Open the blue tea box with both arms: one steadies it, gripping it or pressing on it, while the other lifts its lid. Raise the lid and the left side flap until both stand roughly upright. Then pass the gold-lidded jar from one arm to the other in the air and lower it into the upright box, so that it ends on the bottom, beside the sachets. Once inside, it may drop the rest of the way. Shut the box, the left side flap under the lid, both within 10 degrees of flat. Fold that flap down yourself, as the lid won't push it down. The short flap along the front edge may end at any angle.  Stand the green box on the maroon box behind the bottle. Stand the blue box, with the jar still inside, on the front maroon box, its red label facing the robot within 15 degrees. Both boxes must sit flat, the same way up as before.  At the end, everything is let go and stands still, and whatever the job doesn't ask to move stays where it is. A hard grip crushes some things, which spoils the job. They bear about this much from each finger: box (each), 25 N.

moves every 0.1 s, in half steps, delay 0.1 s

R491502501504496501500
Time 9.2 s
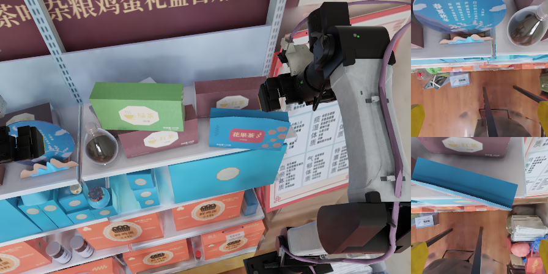C552 R545614365488588547597500524095 L400616330491589544597499522094

R484502504507492504500
R465506506516482509500
R445504508526472516500
R419502513537458522500
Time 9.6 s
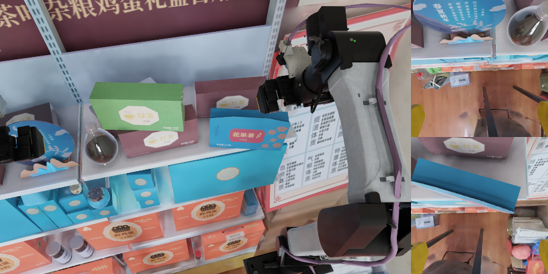C552 R543617366485586548596502526095 L400616330491589544597499522094

R402496520548450527500
R389492529553446531500
R385488534557444532500
R384482536558442535500
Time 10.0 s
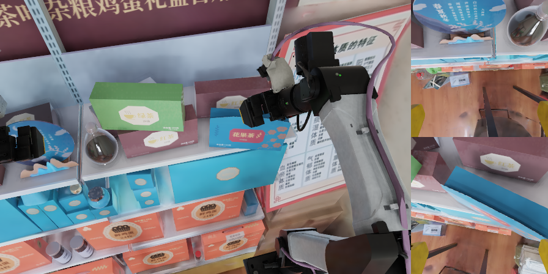C552 R530622367465575556588506547095 L400616330491589544597499522094

R384478536560440535500
R389476535556436536500
R390472531552432537500
R396472531543428536500
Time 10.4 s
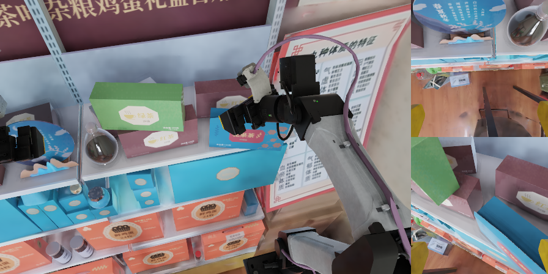C552 R515625371439555557571507570095 L400616330491589544597499522094

R400482526536424534500
R404488519528420532500
R407492511525418533500
R415482505524424530500
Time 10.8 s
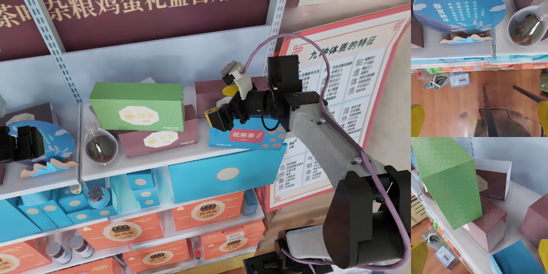C552 R502628378416539538544508589095 L400616330491589544597499522094

R424472502524430530500
R444468493521444525500
R459472490517458520500
R476478484512472514500
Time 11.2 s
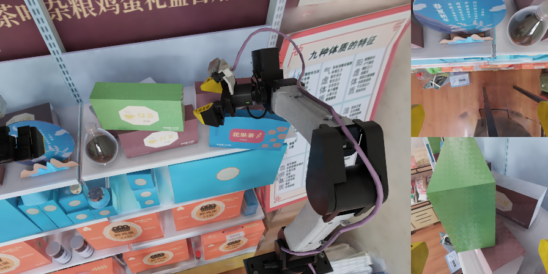C552 R492629381405527514516504599095 L400616330491589544597499522094

R484482483507480511500
R488486484502486507500
R489488488500490506500
R490492491499492504500
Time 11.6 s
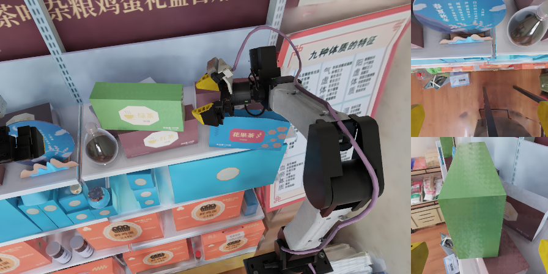C552 R491627380403523509509499600095 L400616330491589544597499522094

R490492491497492503500
R492494493497494503500
R495496494
R499500496
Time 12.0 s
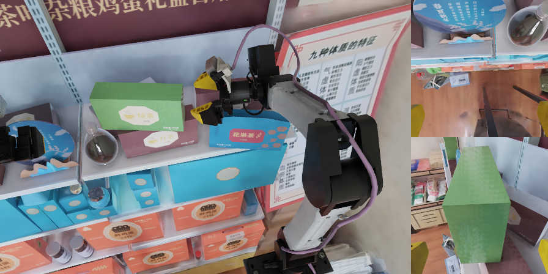C552 R489626379403522506506500600095 L400616330491589544597499522094

hold
hold
hold
hold
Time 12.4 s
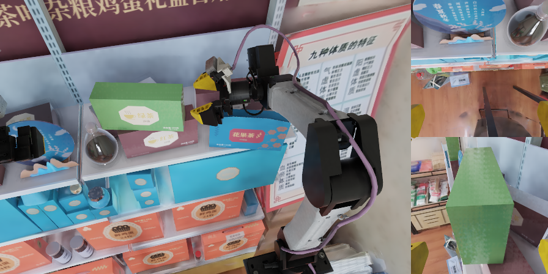C552 R489626379402521505505500600094 L400616330491589544597499522094

R492508500501500504500
R483516501500500508500
R465530500501498517500
R449536501501498525500
R436524505504500522500
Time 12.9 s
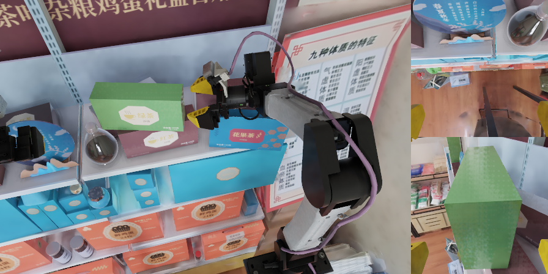C552 R486630378402518503504502600094 L400616330491589544597499522094

R431502512507502519500
R451476516512506514500
R459474519512510510500
R464484520507512504500
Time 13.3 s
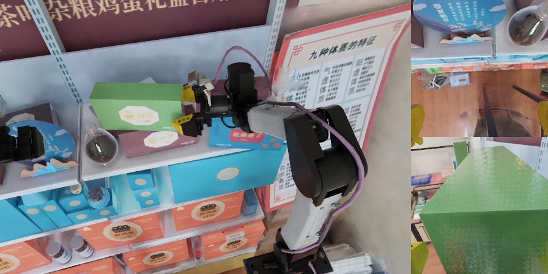C552 R476633377400510499499503600094 L400616330491589544597499522094

R463496518504510501500
R465496519504510501500
R472492523506512502500
R476488522506512502500
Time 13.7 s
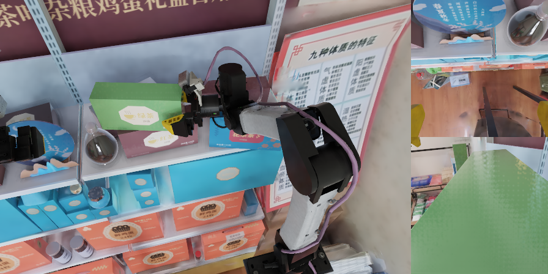C552 R470633377400509499499503600094 L400616330491589544597499522094

R481488521506510502500
R483488520506510502495
R483490520506510502495
R484492518506510502494
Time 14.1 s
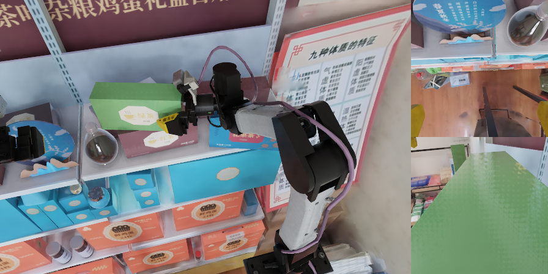C552 R467633377400509499500503600092 L400616330491589544597499522094

R486492519506510502494
R490490518506510502494
R494488519506510502494
R495488517506510502494
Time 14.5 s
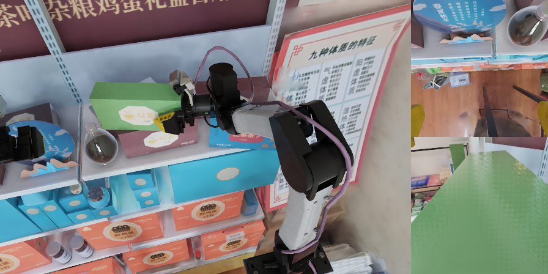C552 R465633377400510500500503600084 L400616330491589544597499522094

R497490516505508504494
R497492516505508504494
R497492516506508502494
R498492514504508501494
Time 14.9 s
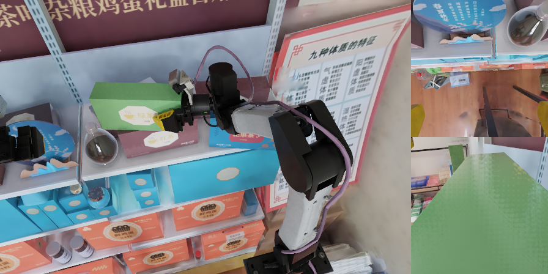C552 R465633378400509500500503600075 L400616330491589544597499522094

R498492512504506501494
R499492510504506501494
R500494506504504501494
R499496504502502501494
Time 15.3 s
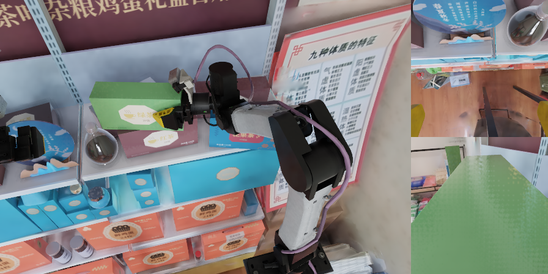C552 R465632379400509503503501600066 L400616330491589544597499522094

R500498500500500500494
R501498498500500500494
R499498498500500500494
R499500498500498500494
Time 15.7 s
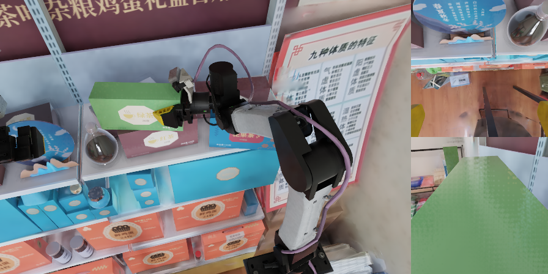C552 R464632380400508504504501600060 L400616330491589544597499522094

R501500498500498500494
R501500498500498500494
R501500498500500500494
R500500500500500500495
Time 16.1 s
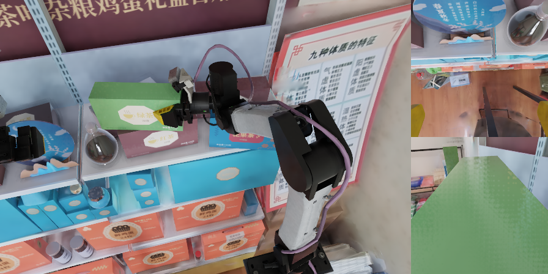C552 R464632380400509504504501600056 L400616330491589544597499522094

R500500500500500500507
hold
hold
hold
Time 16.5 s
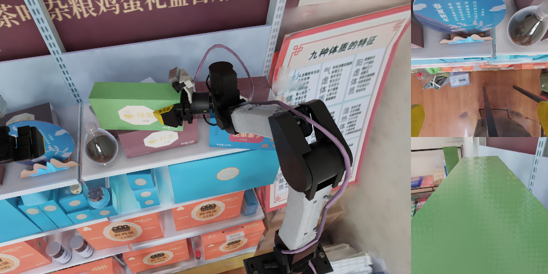C552 R464632380400509504504501600056 L400616330491589544597499522094

hold
R502494501
R503486503
R504472514499500502500
R504460526
R497452549503500505500
R490454568502498507500
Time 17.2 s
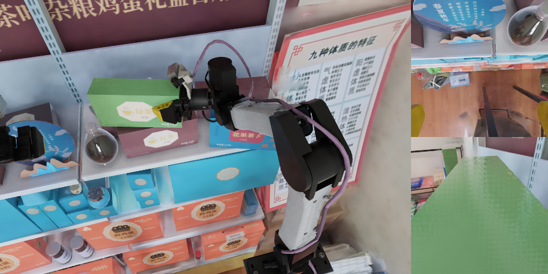C552 R463628382400508504504501600056 L400616330491589544597499522094

R496474555
R497486558
R492486560
R489478564
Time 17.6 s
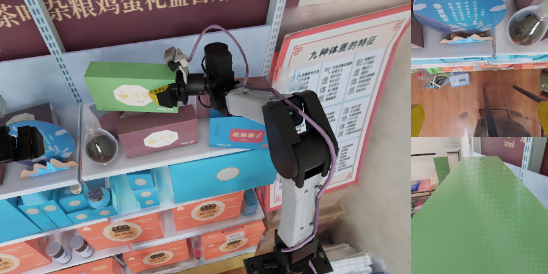C552 R461625392400506504504501600056 L400616330491589544597499522094

R490480566499492504500
R491484564497488503500
R491492556497476503500
R493498542497466503500
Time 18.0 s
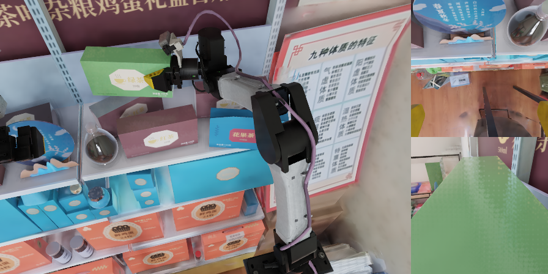C552 R456621405400504500500499600056 L400616330491589544597499522094

R490508518496462501500
R484514504496462501500
R492512491498470501500
R491512489498480501500
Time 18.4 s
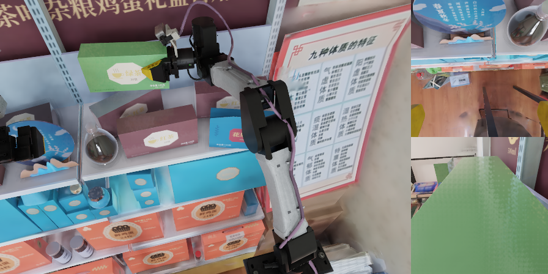C552 R453623410401503485485501599056 L400616330491589544597499522094

R490510486500486500500
R483506488502488501500
R480504490504490501500
R482506490501492502500
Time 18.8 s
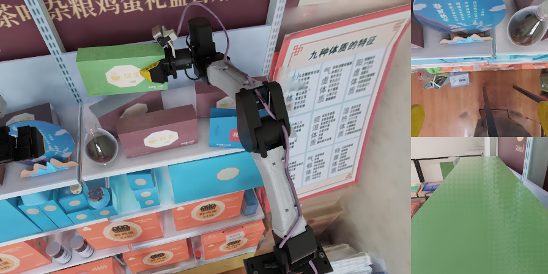C552 R451624409402503482482502598057 L400616330491589544597499522094

R490508493501494502500
R491506495501494502500
R490506497
R489504496
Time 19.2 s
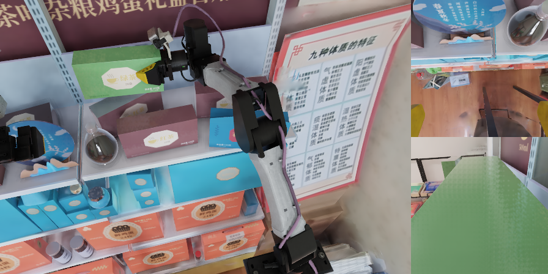C552 R448625408402503480480503598057 L400616330491589544597499522094

R491502495
R495496496
R499494498
R502494501
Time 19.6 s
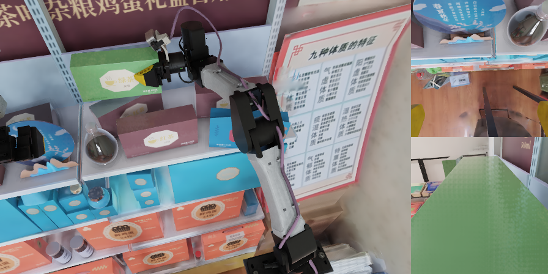C552 R447626408402503479479503598057 L400616330491589544597499522094

R502494501
R502494501
R502494501
hold
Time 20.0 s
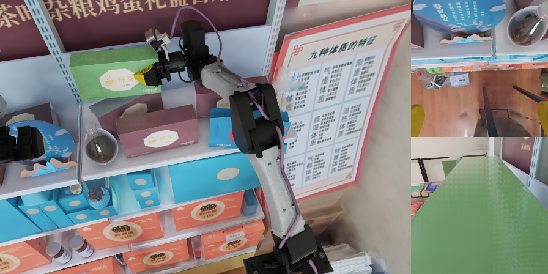C552 R447626408402503479479502598057 L400616330491589544597499522094

hold
hold
hold
hold
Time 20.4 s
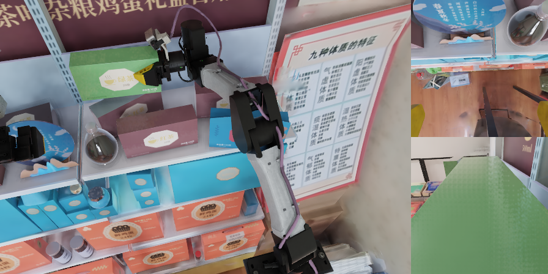C552 R447625408403503478478501597057 L400616330491589544597499522094

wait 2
R498508499501502498500
R494514500500502494500
R490524499500502492500
R487528500501502490500
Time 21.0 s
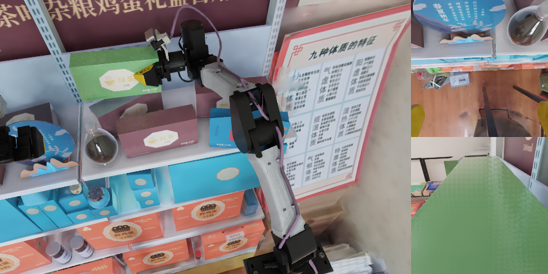C552 R447626408403503477477501597057 L400616330491589544597499522094

R486534498499504489500
R484534497499504491500
R487534496498502493500
R490532497500502494500
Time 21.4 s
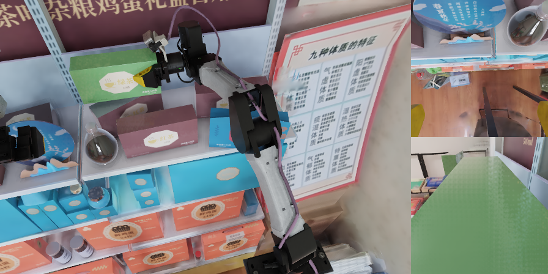C552 R446628408403506478478501598057 L400616330491589544597499522094

R492530498
R494526498
R495524496
R495522496
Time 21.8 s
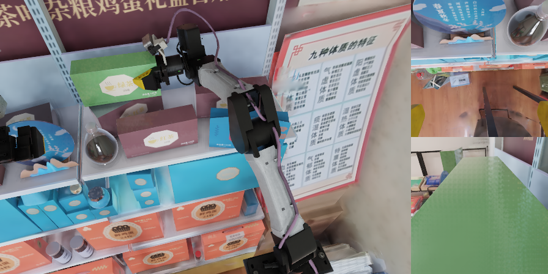C552 R445630408403507478478501598057 L400616330491589544597499522094

R495522496
R495522496
R493522496
R495522496
R495518496
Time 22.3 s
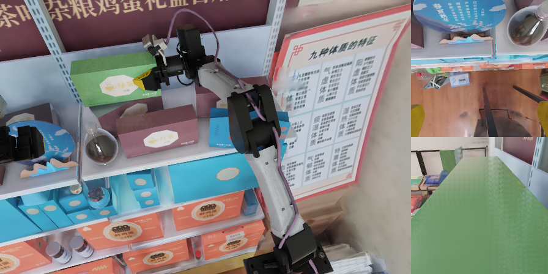C552 R445631408403507479479501598057 L400616330491589544597499522094

R497512497
R499506498
hold
hold
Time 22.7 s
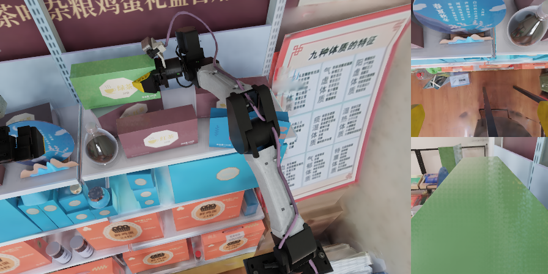C552 R445633408403508479479501598057 L400616330491589544597499522094

hold
hold
R500500500498500499514
R500500500498500499507
hold
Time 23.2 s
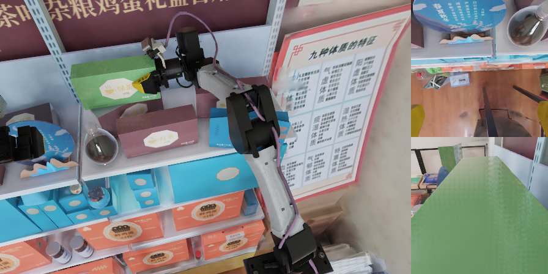C552 R445633408403508479479501598067 L400616330491589544597499522094

hold
hold
hold
hold
R500500500498500499518
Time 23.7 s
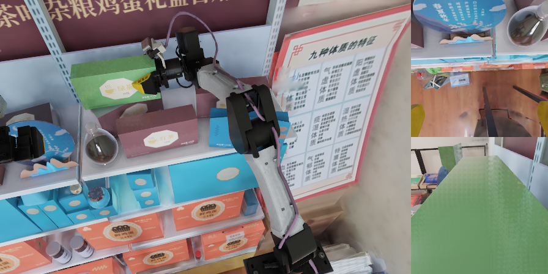C552 R445633407403508479479501598064 L400616330491589544597499522094

R500500500498500499518
R500500500500500500510
hold
hold
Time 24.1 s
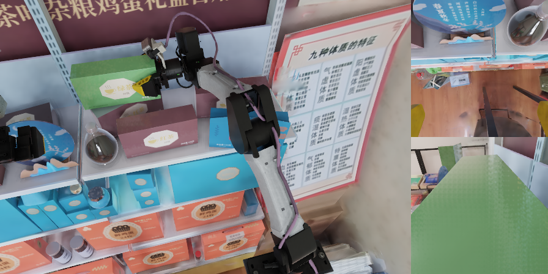C552 R445633407403509479479502598081 L400616330491589544597499522094

hold
R506498502500502500506
R511496504499502502506
R537492509499508502500
R562480517503514505500
R592462520505520506500
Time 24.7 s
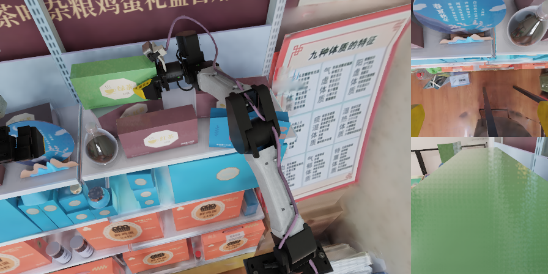C552 R445636407403509479479504598086 L400616330491589544597499522094

R620452531505526504500
R639444524510530495505
R639430505515530484505
R638424473516528467505
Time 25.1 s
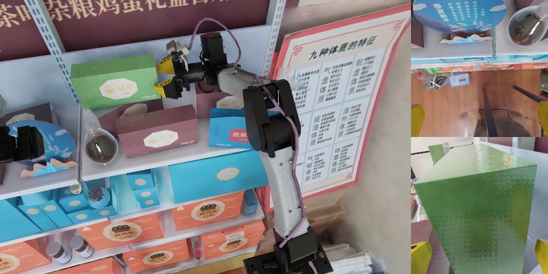C552 R463635411401511492492508599089 L400616330491589544597499522094

R641434451513526452500
R643462435504524439500
R649484431498524430500
R651514423493518427500
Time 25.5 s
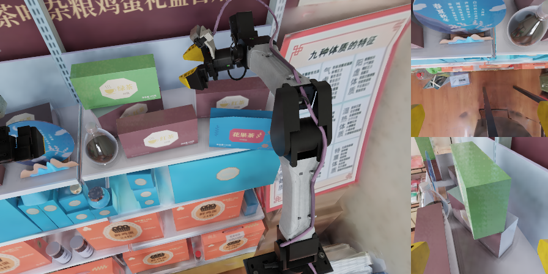C552 R484624407405531508509501600092 L400616330491589544597499522094

R649530416490514424500
R646544411488506423500
R645550409488502423500
R638546412489500428500
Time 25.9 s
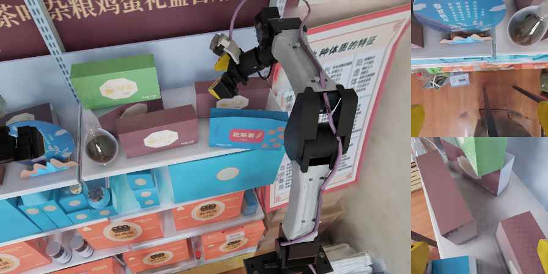C552 R505629398423562513519502598092 L400616330491589544597499522094

R630540416489498432500
R603532429492498445500
R580524443492498458500
R550510461496498474500
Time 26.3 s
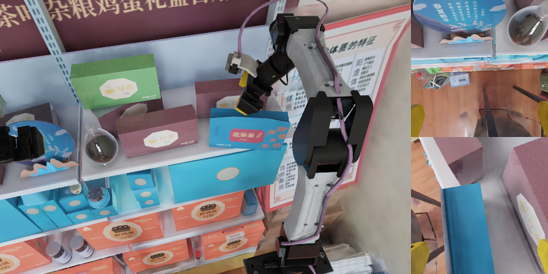C552 R522636389445583511520501598092 L400616330491589544597499522094

R531500474498498485500
R521492479500498492500
R514490481
R512488481
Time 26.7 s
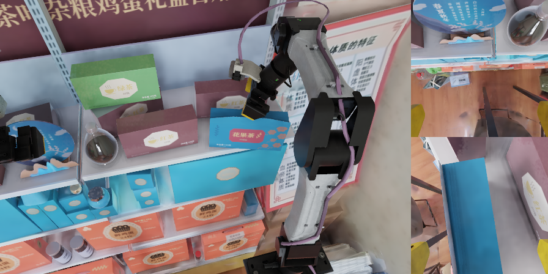C552 R526638387453588509520500598093 L400616330491589544597499522094

R510486480
R509486484
R505492489
R501500496
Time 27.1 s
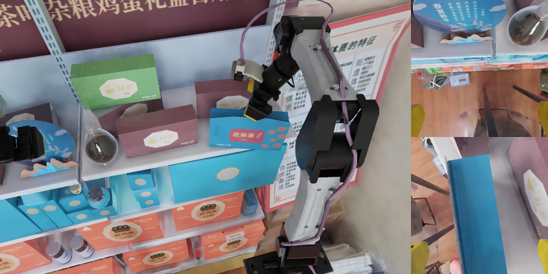C552 R527636385453588510519499598093 L400616330491589544597499522094

R500504500
R499504502
R499504502
R499504502
R499504502
R499502502
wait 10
R499508502500498494500
R499514502497494489500
R498528501496490474500
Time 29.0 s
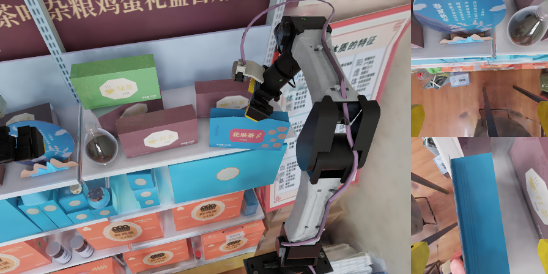C552 R527636385454588509519500598093 L400616330491589544597499522094

R498538501495484461500
R492544498495480455496
R497546497495482455500
R502550499497488463494
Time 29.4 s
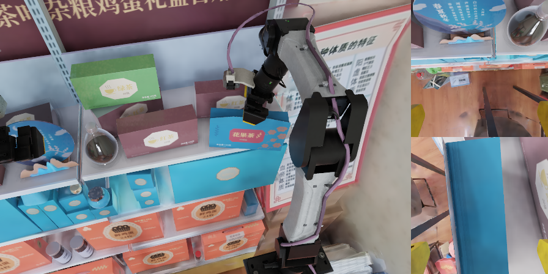C552 R526643385468595503512500599091 L400616330491589544597499522094

R504550499499492475494
R504540501501496484494
R501536502501498490494
R496528507504498495494
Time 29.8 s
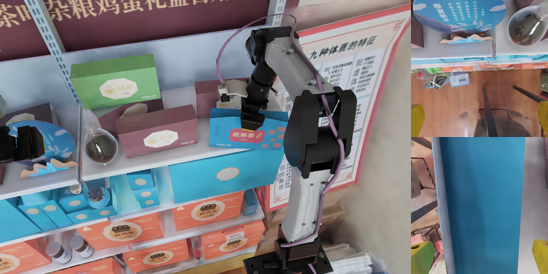C552 R526650384480598500508502600083 L400616330491589544597499522094

R493528504503498497494
R491524503503500497494
R491520503
R491518503
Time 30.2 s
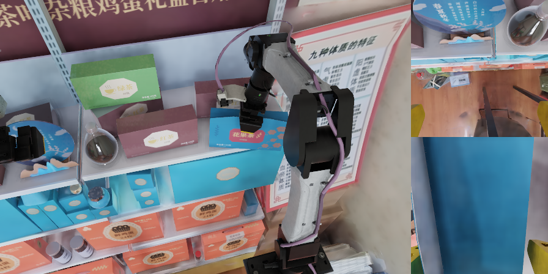C552 R526654385481598500507501600075 L400616330491589544597499522094

R491516501
R494514500
R492510500502500499495
R494504500502500499495
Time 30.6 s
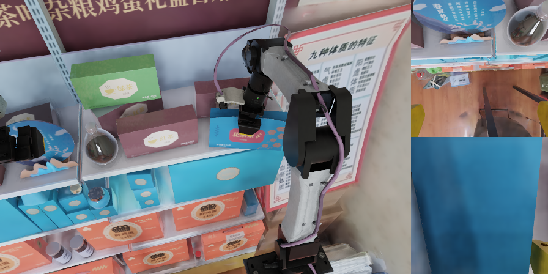C552 R526657385481598500507501600073 L400616330491589544597499522094

R494498500502500499494
R494498498502498499494
R495498496501498498494
R495498496501498498494
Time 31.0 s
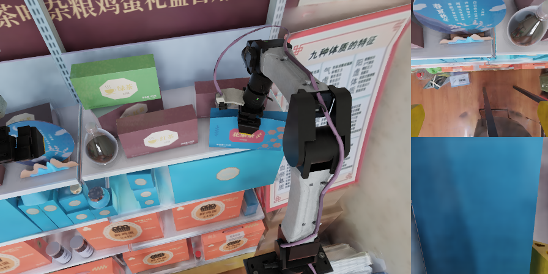C552 R526657385481598501507501600065 L400616330491589544597499522094

R495498496501500498494
R499498498500500500494
R501498498500500500494
R501498498500500500494
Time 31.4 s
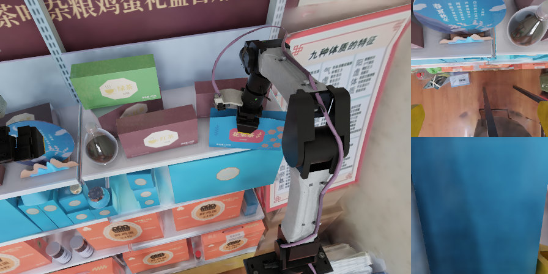C552 R525658385482598501507501600057 L400616330491589544597499522094

R502498501502500501494
R500498500502500501495
R500498500502500501495
R502498501500500500507
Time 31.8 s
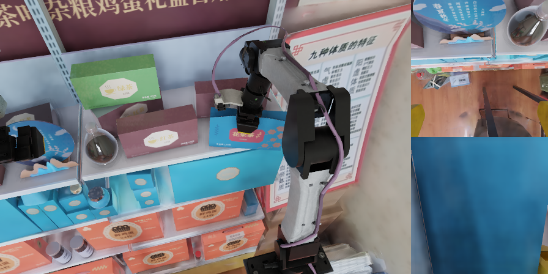C552 R525658385482598501507501600056 L400616330491589544597499522094

hold
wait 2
R499498504500494500500
R496498507500488500500
R491496516500476500500
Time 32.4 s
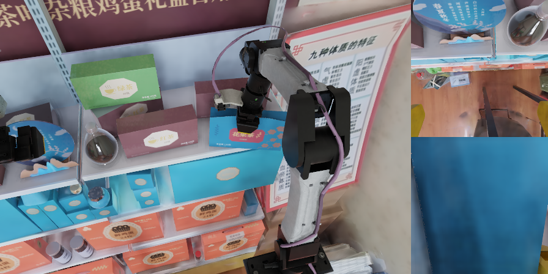C552 R525658385482598501506500600056 L400616330491589544597499522094

R486496525500462500500
R483500528500456500500
R481504521498452499500
R484504510496462499500
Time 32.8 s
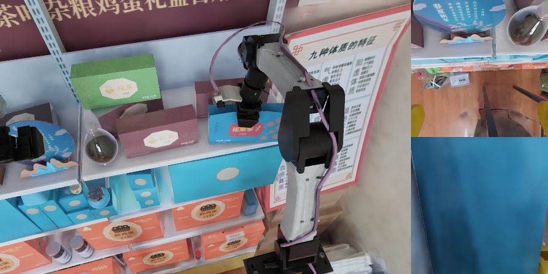C552 R524657389482598500492498600056 L400616330491589544597499522094

R489502503496470501500
R492502498496482501515
R495502496496488501514
R494504498496492501509
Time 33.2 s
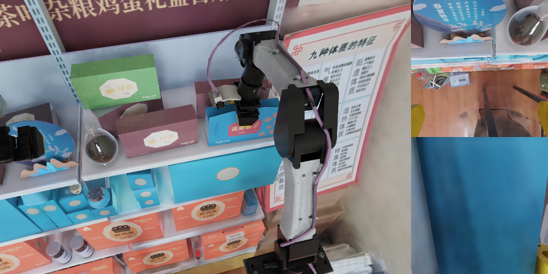C552 R522656391482598498480498598065 L400616330491589544597499522094

R495508496494494500500
R495508496494494500500
R495508496496496501500
R495508496498498501516
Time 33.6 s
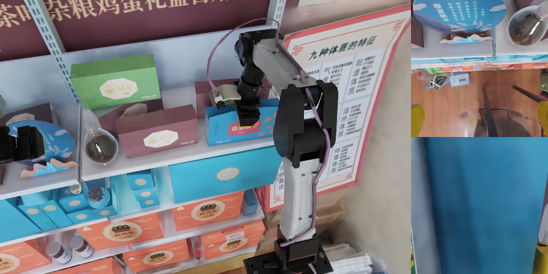C552 R522656391482598497478499598069 L400616330491589544597499522094

R496502499499498502516
R496490499511504504513
R498478499521508506506
R501464498538516512507
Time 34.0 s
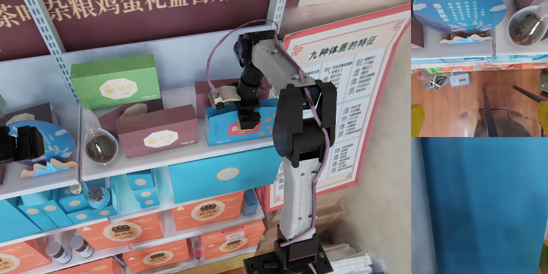C552 R522658390482598496477499597088 L400616330491589544597499522094

R503440505553524518505
R510430509554534527500
R518432518548542536500
R529442521523548549500
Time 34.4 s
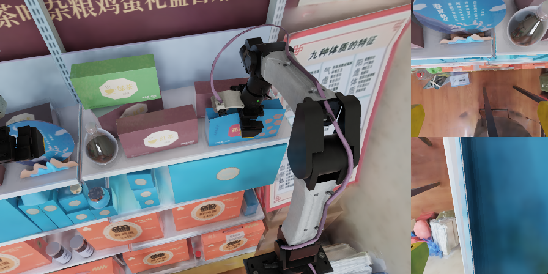C552 R523653385476596514486482597093 L400616330491589544597499522094

R540448521501550557500
R539448516486548565500 L502500501
R533442508481544569500 L506500502500502500500
R533444502482538574500 L524502511504512499500
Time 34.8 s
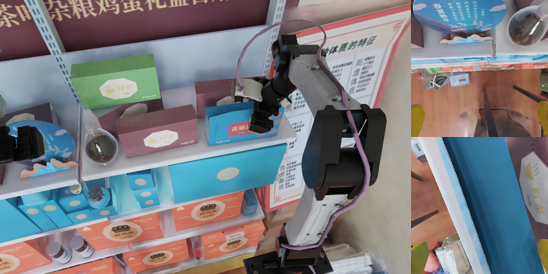C552 R531647387459588523514481597093 L400616330491589544597499522094

R537454497483534576500 L544504522506520500500
R555470492494524580500 L579506537513534500500
R569480494510516583500 L602502550520546498500
R576494492520508579500 L620498560526554497500
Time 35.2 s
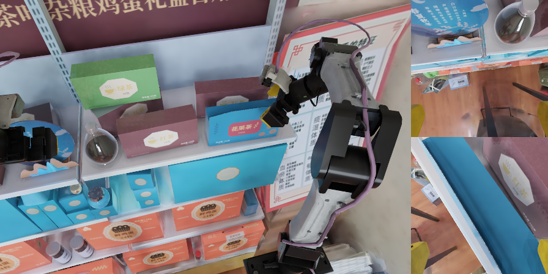C552 R542642387436572528536496593093 L408618333496589545599499511094

R575500494527504575500 L628496568528558496500
R550512492525500554500 L632496574531562495500
R531522488519498533500 L633496576531562495500
R510518488513498512500 L633500578531562493500
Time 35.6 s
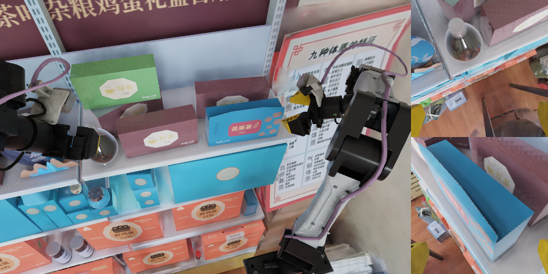C552 R556646387419547536542503591093 L428620342513585552598498479094

R499516489507498504500 L634506583530564492500
R500510494 L630518588526564491500
R501504496 L629524590524564489500
L627532591521564487494
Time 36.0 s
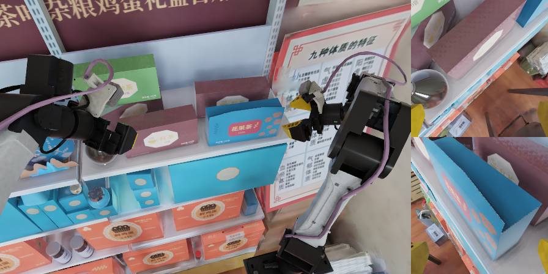C552 R556649385418544535540501592093 L449623353532579552586498449094

L626534589519566485494
L626532589520566483494
L627522589524568482500
L631516586525568480500
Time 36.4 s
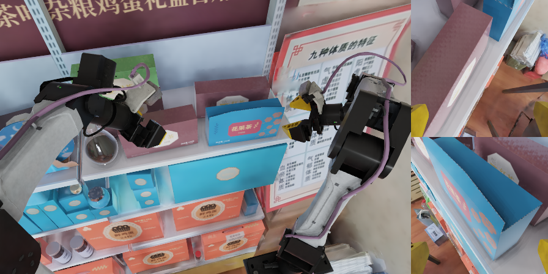C552 R556649385417544535540501592093 L466634366550576540567495426087

R500494500 L632516582523570480500
R502494501 L619516570520564481500
R502494501 L606518558516560482500
R502494501 L578512532511546485500
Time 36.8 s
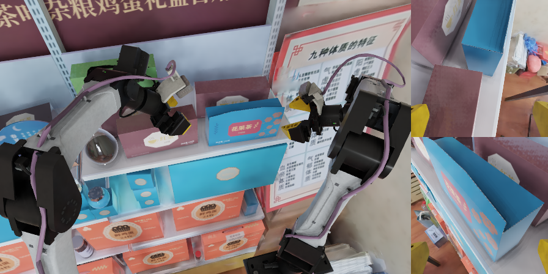C552 R556650385417543536540501592093 L486641382567569527538498408087

R502496499 L558506516508536488500
R501496498 L535500494503524490500
L524494491500516492500
R498496499 L518494489498512493500
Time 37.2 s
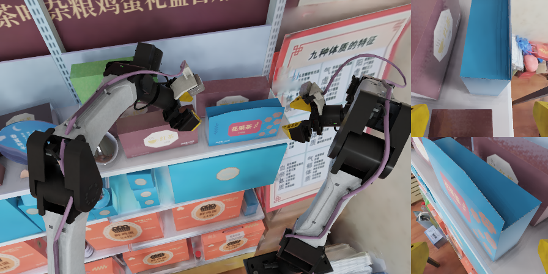C552 R556650385417543536540500591093 L492643385572566521527501404087

R498496499 L515496492498510493500
L515498492497508495500
L513502491497508495500
L511504493497506495500
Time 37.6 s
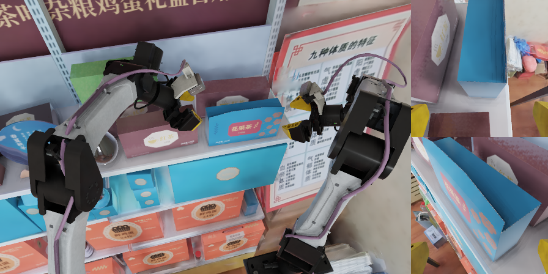C552 R556649385417543537540500591093 L493642385573565520525501403087

L507500496
L504498499
hold
hold
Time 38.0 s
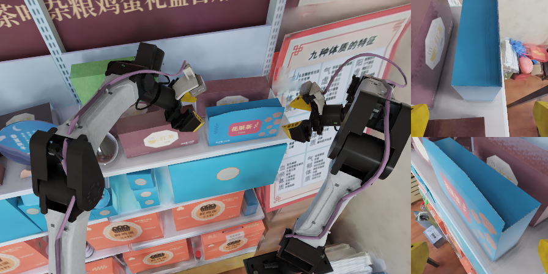C552 R556649385417543537540500591093 L494642384575564517523499403087

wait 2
L508504502
L515506505501502498500
L534514512501504496500
L545518518502506494500
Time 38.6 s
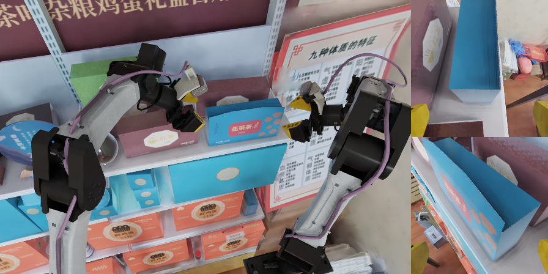C552 R556649385417543537541500591093 L495643384575564516522499402087

L539514516502504494500
L535510515502502494495
L529504515502500492495
L526500518504500493495
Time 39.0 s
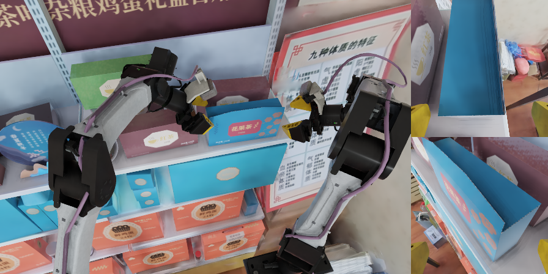C552 R556649385417543537541500591093 L502647385577563513518498402084

L523506515504500495495
L519508514503498497495
L515506511503498497495
L513506512503496497495
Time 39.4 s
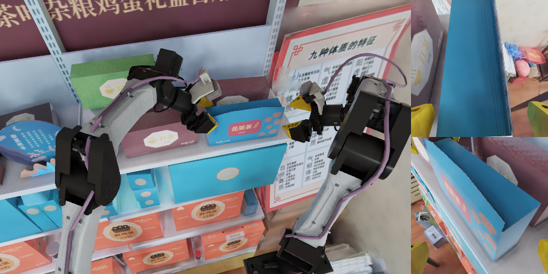C552 R556649385417543537541500591093 L505648386578562512516499401077

L513508512502496499495
L511512512501496498495
L510516509
L507516511
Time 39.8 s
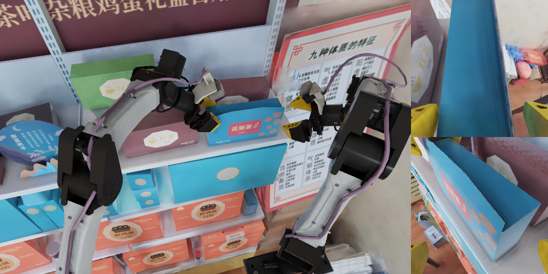C552 R556649385417543537541500591093 L507648387579561513516500401070

L503510509500496500495
L501508509500496500495
L500508508500496500495
L500506508500496500495
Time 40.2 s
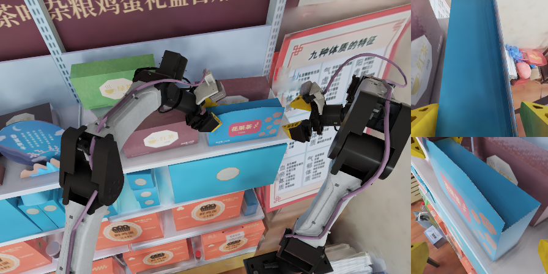C552 R556649385417543537541500591093 L508649387579560513516499401065

L500506506500496500495
L500508506500496500495
L499508504499496502495
L498508501499498502495
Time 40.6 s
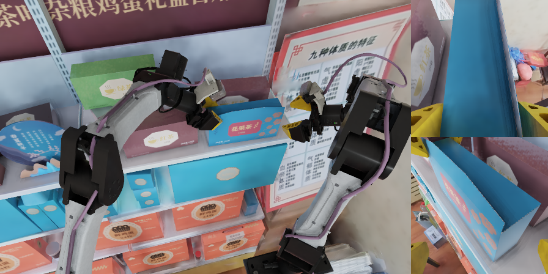C552 R556649385417543537541500591093 L508649388579560514517500401058

L498506501499498502495
L498506499499498502495
L498506499499498502495
L496506499499500504509
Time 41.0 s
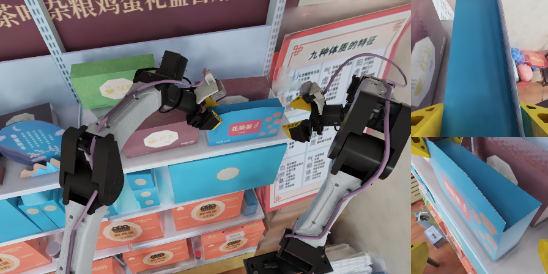C552 R556649385417543537541500591093 L508649388580559514518500402056

L494506498
L494506498
L496506499
L494506498
L496506499
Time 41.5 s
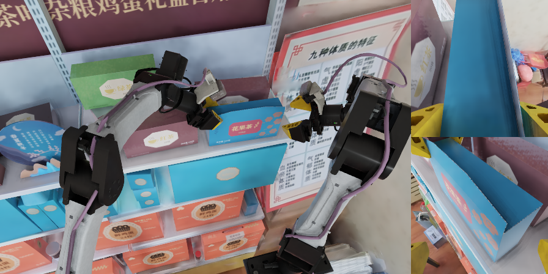C552 R556649385417543537541500591093 L508649388579559514518500402056

L496506499
L496506499
L496504499
L498504499
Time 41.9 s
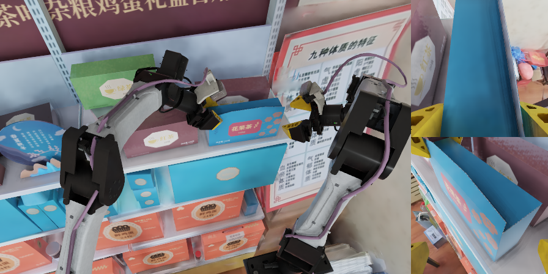C552 R556649385417543537541500591093 L508649388578560514518500402056

L498504499
L499504498
L501504498
L501504498
L501504498
L501504498
L501504498
L501504498
L501504498
L501504498
L501504498
L501504498
hold
L499504498
L499504498
R496500499 L501504498
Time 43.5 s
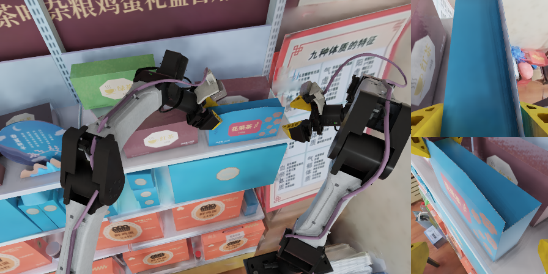C552 R556649385417543537541500591093 L508649388578560514517500402056

R490502497 L499504498
R483502493 L498506499
R476502490502502501500 L498506499
R477498493 L498506499
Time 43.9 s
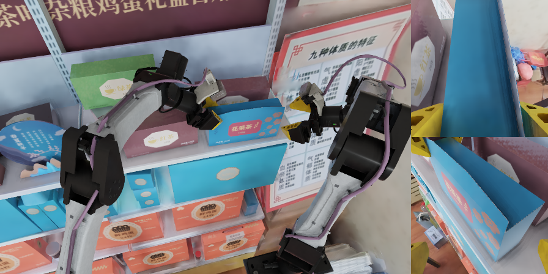C552 R555650384417543537541501591093 L508649388579560514517500401056

R484496499 L498508499
R488496505 L498506499
R484500504 L498506499
R477498499 L498506499
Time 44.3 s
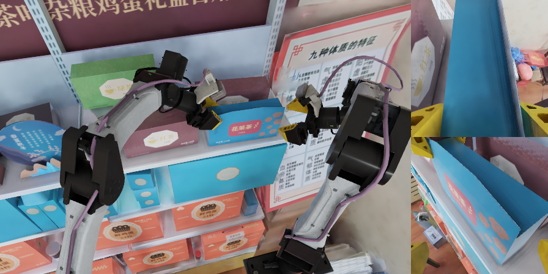C552 R553650383418543538542500591093 L508649388579560514517500401056

R473496498 L498506499
R481494500 L498508499
R484496504 L502506499
R486496504 L505506497
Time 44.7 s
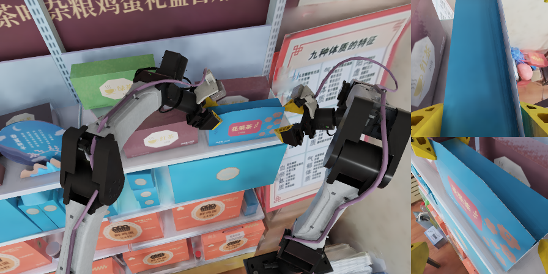C552 R550650383418543537542500591093 L508649388579560514517500401056

R487498502 L511508497
R487496500 L518506497
R487496500 L520506498
R487496500 L522506496
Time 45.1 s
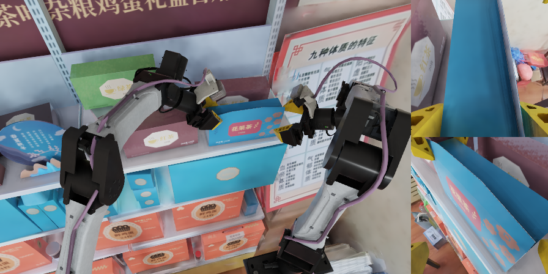C552 R550650383418544538542500591093 L508649388579560514517500401056

R487496500 L520506496
R487496500 L520506498
R489496501 L520506496
R489496501 L520506496
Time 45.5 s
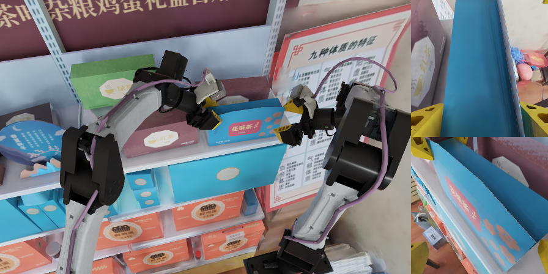C552 R550650383419544539543500590093 L508649388579560514517500401056

R490496499 L520506496
R490496499 L520506496
R490496497 L520506496
R490496497 L520506496
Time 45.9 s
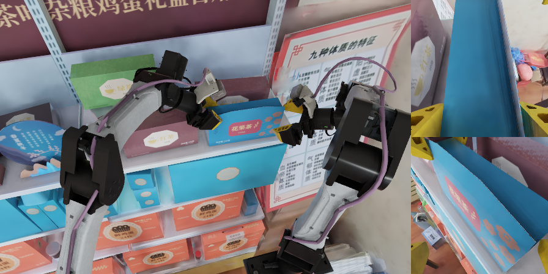C552 R550650384419544539543499590093 L508649388579560514518500402056

R496494499 L516506496
R501492498 L513506498
R510488501 L507506498
R518486501 L501506498
R518488501 L498506499
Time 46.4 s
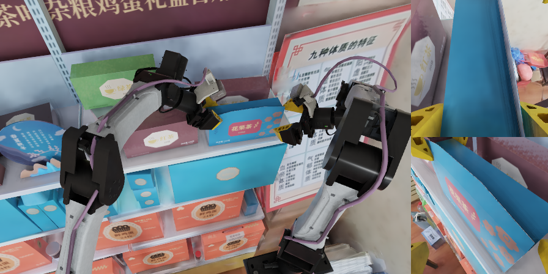C552 R550649384418543539542498591093 L508649388579560514518500402057

R520502502 L496506499
R516510501 L498506499
R512512502 L498506499
R508510502 L498506499
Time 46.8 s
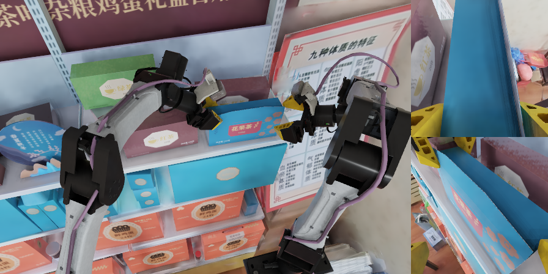C552 R549647383417542537540498592093 L508649388579560514517500402057

R502512501 L498506499
R504510501 L498506499
R506508500496506499500 L502506499
R508508500497506497500 L505506497
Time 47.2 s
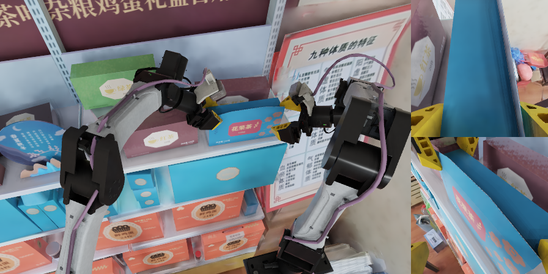C552 R547647383416540536539499592093 L508649388579560514517500402057

R512508502497506497500 L511506497
R514508502497506497500 L516506496
R518508503497506497500 L520506496
R518508503497506495500 L520506496
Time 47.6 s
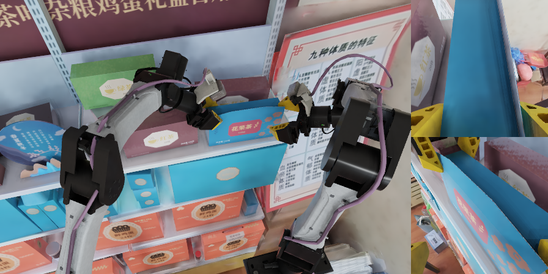C552 R546647383416540536540499592093 L508649388579560514517500402057

R518508501497504495500 L520506496
R518508501497504495500 L520506496
R518508501497504495500 L520506496
R514508502 L520506496
R514508502 L520506496
R514508502 L520506496
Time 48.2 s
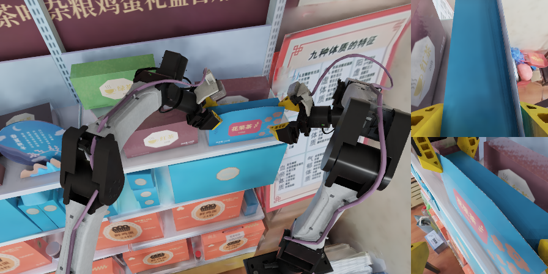C552 R546647383416540537540500592093 L508649388579560514517500402057

R512508502 L520506496
R508508500 L520506496
R502508501 L520506496
R500506500 L520506496
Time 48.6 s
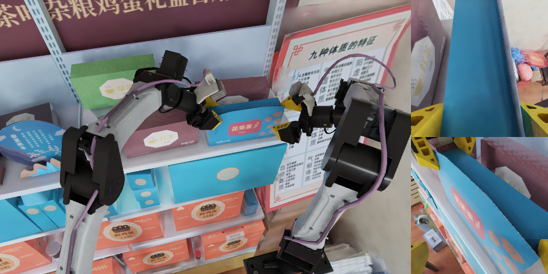C552 R548647383417541538541499591093 L508649388579560514517500402057

R500506500 L520506496
R500506500 L520506496
R498506499 L520506496
R498506499 L520506496
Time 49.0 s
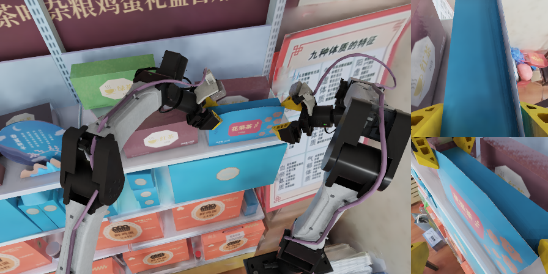C552 R548647383417542538541499591093 L508649388579560514517500402057

R498506499 L520506496
R498506499 L520506496
R498506499 L520506496
R498506499 L520506496
R502508499 L516506496
R508508500 L513506498
R516510501 L507506498
R525514501 L500506500
R523514499 L498506499
R516502496 L496506499
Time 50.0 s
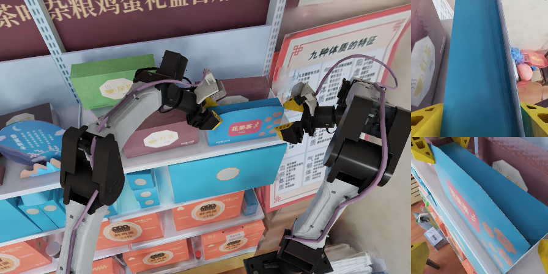C552 R551650384418543537541502591093 L508649388579560514517500402057

R501480498510498501500 L498506499
R495472503512498502500 L498506499
R487474502511500504500 L498506499
R481472500511500504500 L498506499
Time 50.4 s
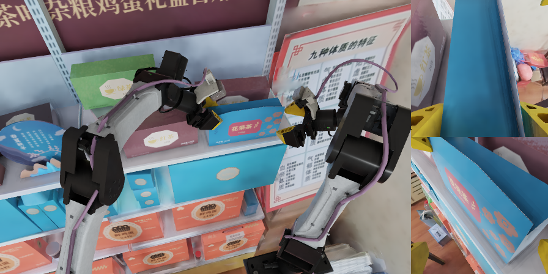C552 R552653383418545535541504591093 L508649388579560514517500402057

R477472499511500504500 L502506499
R473470498513500504500 L505506497
R475464501516500503500 L505506497
R479462502516500503500 L511506497
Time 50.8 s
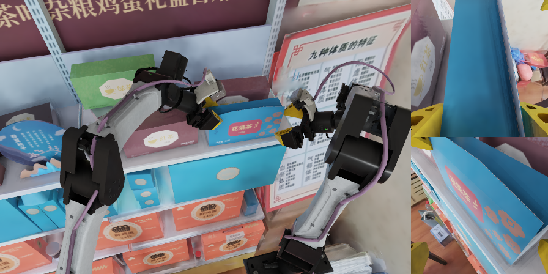C552 R551654382418545535542505591093 L508649388579560514517500402057

R482462503516500503500 L516506496
R482464503515500505500 L518506497
R483464501513498504500 L520506496
R483464501513498504500 L520506496
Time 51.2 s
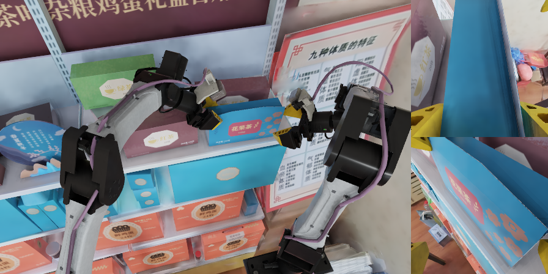C552 R550654383419546536542504591093 L508649388579560514517500402057

R483462501513498504500 L520506496
R483462501513498504500 L520506496
R483464501513498504500 L520506496
R484470499513498506500 L520506496
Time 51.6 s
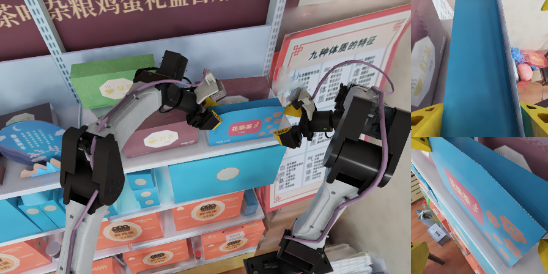C552 R550653383419546537543503590093 L508649388579560514517500402057

R485476500510498509500 L520506496
R485482500508498509500 L520506496
R487482502505498510500 L520504496
R487484500504498507500 L520504496
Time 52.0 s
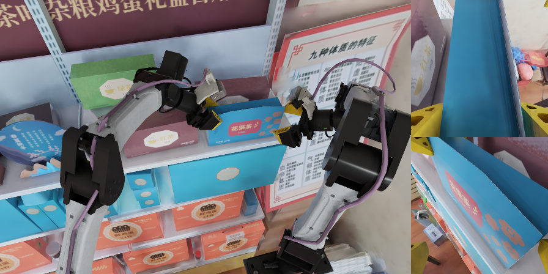C552 R550651383420546538543500590094 L508650388579560514518500402057

R489486501504498507500 L520504496
R489488501502498507500 L522504496
R492490500503498505500 L523504494
R492490500 L523504494
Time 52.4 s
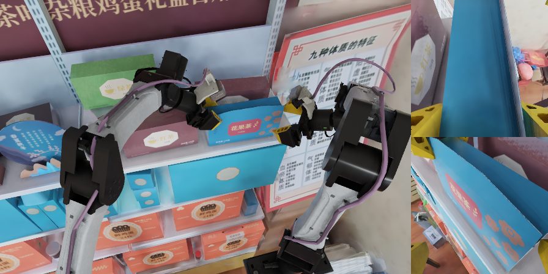C552 R550651383419544539543500590094 L508650388579560514518500402056

R492492500 L523504494
R492492500 L523504494
R492492500 L523502494
R496492501 L523502494
R498492501 L523502494
R503492503 L523502494
R509492505 L523502494
R515492507 L523502494
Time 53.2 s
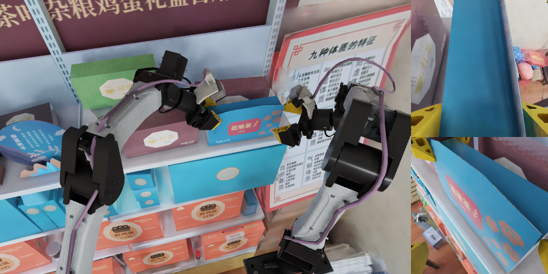C552 R549650383419543539543499590094 L508650388578560514518500402056

R519494506 L525502495
R524506505 L525502495
R526520504492500500500 L520500496
R530534505489502495500 L508496500
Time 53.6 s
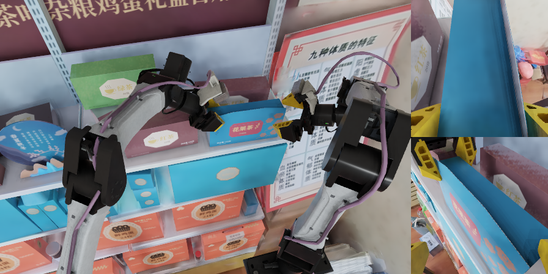C552 R548644383416538539540496591094 L510651388578561514517500401057

R532538506488504492500 L504496501
R530538503488504490500 L504496501
R532538504488504490500 L504496501
R532538504488504490500 L504494501
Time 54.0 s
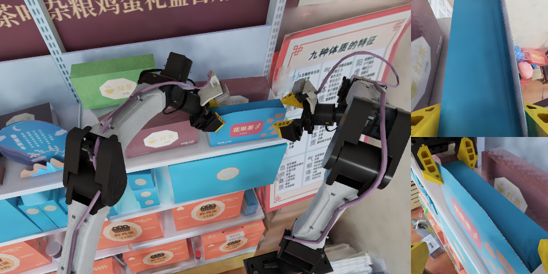C552 R548644383415536538540497592094 L510651388578561514517500402056

R532540504486506490500 L504496501
R529538502489504488500 L502494501
R523530499491504489500 L500494500
R517522499493502489500 L500496500
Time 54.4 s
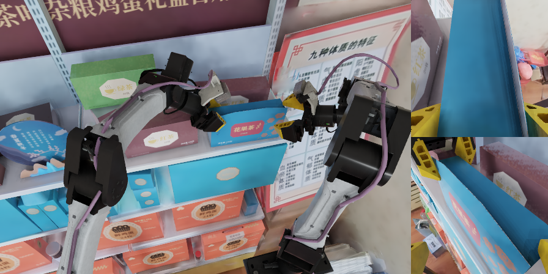C552 R550646384415537538540499591094 L511651387578561514518500402056

R510514501496500493500 L500496500
R506508502497500495500 L500496500
R502504501 L499496502
L500496500
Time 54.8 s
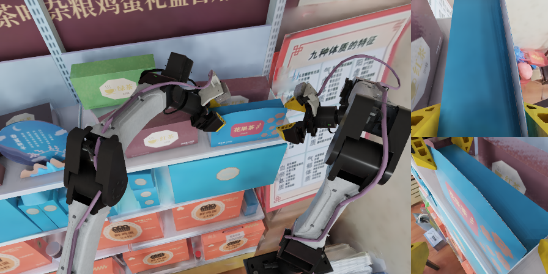C552 R551649384417542537541500591094 L511651387578561514518500402056

L500496500
L500496500
L500496500
L500496500
L500496500
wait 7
R501498498
L500498500
R502498494500504500500 L500500500
R502498492
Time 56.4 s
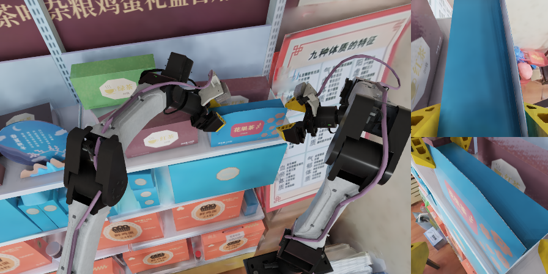C552 R552649384417542537541500591094 L511651387578561514518500402056

R500496492 L502502501
R501490496502504499500
R497492497 L506502500
R494492498 L511502499
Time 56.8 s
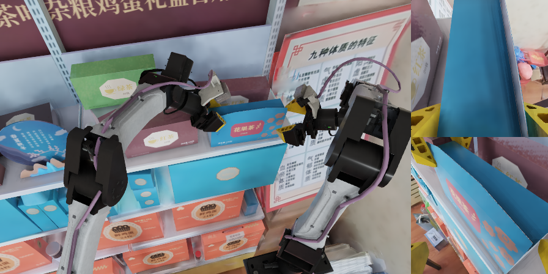C552 R552650383418542538542501591094 L511651387578561514518500402056

R492492500 L515504498
R488492498 L520502498
R488492498 L520502498
R489494496 L521502498
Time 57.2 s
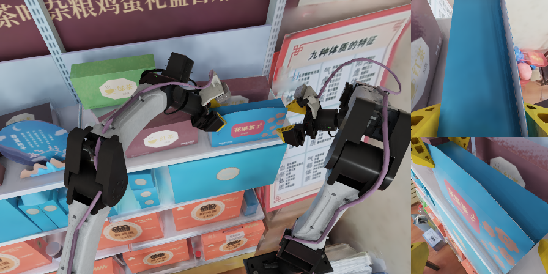C552 R552649383419542540544500590094 L511651387578561514518499402056

R487494496 L520504498
R487494496 L519502500
R487492496 L519504500
R487492494 L517504499
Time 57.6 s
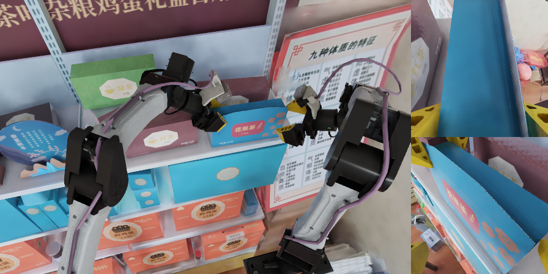C552 R552650383419543541545499589094 L512651387578561514519498402056

R487492494 L517504499
R487492494 L517502499
R487494494 L517502499
R487496494 L517502499
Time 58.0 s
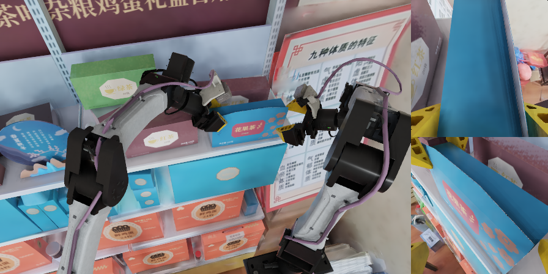C552 R552649383420543541545499589094 L512651387578561514519498402056

R487498494 L517502499
R489500495 L517504499
R489500495 L517502499
R489500495 L517504499
R489500495 L517504499
R489498496 L517506499
R489498496 L517508499
R489490496495498503500 L517508499
R487484496494500506500 L517508499
R486476498486504512500 L517508499
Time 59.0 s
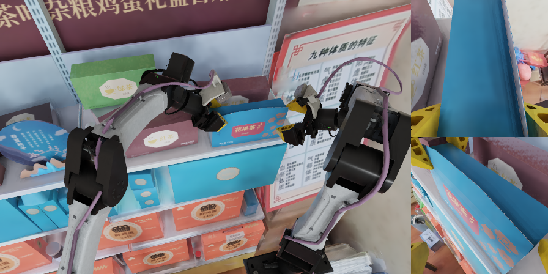C552 R552649383420543542546499589094 L512651387578561514519498402056

R483470501480508519500 L517508499
R482464503475510526500 L517508499
R482460505472512531500 L517508499
R483458507473512534500 L517508499
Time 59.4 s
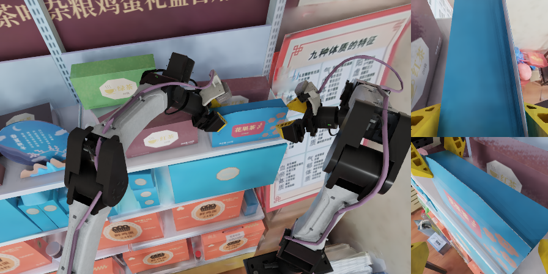C552 R551647383419542542549509587094 L512651387578561514519498402057

R483458507472512535500 L517508499
R484458510477510533500 L517508499
R484460512480508530500 L517508499
R485462514487504523500 L517508499
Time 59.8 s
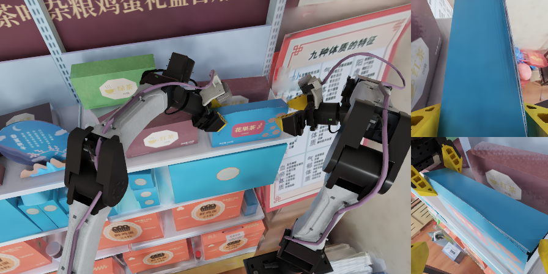C552 R551643384418539543553523582094 L512651387578561514519498402057

R485462516490502518500 L517508499
R485464521495500517500 L517508499
R485468521497500516500 L517508499
R486476517497498516500 L515508500
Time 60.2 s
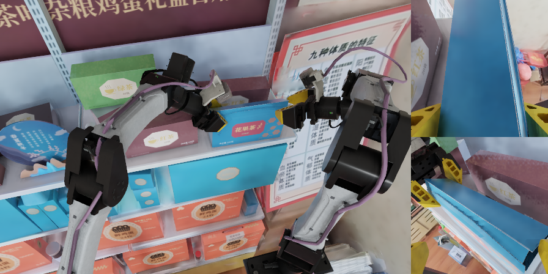C552 R550639386418538543554527579094 L512651387578561514519498402057

R487482515498498514500 L515506500
R492486512498498514500 L508506500
R497490510498498514500 L502506501
R508494509500498513500 L499504502
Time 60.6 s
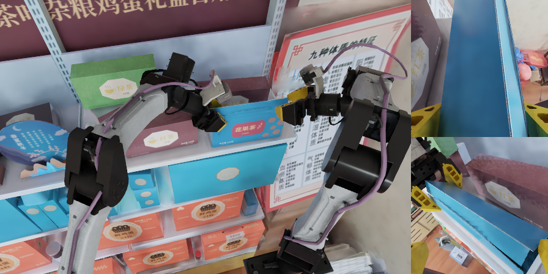C552 R550637387418538543554529579094 L512651387578561514519498402057

R516496509503496511500 L495504503
R521508506515492505500 L496504501
R524516503525490499500 L498504501
R524518505525492495500 L498504501
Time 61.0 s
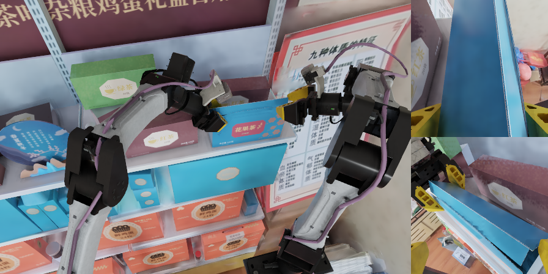C552 R550637387416536541551528581094 L512651387578561514519498402057

R524522505527492494500 L495504503
R525526506526494491500 L495504503
R525530506526494491500 L495504503
R525534506524494491500 L498504501
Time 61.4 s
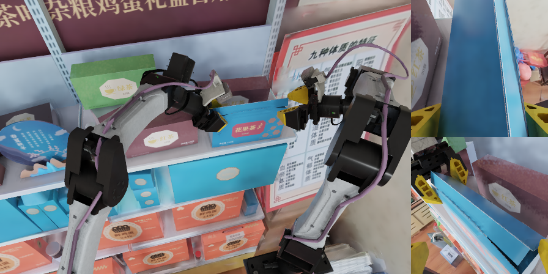C552 R551638386415535540547516587094 L512651387578561514518498402057

R525530508519496493500 L495504503
R525534508517496493500 L495504503
R525536506517496493500 L495504503
R525534506514498494500 L495504503
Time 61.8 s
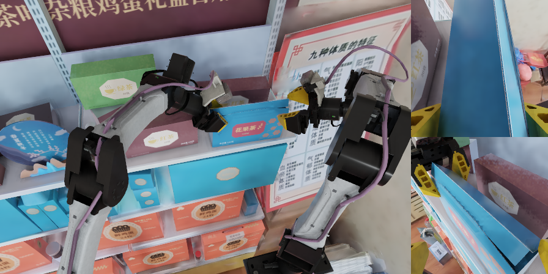C552 R551640385415534540544505590094 L512651387579560513517499402057

R525532508509500497500 L496504501
R524528510 L496504501
R524526510 L496502501
R524524510 L496504501
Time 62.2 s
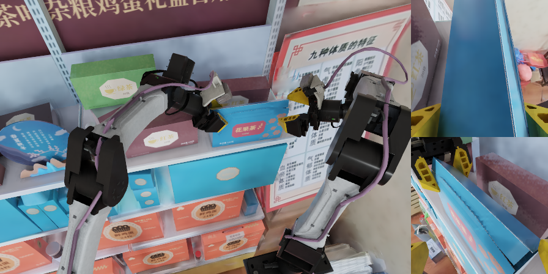C552 R551641385415534540542499591094 L512651387579560513517499401057

R522524509 L496502501
R520520508 L496502501
R513510506 L496502501
R507504504 L496502501
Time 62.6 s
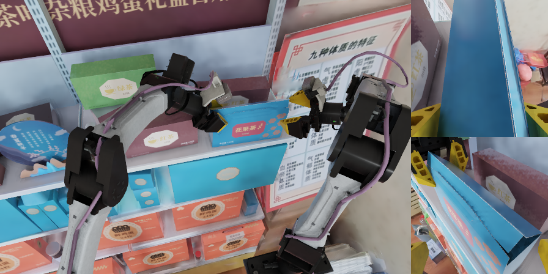C552 R554644386415533540543501590094 L512651387579560513517500401057

R503500503 L498502499
hold
hold
L496502501
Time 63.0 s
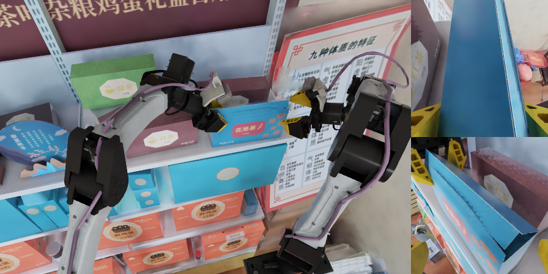C552 R554644386415534541543499590094 L512651387579560513517500401057

L496502501
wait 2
R499504498
R498510493
R497516489498502499500
R494518486
R489510488
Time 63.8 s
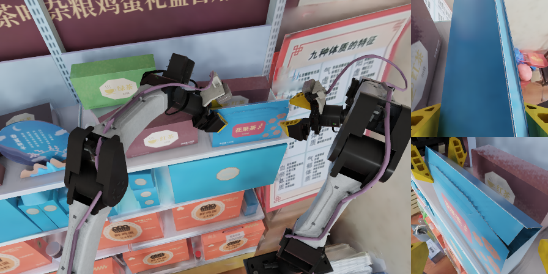C552 R554646385415533541544501590094 L512651387579560513517500401057

R486498491
R479488494
R475482494504502495500
R474480496
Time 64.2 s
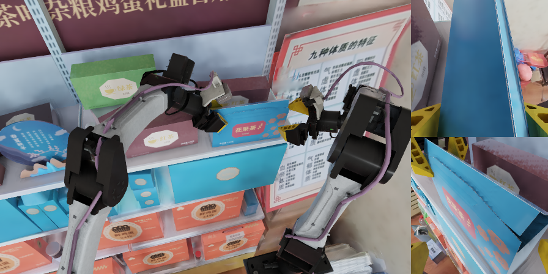C552 R553649384416534542545502589094 L512651387579560513517500401057

R477480499
R483478507500502500500
R481474509498502501500
R481468513494504506500
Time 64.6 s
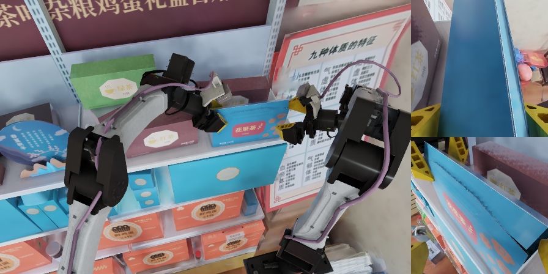C552 R551648385416534543546502589094 L512651387579560513517500401057

R480462517491504508500
R480458523488504511500
R479456527488504511500
R482458530488506513500
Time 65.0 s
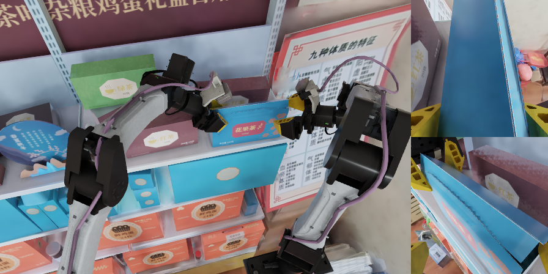C552 R550645386416534543548509587094 L512651387579560513517500401057

R484462531490506514500
R485466529495504511500 L502498499501500498514
R486470525500502508500 L502496499501500498509
R490476518503500505500 L506486500504502495514
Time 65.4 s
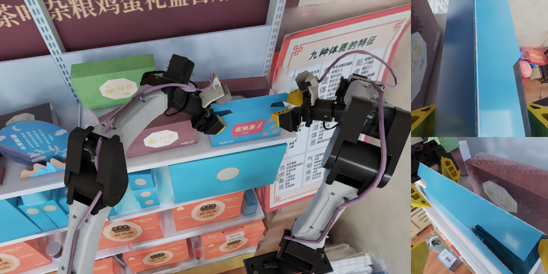C552 R549643389416533543550518584094 L511653387577563513519498402065

R492482512 L509474505505502491508
R501484509 L509460505504502493506
R511486505 L509444505504502493500
R522486496501500498500 L507426504507500492500
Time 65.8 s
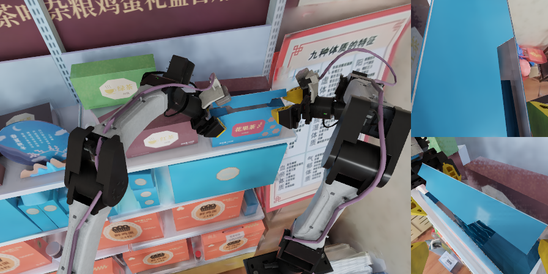C552 R549642390416532543551519584094 L510653386576564513519497402075

R529486486497500497500 L504416507507498490500
R527482475494502492500 L497420503507494492509
R518484470493502488500 L493418504507490490509
R508490467492502485500 L491422503507488490505
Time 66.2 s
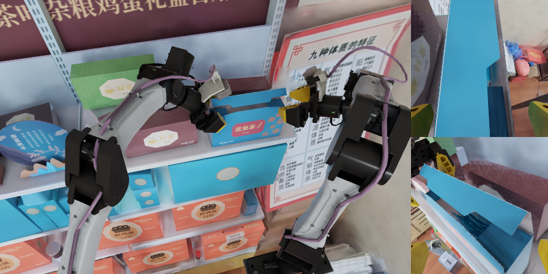C552 R553640389416532544552520583094 L510648386575565513520496402081

R504486468493502483500 L489414503510488488500
R503482470497502482500 L490408505514488488500
R502484471496502484500 L490410505514490488500
R502490473494502486500 L491416508514490488500
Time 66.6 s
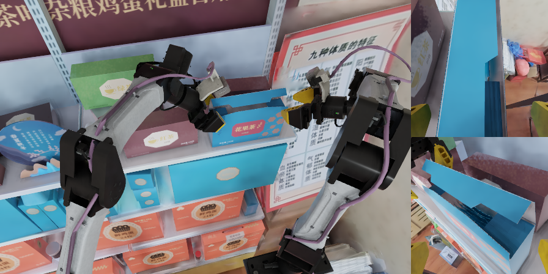C552 R554639386419537545554520582094 L508645385573566516525495403084

R501494475493502488500 L493420510514492488500
R500492473493502488500 L491422508514492488500
R499492475495502488500 L493422508515492486500
R500492479495502488500 L496424507515494486500
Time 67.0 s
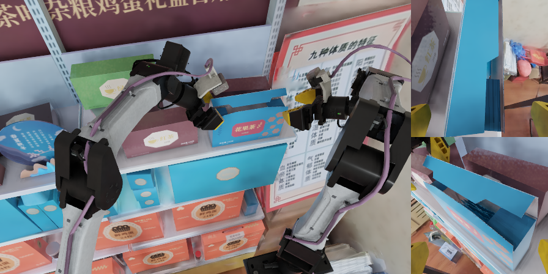C552 R555638385420540545555519581094 L507643385572567518529495404084

R499494483497502491500 L499424510515496486500
R498496487496500493500 L502428513517498486500
R498494487495500494500 L503428511517498486500
R497494489498500493500 L503428511517498486500
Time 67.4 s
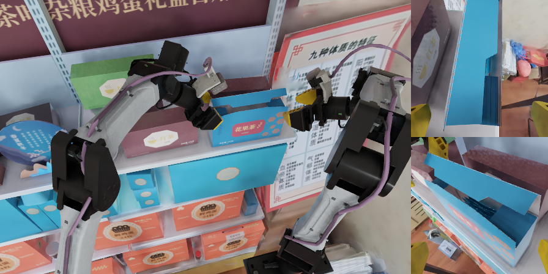C552 R555638383421542545556519581094 L506642385572567519530494405084

R499492491 L503428511517498484500
R500494494 L505432512517498486500
L505444510514500488500
L507468504509502492500
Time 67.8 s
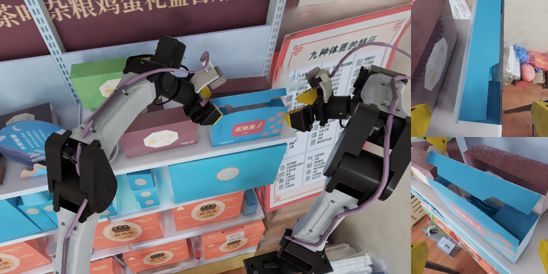C552 R555637382422545545556517581094 L505636386573564524532498405084

L508490502504504495500
L504504499
L502506499
L502508501
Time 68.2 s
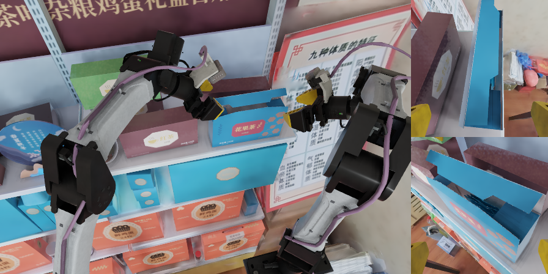C552 R555637382423545545556517581094 L506632386576560525531500405084

L500508500
L500508500
L500508500
L500508500
L500508500
L500508500
L500508500
L500508500
L500508500
L500508500
L500508500
L500508500
L500508500
L500506500
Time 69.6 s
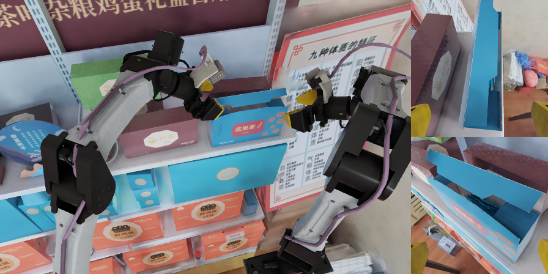C552 R555637382423545544556518581094 L506632386576560525531500405084

L500506500
R487494494497500495500 L495504494500496500500
R477492487495502490500 L493502488500492500500
R455484476487502479500 L482490469506482500500
R437470466487502469500 L475456459516472496500
R430466474481510465500 L466416446530460492500
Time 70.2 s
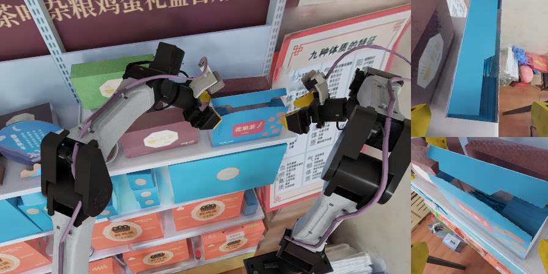C552 R550637379425551541557521579094 L503642381572565524536495407084

R438476483476522468500 L464394445540452491500
R450490499468536474500 L452404444541450496505
R457498510465544477500 L436422449538450499505
R459498517465550479500 L406446452531450509506
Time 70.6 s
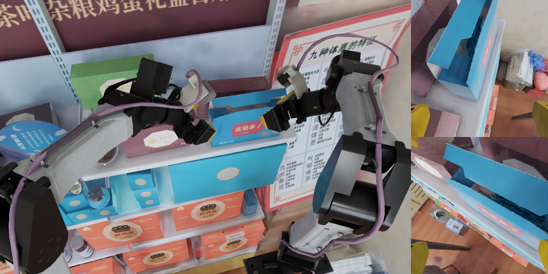C552 R539634375433565537564524573094 L497632369567561543550507414087

R461492519467554477500 L384464448526452516500
R464486522471554479500 L370474441524456524505
R467476525477554478500 L357480435520458529500
R474484530489544482500 L346498436517462534500
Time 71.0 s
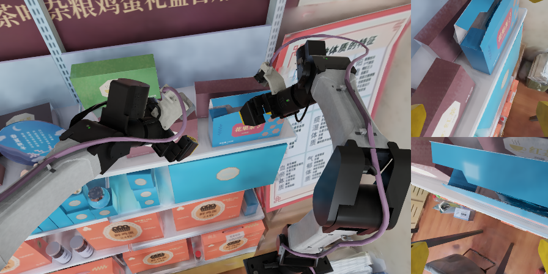C552 R529636375446578532578532554094 L481628358552560561564520426093

R478502531493536488500 L342518435511466539500
R489514530499524491500 L344550435507474546500
R494512532504516493500 L349570439504480549500
R498504527508510494500 L354588443501488551500
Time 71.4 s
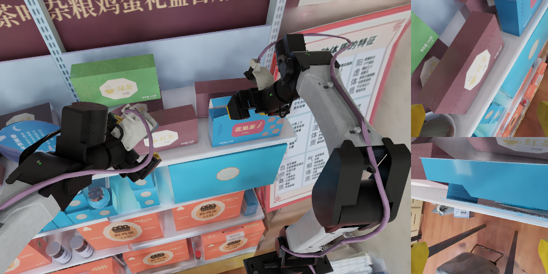C552 R525638376455584531587532538094 L455632347528563572570538440094

R499496523512506495500 L359596448501494552500
R498490520512504495500 L362598451503500553500
R498490520512502495500 L368598453503504553500
R497488518514502496500 L376592460505510552500
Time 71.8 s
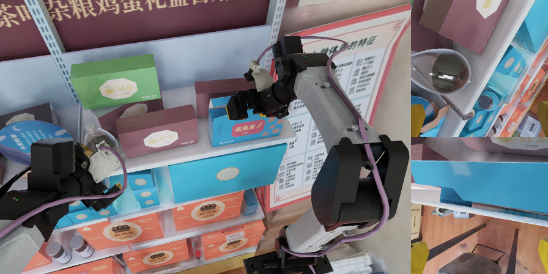C552 R525639377457585531588532536094 L430650337506571570563551442094

R497486518514500496500 L383586466509514551500
R497488516511500497500 L396590479509518551500
R501488511509500499500 L407596490512520550500
R500490506506500500500 L424606510510522549500
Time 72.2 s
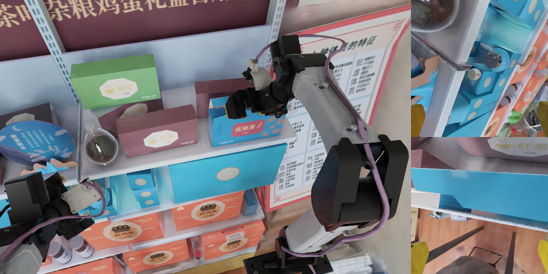C552 R525639379458584534588529537094 L413667329493574567552560439094

R499490502 L430612524511524547500
R500492500 L436612537513522548500
R501492498 L432598550521520548500
R501494498 L433570567530518547500
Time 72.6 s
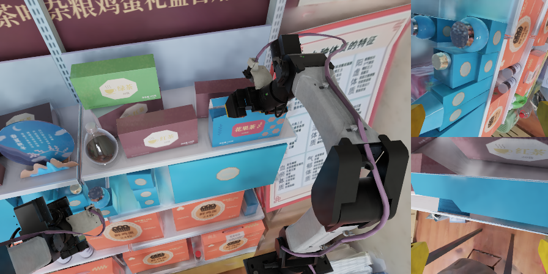C552 R525639380458584536588528537094 L405699325490582557536556426094

R501494498 L427546582536514547500
L434520584538508541500
L440496586538504535500
L449472577535500530500
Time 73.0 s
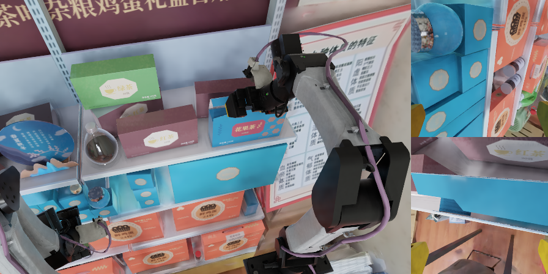C552 R525638379458583536588528538094 L400713330486579560526561425094

L465476552525498520500
L482482526513498512500
L488486511508498507500
L492488506505498506500
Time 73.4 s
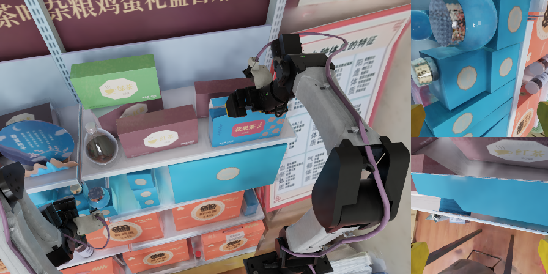C552 R525638379458583536588528538094 L396712337480570568519571433094

L494490505505498506500
L497492503
L496492501
L496496499
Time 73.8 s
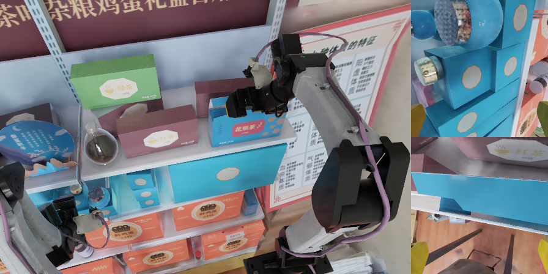C552 R525638379458583536588528537094 L395711338479569570518573434094

L499498496
L501500496
L502502494
hold
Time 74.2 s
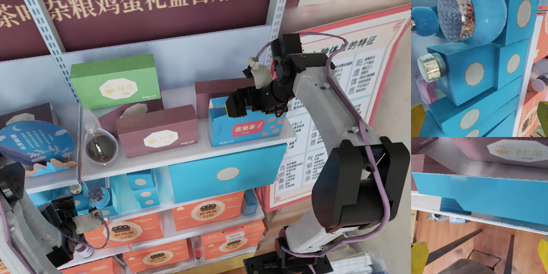C552 R525638379458583536588528537094 L394710338478568570518573434094

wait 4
R498500506
R496500511
R495500522
R493504529
R492508533
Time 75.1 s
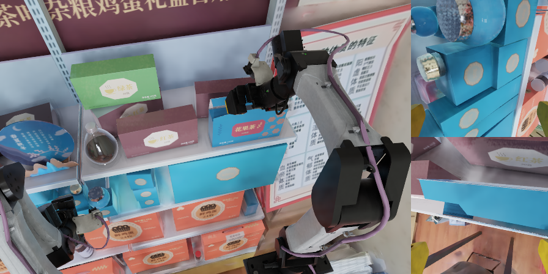C552 R524635382458582539588527538094 L395710338478568570518573434094

R493512531494500498500
R493514523494500498500
R492514519494500498500
R493516517492500498500
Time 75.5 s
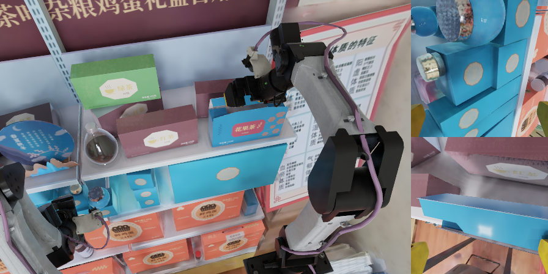C552 R524634386458582539588527539094 L395711338478568570518573434094

R492516519492502498500
R493518517492502498500
R495518515492502498500
R495518517492502498500
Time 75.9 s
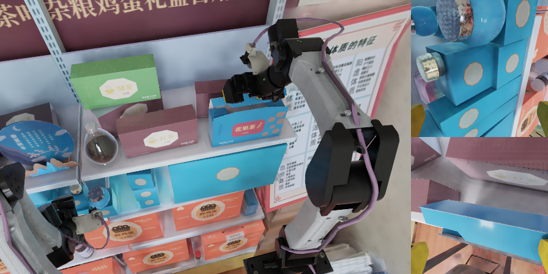C552 R523634388457582538588527539094 L395711338478568570518573434094

R496518513494502498500
R497520510494502498500
R498522506494502498500
R498522506492502498500
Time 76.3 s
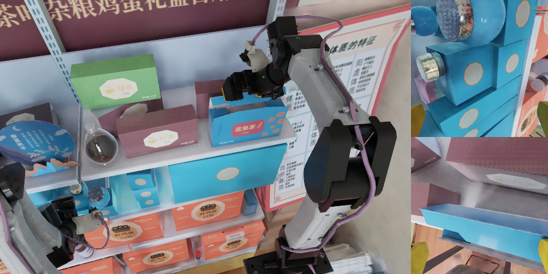C552 R523633389457582538588527539094 L395711338478568570518573434094

R498522506492502498500
R498522506492502498500
R499520502494502498500
R500516500
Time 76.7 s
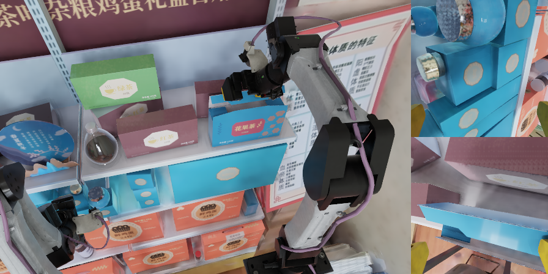C552 R522634390457582537588528539094 L395711338478568570518573434094

R502510501
R502510501
R502510501
R502508499
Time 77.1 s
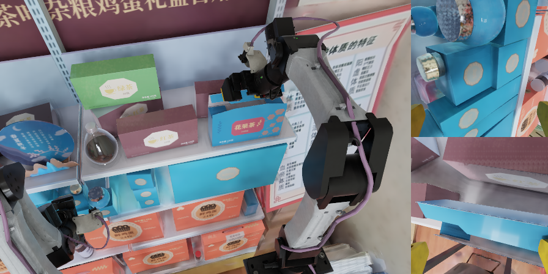C552 R522635390458583537588528538094 L395711338478568570518573434094

R501506498
hold
hold
R499496502
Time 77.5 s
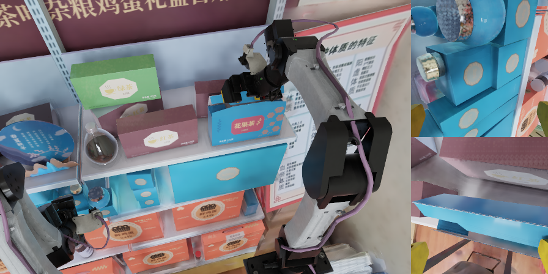C552 R523636390458584536588528537094 L395711338478568570518573434094

R499496502
R499496502
R499496502
R499496502
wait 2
R501496496
R502496494
R503494484
R505492476
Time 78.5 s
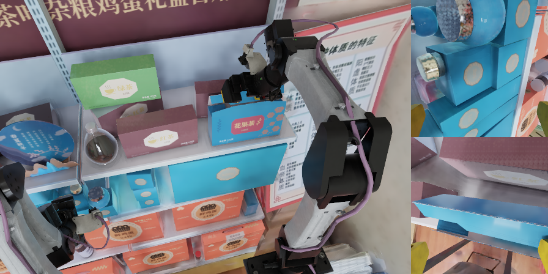C552 R522637390458584536588528537094 L395711338478568570518573434094

R507490469
R509482465
R519476460
R527472454
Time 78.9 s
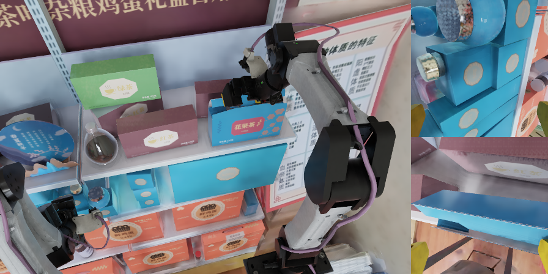C552 R523637387459584535588528537094 L395711338478568570518573434094

R539476453506492502500
R548478452511486504500
R550488459519472506500
R544490465526462510500
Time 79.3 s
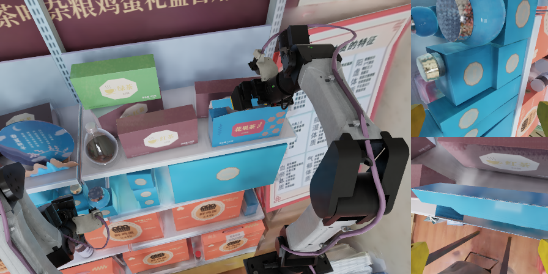C552 R529635382458582538588526539094 L395711338478568570518573434094

R539492474532454512500
R536490480538450514500
R533486481542446513500
R529482482544446513500
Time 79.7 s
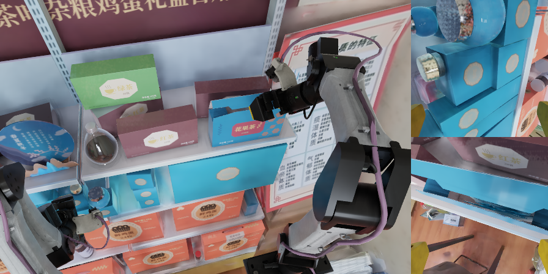C552 R539636379450576540580524555094 L395711338478568570518573434094

R529484482544446513500
R529494482541448517500
R535506494537454522500
R542508507535460528500
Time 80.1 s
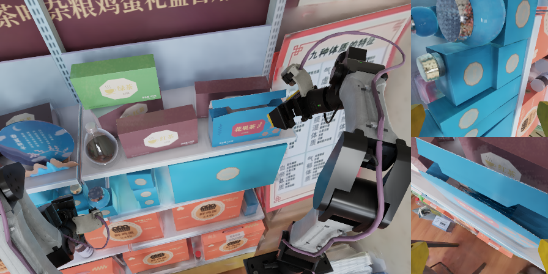C552 R547636379439566543566513574094 L395711338478568570518573434094

R524496505528472523500
R518488510530476524500
R512482508530480526500
R517486514525482527500
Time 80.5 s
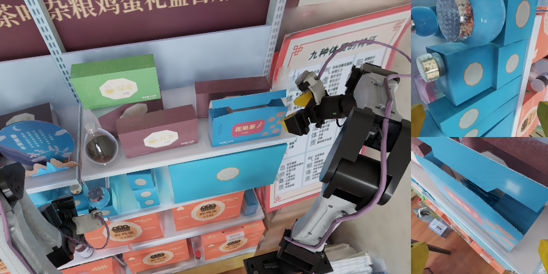C552 R554641382428556542555508583094 L395711338478568570518573434094

R511496512521486525500
R498494508518488522500
R488490505518488522500
R488488505514492521500
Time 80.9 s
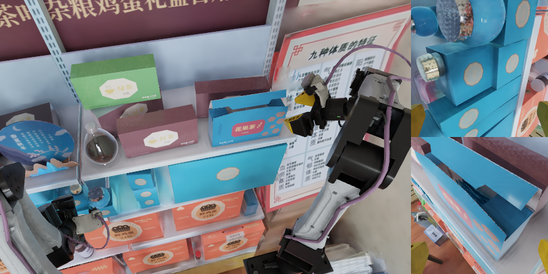C552 R557644385422547541548503588094 L395711338478568570518573434094

R490490505511494520500
R491488503509494519500
R493490504509494517500
R493492504507496519500
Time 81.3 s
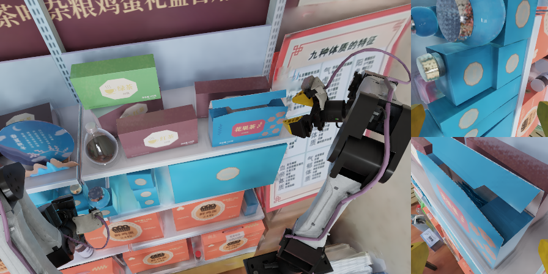C552 R556646387418541540543498590094 L395711338478568570518573434094

R494488500505498516500
R494482498502500515500
R495478496500500515500
R495480496498502514500
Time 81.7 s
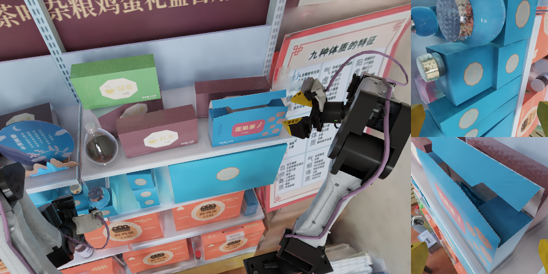C552 R556647388417539540542496591094 L395711338478568570518573434094

R495480494498502514500
R494482494496502513500
R494484494496502513500
R495488494495502509500
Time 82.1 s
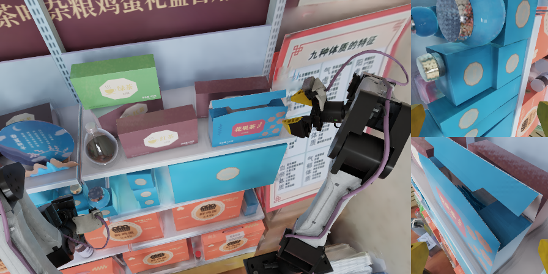C552 R556645388416536540542497591094 L395711338478568570518573434094

R499494498496500505500
R499498498
hold
hold
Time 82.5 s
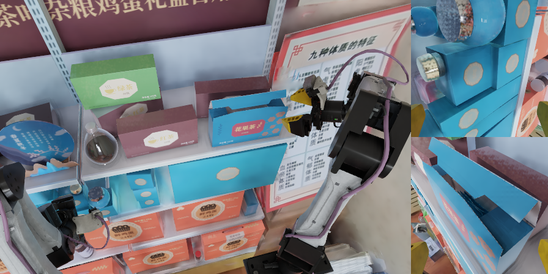C552 R555644388415534539542500591094 L395711338478568570518573434094

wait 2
R494504498
R486506498
R476508495
R467506492
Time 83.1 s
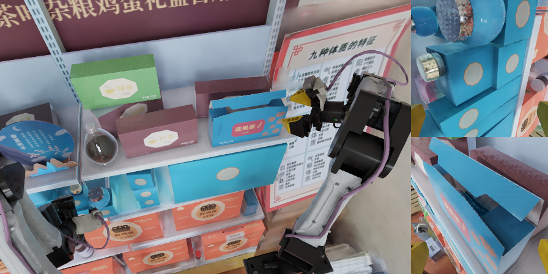C552 R555645387415534539542501591094 L395711338478568570518573434094

R463492497502502499500
R466478502504504499500
R478470512501506502500
R483470516494508506500
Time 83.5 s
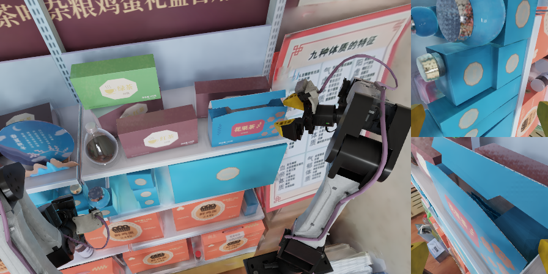C552 R550646386414534539542503591094 L395711338478568570518573434094

R487470521491508510500
R489466522491508510500
R490462526491508510500
R491464529493508510500
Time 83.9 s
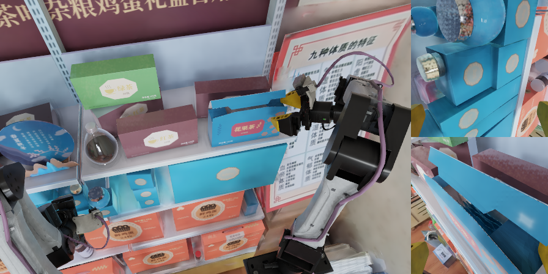C552 R548644388414533539545512589094 L395711338478568570518573434094

R491468529493506508500
R492474527496506507500
R494476527499504504500
R494482525
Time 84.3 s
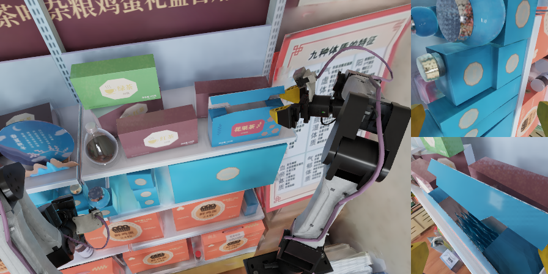C552 R547641391414531540547519586094 L395711338478568570518573434094

R494482525501502502500
R495488522
R497492516
R498494514
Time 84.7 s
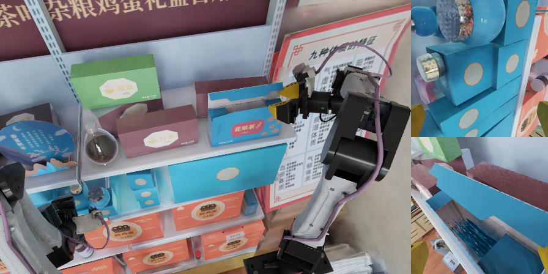C552 R546640393414531540547521585094 L395711338478568570518573434094

R498494512
R498494512
R498494512507500498500
R499494510
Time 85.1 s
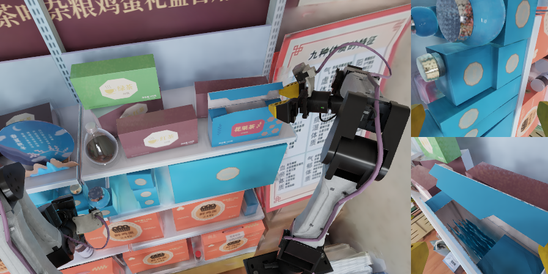C552 R546640393414531540548522585094 L395711338478568570518573434094

R498496506
R499496504
hold
hold
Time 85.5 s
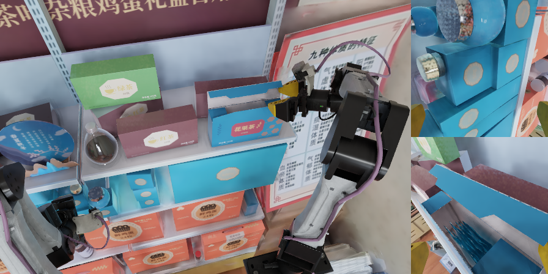C552 R546639395414530541548519586094 L395711338478568570518573434094

hold
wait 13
R498498499
R497500503
R496500505
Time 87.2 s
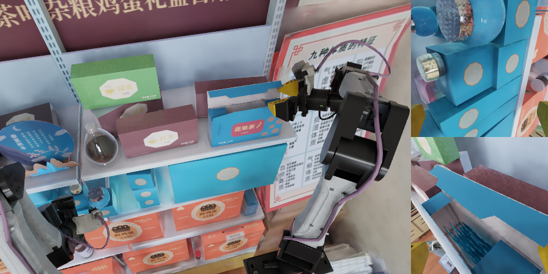C552 R546639395414530541548519586094 L395711338478568570518573434094

R497500510
R500496508
R502492507
R503490505
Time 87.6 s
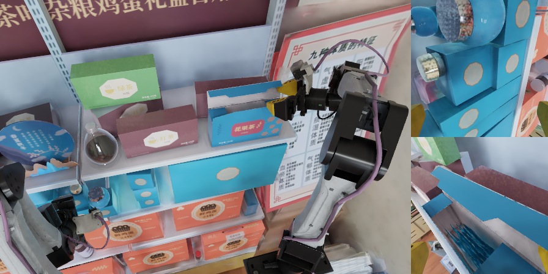C552 R545639395414530541547520586094 L395711338478568570518573434094

R503488503
R503490503
R503490503
R503490503
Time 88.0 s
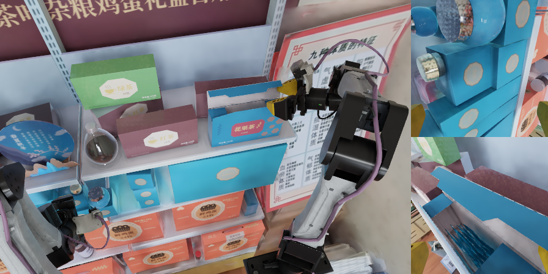C552 R545639395414530541547520586094 L395711338478568570518573434094

R503490503
R503490503
R503492503
R503496503
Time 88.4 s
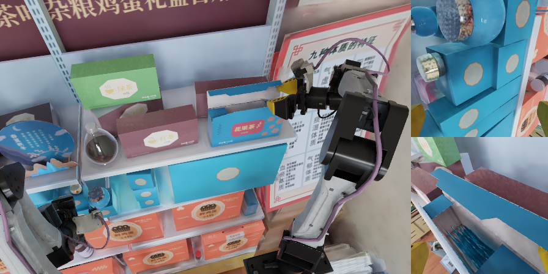C552 R545638395414530541547520586094 L395711338478568570518573434094

hold
hold
hold
hold
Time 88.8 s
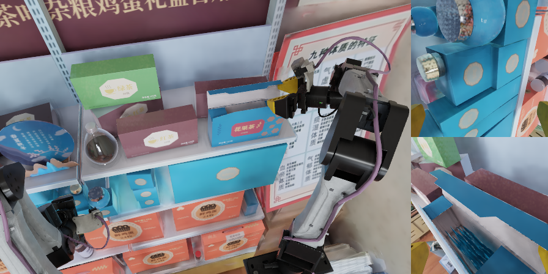C552 R545637395414530541548519586094 L395711338478568570518573434094

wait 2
R506504495
R507508492
R511508476497500497500
R516508463494502492500
R512504447489506480500
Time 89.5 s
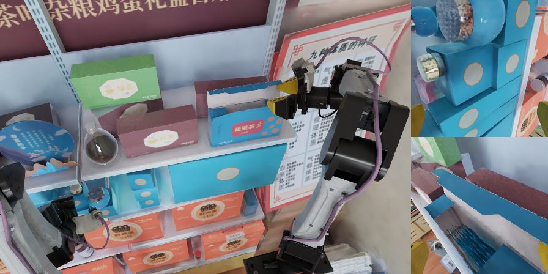C552 R546637394414530541547520586094 L395711338478568570518573434094

R503500436486508471500
R481500438480510463500
R470504449473512458500
R461514465465516458500
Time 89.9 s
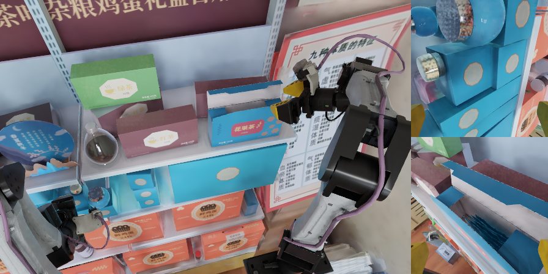C552 R545633386420542543553515583094 L395711338478568570518573434094

R457522476460522459500
R462530493456532466500
R469530505456542474500
R474528517456548478500
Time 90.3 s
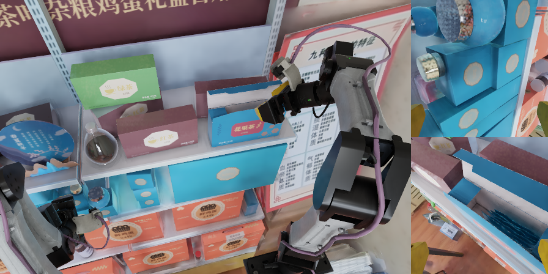C552 R535631380431561539560518578094 L395711338478568570518573434094

R476522524460552481500
R477512528464552481500
R476506530466554481500
R477510535469550484500
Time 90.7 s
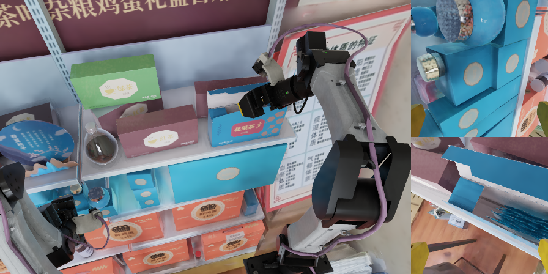C552 R528632381444574537575527561094 L395711338478568570518573434094

R481522536469544486500
R493530529474534488500
R499532531483524488500
R501528530490516491500
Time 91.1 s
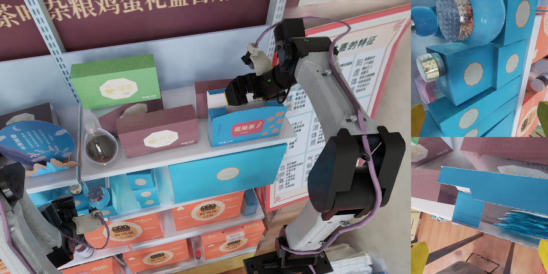C552 R523632384453581535585530543094 L395711338478568570518573434094

R498524533496510493500
R498524529498506493500
R499522531500504494500
R498522533502504494500
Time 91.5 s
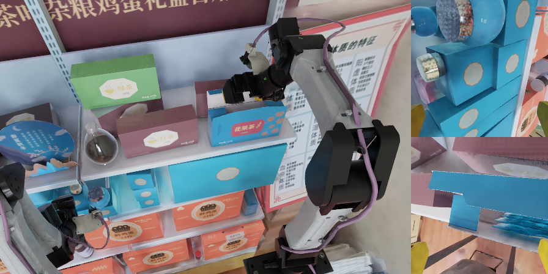C552 R522633386455582534587531539094 L395711338478568570518573434094

R500522535502504494500
R498522535504502495500
R500520535504502495500
R499516531504502493500
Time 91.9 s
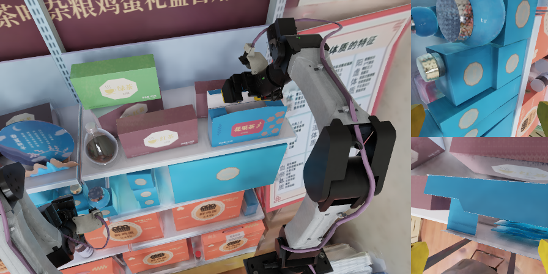C552 R522634387455583534587531538094 L395711338478568570518573434094

R499514529504502493500
R501514525504502493500
R501514525504502495500
R503516524504502495500
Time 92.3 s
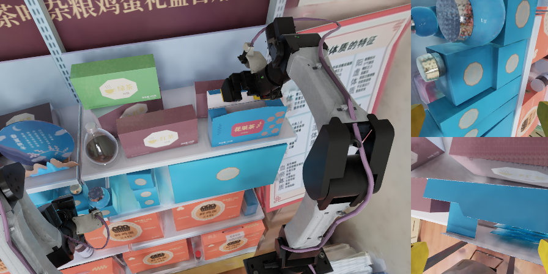C552 R522634388456583534587531538094 L395711338478568570518573434094

R503516524504502495500
R502514521504502495500
R500508515
R500504506
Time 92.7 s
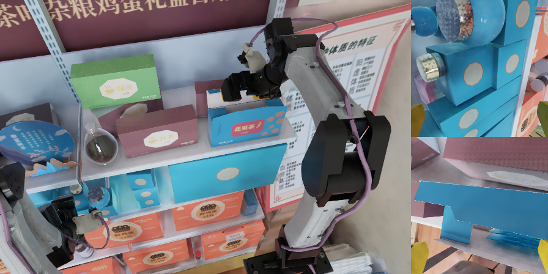C552 R522636391458584535588528538094 L395711338478568570518573434094

hold
hold
hold
R501502496
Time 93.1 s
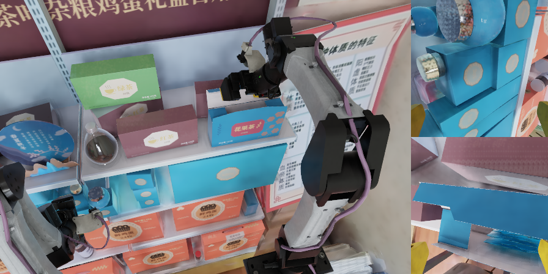C552 R522636391458583536588528538094 L395711338478568570518573434094

R501502496
R501502496
R501502496
R501502496
R501502496
R501502496
R501502496
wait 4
R495492494 L498500512498500499496
R492482491 L497500524
R490462491 L492500548496498499500
R486442491 L484496564
R485434508 L480494573496494499500
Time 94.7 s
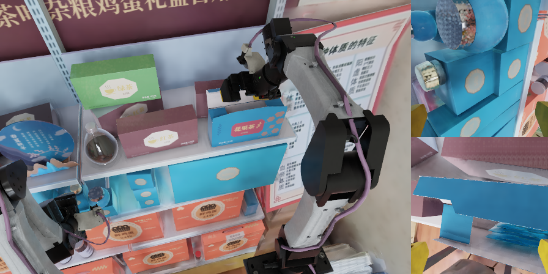C552 R521635390458584534588528537094 L395712342480569569518572433091

R486446519 L478494571494494498500
R488478534 L481498561490494497495
R487502544 L483498555490494497495
R489514534 L489506534490494497495
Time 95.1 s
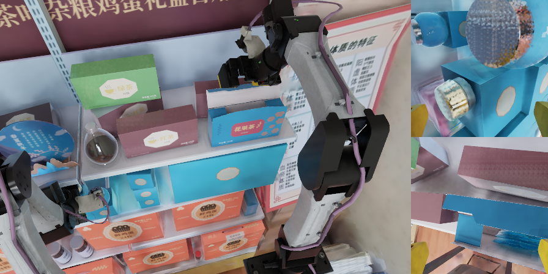C552 R520626393457582537588528539094 L392712355480570568518571432087

R490512524 L492512519492494498495
R495512511 L495518503492494498495
R496512507 L496522499492496498500
R496518507 L496516499496496501500
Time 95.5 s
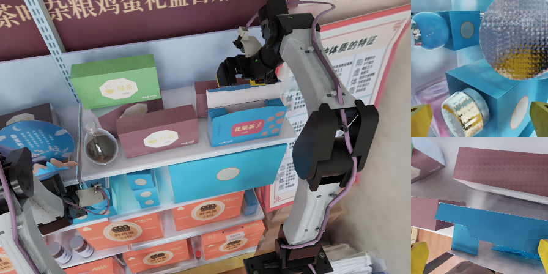C552 R519629396458584535588529538094 L391713358481573566520569430081

R496518507 L495508503
R495504509506498500500 L494502505
R495492509508498500500 L494498506
R498488501506498500500 L494498506
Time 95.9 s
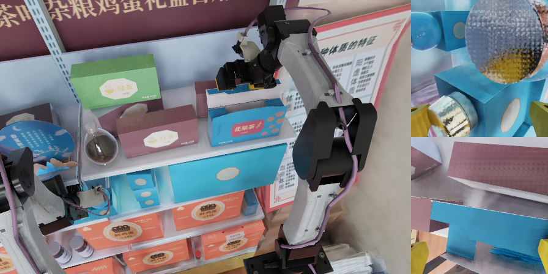C552 R519633396458584534588529537094 L392715357481574565520567429081

R497482497 L494498506
R498476485 L494498506
R499468470 L496496505
R500476454 L496496505
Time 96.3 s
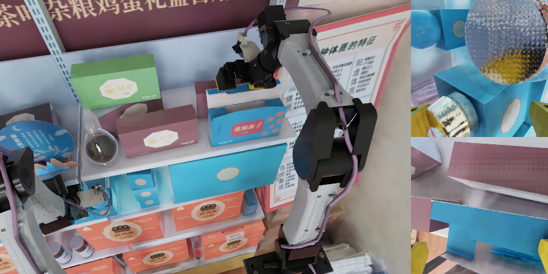C552 R519632395458584534588529537094 L391715357480574564521567429081

R496484444 L499496504
R491510462 L499496504
R487528488506500500500 L499496504
R483546509508500500500
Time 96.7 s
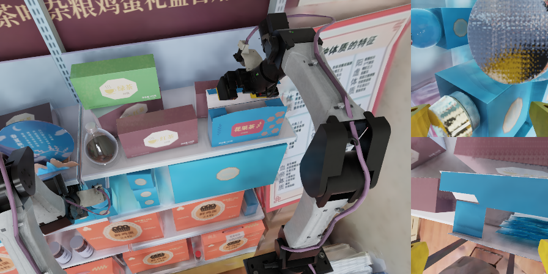C552 R519635386458585532588530538094 L391715358479574564521568429081

R480554517510502501500
R481536507513502500500
R484514497516502501500
R488488484516502501500
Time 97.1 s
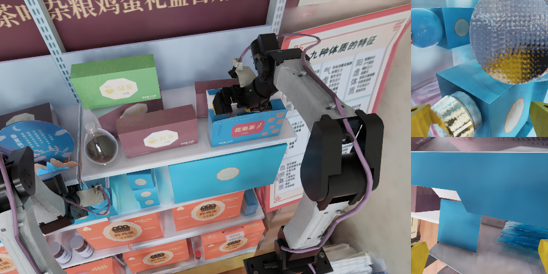C552 R517646385458586529588530537094 L391715358479573565521568430081

R493474475516502503500
R494470473514502502500
R495478469510502501500
R493486481
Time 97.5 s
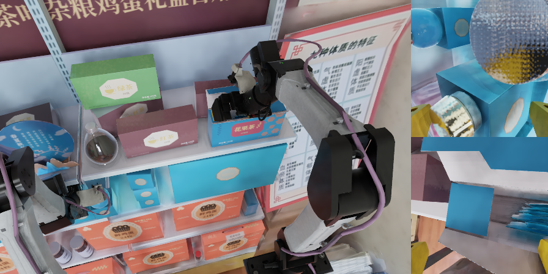C552 R516644380457584534588529538094 L391715358479573565521568430081

R492490493
R480494519
R467496538
R458502550
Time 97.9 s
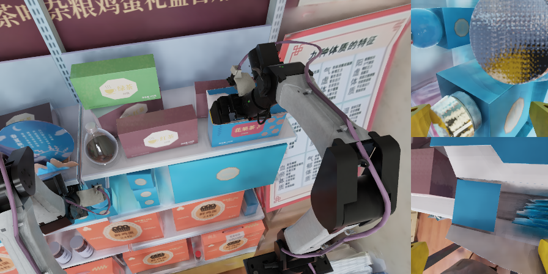C552 R514644379458584534588529539094 L391715358479573565521568430081

R455504559
R463512545
R469514534508502500500
R475514526508502500500
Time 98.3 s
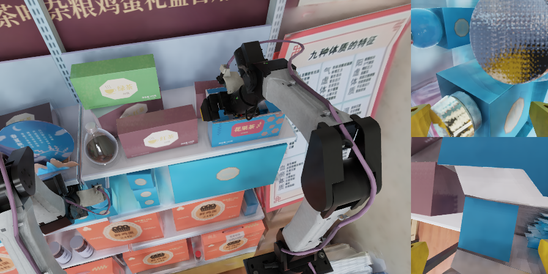C552 R508648384458585532588529539094 L391715358479573565521568430081

R477520520508502500500
R483522516
R485516514
R481506513
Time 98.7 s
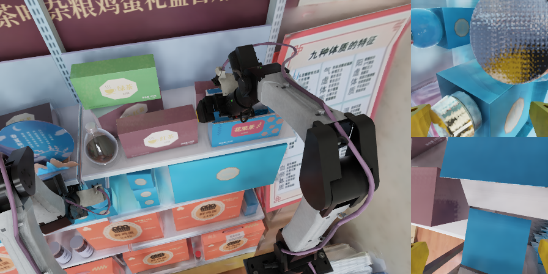C552 R506650385457584534587529539094 L391715358479573565521568430081

R477506508
R477506508
R479506508
R485500508
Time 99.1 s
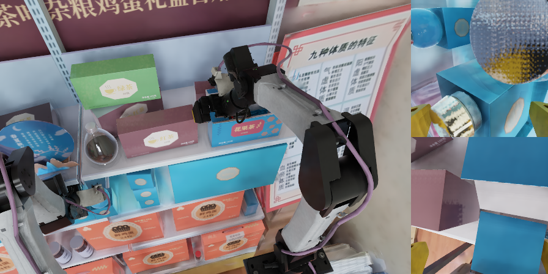C552 R503650385457583534587529539094 L391715358479573565521568430081

R487492509
R488480505
R486468504
R485456500
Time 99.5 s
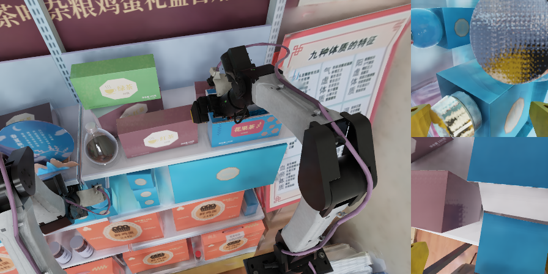C552 R502649384458584535588528539094 L391715358479573565521568430081

R482450499
R479450494
R476450490
R470454489
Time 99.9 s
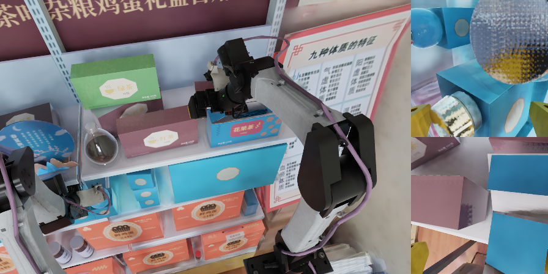C552 R500644384458584535588528539094 L391715358479573565521568430081

R466456488
R464462489
R462468493
R464476495
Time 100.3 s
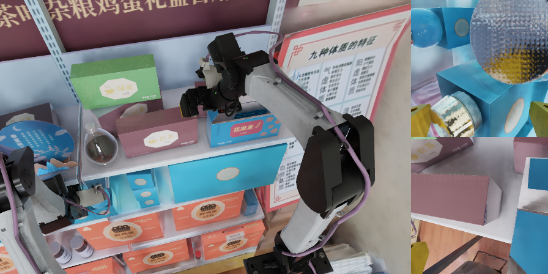C552 R495639380457584534587528540094 L391715358479573565521568430081

R463480499
R474484504
R485486508
R503478509
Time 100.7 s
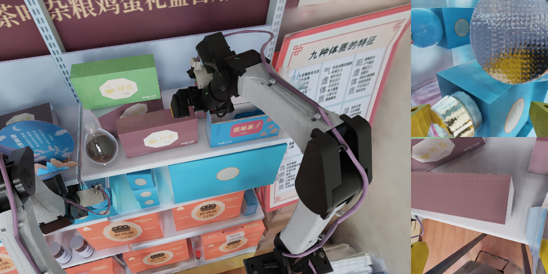C552 R490638379457584533587529540094 L391715358479573565521568430081

R514474509
R519468508
R519466508
R517464507506502500500
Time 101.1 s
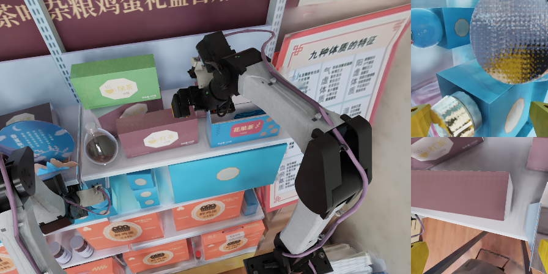C552 R492638378458585532588529538094 L391715358479573565521568430081

R515462507508500500500
R513460506510498503500
R517462505510498503500
R517458505510498503500
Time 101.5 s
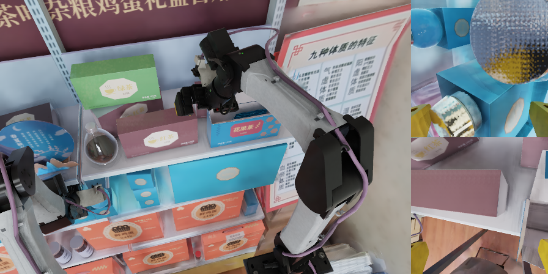C552 R494637378459586532589528537094 L391715358479573565521568430081

R510458503511498504500
R503458503511496504500
R499464504511496505500
R499466504509496505500
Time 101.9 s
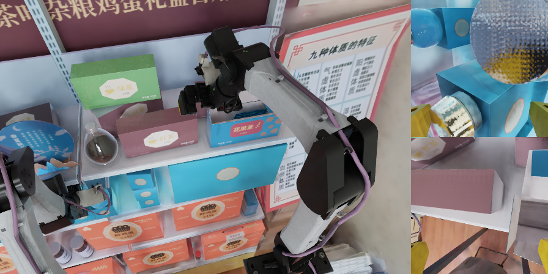C552 R496635378460586532589528537094 L391715358479573565521568430081

R498466506509498505500
R498466506511498504500
R500472506510498503500
R501482504508498502500
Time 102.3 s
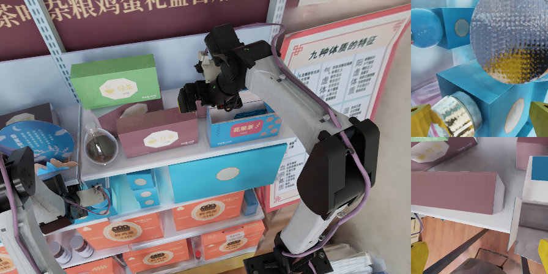C552 R496632378459584534588528538094 L391715358479573565521568430081

R499490504
hold
hold
hold
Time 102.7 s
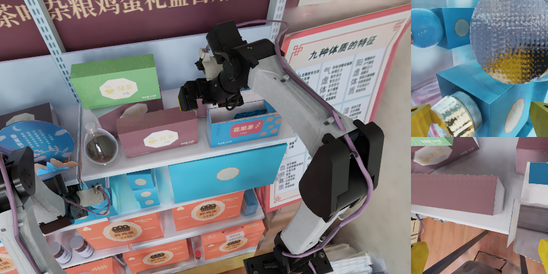C552 R496631378458584535588528539094 L391715358479573565521568430081

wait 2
L501498498500500500495
L502496499498500499495
L503492497498500499495
L506488494498498499495
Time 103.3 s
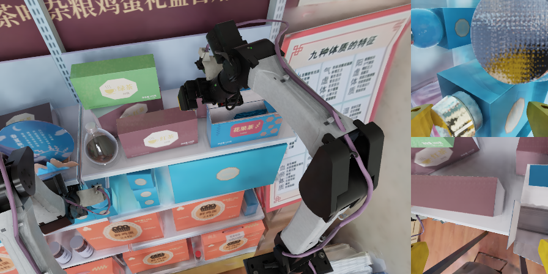C552 R496631379458583536588528539094 L391714358479573565521568430076

L509486492496498499495
L510490486494498498495
L510498482493496496495
L507504477491496495495
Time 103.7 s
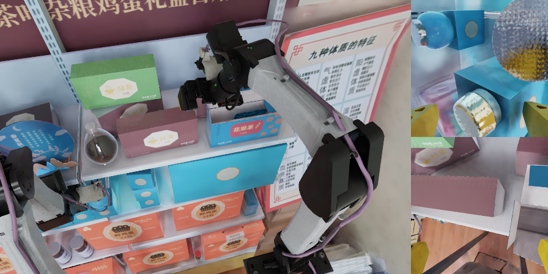C552 R496631379458583536588528539094 L391710360479572566519569431069

L506510479490494497495
L506510481492496498495
L503510482494496498495
L501510482494494498495
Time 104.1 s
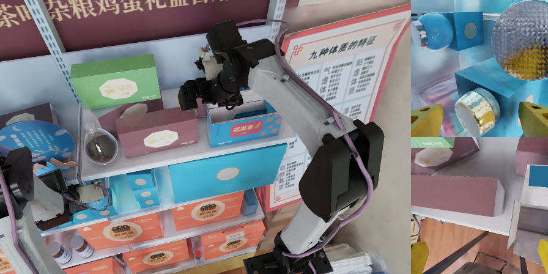C552 R496631379458583536588528539094 L392710359480573565520568430062

L501510484494494498495
L500508485494494498495
L500506487496496499495
L500504492496498499495
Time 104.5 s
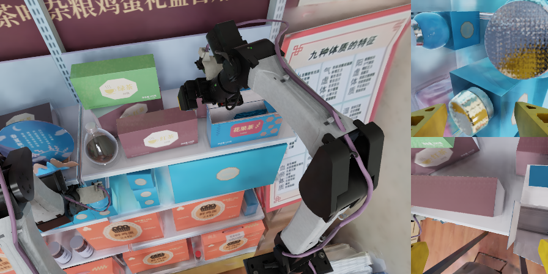C552 R496631379458583536588528539094 L392711358479574564521567429055

L499502496498498499495
L498500499500498500495
L498500499500500500495
L500502500500500500495
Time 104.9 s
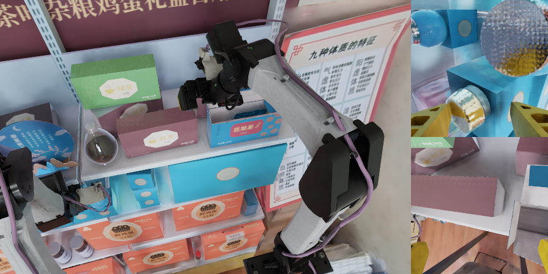C552 R496631379458583536588528539094 L392711357479574563522567429047

L500502500500500500495
L500502500500500500495
L501502498498500499495
L501504498498500499495
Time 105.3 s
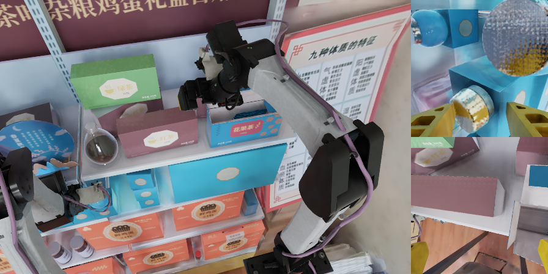C552 R496631379458583536588528539094 L392710357479574564522567429042

L501504498498500499495
L501504498498500499495
L501506496498500499495
L501506496496500499495
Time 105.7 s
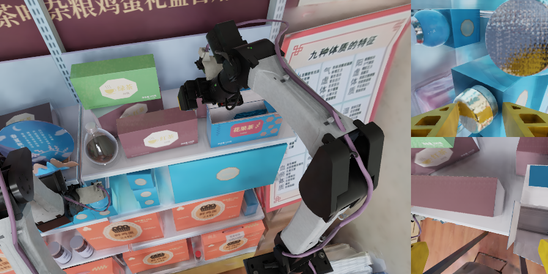C552 R496631379458583536588528539094 L392710358479574564522568430035

L502506494496500499495
L502508494496500499495
L502508492496500499495
L504508493496500499495
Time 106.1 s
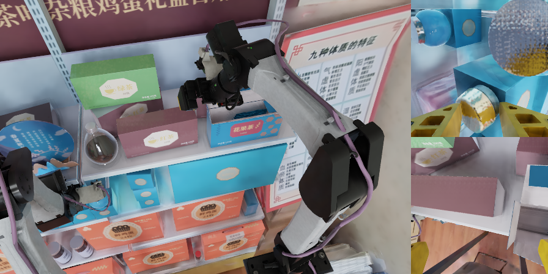C552 R496631379458583536588528539094 L392710358478573565522568430031

L502508492496500499508
L502508492
L502508492
L504508493
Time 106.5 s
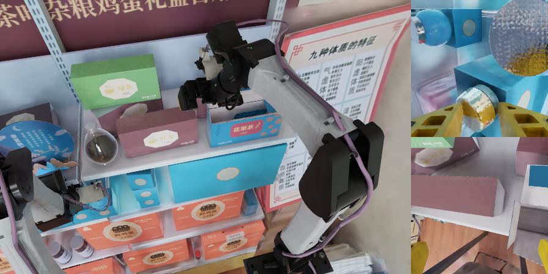C552 R496631379458583536588528539094 L392710358478573565522568430029

L504508493
L502508494
L502508494
L502508494
L501506496
L501506496
L501504496
L501506496
L501506496
L499500496504500501514
L497494495510500503500
L497494495513500504500
L496486505519502506495
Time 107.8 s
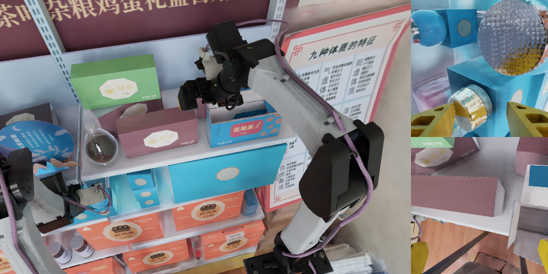C552 R496631379458583536588528539094 L393711356478574564522567429043

L495486509517502505500
L495488509515502505504
L495492509511502504516
L495492511511502504513
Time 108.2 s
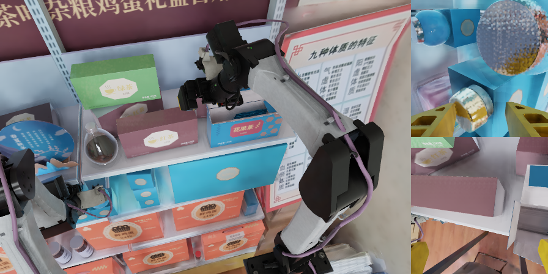C552 R496631379458583536588528539094 L393711355477571566521570432045

L490490518513502504516
L489492522513502504512
L488492526511502504518
L487492529511502504512
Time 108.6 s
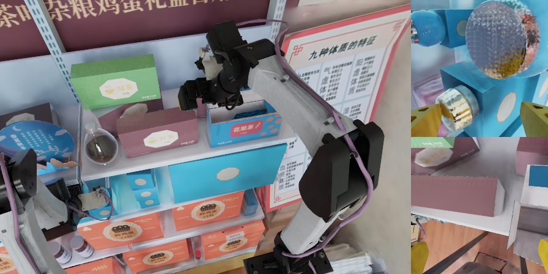C552 R496631379458583536588528539094 L393713355477571566521570432068

L487492529510502503508
L485492529510502503500
L489498522506502502500
L490504518502502501500
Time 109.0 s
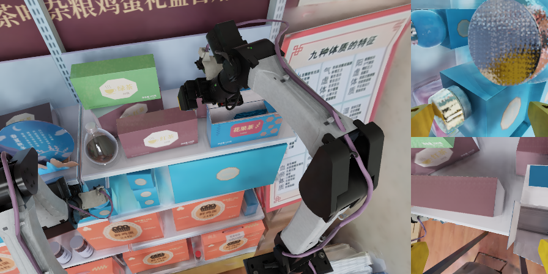C552 R496631379458583536588528539094 L392714357477571567521571432079

L492504512
L495506509499502498500
L497506503499502498495
L498504499499502498495
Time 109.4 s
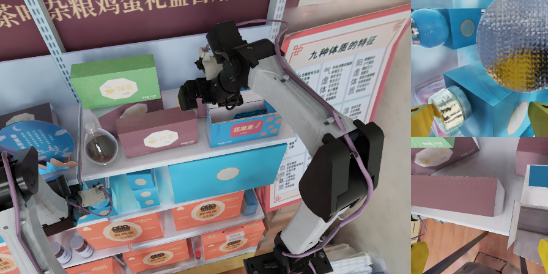C552 R496631379458583536588528539094 L391714359477570567520571433078

L499502496497502497495
L500500494497502497495
L500498492495502496495
L503498490493502496495
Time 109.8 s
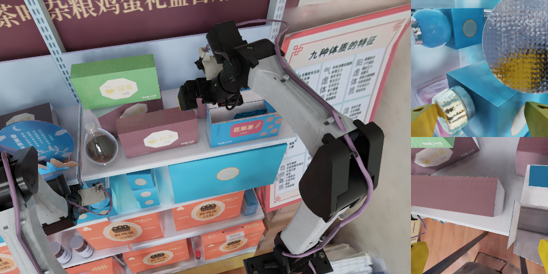C552 R496631379458583536588528539094 L391714360477570568520571433072

L504498489493502496495
L504498489492502498495
L503498490492502498495
L503498490492502498495
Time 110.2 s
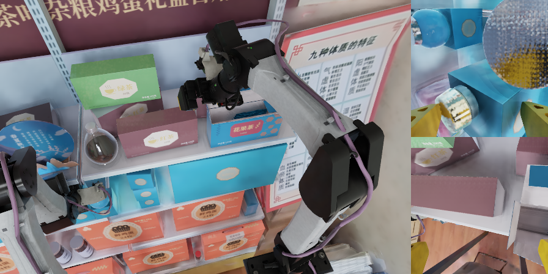C552 R496631379458583536588528539094 L391713359478571566521570432065

L501500490494500498495
L500500492496500499495
L500502494496500499495
L500502492
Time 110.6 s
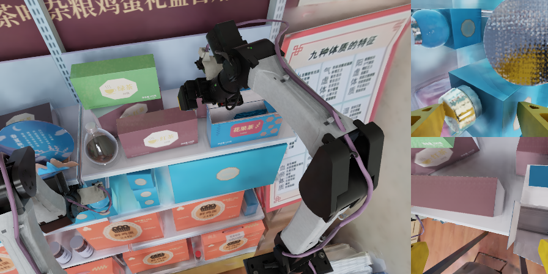C552 R496631379458583536588528539094 L391712359478572566521569431059

L500504492
L500504492
L500504492
L500504492
L501504490
L502504486
L501506482496502499505
L501506477496502499505
L499508475496500499507
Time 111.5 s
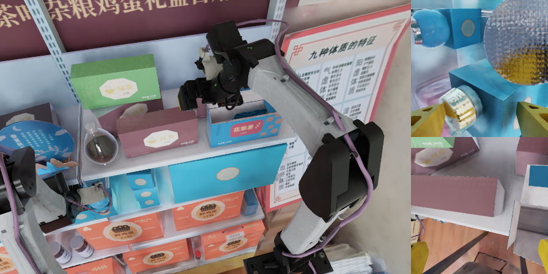C552 R496631379458583536588528539094 L392712359478572566521569431061

L499506475
L499506475497500497505
L497506476
L497506476
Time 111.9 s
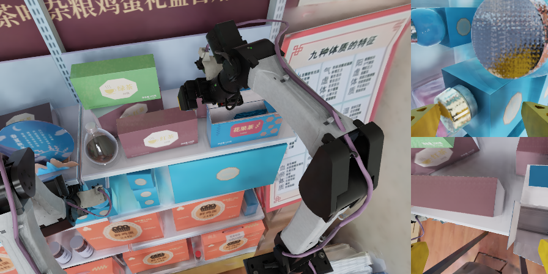C552 R496631379458583536588528539094 L392713356478572565521569431068

L497506474
L499506477
L500506479
L501506484
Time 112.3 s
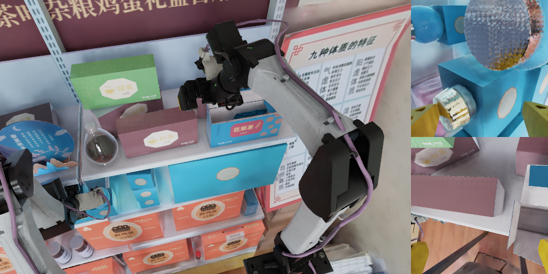C552 R496631379458583536588528539094 L391713354478572565521569431069

L500506485
L500502485
L500500485
L500492487496502499505
L502484488496502499505
L500482492
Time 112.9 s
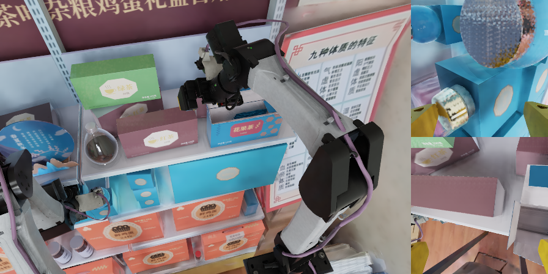C552 R496631379458583536588528539094 L392713353478574564522567429074

L497478497
L495480503
L494480505506502502500
L493480508508502502500
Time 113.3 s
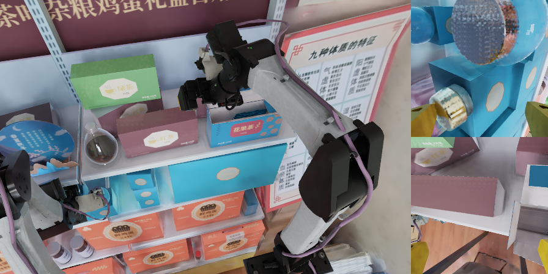C552 R496631379458583536588528539094 L392713351479576562523565427074

L493480508508502502500
L493480508508502502500
L493480508508502502500
L493480510508502502500
L494482513508502502500
L493482515510500503500
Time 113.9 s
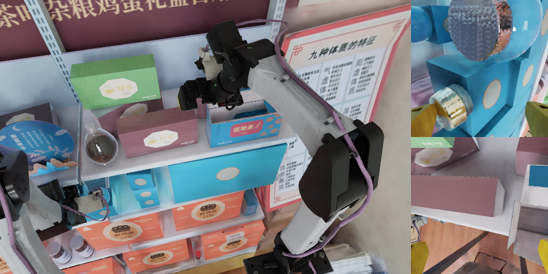C552 R496631379458583536588528539094 L392713350480577561523564427074

L495484517510500503500
L495484517510500503500
L495484515510500503500
L495484515508500502500
L496486513508500502500
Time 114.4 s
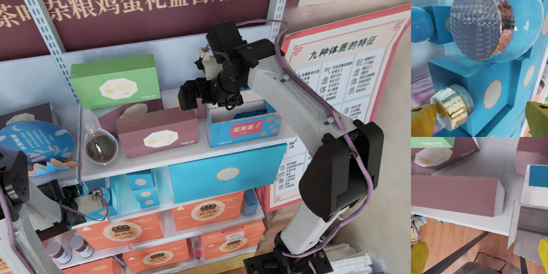C552 R496631379458583536588528539094 L392712351480576562522565427074

L495490511
L498494508
L499498504
hold
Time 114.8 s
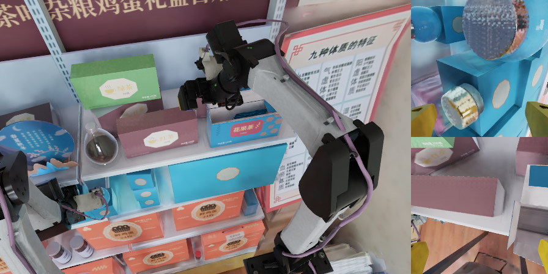C552 R496631379458583536588528539094 L392711352479574564521567429074

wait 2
L497502503
L496502505
L490504512
L487506515
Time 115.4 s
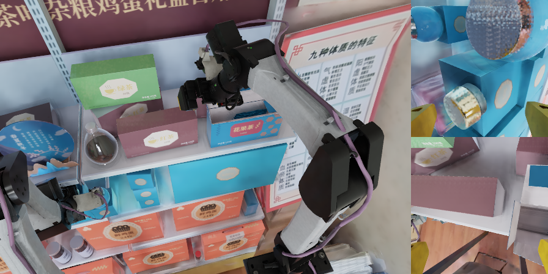C552 R496631379458583536588528539094 L391710353479573565521568430074

L491510510
L496518501494500498500
L496520499492502498500
L496520499492502498500
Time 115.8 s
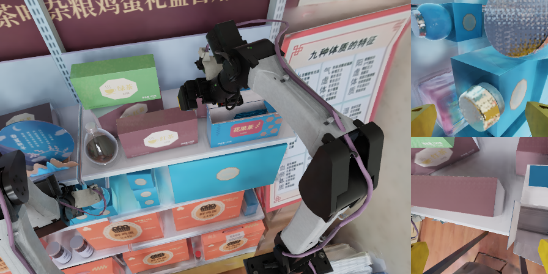C552 R496631379458583536588528539094 L390709355478572566521570431074

L499522498492502498500
L501524496492502498495
L501528496492502498495
L502530494492502498495
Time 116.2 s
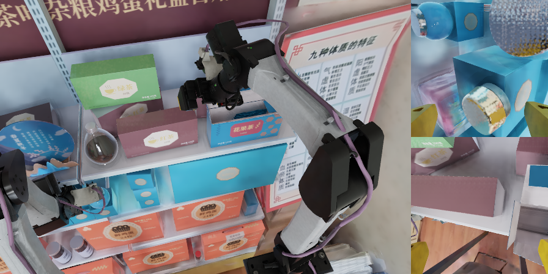C552 R496631379458583536588528539094 L389709357478572566521570431071

L502532494492502498495
L502530494494502498495
L501524498494500500495
L499520498
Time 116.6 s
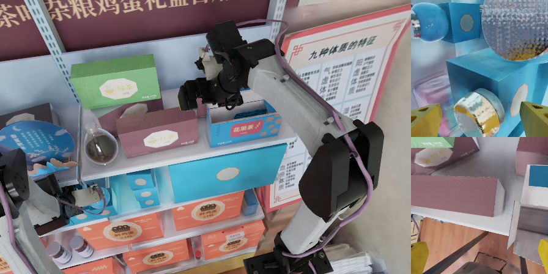C552 R496631379458583536588528539094 L389711356479573565521568430064

L499516498
L499518496
L500518494
L500518494
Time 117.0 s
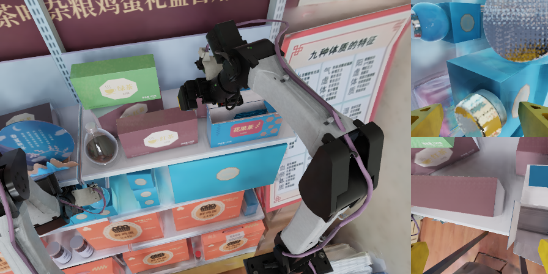C552 R496631379458583536588528539094 L389711357479573565521569431062

L502516494
L500512494
L499506496
hold
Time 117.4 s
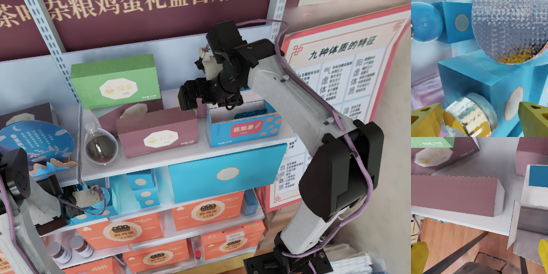C552 R496631379458583536588528539094 L389713356479574564522567429062

hold
hold
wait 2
L502498501500502500495
L502498501501500498495
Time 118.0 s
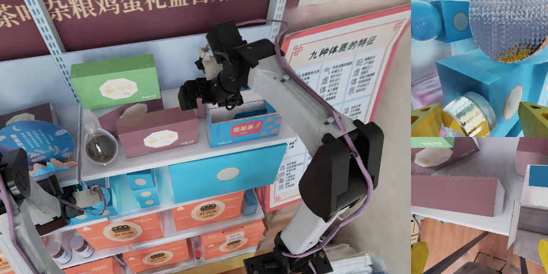C552 R496631379458583536588528539094 L389713356479574564521567429061

L504494501501500498495
L505490504
L505490504
L503488505
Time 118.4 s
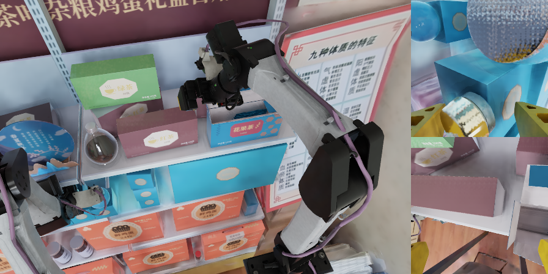C552 R496631379458583536588528539094 L389714356479574563521567429056

L503486505502500499495
L503486505502500499495
L503486505502500501495
L503486505
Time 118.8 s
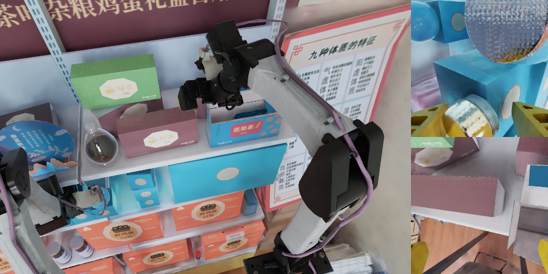C552 R496631379458583536588528539094 L389714356479575563521566428051

L500486506
L501490504
L500496500
hold
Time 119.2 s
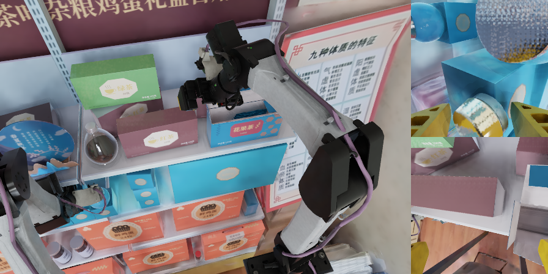C552 R496631379458583536588528539094 L389712357479574564521567429050

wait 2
L501500498501500498495
L501500498501500498495
L501500498500500500495
L501500498500500500495
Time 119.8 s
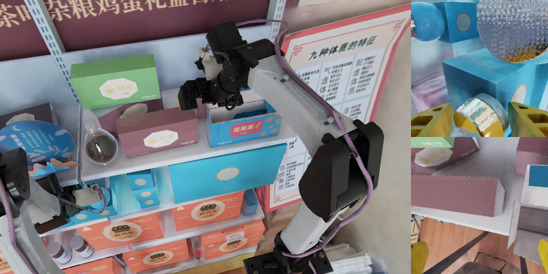C552 R496631379458583536588528539094 L389712357479574564521567429045

L501500498500500500495
L501500498500500500495
L500500500500500500495
L500500500500500500495
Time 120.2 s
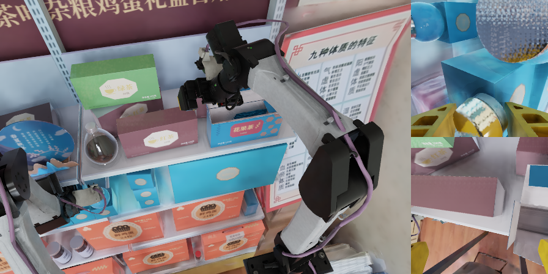C552 R496631379458583536588528539094 L389712356479574564521567429038

L500500500500500500495
L500500500500500500495
L500500500500500500508
hold
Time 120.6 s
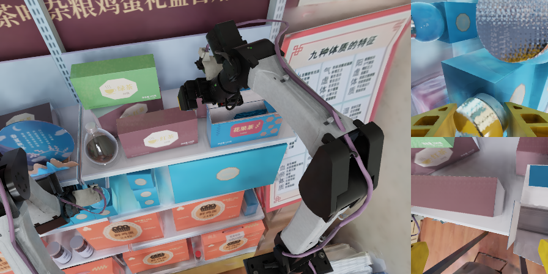C552 R496631379458583536588528539094 L389712356479574564521567429038

hold
hold
R507500504503492497495 L502500494
R512498508506484494495 L504500489
R526494516512464487495 L510498474
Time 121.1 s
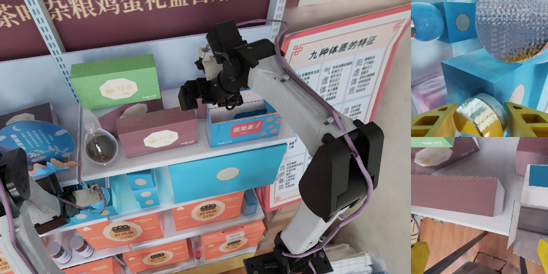C552 R496631379458584536588527540091 L389712356479574563521567429038

R534490525520448481495 L513496464
R539482531525434479495 L518486447
R538480526528426477495 L523476440
R537482524528420475495 L526448441510504501500
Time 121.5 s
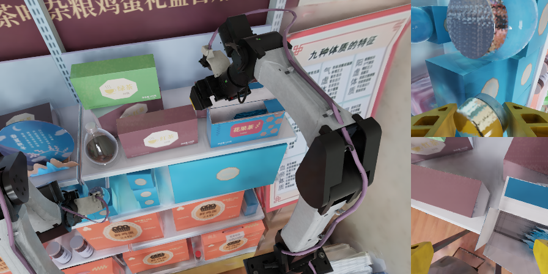C552 R504630384459585534578512562084 L394712346480577561523564426038

R536486519527418475495 L527424447515508500500
R535492521527416475495 L533394460520516498500
R535498521527416475495 L543382467521524494500
R535504523527416475495 L557378469518532489500
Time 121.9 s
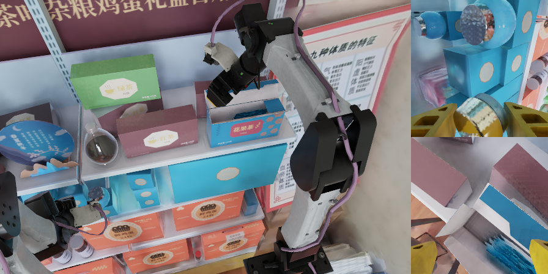C552 R510629390460586531556496583078 L398698339481570568520571433038

R535508523527416475495 L570386463512538483500
R535510528527416475495 L588408460506546479500
R535510528527416475500 L602426462501550475500
R534510527524420476500 L619442480503558476500
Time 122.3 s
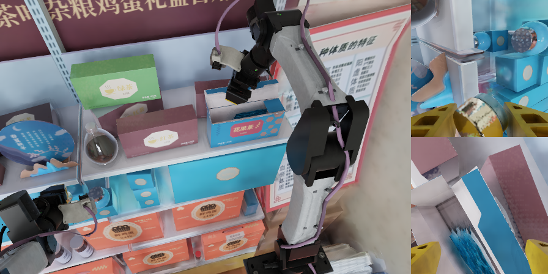C552 R517631396462588528521478595072 L405673336493557582511582444038

R530510524523424480500 L626446493507564477500
R520514517515442486500 L638454507512570481500
R510518509509456490500 L643454517520572483500
R498532506505472497500 L643446525526574485500
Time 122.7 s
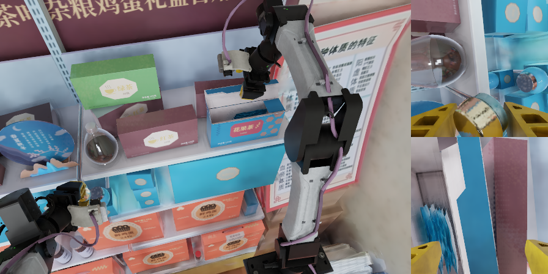C552 R523634402464590526486467593072 L426665335526552581501584446038

R491544508502482501500 L637436530533572487500
R491558508499490502500 L634428535537570488500
R491556508501494504500 L631422538541568488500
R492540506505494506500 L629416542544566486500
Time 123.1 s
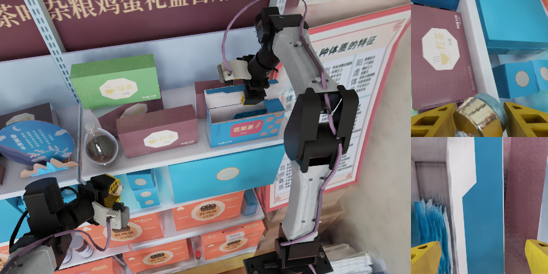C552 R523641402464591522480469593072 L445661337555543572490589455038

R493522502506496506500 L628410541546566487500
R495498494508496507500 L623416542544560486500
R496482484508496507500 L617424540541552488500
R499466477508496507500 L598442536533538489500
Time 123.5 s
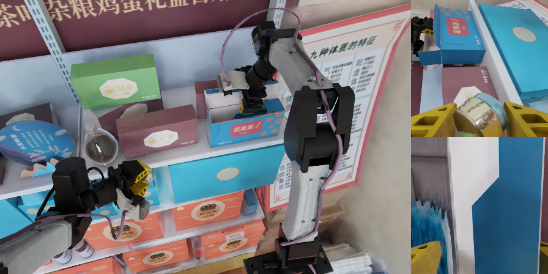C552 R523649402464591521479470593072 L465654342578529555484595473038

R500458473508496507500 L579456535526528491500
R500458473506496506500 L553466531519516493500
R501462471505496506500 L536474526514508494500
R501468471503498505500 L519480519511504497500
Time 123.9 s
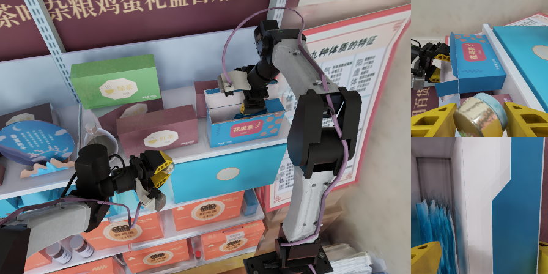C552 R523646400464590524479467592072 L477650345586522546484597484038

R501474471 L511484518509502499500
R499474475498498506500 L505486518507500498500
R500474481498498506500 L505488516507500498500
R499458483498498506500 L504490514
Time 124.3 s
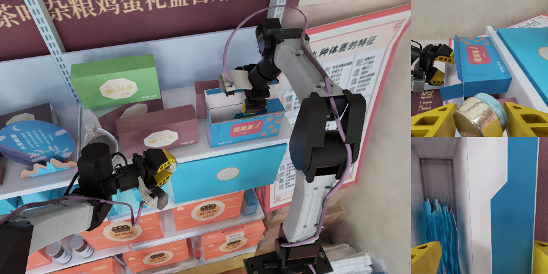C552 R523644399464590525479466592072 L479649346587520545485598486038

R499442483 L504492514
R497430470496500507500 L503492511
R493432454491502510500 L503494509
R485456412476510518500 L503496505
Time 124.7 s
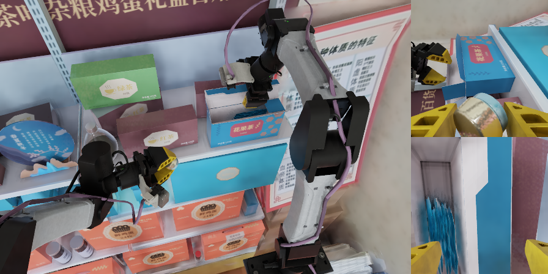C552 R524637398463589526479464591072 L479648347587519545485598488038

R475468377467518525500
R461476354462518528500
R450478349460518529500
R418488366463500524500
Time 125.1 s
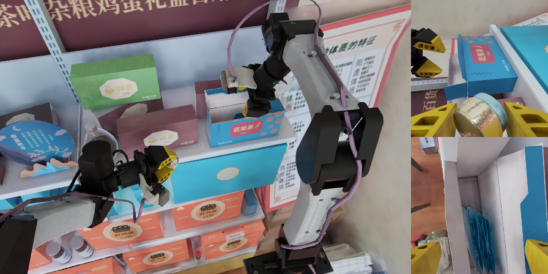C552 R522634383459589518488476596072 L479648347587518545485598488038

R392502381463484518500
R373510394467468513500
R372516400468462509500
R375522403469460505500
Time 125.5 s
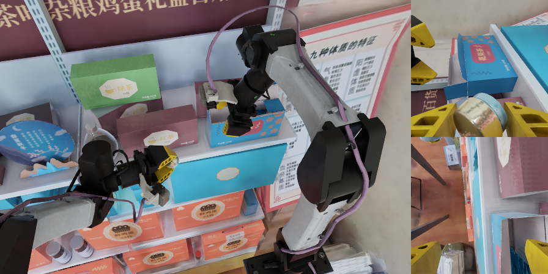C552 R505634366452588501478487597072 L479648348587518546485598488038

R378526408468460503500
R403516426472468502500
R426504442478476504500
R462494461484488505500
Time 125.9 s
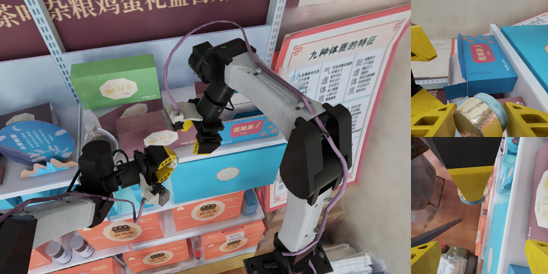C552 R486640354456587480457498590072 L479648348587518546485598488038

R483490474488496505500
R493488481489500503500
R495488482489500503500
R495490482489500503500
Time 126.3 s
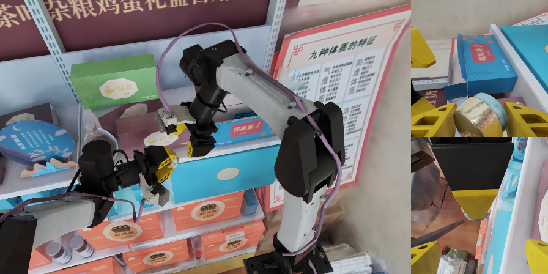C552 R484640353456587477454500589072 L479648348587518546485598488038

R495492482489500503500
R495494484491500501500
R495494488493500502500
R496496493
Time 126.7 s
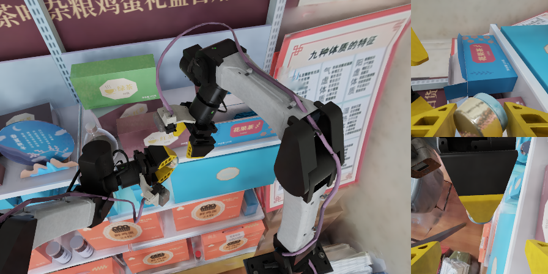C552 R483639351455586474454503589072 L479648348587518546485598488038

hold
hold
hold
hold
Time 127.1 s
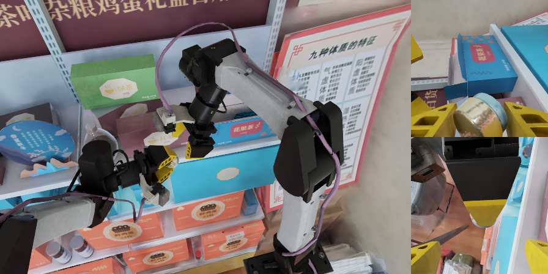C552 R483639350454585473454504589072 L479648348587518546485598488038

R498508501502500499495
R494516498502500501495
R485534495502500501495
R481548492502500499495
R482538497504500501495
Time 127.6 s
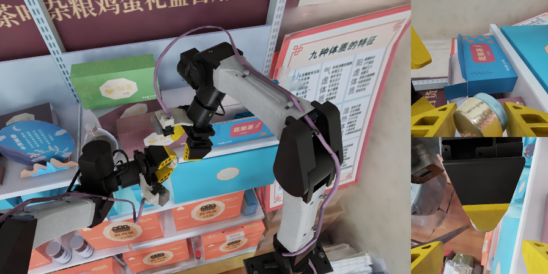C552 R482642349455585472454505589065 L479648348587518546485598488038

R483532501506500502495
R484528505508502502495
R487530502506502502500
R489526501
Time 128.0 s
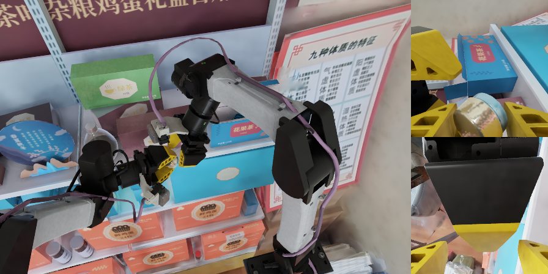C552 R479647348455585471454506588059 L479648348587518546485598488038

R491520501506502502500
R491518501506500502500
R492518500
R494516500
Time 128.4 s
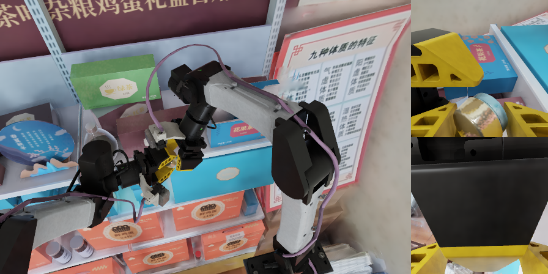C552 R478650347455585471454505588059 L479648348587518546485598488038

R496516501
R498514501
R499512502
R501510502
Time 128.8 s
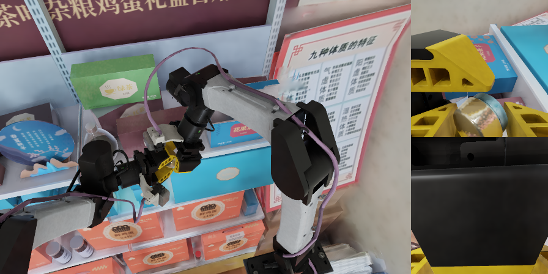C552 R476652347455585472453505588059 L479648348587518546485598488038

R501508502504502499495
R502506501504502499495
R504506501504500499495
R504502501504500499495
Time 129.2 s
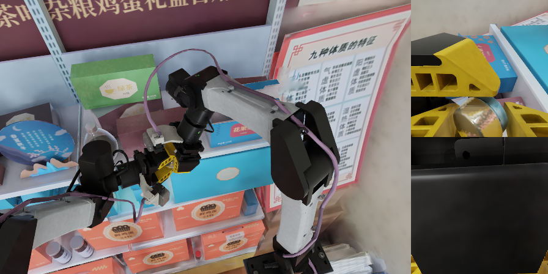C552 R476653347455585472454505589054 L479648348587518546485598488038

R503498505504500501495
R503496505504500499495
R503496503504500499495
R504496501504500501495
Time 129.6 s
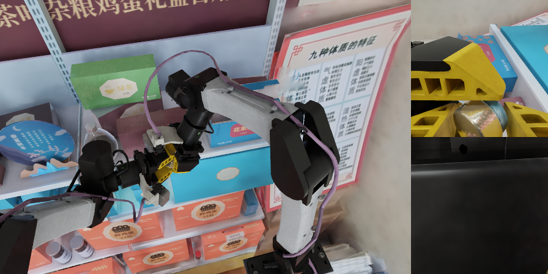C552 R476653347455585472454504589047 L479648348587518546485598488038

R502496501502500501495
R502496501502500501495
R500498500500500500495
R500500500500500500495
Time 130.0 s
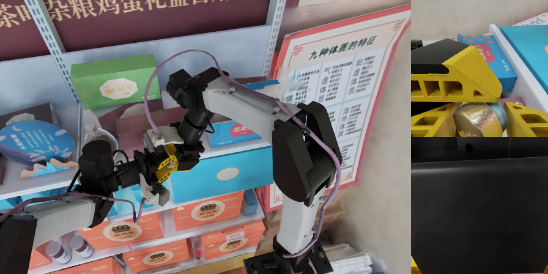C552 R477653347455585473454503589041 L479648348587518546485598488038

R500498500500500500495
R500498500500500500495
R500498500500500500495
R500498500500500500495
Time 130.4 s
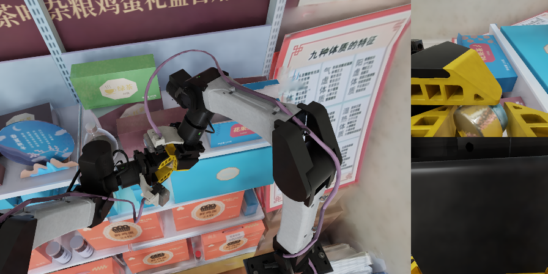C552 R477653347455585473454503589036 L479648348587518546485598488038

R500498500500500500495
R500498500500500500495
R500500500500500500508
hold
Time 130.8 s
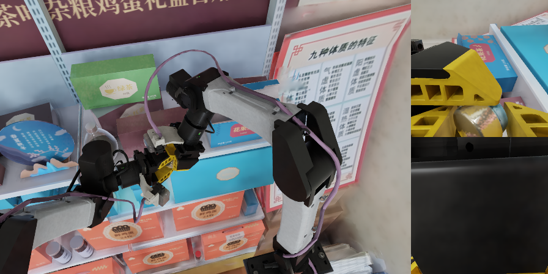C552 R477653347455585473454503589035 L479648348587518546485598488038

hold
hold
L499500498500500500514
L499502498
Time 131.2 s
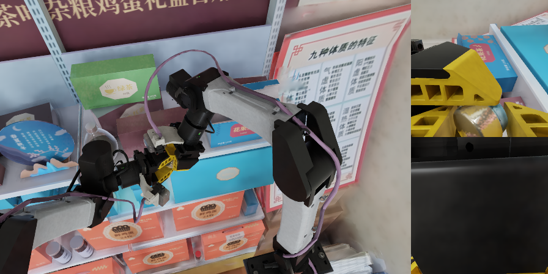C552 R477653347455585473454503589035 L479648348587518546485598488040

L499504498500500500515
L499506498500500500507
L495508496500500500506
L494512494
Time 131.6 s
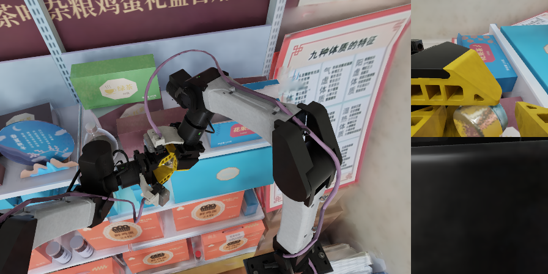C552 R477653347455585473454503589035 L479648348587518546485598488058

R500498500 L474512484
L456512472
R511484499500506500500 L429502457498500499500
R522468496500512500500 L416488447496500499500
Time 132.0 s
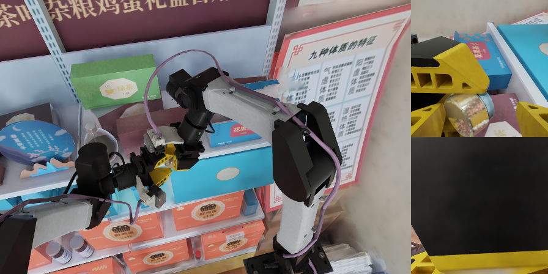C552 R477653347455585473454503589035 L473650346586519548486598486059

R543444496500524500500 L423478449483496493505
R559430497498536499500 L439484452468494488505
R579436514496552501500 L457494462448486480506
R589452525492562500500 L466492475435480474500
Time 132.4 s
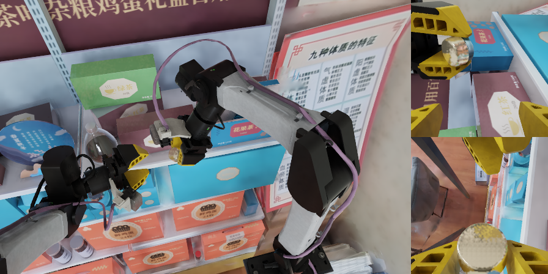C552 R482643347450585481464499593035 L462644342583518552490598482064

R596476542490570499500 L469482486430474470505
R596490555488576498500 L466476496428470469500
R596498563489578501500 L461478497426464469505
R592496568491580501500 L461484498423462470500
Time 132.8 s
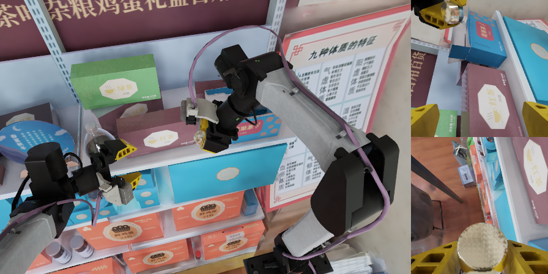C552 R498636353445584499499501600035 L458638341580523556505589455070

R587494571495580503500 L459486496421460470505
R582492575497580503500 L459484498421460470500
R560500577496580501500 L459484496423460470505
R542508580493580496500 L461486492423460470500
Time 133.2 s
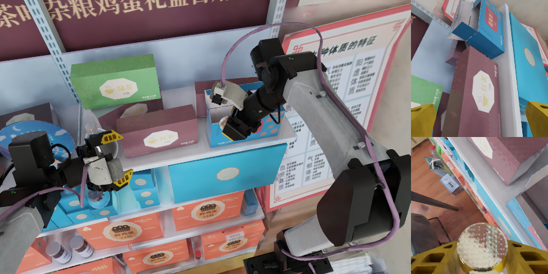C552 R513634363448583518539504592035 L452633343573532560527568432076

R519516581490582491500 L461490490425462471500
R505522585489584488500 L463494491425462471500
R493524592490586486500 L469502491438470477500
R493522596492588485500 L479506487451476483500
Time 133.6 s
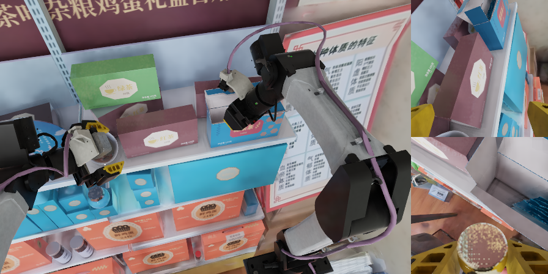C552 R516636371462588529570507571035 L446627344567541561547540421078

R497518593495586484500 L486512485466484489500
R500518588496584484500 L491512489479490494500
R502514570498568487500 L492508493489494496500
R505516552497554489500 L491504495494496498500
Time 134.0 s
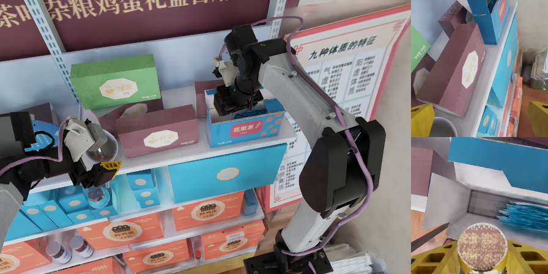C552 R513638382481592535591504541035 L445628343566547558554525419078

R509512532499536491500 L490502497
R508510523500522494500 L492500498
R505510516501512496500 L496498499
R501510517501508496500
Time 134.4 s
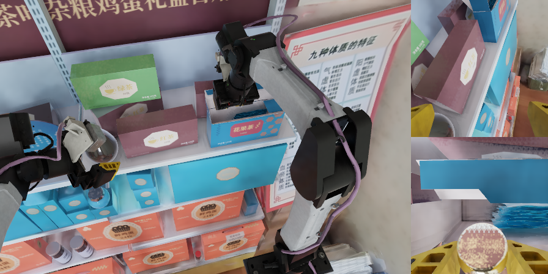C552 R514638385489593535597501525035 L444629343565548558555522420078

R499510518503506497500
R499510518
R497508518
R497504516
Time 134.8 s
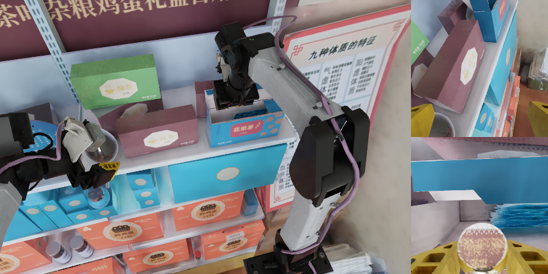C552 R515639385492593535597500523035 L444629343565548558555522420078

R496498511
R498496508
R499496504
hold
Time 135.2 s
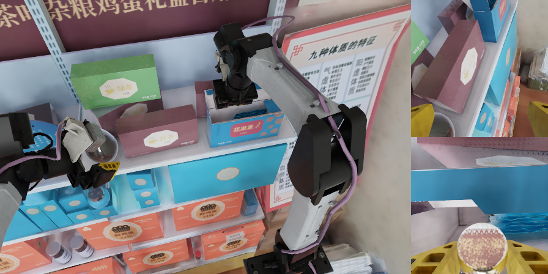C552 R515640387492593537598499522035 L444629343565548558555522420078

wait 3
R497508497494498500500
R494518498490498499500
R490538497482498497500
R488558492475498494500
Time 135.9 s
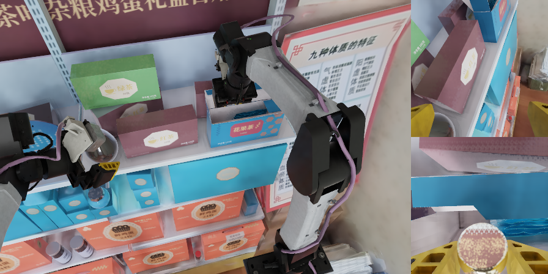C552 R514640388492593536598499522035 L444629343565548559555523420078

R491562489476498495500
R493556488480500498500
R498546487487500500500
R498548487489500501500
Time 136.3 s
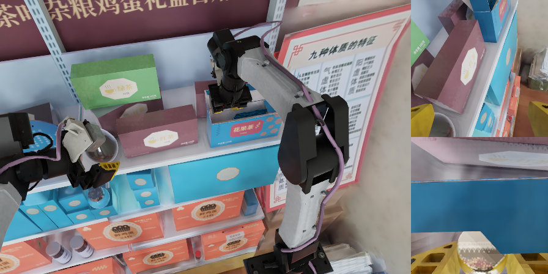C552 R513648389495596529597498523035 L444629343565548559555523420078

R499554489491500501500
R498550493493500502500
R497540495495500503500
R497530495
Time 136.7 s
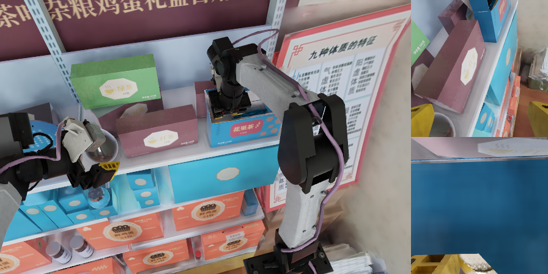C552 R513653388495596527597498523035 L444629343565548559555523420078

R497522497495500503514
R497518495495500503508
R499518491493500502500
R499518489493500502500
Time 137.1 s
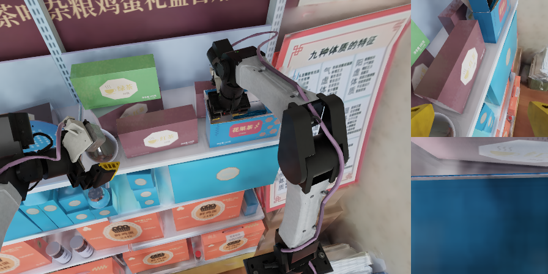C552 R513654389495596529597498523045 L444629343565548559555523420078

R500518487491500501500
R502518488492500500500
R503514490494500500500
R502510492
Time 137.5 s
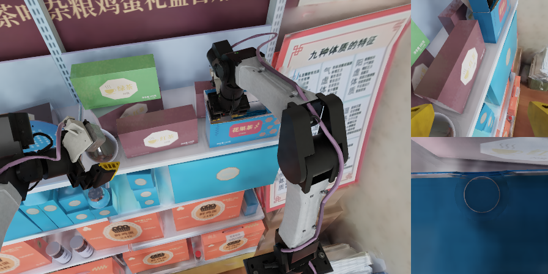C552 R512655389495596527597499523044 L444629343565548559555523420078

R502506494
R501500496
R501496496
R502474494
R502454494
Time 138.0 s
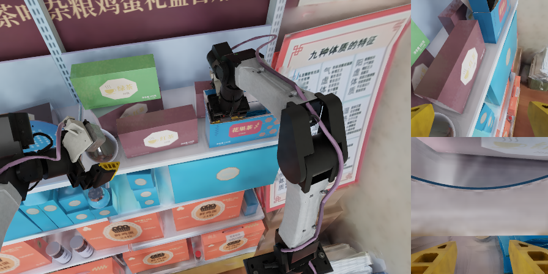C552 R512656388494597526597500523044 L444629343565548559555523420078

R500428494505500506511
R499412496509502513511
R499410491513502525518
R497398489520504537512
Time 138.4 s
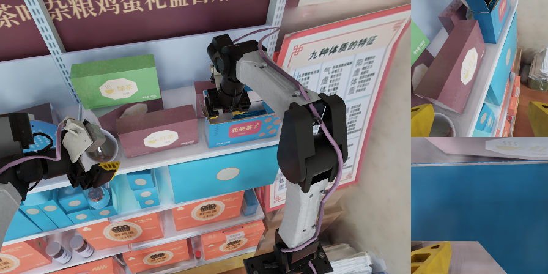C552 R511649387490596524597504523059 L444629343565548559555523420078

R499398491522504538506
R495412494523504534500
R492446500516500522500
R493470502510500514500
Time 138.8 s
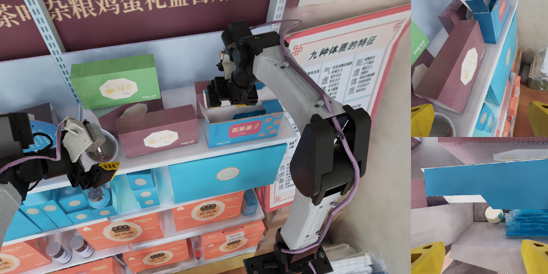C552 R511639385477592532596517522065 L444629343565548559555523420078

R496476505508500507500
R500476506511500505500
R502476507511500505500
R502476507511502504500
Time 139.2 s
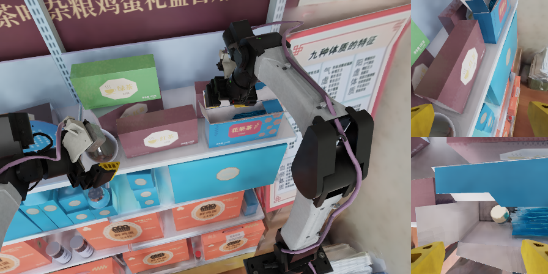C552 R510638385474591531595520522065 L444629343565548559555523420078

R503476505510502503500
R501478502508500502500
R501488502
R501494502
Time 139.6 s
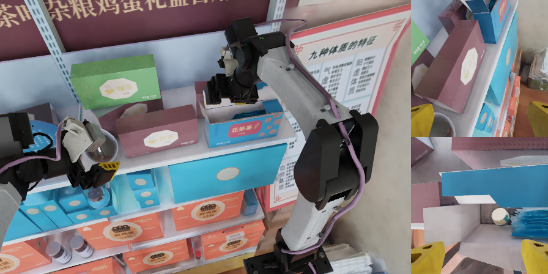C552 R511636385472590535595521522065 L444629343565548559555523420078

R501498504
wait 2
R487500500
R473500498
R449502495
R427504492501502498500
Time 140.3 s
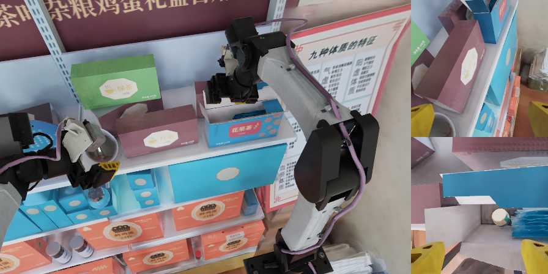C552 R510635385472589535595521522065 L444629343565548559555523420078

R434514497
R453526502499506498500
R483548509497508495500
R495564509497508495500
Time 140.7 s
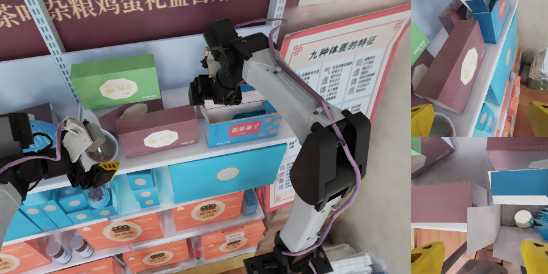C552 R500634383470588536594522524065 L444629343565548559555523420078

R505570506495506494500
R505558506497504495500
R515530511
R525514514
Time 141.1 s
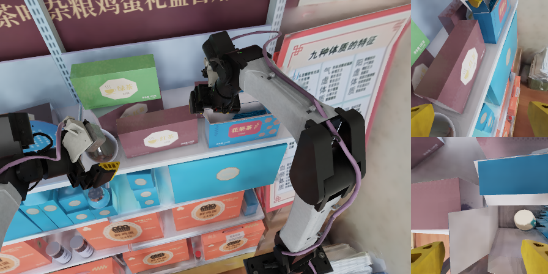C552 R500643383472589535595522522065 L444629343565548559555523420078

R538506514
R543500509
R546502506
R546504501499494498500
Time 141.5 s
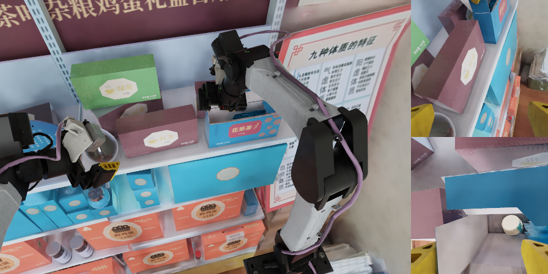C552 R506643387473589537596521519065 L444629343565548559555523420078

R547514498499494498500
R547526496497492497500
R540538493496492499500
R532542499498492499500
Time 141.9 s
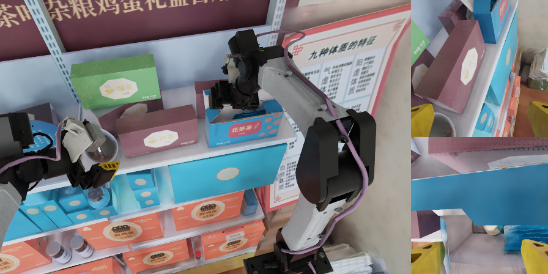C552 R514644388474589537596521518065 L444629343565548559555523420078

R520540498500492500500
R511532499500492500500
R502522499502494501500
R500514500502494501500
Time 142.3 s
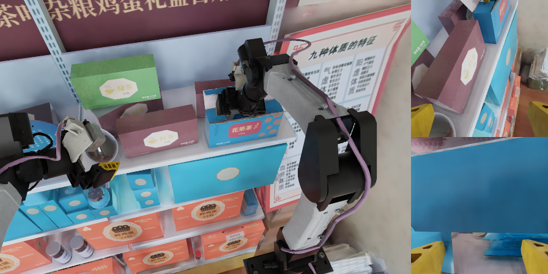C552 R518650388474590536596520519065 L444629343565548559555523420078

R499510498 L508502507498502499500
R499508496 L517502512496504499500
R500508494 L540506527492510498506
R499508491 L559510539491516495506
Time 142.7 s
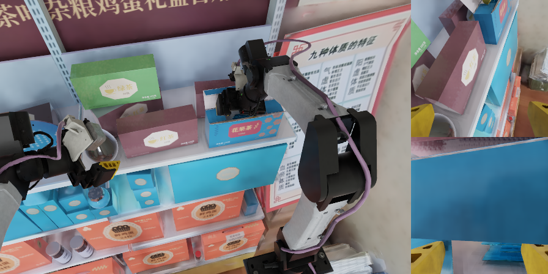C552 R518650389473589537596521520065 L445628343566548558555522419079

R500498487 L582516554487520494505
R500486485 L591518564485522493500
R505458478 L599516572483524493500
R507436471 L601514575484524491500
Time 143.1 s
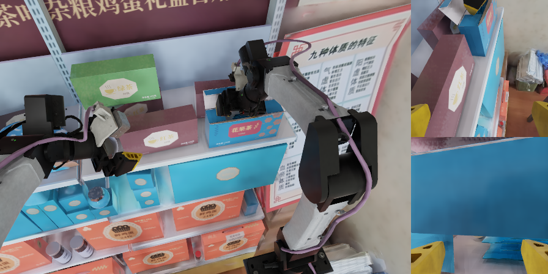C552 R518650388473589536596521521065 L458630352574550546544515412085

R529420454 L602516571484524491505
R550420440 L605518568484526491505
R576428415500500494500 L602518563484524491500
R586432403499498489500 L601520560484524491500
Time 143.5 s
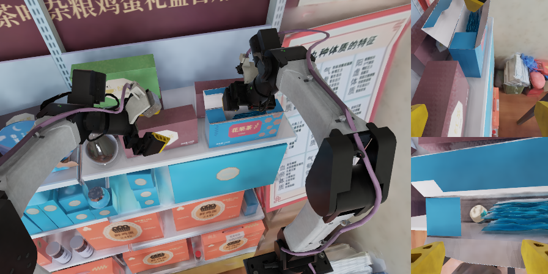C552 R524638383473588539596520520065 L474632365580550533533508406089

R589430393501494484500 L590524553484520491500
R588430389502492480500 L583530549483518493500
R588430389503492476500 L568534538485512495500
R588428391504492474500 L558536530487508496500
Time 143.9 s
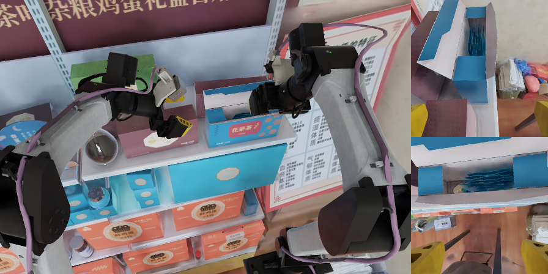C552 R538625369479587545597513520065 L488634377584548525525506403089

R572444407501492477500 L543532517487506496500
R554460425498492480500 L532528512490504497500
R527488452491490487500 L523520507492504498500
R510502474490492493500 L516518501494504498500
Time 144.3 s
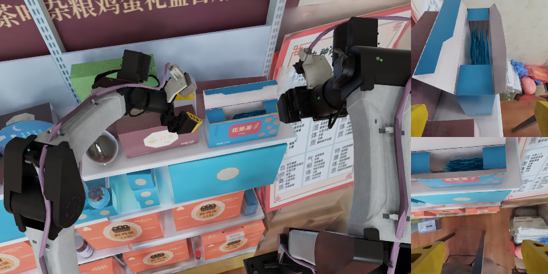C552 R550614356487585551598502521065 L493636381585548522524502403089

R502508488491494495500 L515516498494504498500
R500506494492496498500 L514520496494504500500
R501504496494498498500 L514520496494504500500
R501504498 L514520496494506500500
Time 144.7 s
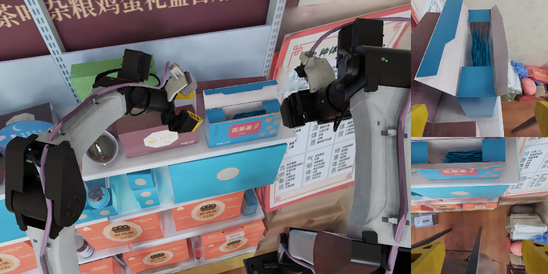C552 R551614354488586549597501523065 L493636381585548522524502403089

L512520495494504500500
L506516494494504500500
L502506492
L500502494
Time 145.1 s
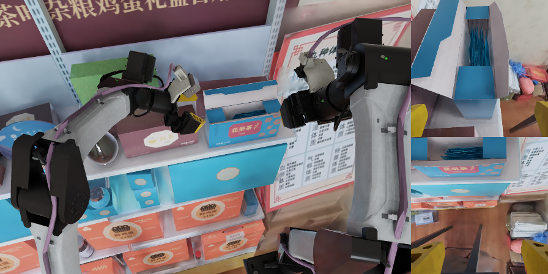C552 R551614354488587547597501524065 L495638381585549520523500403089

L501502496
hold
hold
hold
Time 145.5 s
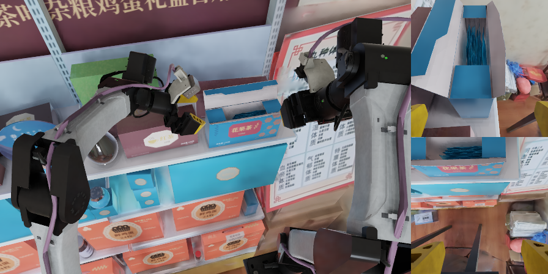C552 R551614353488588547597501523065 L495639381585549519522498403089

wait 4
L506504500
L513510500502502499500
L523514501
L530516503502502499500
L524516503
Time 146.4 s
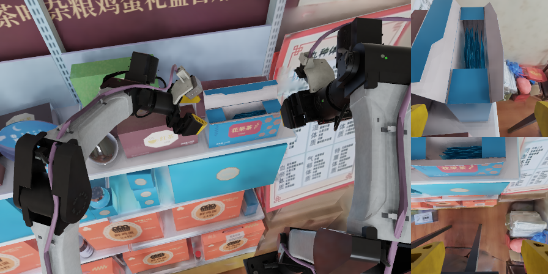C552 R551614353488588547597500523065 L497639380586548518520500402089

L521512506
L515508511
L515504513
L513500512
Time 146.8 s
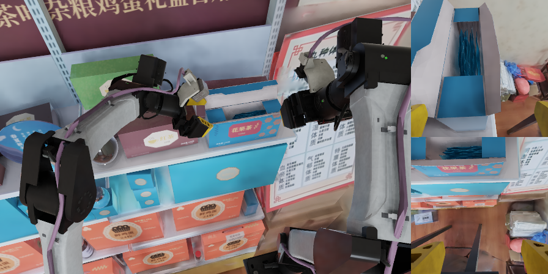C552 R551614353488588547597500523065 L501641380586548515518499402089

L509496513
L502488513
L500486515501494502500
L498486512501494502500
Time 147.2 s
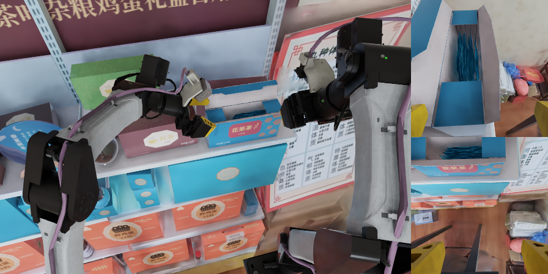C552 R551614353488588547597500523065 L503640380587547515518499402089

L497490510499494502500
L496498505499494504500
L496500505499494504500
L496500505499494504500
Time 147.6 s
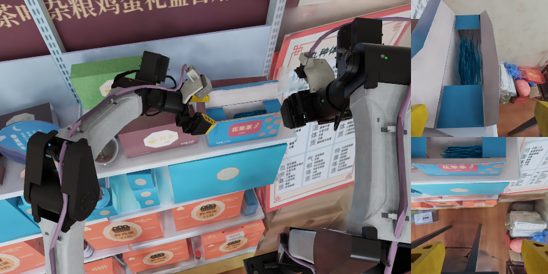C552 R551614353488588547597500523065 L503638381587547516518500402089

L496500505499494504500
L496500507499494504500
L496500505
L499500504
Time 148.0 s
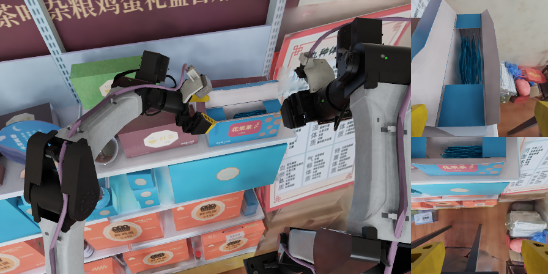C552 R551614353488588547597500523065 L503638381586548517519500402089

hold
hold
hold
hold
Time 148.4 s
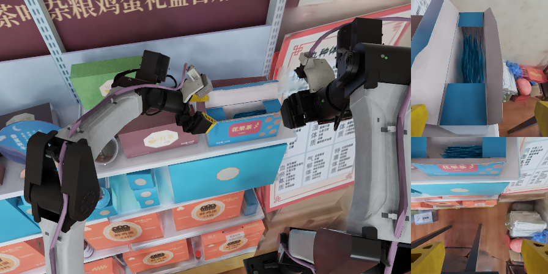C552 R551614353488588547597500523065 L502639382585549518521499402089

hold
L490500499
L480500496501502498500
L466500496
L458502493501504498500
L459498512
L466492529501506498500
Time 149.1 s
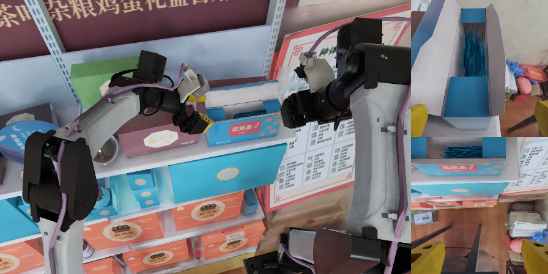C552 R551614354488588547597500523065 L499639382585550518521499402089

L477486547501508496500
L483494555499508496500
L502510536494506498500
L522516517492506500500
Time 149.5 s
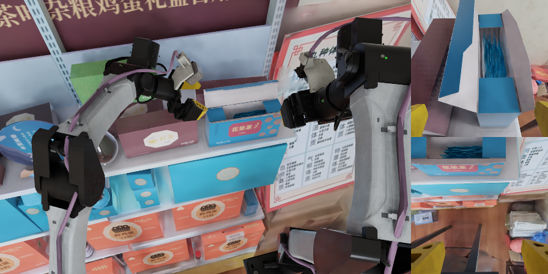C552 R551614354488588547597500523065 L497636392585548519521503402089

L553514504492506498500
L574510504494504498500
L587512504
L585514509
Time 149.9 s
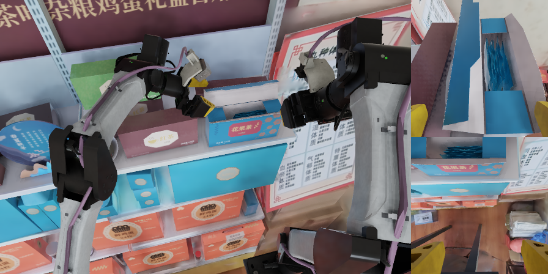C552 R551614354488588547597500523065 L504636394586548516518501402089

L555514506
L527512500496496501500
L509506486496496501500
L503498478
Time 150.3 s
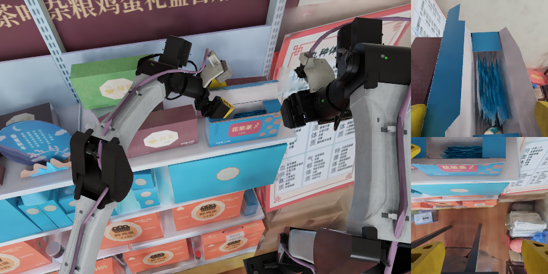C552 R551614354488588547597500523065 L515638393586548514517499401089

L499480468
L504448466511498497500
L507436462516498495500
L510444461514500494500
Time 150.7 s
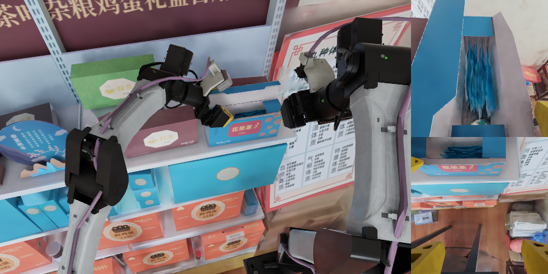C552 R551614354488588547597500523065 L515641388585551513519494402089

L510462461512500495500
L509474465510498495500
L507486462510498495500
L507492462510498495500
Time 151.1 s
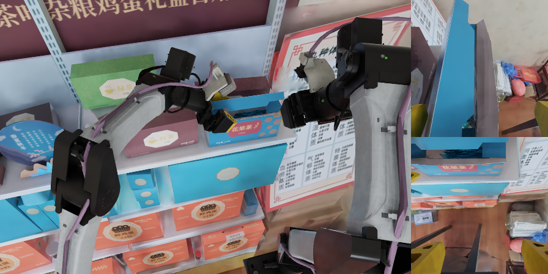C552 R551614354488588547597500523065 L516640381585551513518495402089

L508496467512500495500
L508500473512500493500
L505504483512498493500
L504506489512498493500
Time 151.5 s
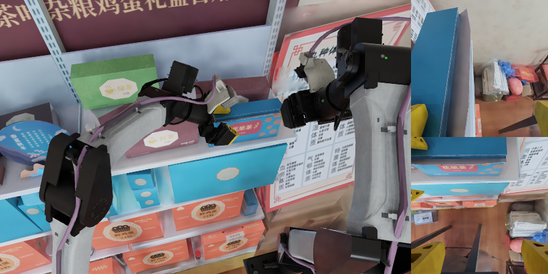C552 R551614354488588547597500523065 L517644374585551513518495402089

L501504496512498495500
L501512496507498496500
L501514496
L500516494
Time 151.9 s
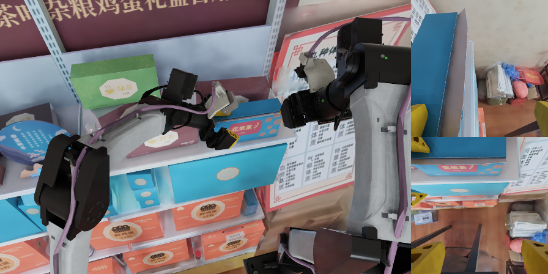C552 R551614354488588547597500523065 L518645374586548516518499402089

L498516493
L497514491
L492506491
L487498494
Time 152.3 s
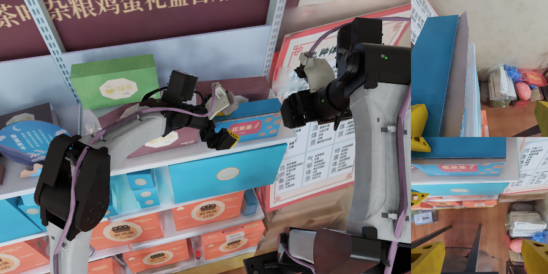C552 R551614354488588547597500523065 L518646374587547517518501402089

L478484504
L468472515496500505500
L465476527496500505500
L464486537
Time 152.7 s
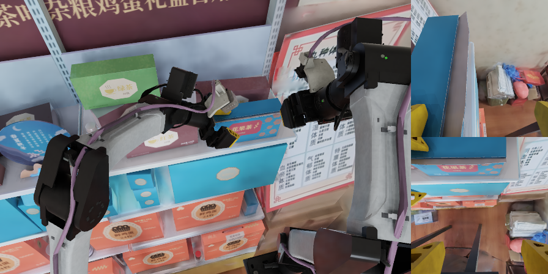C552 R551614354488588547597500523065 L517642375586548516519500402089

L467514534496502505500
L474532523492504506500
L481528515494506505500
L484516512498506501500
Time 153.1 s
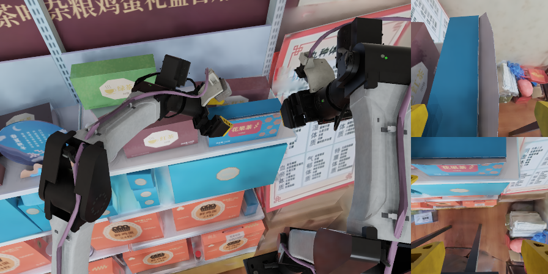C552 R551614354488588547597500523065 L513642381584551518521499402089

L484506512
L485504516
L484506518500504500500
L485508516
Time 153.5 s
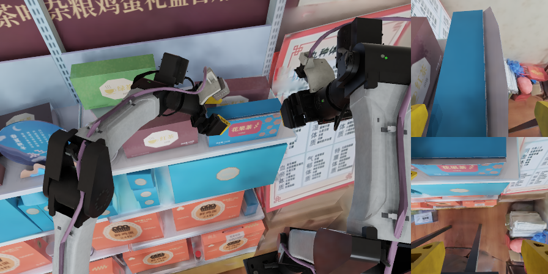C552 R551614354488588547597500523065 L511642384584552517520500402089

L487510509
L491510503
L493508502
L493506502
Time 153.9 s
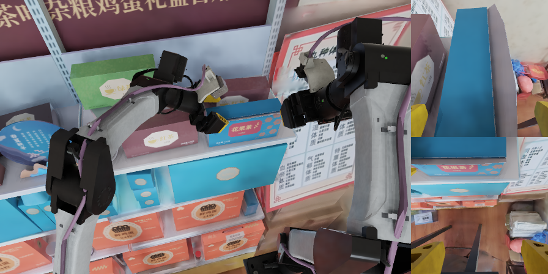C552 R551614354488588547597500523065 L511643384583552517520500402089

L493506502
L495506503
L495504503
L498504501
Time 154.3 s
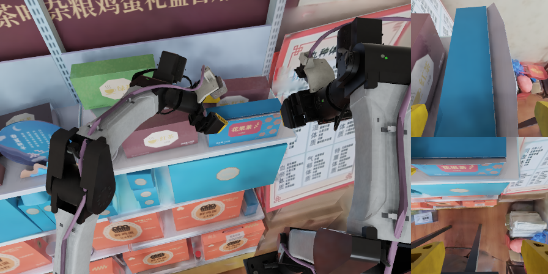C552 R551614354488588547597500523065 L510643385584552516519499402089

hold
hold
hold
hold
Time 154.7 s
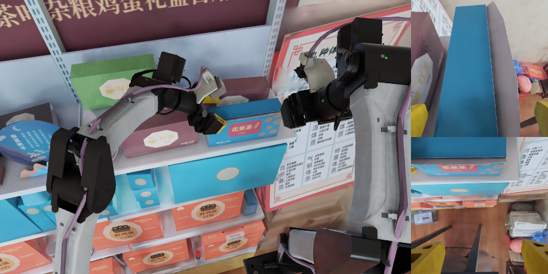C552 R551614354488588547597500523065 L510644385584552515518499402089

hold
L505504504506504500500
L511508505515508500500
L520516510527514500500
L529522513535518500500
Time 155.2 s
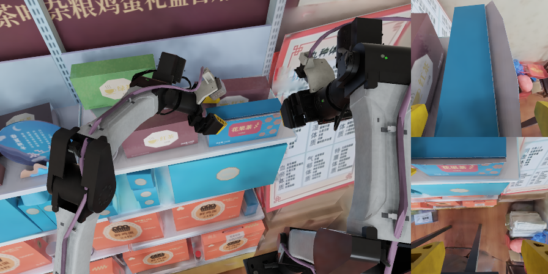C552 R551614354488588547597500523065 L510644385584551515517502401089

L526520510532516499500
L523520507521512500500
L525518501513508498500
L524518503502504499495
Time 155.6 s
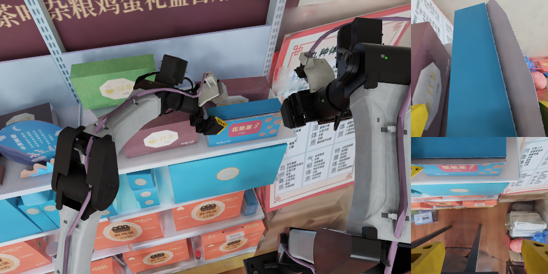C552 R551614354488588547597500523065 L512646388585549517511515402089

L524518503497500497495
L522520505489496496494
L521514506485492495494
L521508506481488494494
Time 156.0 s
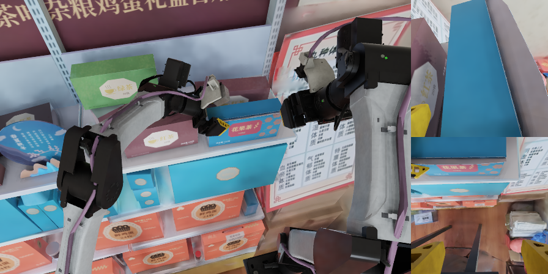C552 R551614354488588547597500523065 L514650388586549516511513401083

L521506506479486494494
L519506506481488494494
L517506505485490495494
L515504505490492497494
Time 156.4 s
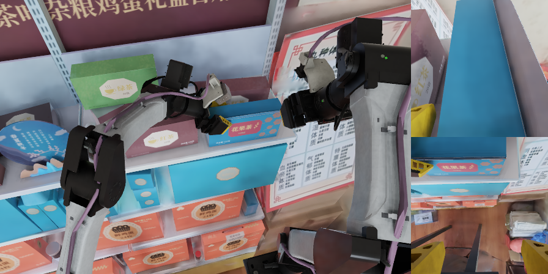C552 R551614354488588547597500523065 L515651389586549516516503401074

L514502502494494498494
L512500502496496499494
L512500502498498499494
L512500502500498500494
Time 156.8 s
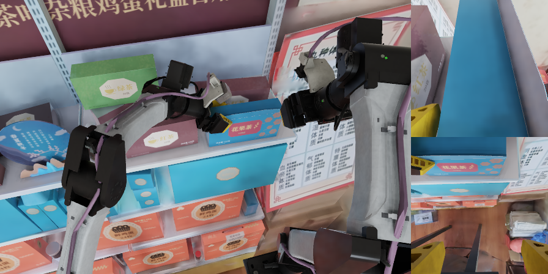C552 R551614354488588547597500523065 L515651389586548516518499402066

L510500501500498500494
L506502502500498500494
L501502502500498500494
L497504503501498502494
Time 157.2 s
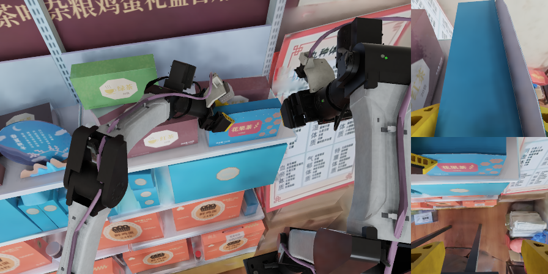C552 R551614354488588547597500523065 L517651389586548516519499402057

L498504501501498502494
L498504501501498502495
L498504501499500502495
L498504501499500502507
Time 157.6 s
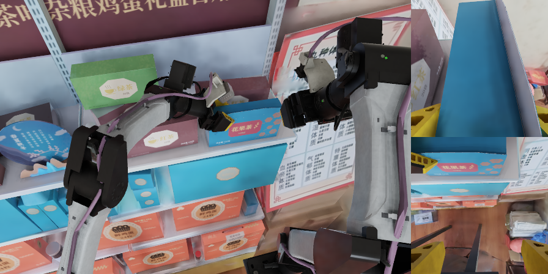C552 R551614354488588547597500523065 L517651389586548516519499402056

L498504501
L498504501
L498504501
L498504501
hold
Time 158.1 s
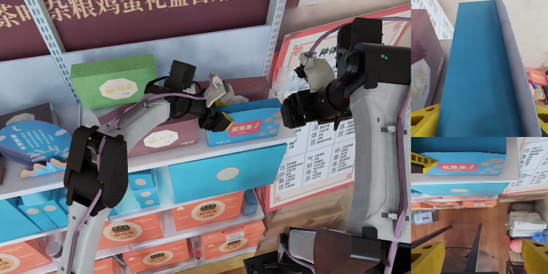C552 R551614354488588547597500523065 L517651389586548516519499402056

L498504499
L498504499
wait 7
L501496498
L501488498
L504464493
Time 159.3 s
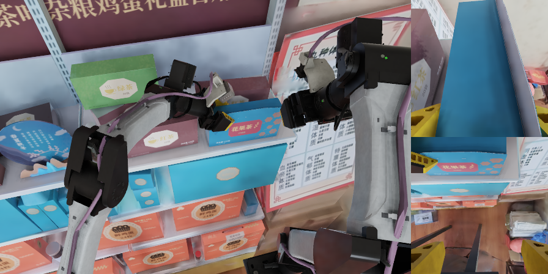C552 R551614354488588547597500523065 L517651389586548516519499402056

L508440488
L513406477
L521376467504500495500
L526346458505500489500
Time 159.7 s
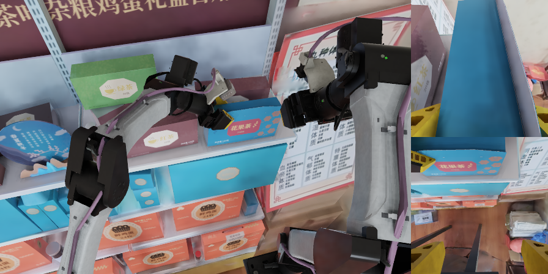C552 R551614354488588547597500523065 L517649389583553516521497402056

L522358463508500488500
L517332459511498485500
L510344467514500483500
L508360475514500481500
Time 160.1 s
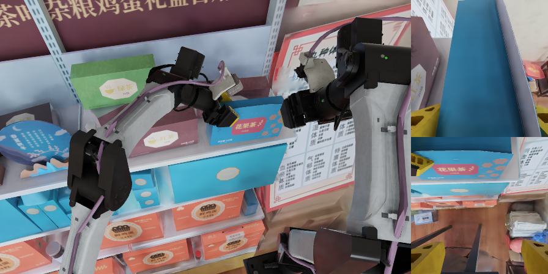C552 R551614354488588547597500523065 L519641385581557516523495403056

L506344468514498481500
L502328459514492481500
L505336462514494481500
L507350464517498480500
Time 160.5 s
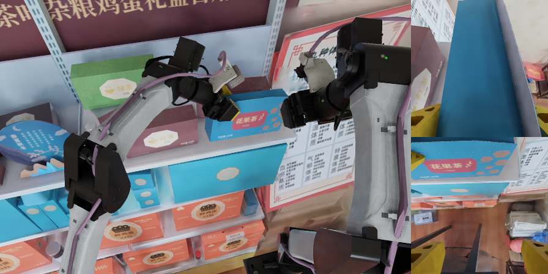C552 R551614354488588547597500523065 L519634384579558519527494404056

L481360465517500480500
L453374461514500481500
L457386462514500483500
L440394463514502481500
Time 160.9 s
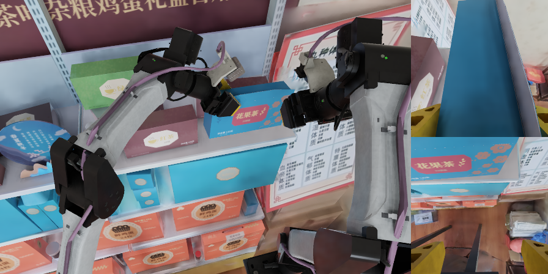C552 R551614354488588547597500523065 L516626380579557521529495404056

L431406466517504480500
L425420465516506482500
L423416464519510481500
L426412463522512477500
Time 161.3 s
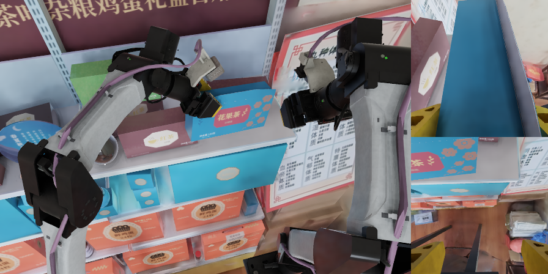C552 R551614354488588547597500523065 L503624378577559524534493406056

L431412454522514477500
L430416449519514479500
L432418450519516479500
L434424450519516481500
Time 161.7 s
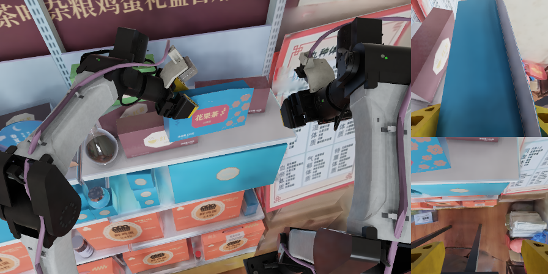C552 R551614354488588547597500523065 L489623376578557525535495406056

L432430450517516480500
L428434449516514482500
L430436449516514482500
L430436447516514482500
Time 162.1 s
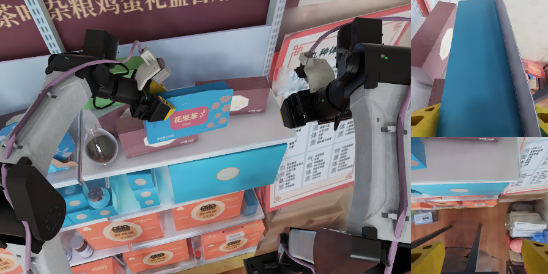C552 R551614354488588547597500523065 L475621373579556525534495406056

L430438447516514482500
L449438449516514482500
L467436457516512482500
L484432464518512482500
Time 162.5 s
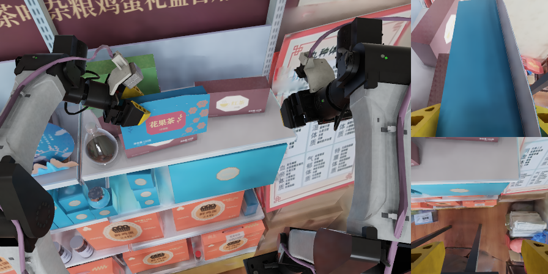C552 R551614354488588547597500523065 L461623369579557524533494406056

L494430479519512481500
L497430495519510481500
L495438515515510477500
L493456531511508478500
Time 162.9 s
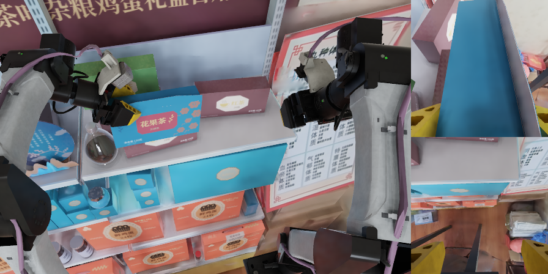C552 R551614354488588547597500523065 L457619369579557524531498405056

L495462524508508480500
L494464519508506481500
L498458512510506480500
L500454515510506480500
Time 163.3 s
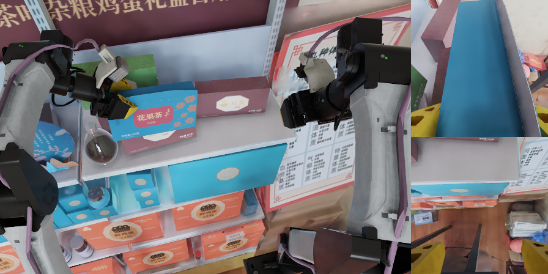C552 R551614354488588547597500523065 L455621375579556523530497405056

L502456507510504480500
L504460507508504480500
L506462502508504480500
L506462508508504481500
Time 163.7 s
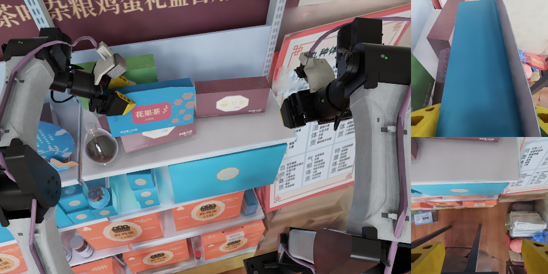C552 R551614354488588547597500523065 L453621378580556523529498404056

L503464509510504482500
L503462509510504482500
L503466509512504483500
L503468509512504483500
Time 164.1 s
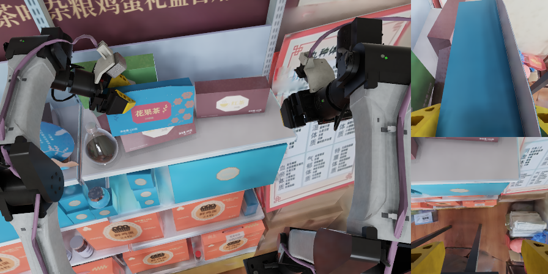C552 R551614354488588547597500523065 L453622379580556522529496404056

L504466507512504483500
L505464506512504483500
L506462502512502483500
L506460502514502483500
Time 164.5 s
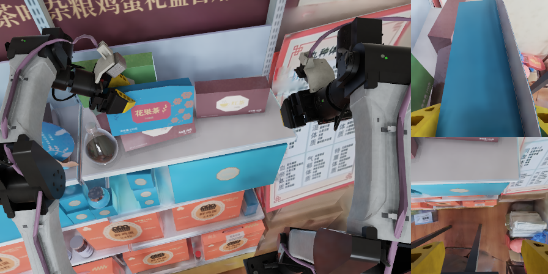C552 R551614354488588547597500523065 L452623380580556522529496404056

L508460502512502483500
L508460502514502483500
L508460500514502483500
L508464500511502485500
L510464495510504488500
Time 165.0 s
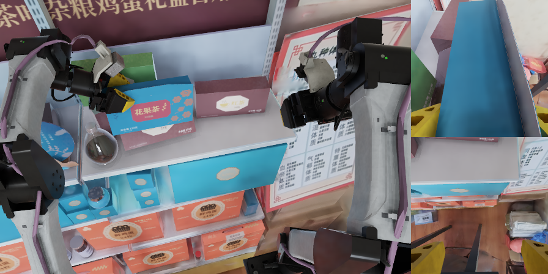C552 R551614354488588547597500523065 L452623381582553523529496404056

L511466491507504490500
L509470490506502494500
L507476492
L505486491
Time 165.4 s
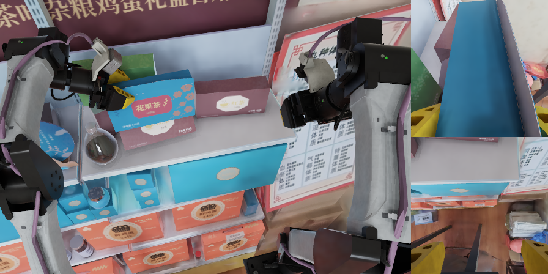C552 R551614354488588547597500523065 L453619381584548524528499404056

L504500495
L502510499494500500500
L501514498493500502500
L500514500493500502500
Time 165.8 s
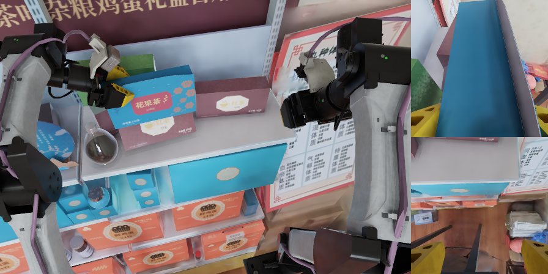C552 R551614354488588547597500523065 L453617380585547525528502404056

L500512500493500502500
L499512502
L497510503
L496514505
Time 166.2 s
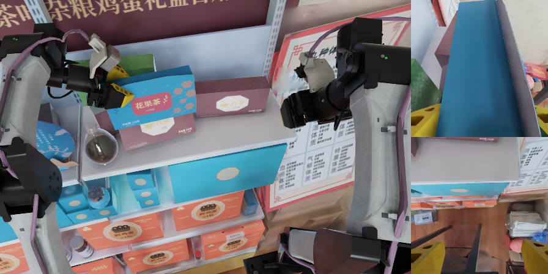C552 R551614354488588547597500523065 L453616380585547525528500404056

L498516506
L499514504
L497508503
L498504501
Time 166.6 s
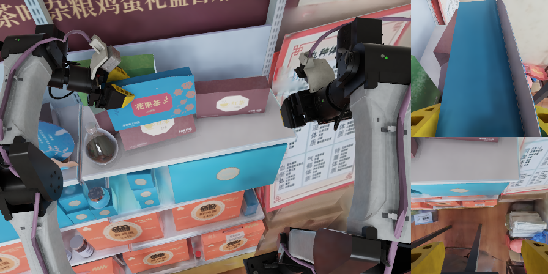C552 R551614354488588547597500523065 L453617380585547524528499404056

L499504502
hold
hold
hold
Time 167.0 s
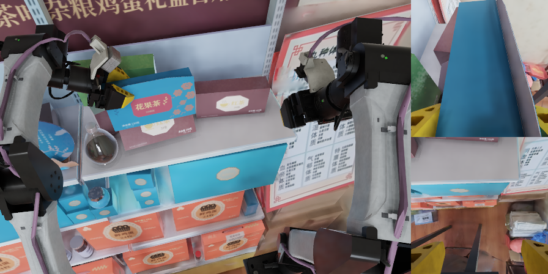C552 R551614354488588547597500523065 L453618380584548524528499404056

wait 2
L500500500
L501502498
L502504494
L504506489
L503502484
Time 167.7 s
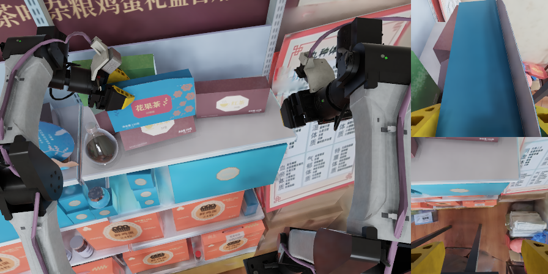C552 R551614354488588547597500523065 L453620380584549523528497404056

L504488480506500500500
L508472475511500499500
L508466473513500500500
L509466471513500500500
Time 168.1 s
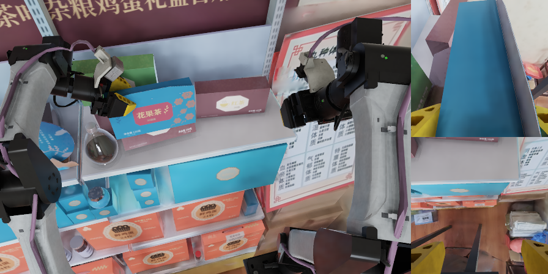C552 R551614354488588547597500523065 L453624379584549522528494404056

L509472471511500499500
L511476472508500500500
L510476474508500500500
L512476474508500500500
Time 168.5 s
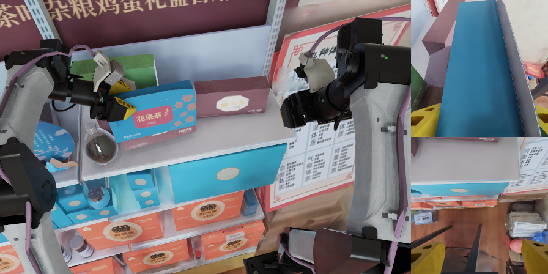C552 R551614354488588547597500523065 L453624376584549523528496404056

L511476472506500500500
L511478472506500500500
L511478472506500500500
L511478472506500500500
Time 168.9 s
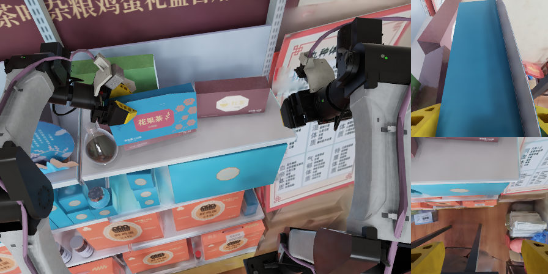C552 R551614354488588547597500523065 L454625373584549523528496404056

L511478472506500500500
L511478472506500500500
L511480472506500500500
L511480472506500500500
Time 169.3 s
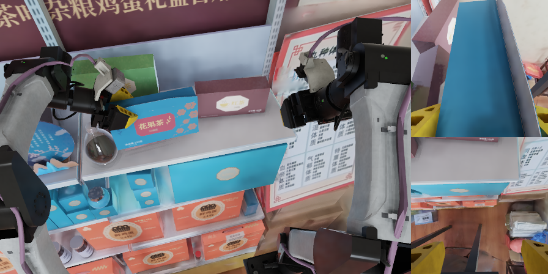C552 R551614354488588547597500523065 L455625370584549523528496404056

L511480472506500500500
L509480478506500500500
L509478478506500500500
L510478476506500500500
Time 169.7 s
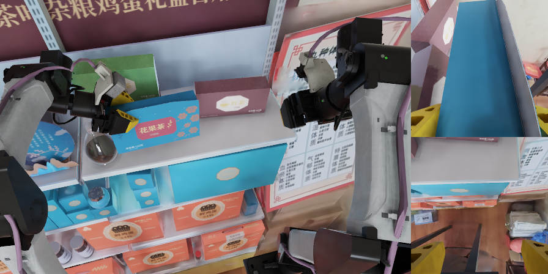C552 R551614354488588547597500523065 L456626367584549523528496404056

L509480478506498500500
L508478480506498500500
L507476483506500500500
L506478487506500500500
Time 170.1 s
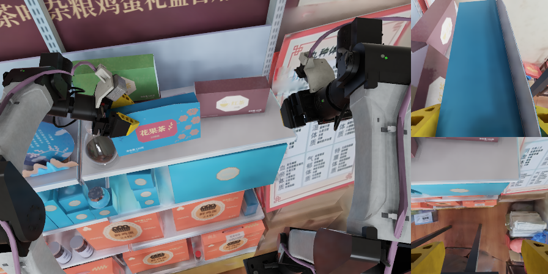C552 R551614354488588547597500523065 L456625366584549523528497404056

L506480487
L506480487
L506480487
L506480487
L505480489
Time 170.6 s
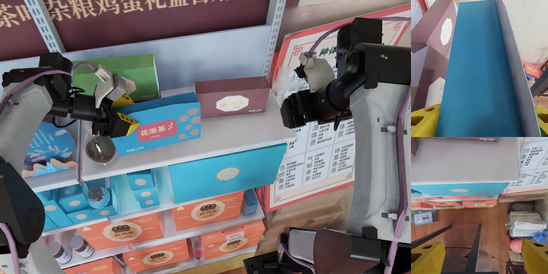C552 R551614354488588547597500523065 L457624365584548524528498404056

L502488494
hold
L499504502
L499504502
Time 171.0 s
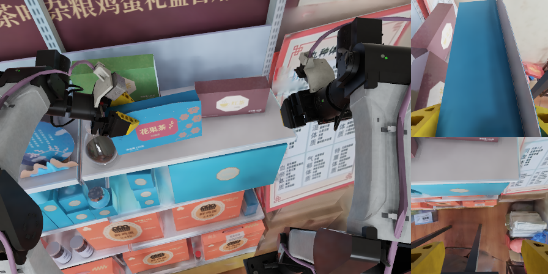C552 R551614354488588547597500523065 L457622364584548524528500404056

L499504502
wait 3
R493502510500500500495 L501498496
R483502522502498501495 L502492492
R467506546502498501495 L505482483
R457508566504498499495 L508472473
R460506569504502499495 L510466467
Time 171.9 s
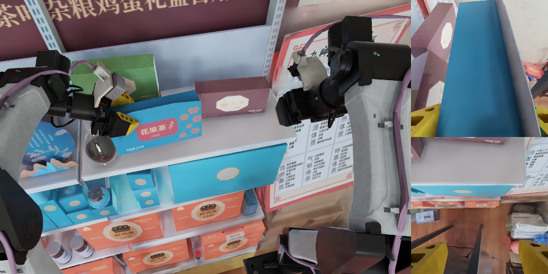C552 R547615357486588546596502527059 L457622364584548524528499404056

R462502576509504499495 L510466461
R461496578511506499495 L510470459
R455494585513506500495 L510474459
R466492569513506500495 L508482467
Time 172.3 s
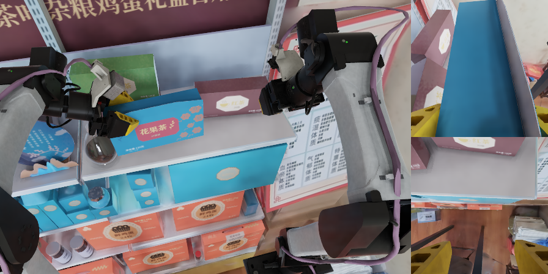C552 R539618367484588545595502530053 L459617359584547525528501404056

R468494570513506500495 L508484467
R466492571513504500495 L509486465
R454494582513502500495 L510484461
R462494568511502499495 L508484467
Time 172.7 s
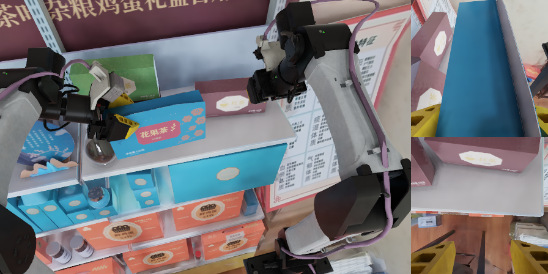C552 R532619378483587547595502531045 L460615355585547525528500404056

R462496568511504499495 L506486475
R461494572511504499495 L502492480
R451494583513502500495 L504496480
R462496568510502501495 L503498482
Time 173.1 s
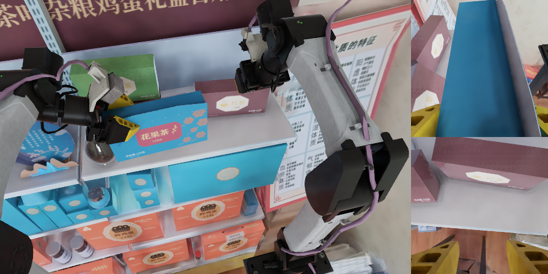C552 R524620388482586548595501532039 L461613352585547525528500404056

R461500565508502500495 L502496486
R457496566508502500495 L501496490
R445496577510500501495 L500498492
R459502559508502500495 L500498492
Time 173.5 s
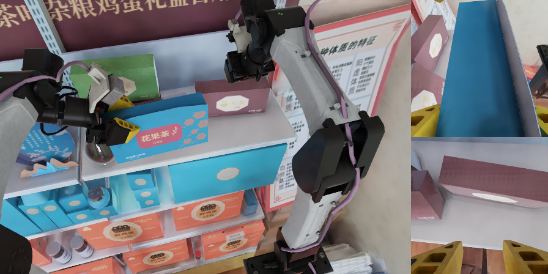C552 R519621396481585549594502534033 L461613351585547525528500404056

R456508549503502503495 L500498492
R447508544502500507495 L500498492
R445504542502500507495 L500498494
R434518530496496511495
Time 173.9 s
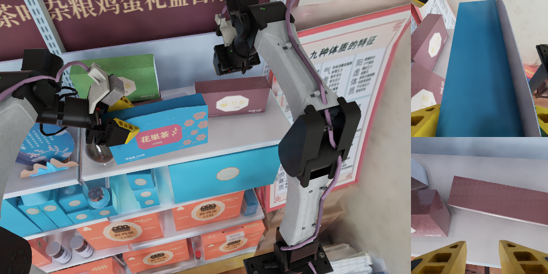C552 R510623404478584550594503535026 L461612350584548524528499404056

R425524521491496516495
R437516514493496517495
R428520511490494518495
R422522508489494522495
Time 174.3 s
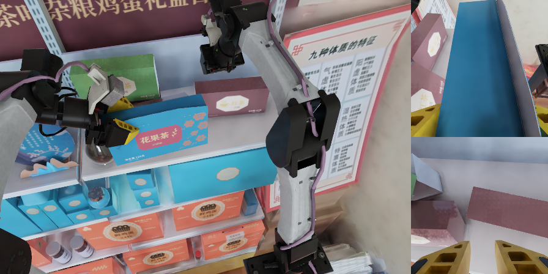C552 R501626407472584546592510538019 L461612350584548524528499404056

R434516509490496518495
R427524507490494520495
R428522509490494518495
R437518508493496517495
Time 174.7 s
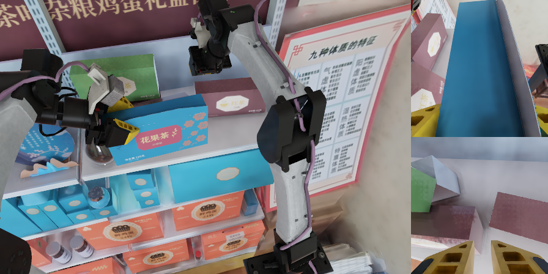C552 R492629408464584541590519539013 L461612350584548524528499404056

R439520508493496515495
R448522507495498511500
R453520511497498510500
R461516511500498508500
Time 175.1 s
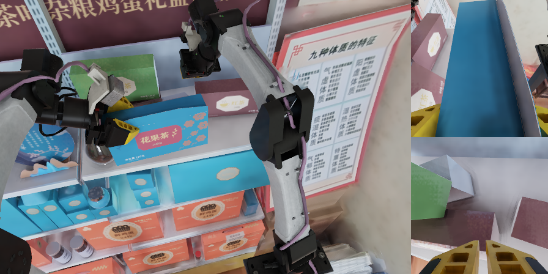C552 R485633408459584536588525540006 L461612350584548524528499404056

R468514509500500506500
R472512508
R472518508
R473524506
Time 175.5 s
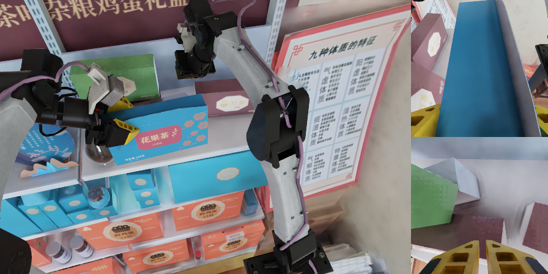C552 R481634409457582536587528541006 L461612350584548524528499404056

R477528506
R479530506
R481530507
R483526507
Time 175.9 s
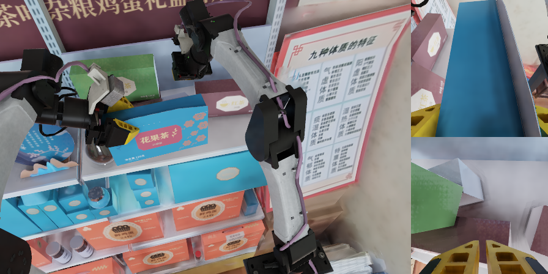C552 R479635408456582536587528541006 L461612350584548524528499404056

R486524506
R489522507
R490520505
R492520506
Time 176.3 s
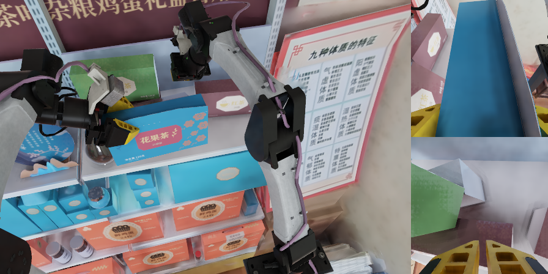C552 R478636409456582537587529541006 L461612350584548524528499404056

R492520506
R493520504
R495514503
R499504502
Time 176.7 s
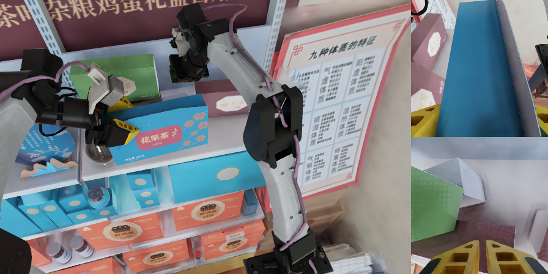C552 R477638409456582536587529541006 L461612350584548524528499404056

R501496502
R501496502
R502496501
R502496501
R502496501
hold
R502496501
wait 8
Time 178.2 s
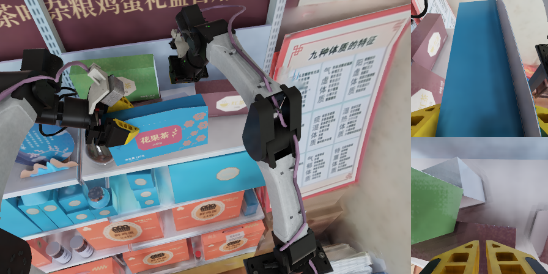C552 R477638409456582536587529541006 L461612350584548524528499404056

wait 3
R501506498
R500514500
R500526500
R500538500
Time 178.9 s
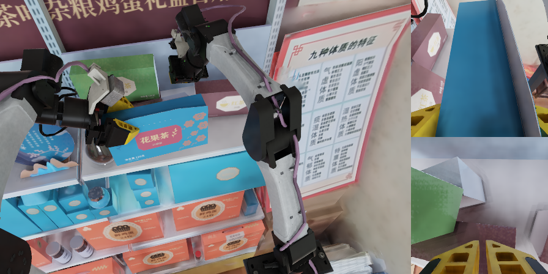C552 R477639409456583535587529540006 L461612350584548524528499404056

R500538500
R499524504507500504500
R498504506510500507500
R499492502510500507500
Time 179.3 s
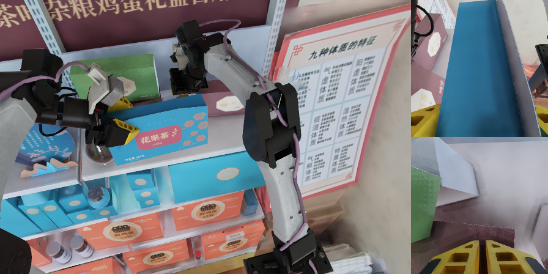C552 R477650409458585533587528540006 L461612350584548524528499404056

R502490492507500504500
R505490485505498504500
R507488477
R511490472
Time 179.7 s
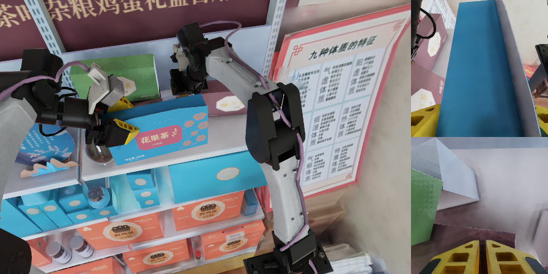C552 R477650409456582536587529541006 L461612350584548524528499404056

R511490470
R511492470
R511494470
R510494467
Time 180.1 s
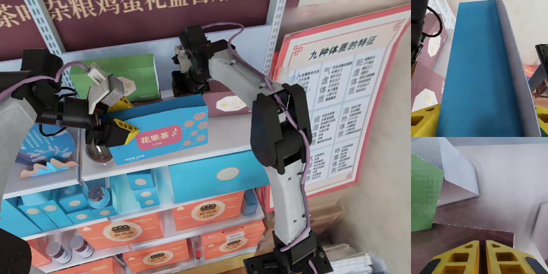C552 R478649407456582536587529541006 L461612350584548524528499404056

R511496466
R511498466
R509498465
R509500465
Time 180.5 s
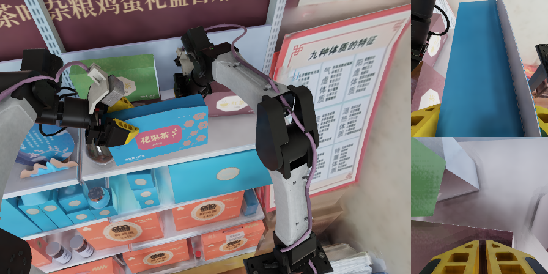C552 R480648404456582537587529541006 L461612350584548524528499404056

R509500465
R507502462
R507502462
R507502464
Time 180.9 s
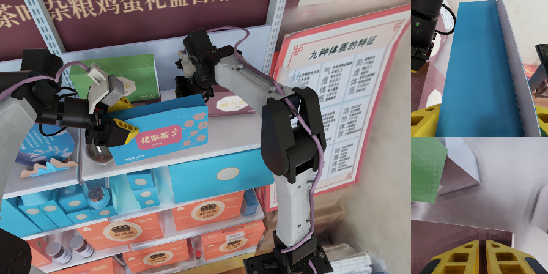C552 R481648400455582537586529541006 L461612350584548524528499404056

R507502464
R506502466
R506502466
R506502468
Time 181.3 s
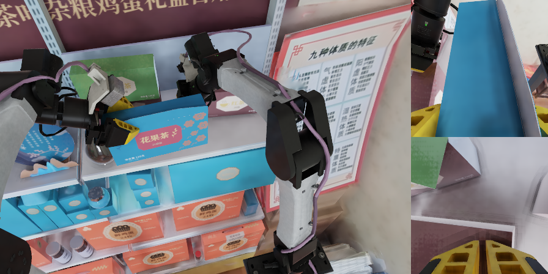C552 R482648397455582536586529541006 L461612350584548524528499404056

R501502475
R500500481
R501492484
R501482484
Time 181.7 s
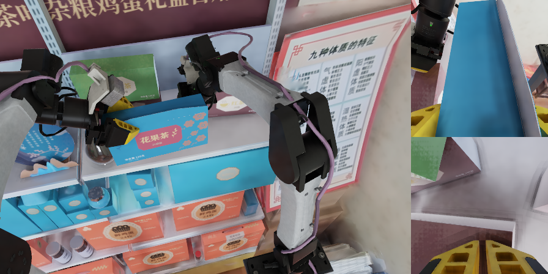C552 R483649395455582536586529541006 L461612350584548524528499404056

R498464485
R500448485
R497444489
R497454489
R500476485
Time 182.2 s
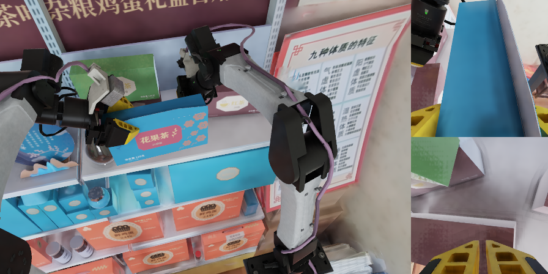C552 R482642395455581537586529541006 L461612350584548524528499404056

R500488485
R499494489
R497492491
R495490494
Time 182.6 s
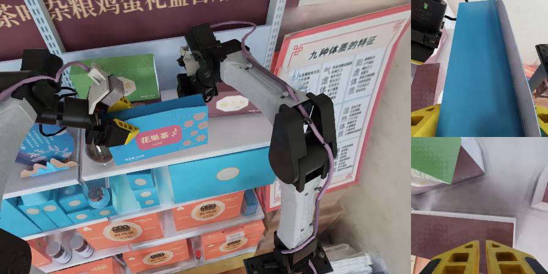C552 R483641394456582535587529541006 L461612350584548524528499404056

R495490494
R495490494
R497492497
R501492498
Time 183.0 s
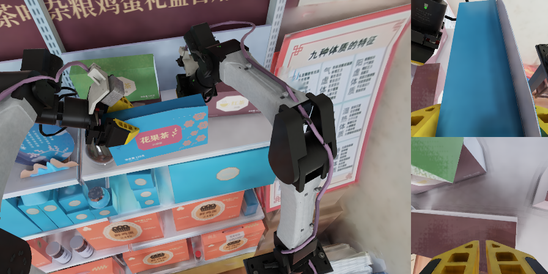C552 R482641394456583535586529541006 L461612350584548524528499404056

R502492499
R502492499
R502492499
R502494499
R502496501
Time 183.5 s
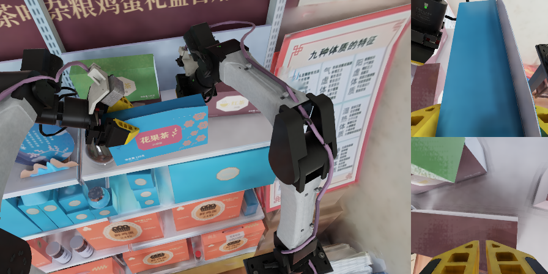C552 R482640394455582535586529541006 L461612350584548524528499404056

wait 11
R506498502
R514494502
R532482506
R550470509
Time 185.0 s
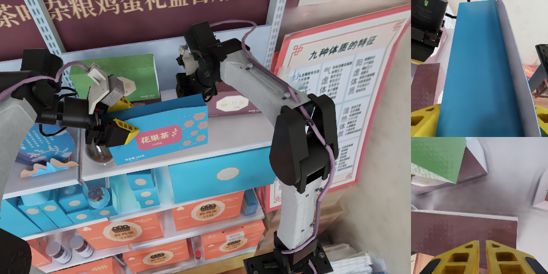C552 R483640394455582536586529541006 L461612350584548524528499404056

R569456508501500496521
R575444502506500495521
R559448493506498495512
R561452485505498489524
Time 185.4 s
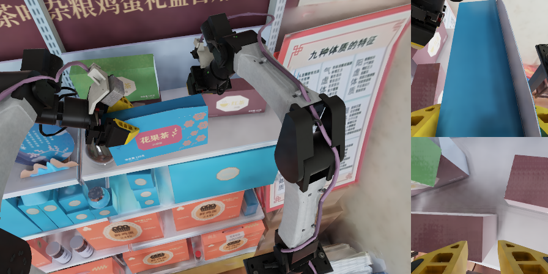C552 R494636397459583538589527538025 L461612350584548524528499404056

R567454485507500483524
R580458485508504480513
R591458482510508476511 L499498502
R592458478510510474511
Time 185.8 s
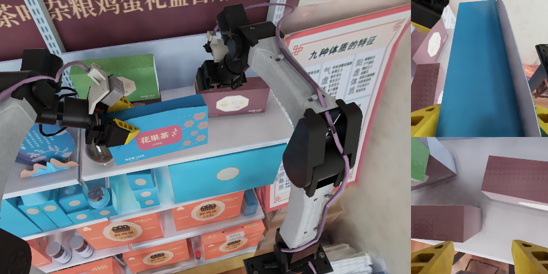C552 R503630395465584542591520536051 L461612350584548524528499404056

R593460476511510472506
R569472479507506477500
R568480471504506480500 L498492508500496500500
R571486461501504484500 L496488511500494500500
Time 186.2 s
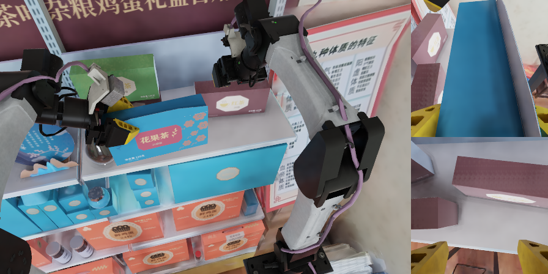C552 R516623393476584549594509532059 L461612350584548524528499404056

R580484449499506483500 L495484515500492500500
R582484437498504487500 L494480521500488500500
R572486430495502488500 L492478525499486502500
R567494424492500491500 L491478529501484502500
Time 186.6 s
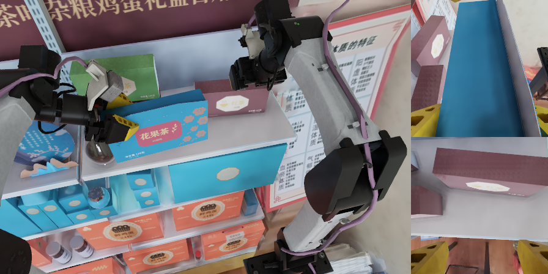C552 R527619386483584552596503528059 L461610351584547527531499405056

R547500441492500493500 L492482525501486502500
R546502439491498495500 L490486526501488502500
R545502434489498496500 L489486528501488502500
R553502424488498498500 L490484533501488502500
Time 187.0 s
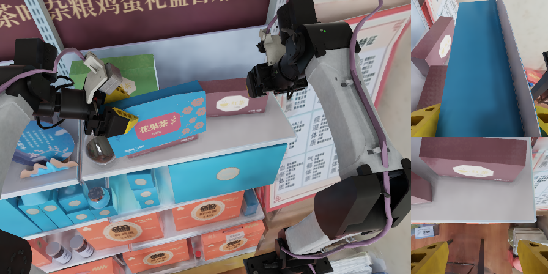C552 R536617377487584552597500525059 L460608354583547531535498407056

R538500436490496499500 L492488527501490502500
R535500433489496501500 L490492533501492502500
R538502432489494501500 L487494536501492502500
R538506436487496500500 L486496538501494502500
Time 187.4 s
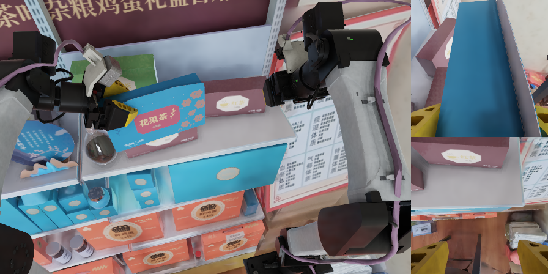C552 R545614368489585552598499522059 L460606357582547533538498407056

R528504442489494501500 L486500540501494504500
R515506450489492503500 L484500545501496504500
R506508466491492503500 L481500549501496504500
R498510479491492503500 L479502548
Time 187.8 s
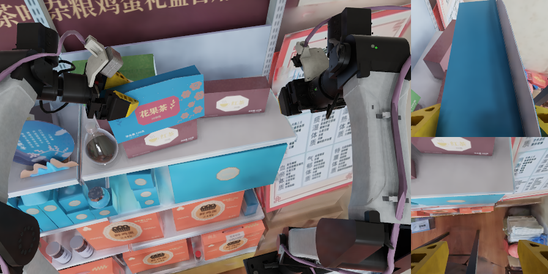C552 R551613361491586550598498520059 L459606364582547533538499408056

R491510487493492504500 L478504544
R492510491493494504500 L479504542
R492508493494494505500 L479504540
R494508494494494505500 L481504536
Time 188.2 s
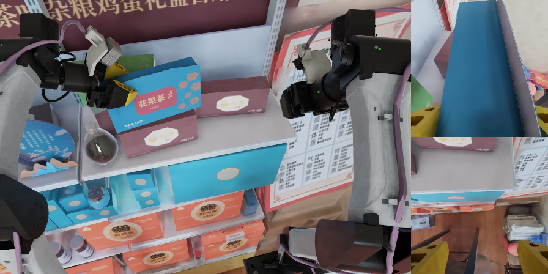C552 R551613359490587549598498522059 L457606372581547534539499408056

R495508496495496503500 L483504528
R497506497 L487502521
R496506499 L488502517
R498504501 L488502517
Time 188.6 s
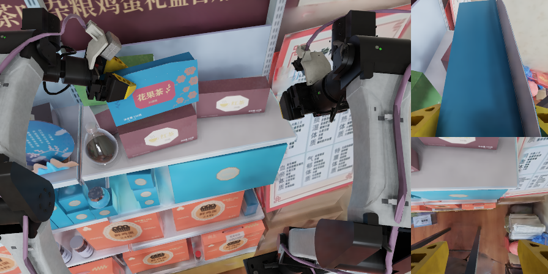C552 R551614358489587548597500523059 L456606377581548534539499408056

R499504502 L486502517
L488504513
L488504511
L489504509
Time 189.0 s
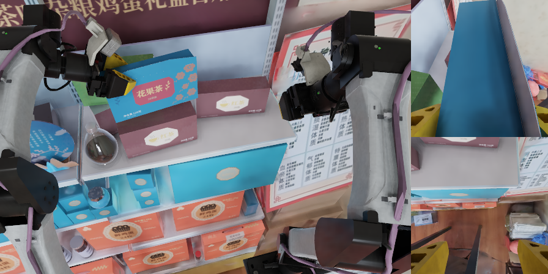C552 R551614358488588547597500524059 L455606379581548534539499408056

L489502507
L490502505
L491502503
L491502503
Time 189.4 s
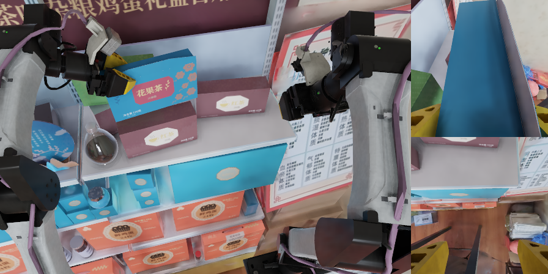C552 R551614358488588547597500524059 L455606380581548534539499408056

L491502501
L491504501
L491504501
L495502503
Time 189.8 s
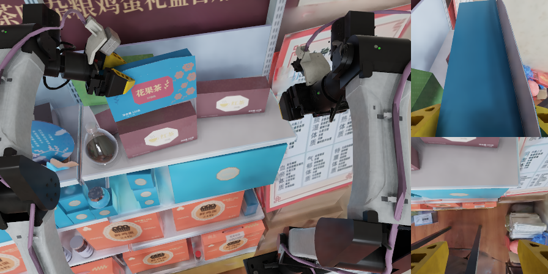C552 R551614358488588547597500524059 L454606380581548534539499408056

L498502501
hold
hold
hold
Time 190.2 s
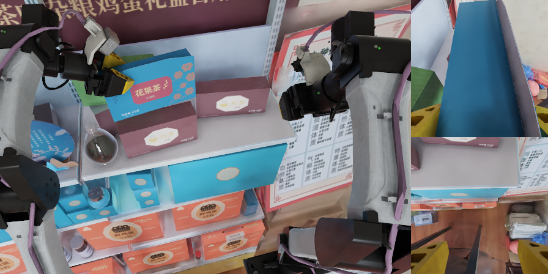C552 R551614358488588547597500524059 L454607380581548534540499408056

hold
L499504502
L499510502
L499520502500506500500
L499530504500508500500
L499536504500510500500
L499540504501512498500
L500540500499514498500
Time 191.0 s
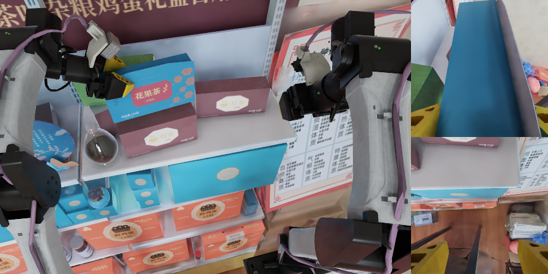C552 R551614358488588547597500524059 L453610381581549533537501407056

L502540499497514495500
L503536497495514494500
L506526495498514493500
L507510492500512492500
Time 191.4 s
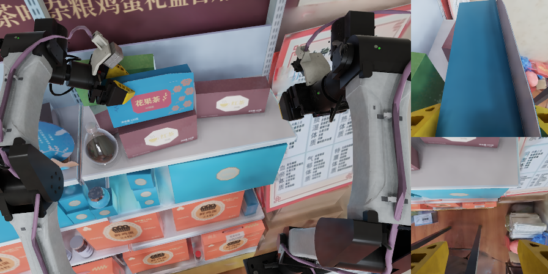C552 R551614358488588547597500524059 L452618383581552528532500405056

L507500492501510490500
L509496492501508490500
L509494492499506489500
L509496492499506489500
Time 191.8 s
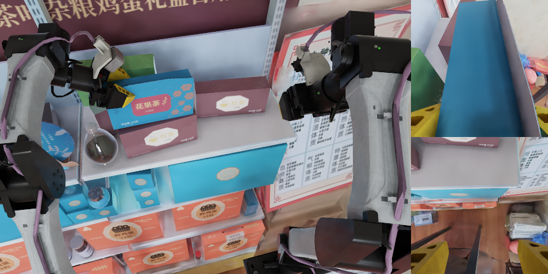C552 R551614358488588547597500524059 L452620383582552525529501404056

L509498492497504489500
L509502492497504489500
L509508492495504488500
L509510492497504491500
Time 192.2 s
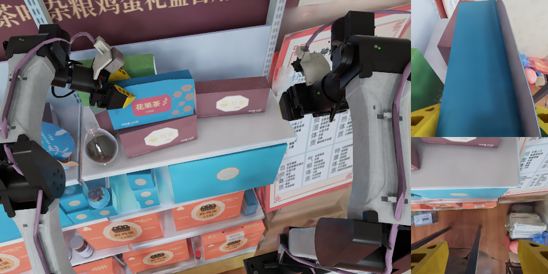C552 R551614358488588547597500524059 L452620383582551525528501404056

L507508492498502493500
L509508492497502495500
L507506490
L507502490
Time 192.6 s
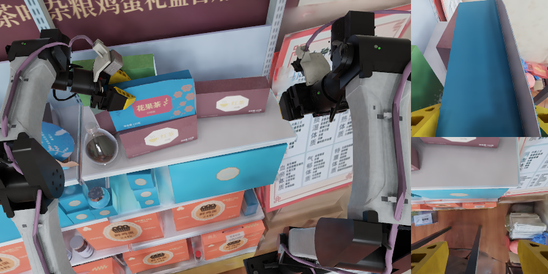C552 R551614358488588547597500524059 L452622383584548524528500404056

L505502489
L505500489
L505500489
L505500489
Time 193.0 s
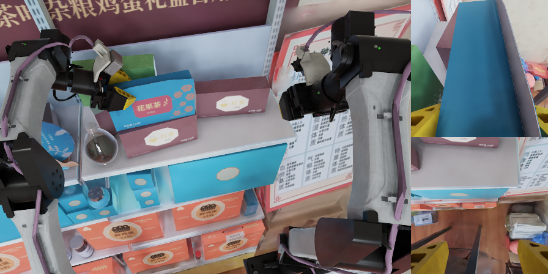C552 R551614358488588547597500524059 L452622383584548524528500404056

L505500491
L503500490
L502500492
L502500492
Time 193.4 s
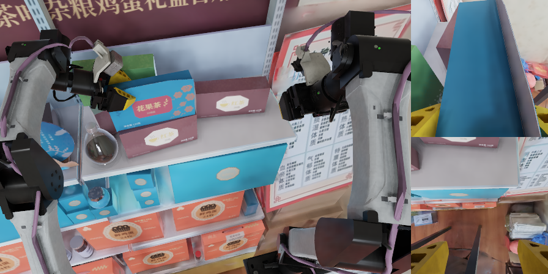C552 R551614358488588547597500524059 L452622383584548525528501404056

L504500493
L504500495
L503500497
L503500497
L503500497
L501500496
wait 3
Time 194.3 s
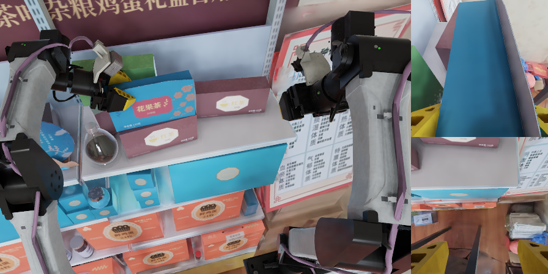C552 R551614358488588547597500524059 L453622382584548524527500404056

hold
hold
hold
hold
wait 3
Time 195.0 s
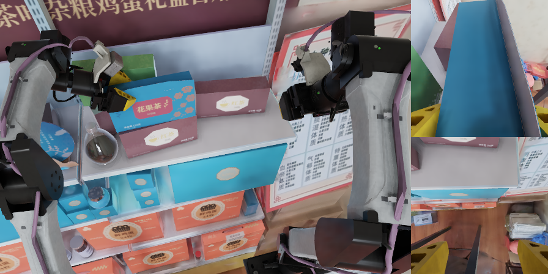C552 R551614358488588547597500524059 L453622382584548524527500404056

hold
L499500502500500500514
L499500502500500500508
L499498504502500501521
L497496510506500500515
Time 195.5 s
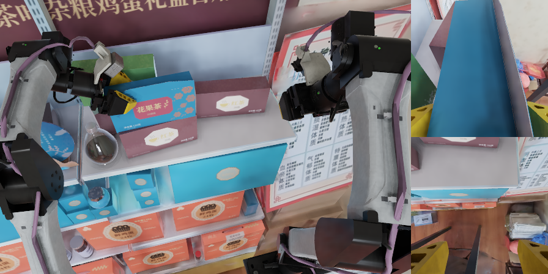C552 R551614358488588547597500524059 L453622381585548522527497404069

L497498510506500500511
L497500510
L491494508505498497500
L488488507506498494500
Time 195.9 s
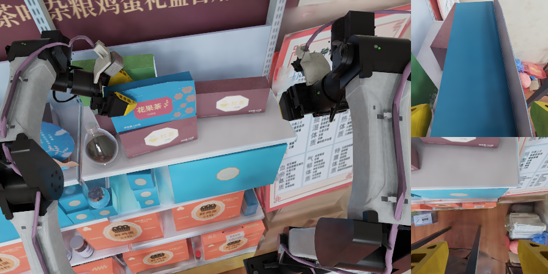C552 R551614358488588547597500524059 L453622381585548522527498404082

L480478502506498487500
L476466497508498480500
L466456494510496476500
L466452489511496472500
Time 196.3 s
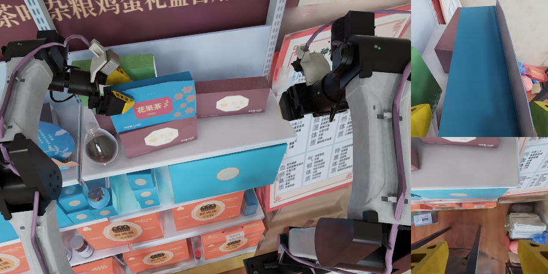C552 R551614358488588547597500524059 L451620381586545524528498404082

L464452483511496472500
L462454480511496472500
L456460478512496474500
L451468477512494474500
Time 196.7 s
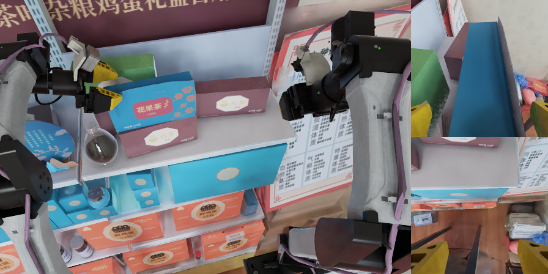C552 R551614358488588547597500524059 L444614380590533530532499405082

L448472472510494474500
L447472469510492476500
L452472471510494476500
L461474471509494478500
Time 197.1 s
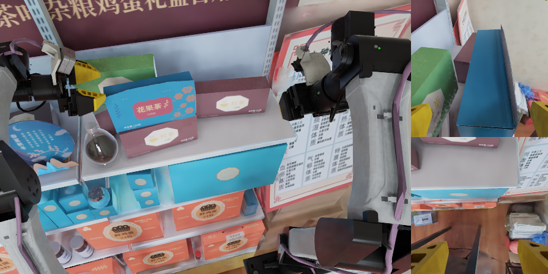C552 R551614358488588547597500524059 L435612378590525535536500407082

L474478461506492481500
L483482453503490484500
L487480433503484490500
L488472431508480494500
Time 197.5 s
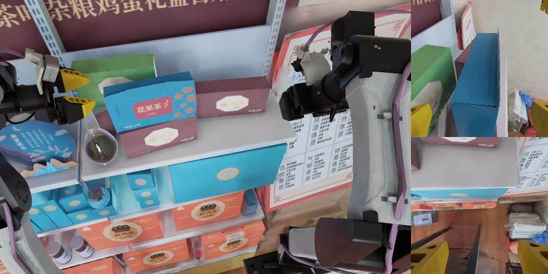C552 R551614358488588547597500524059 L431612372590519540541497409082

L488476442508482494500
L486478458507484496500
L483490472506486495500
L485502474500488494500
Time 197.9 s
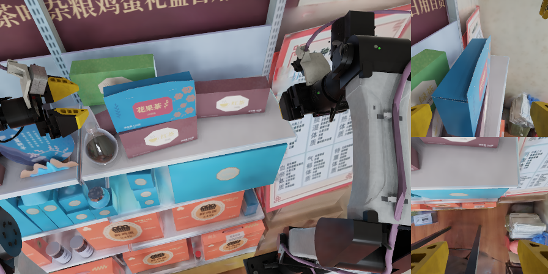C552 R551614358488588547597500524059 L431607361586517548549501413082

L487502475500490494500
L490496478501492496500
L491498481501494496500
L493500483499494496500
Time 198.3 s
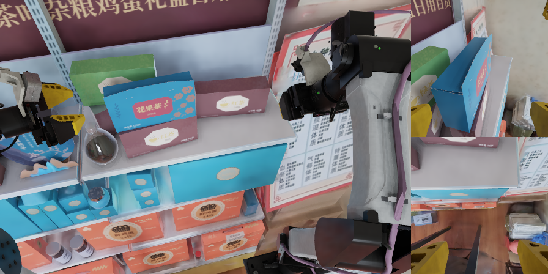C552 R551614358488588547597500524059 L429607356583516553554501416082

L493502481499494496500
L493504481499494496500
L493502481499494496500
L493502488
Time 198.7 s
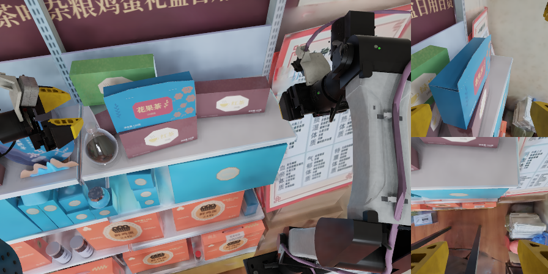C552 R551614358488588547597500524059 L429607354582516555556501417082

L494504494
L492504498
L494506498
L494506498
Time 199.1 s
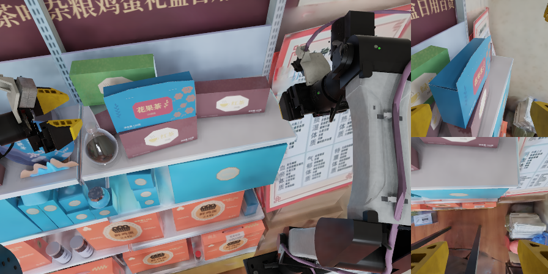C552 R551614358488588547597500524059 L429606353581516556557501418082

L494506498
L497504497
hold
hold
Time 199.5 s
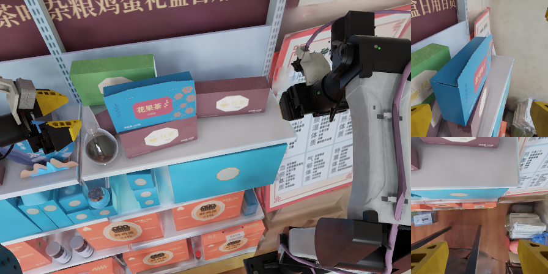C552 R551614358488588547597500524059 L428608353581516556557499418082

hold
hold
hold
hold
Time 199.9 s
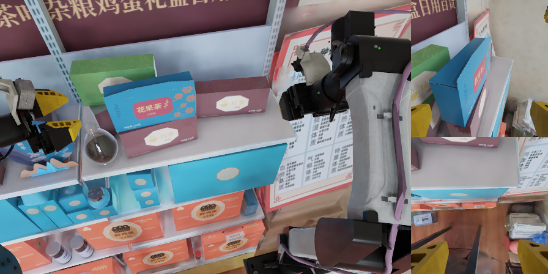C552 R551614358488588547597500524059 L428607353581515556557499418082

hold
hold
hold
hold
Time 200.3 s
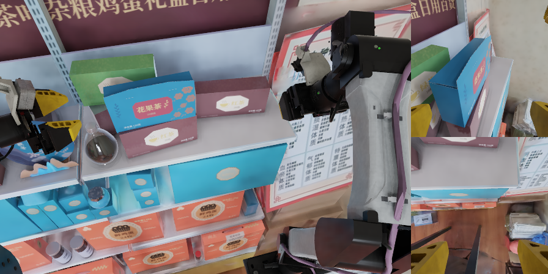C552 R551614358488588547597500524059 L428607353581515556557499418082

hold
hold
hold
hold
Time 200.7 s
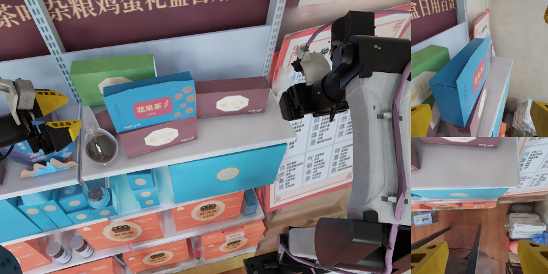C552 R551614358488588547597500524059 L428607353581515556557499418082

hold
hold
hold
hold
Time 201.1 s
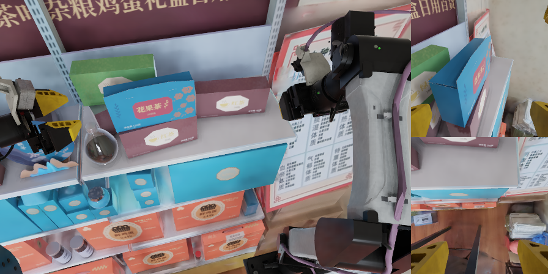C552 R551614358488588547597500524059 L428607353581515556557499418082

done
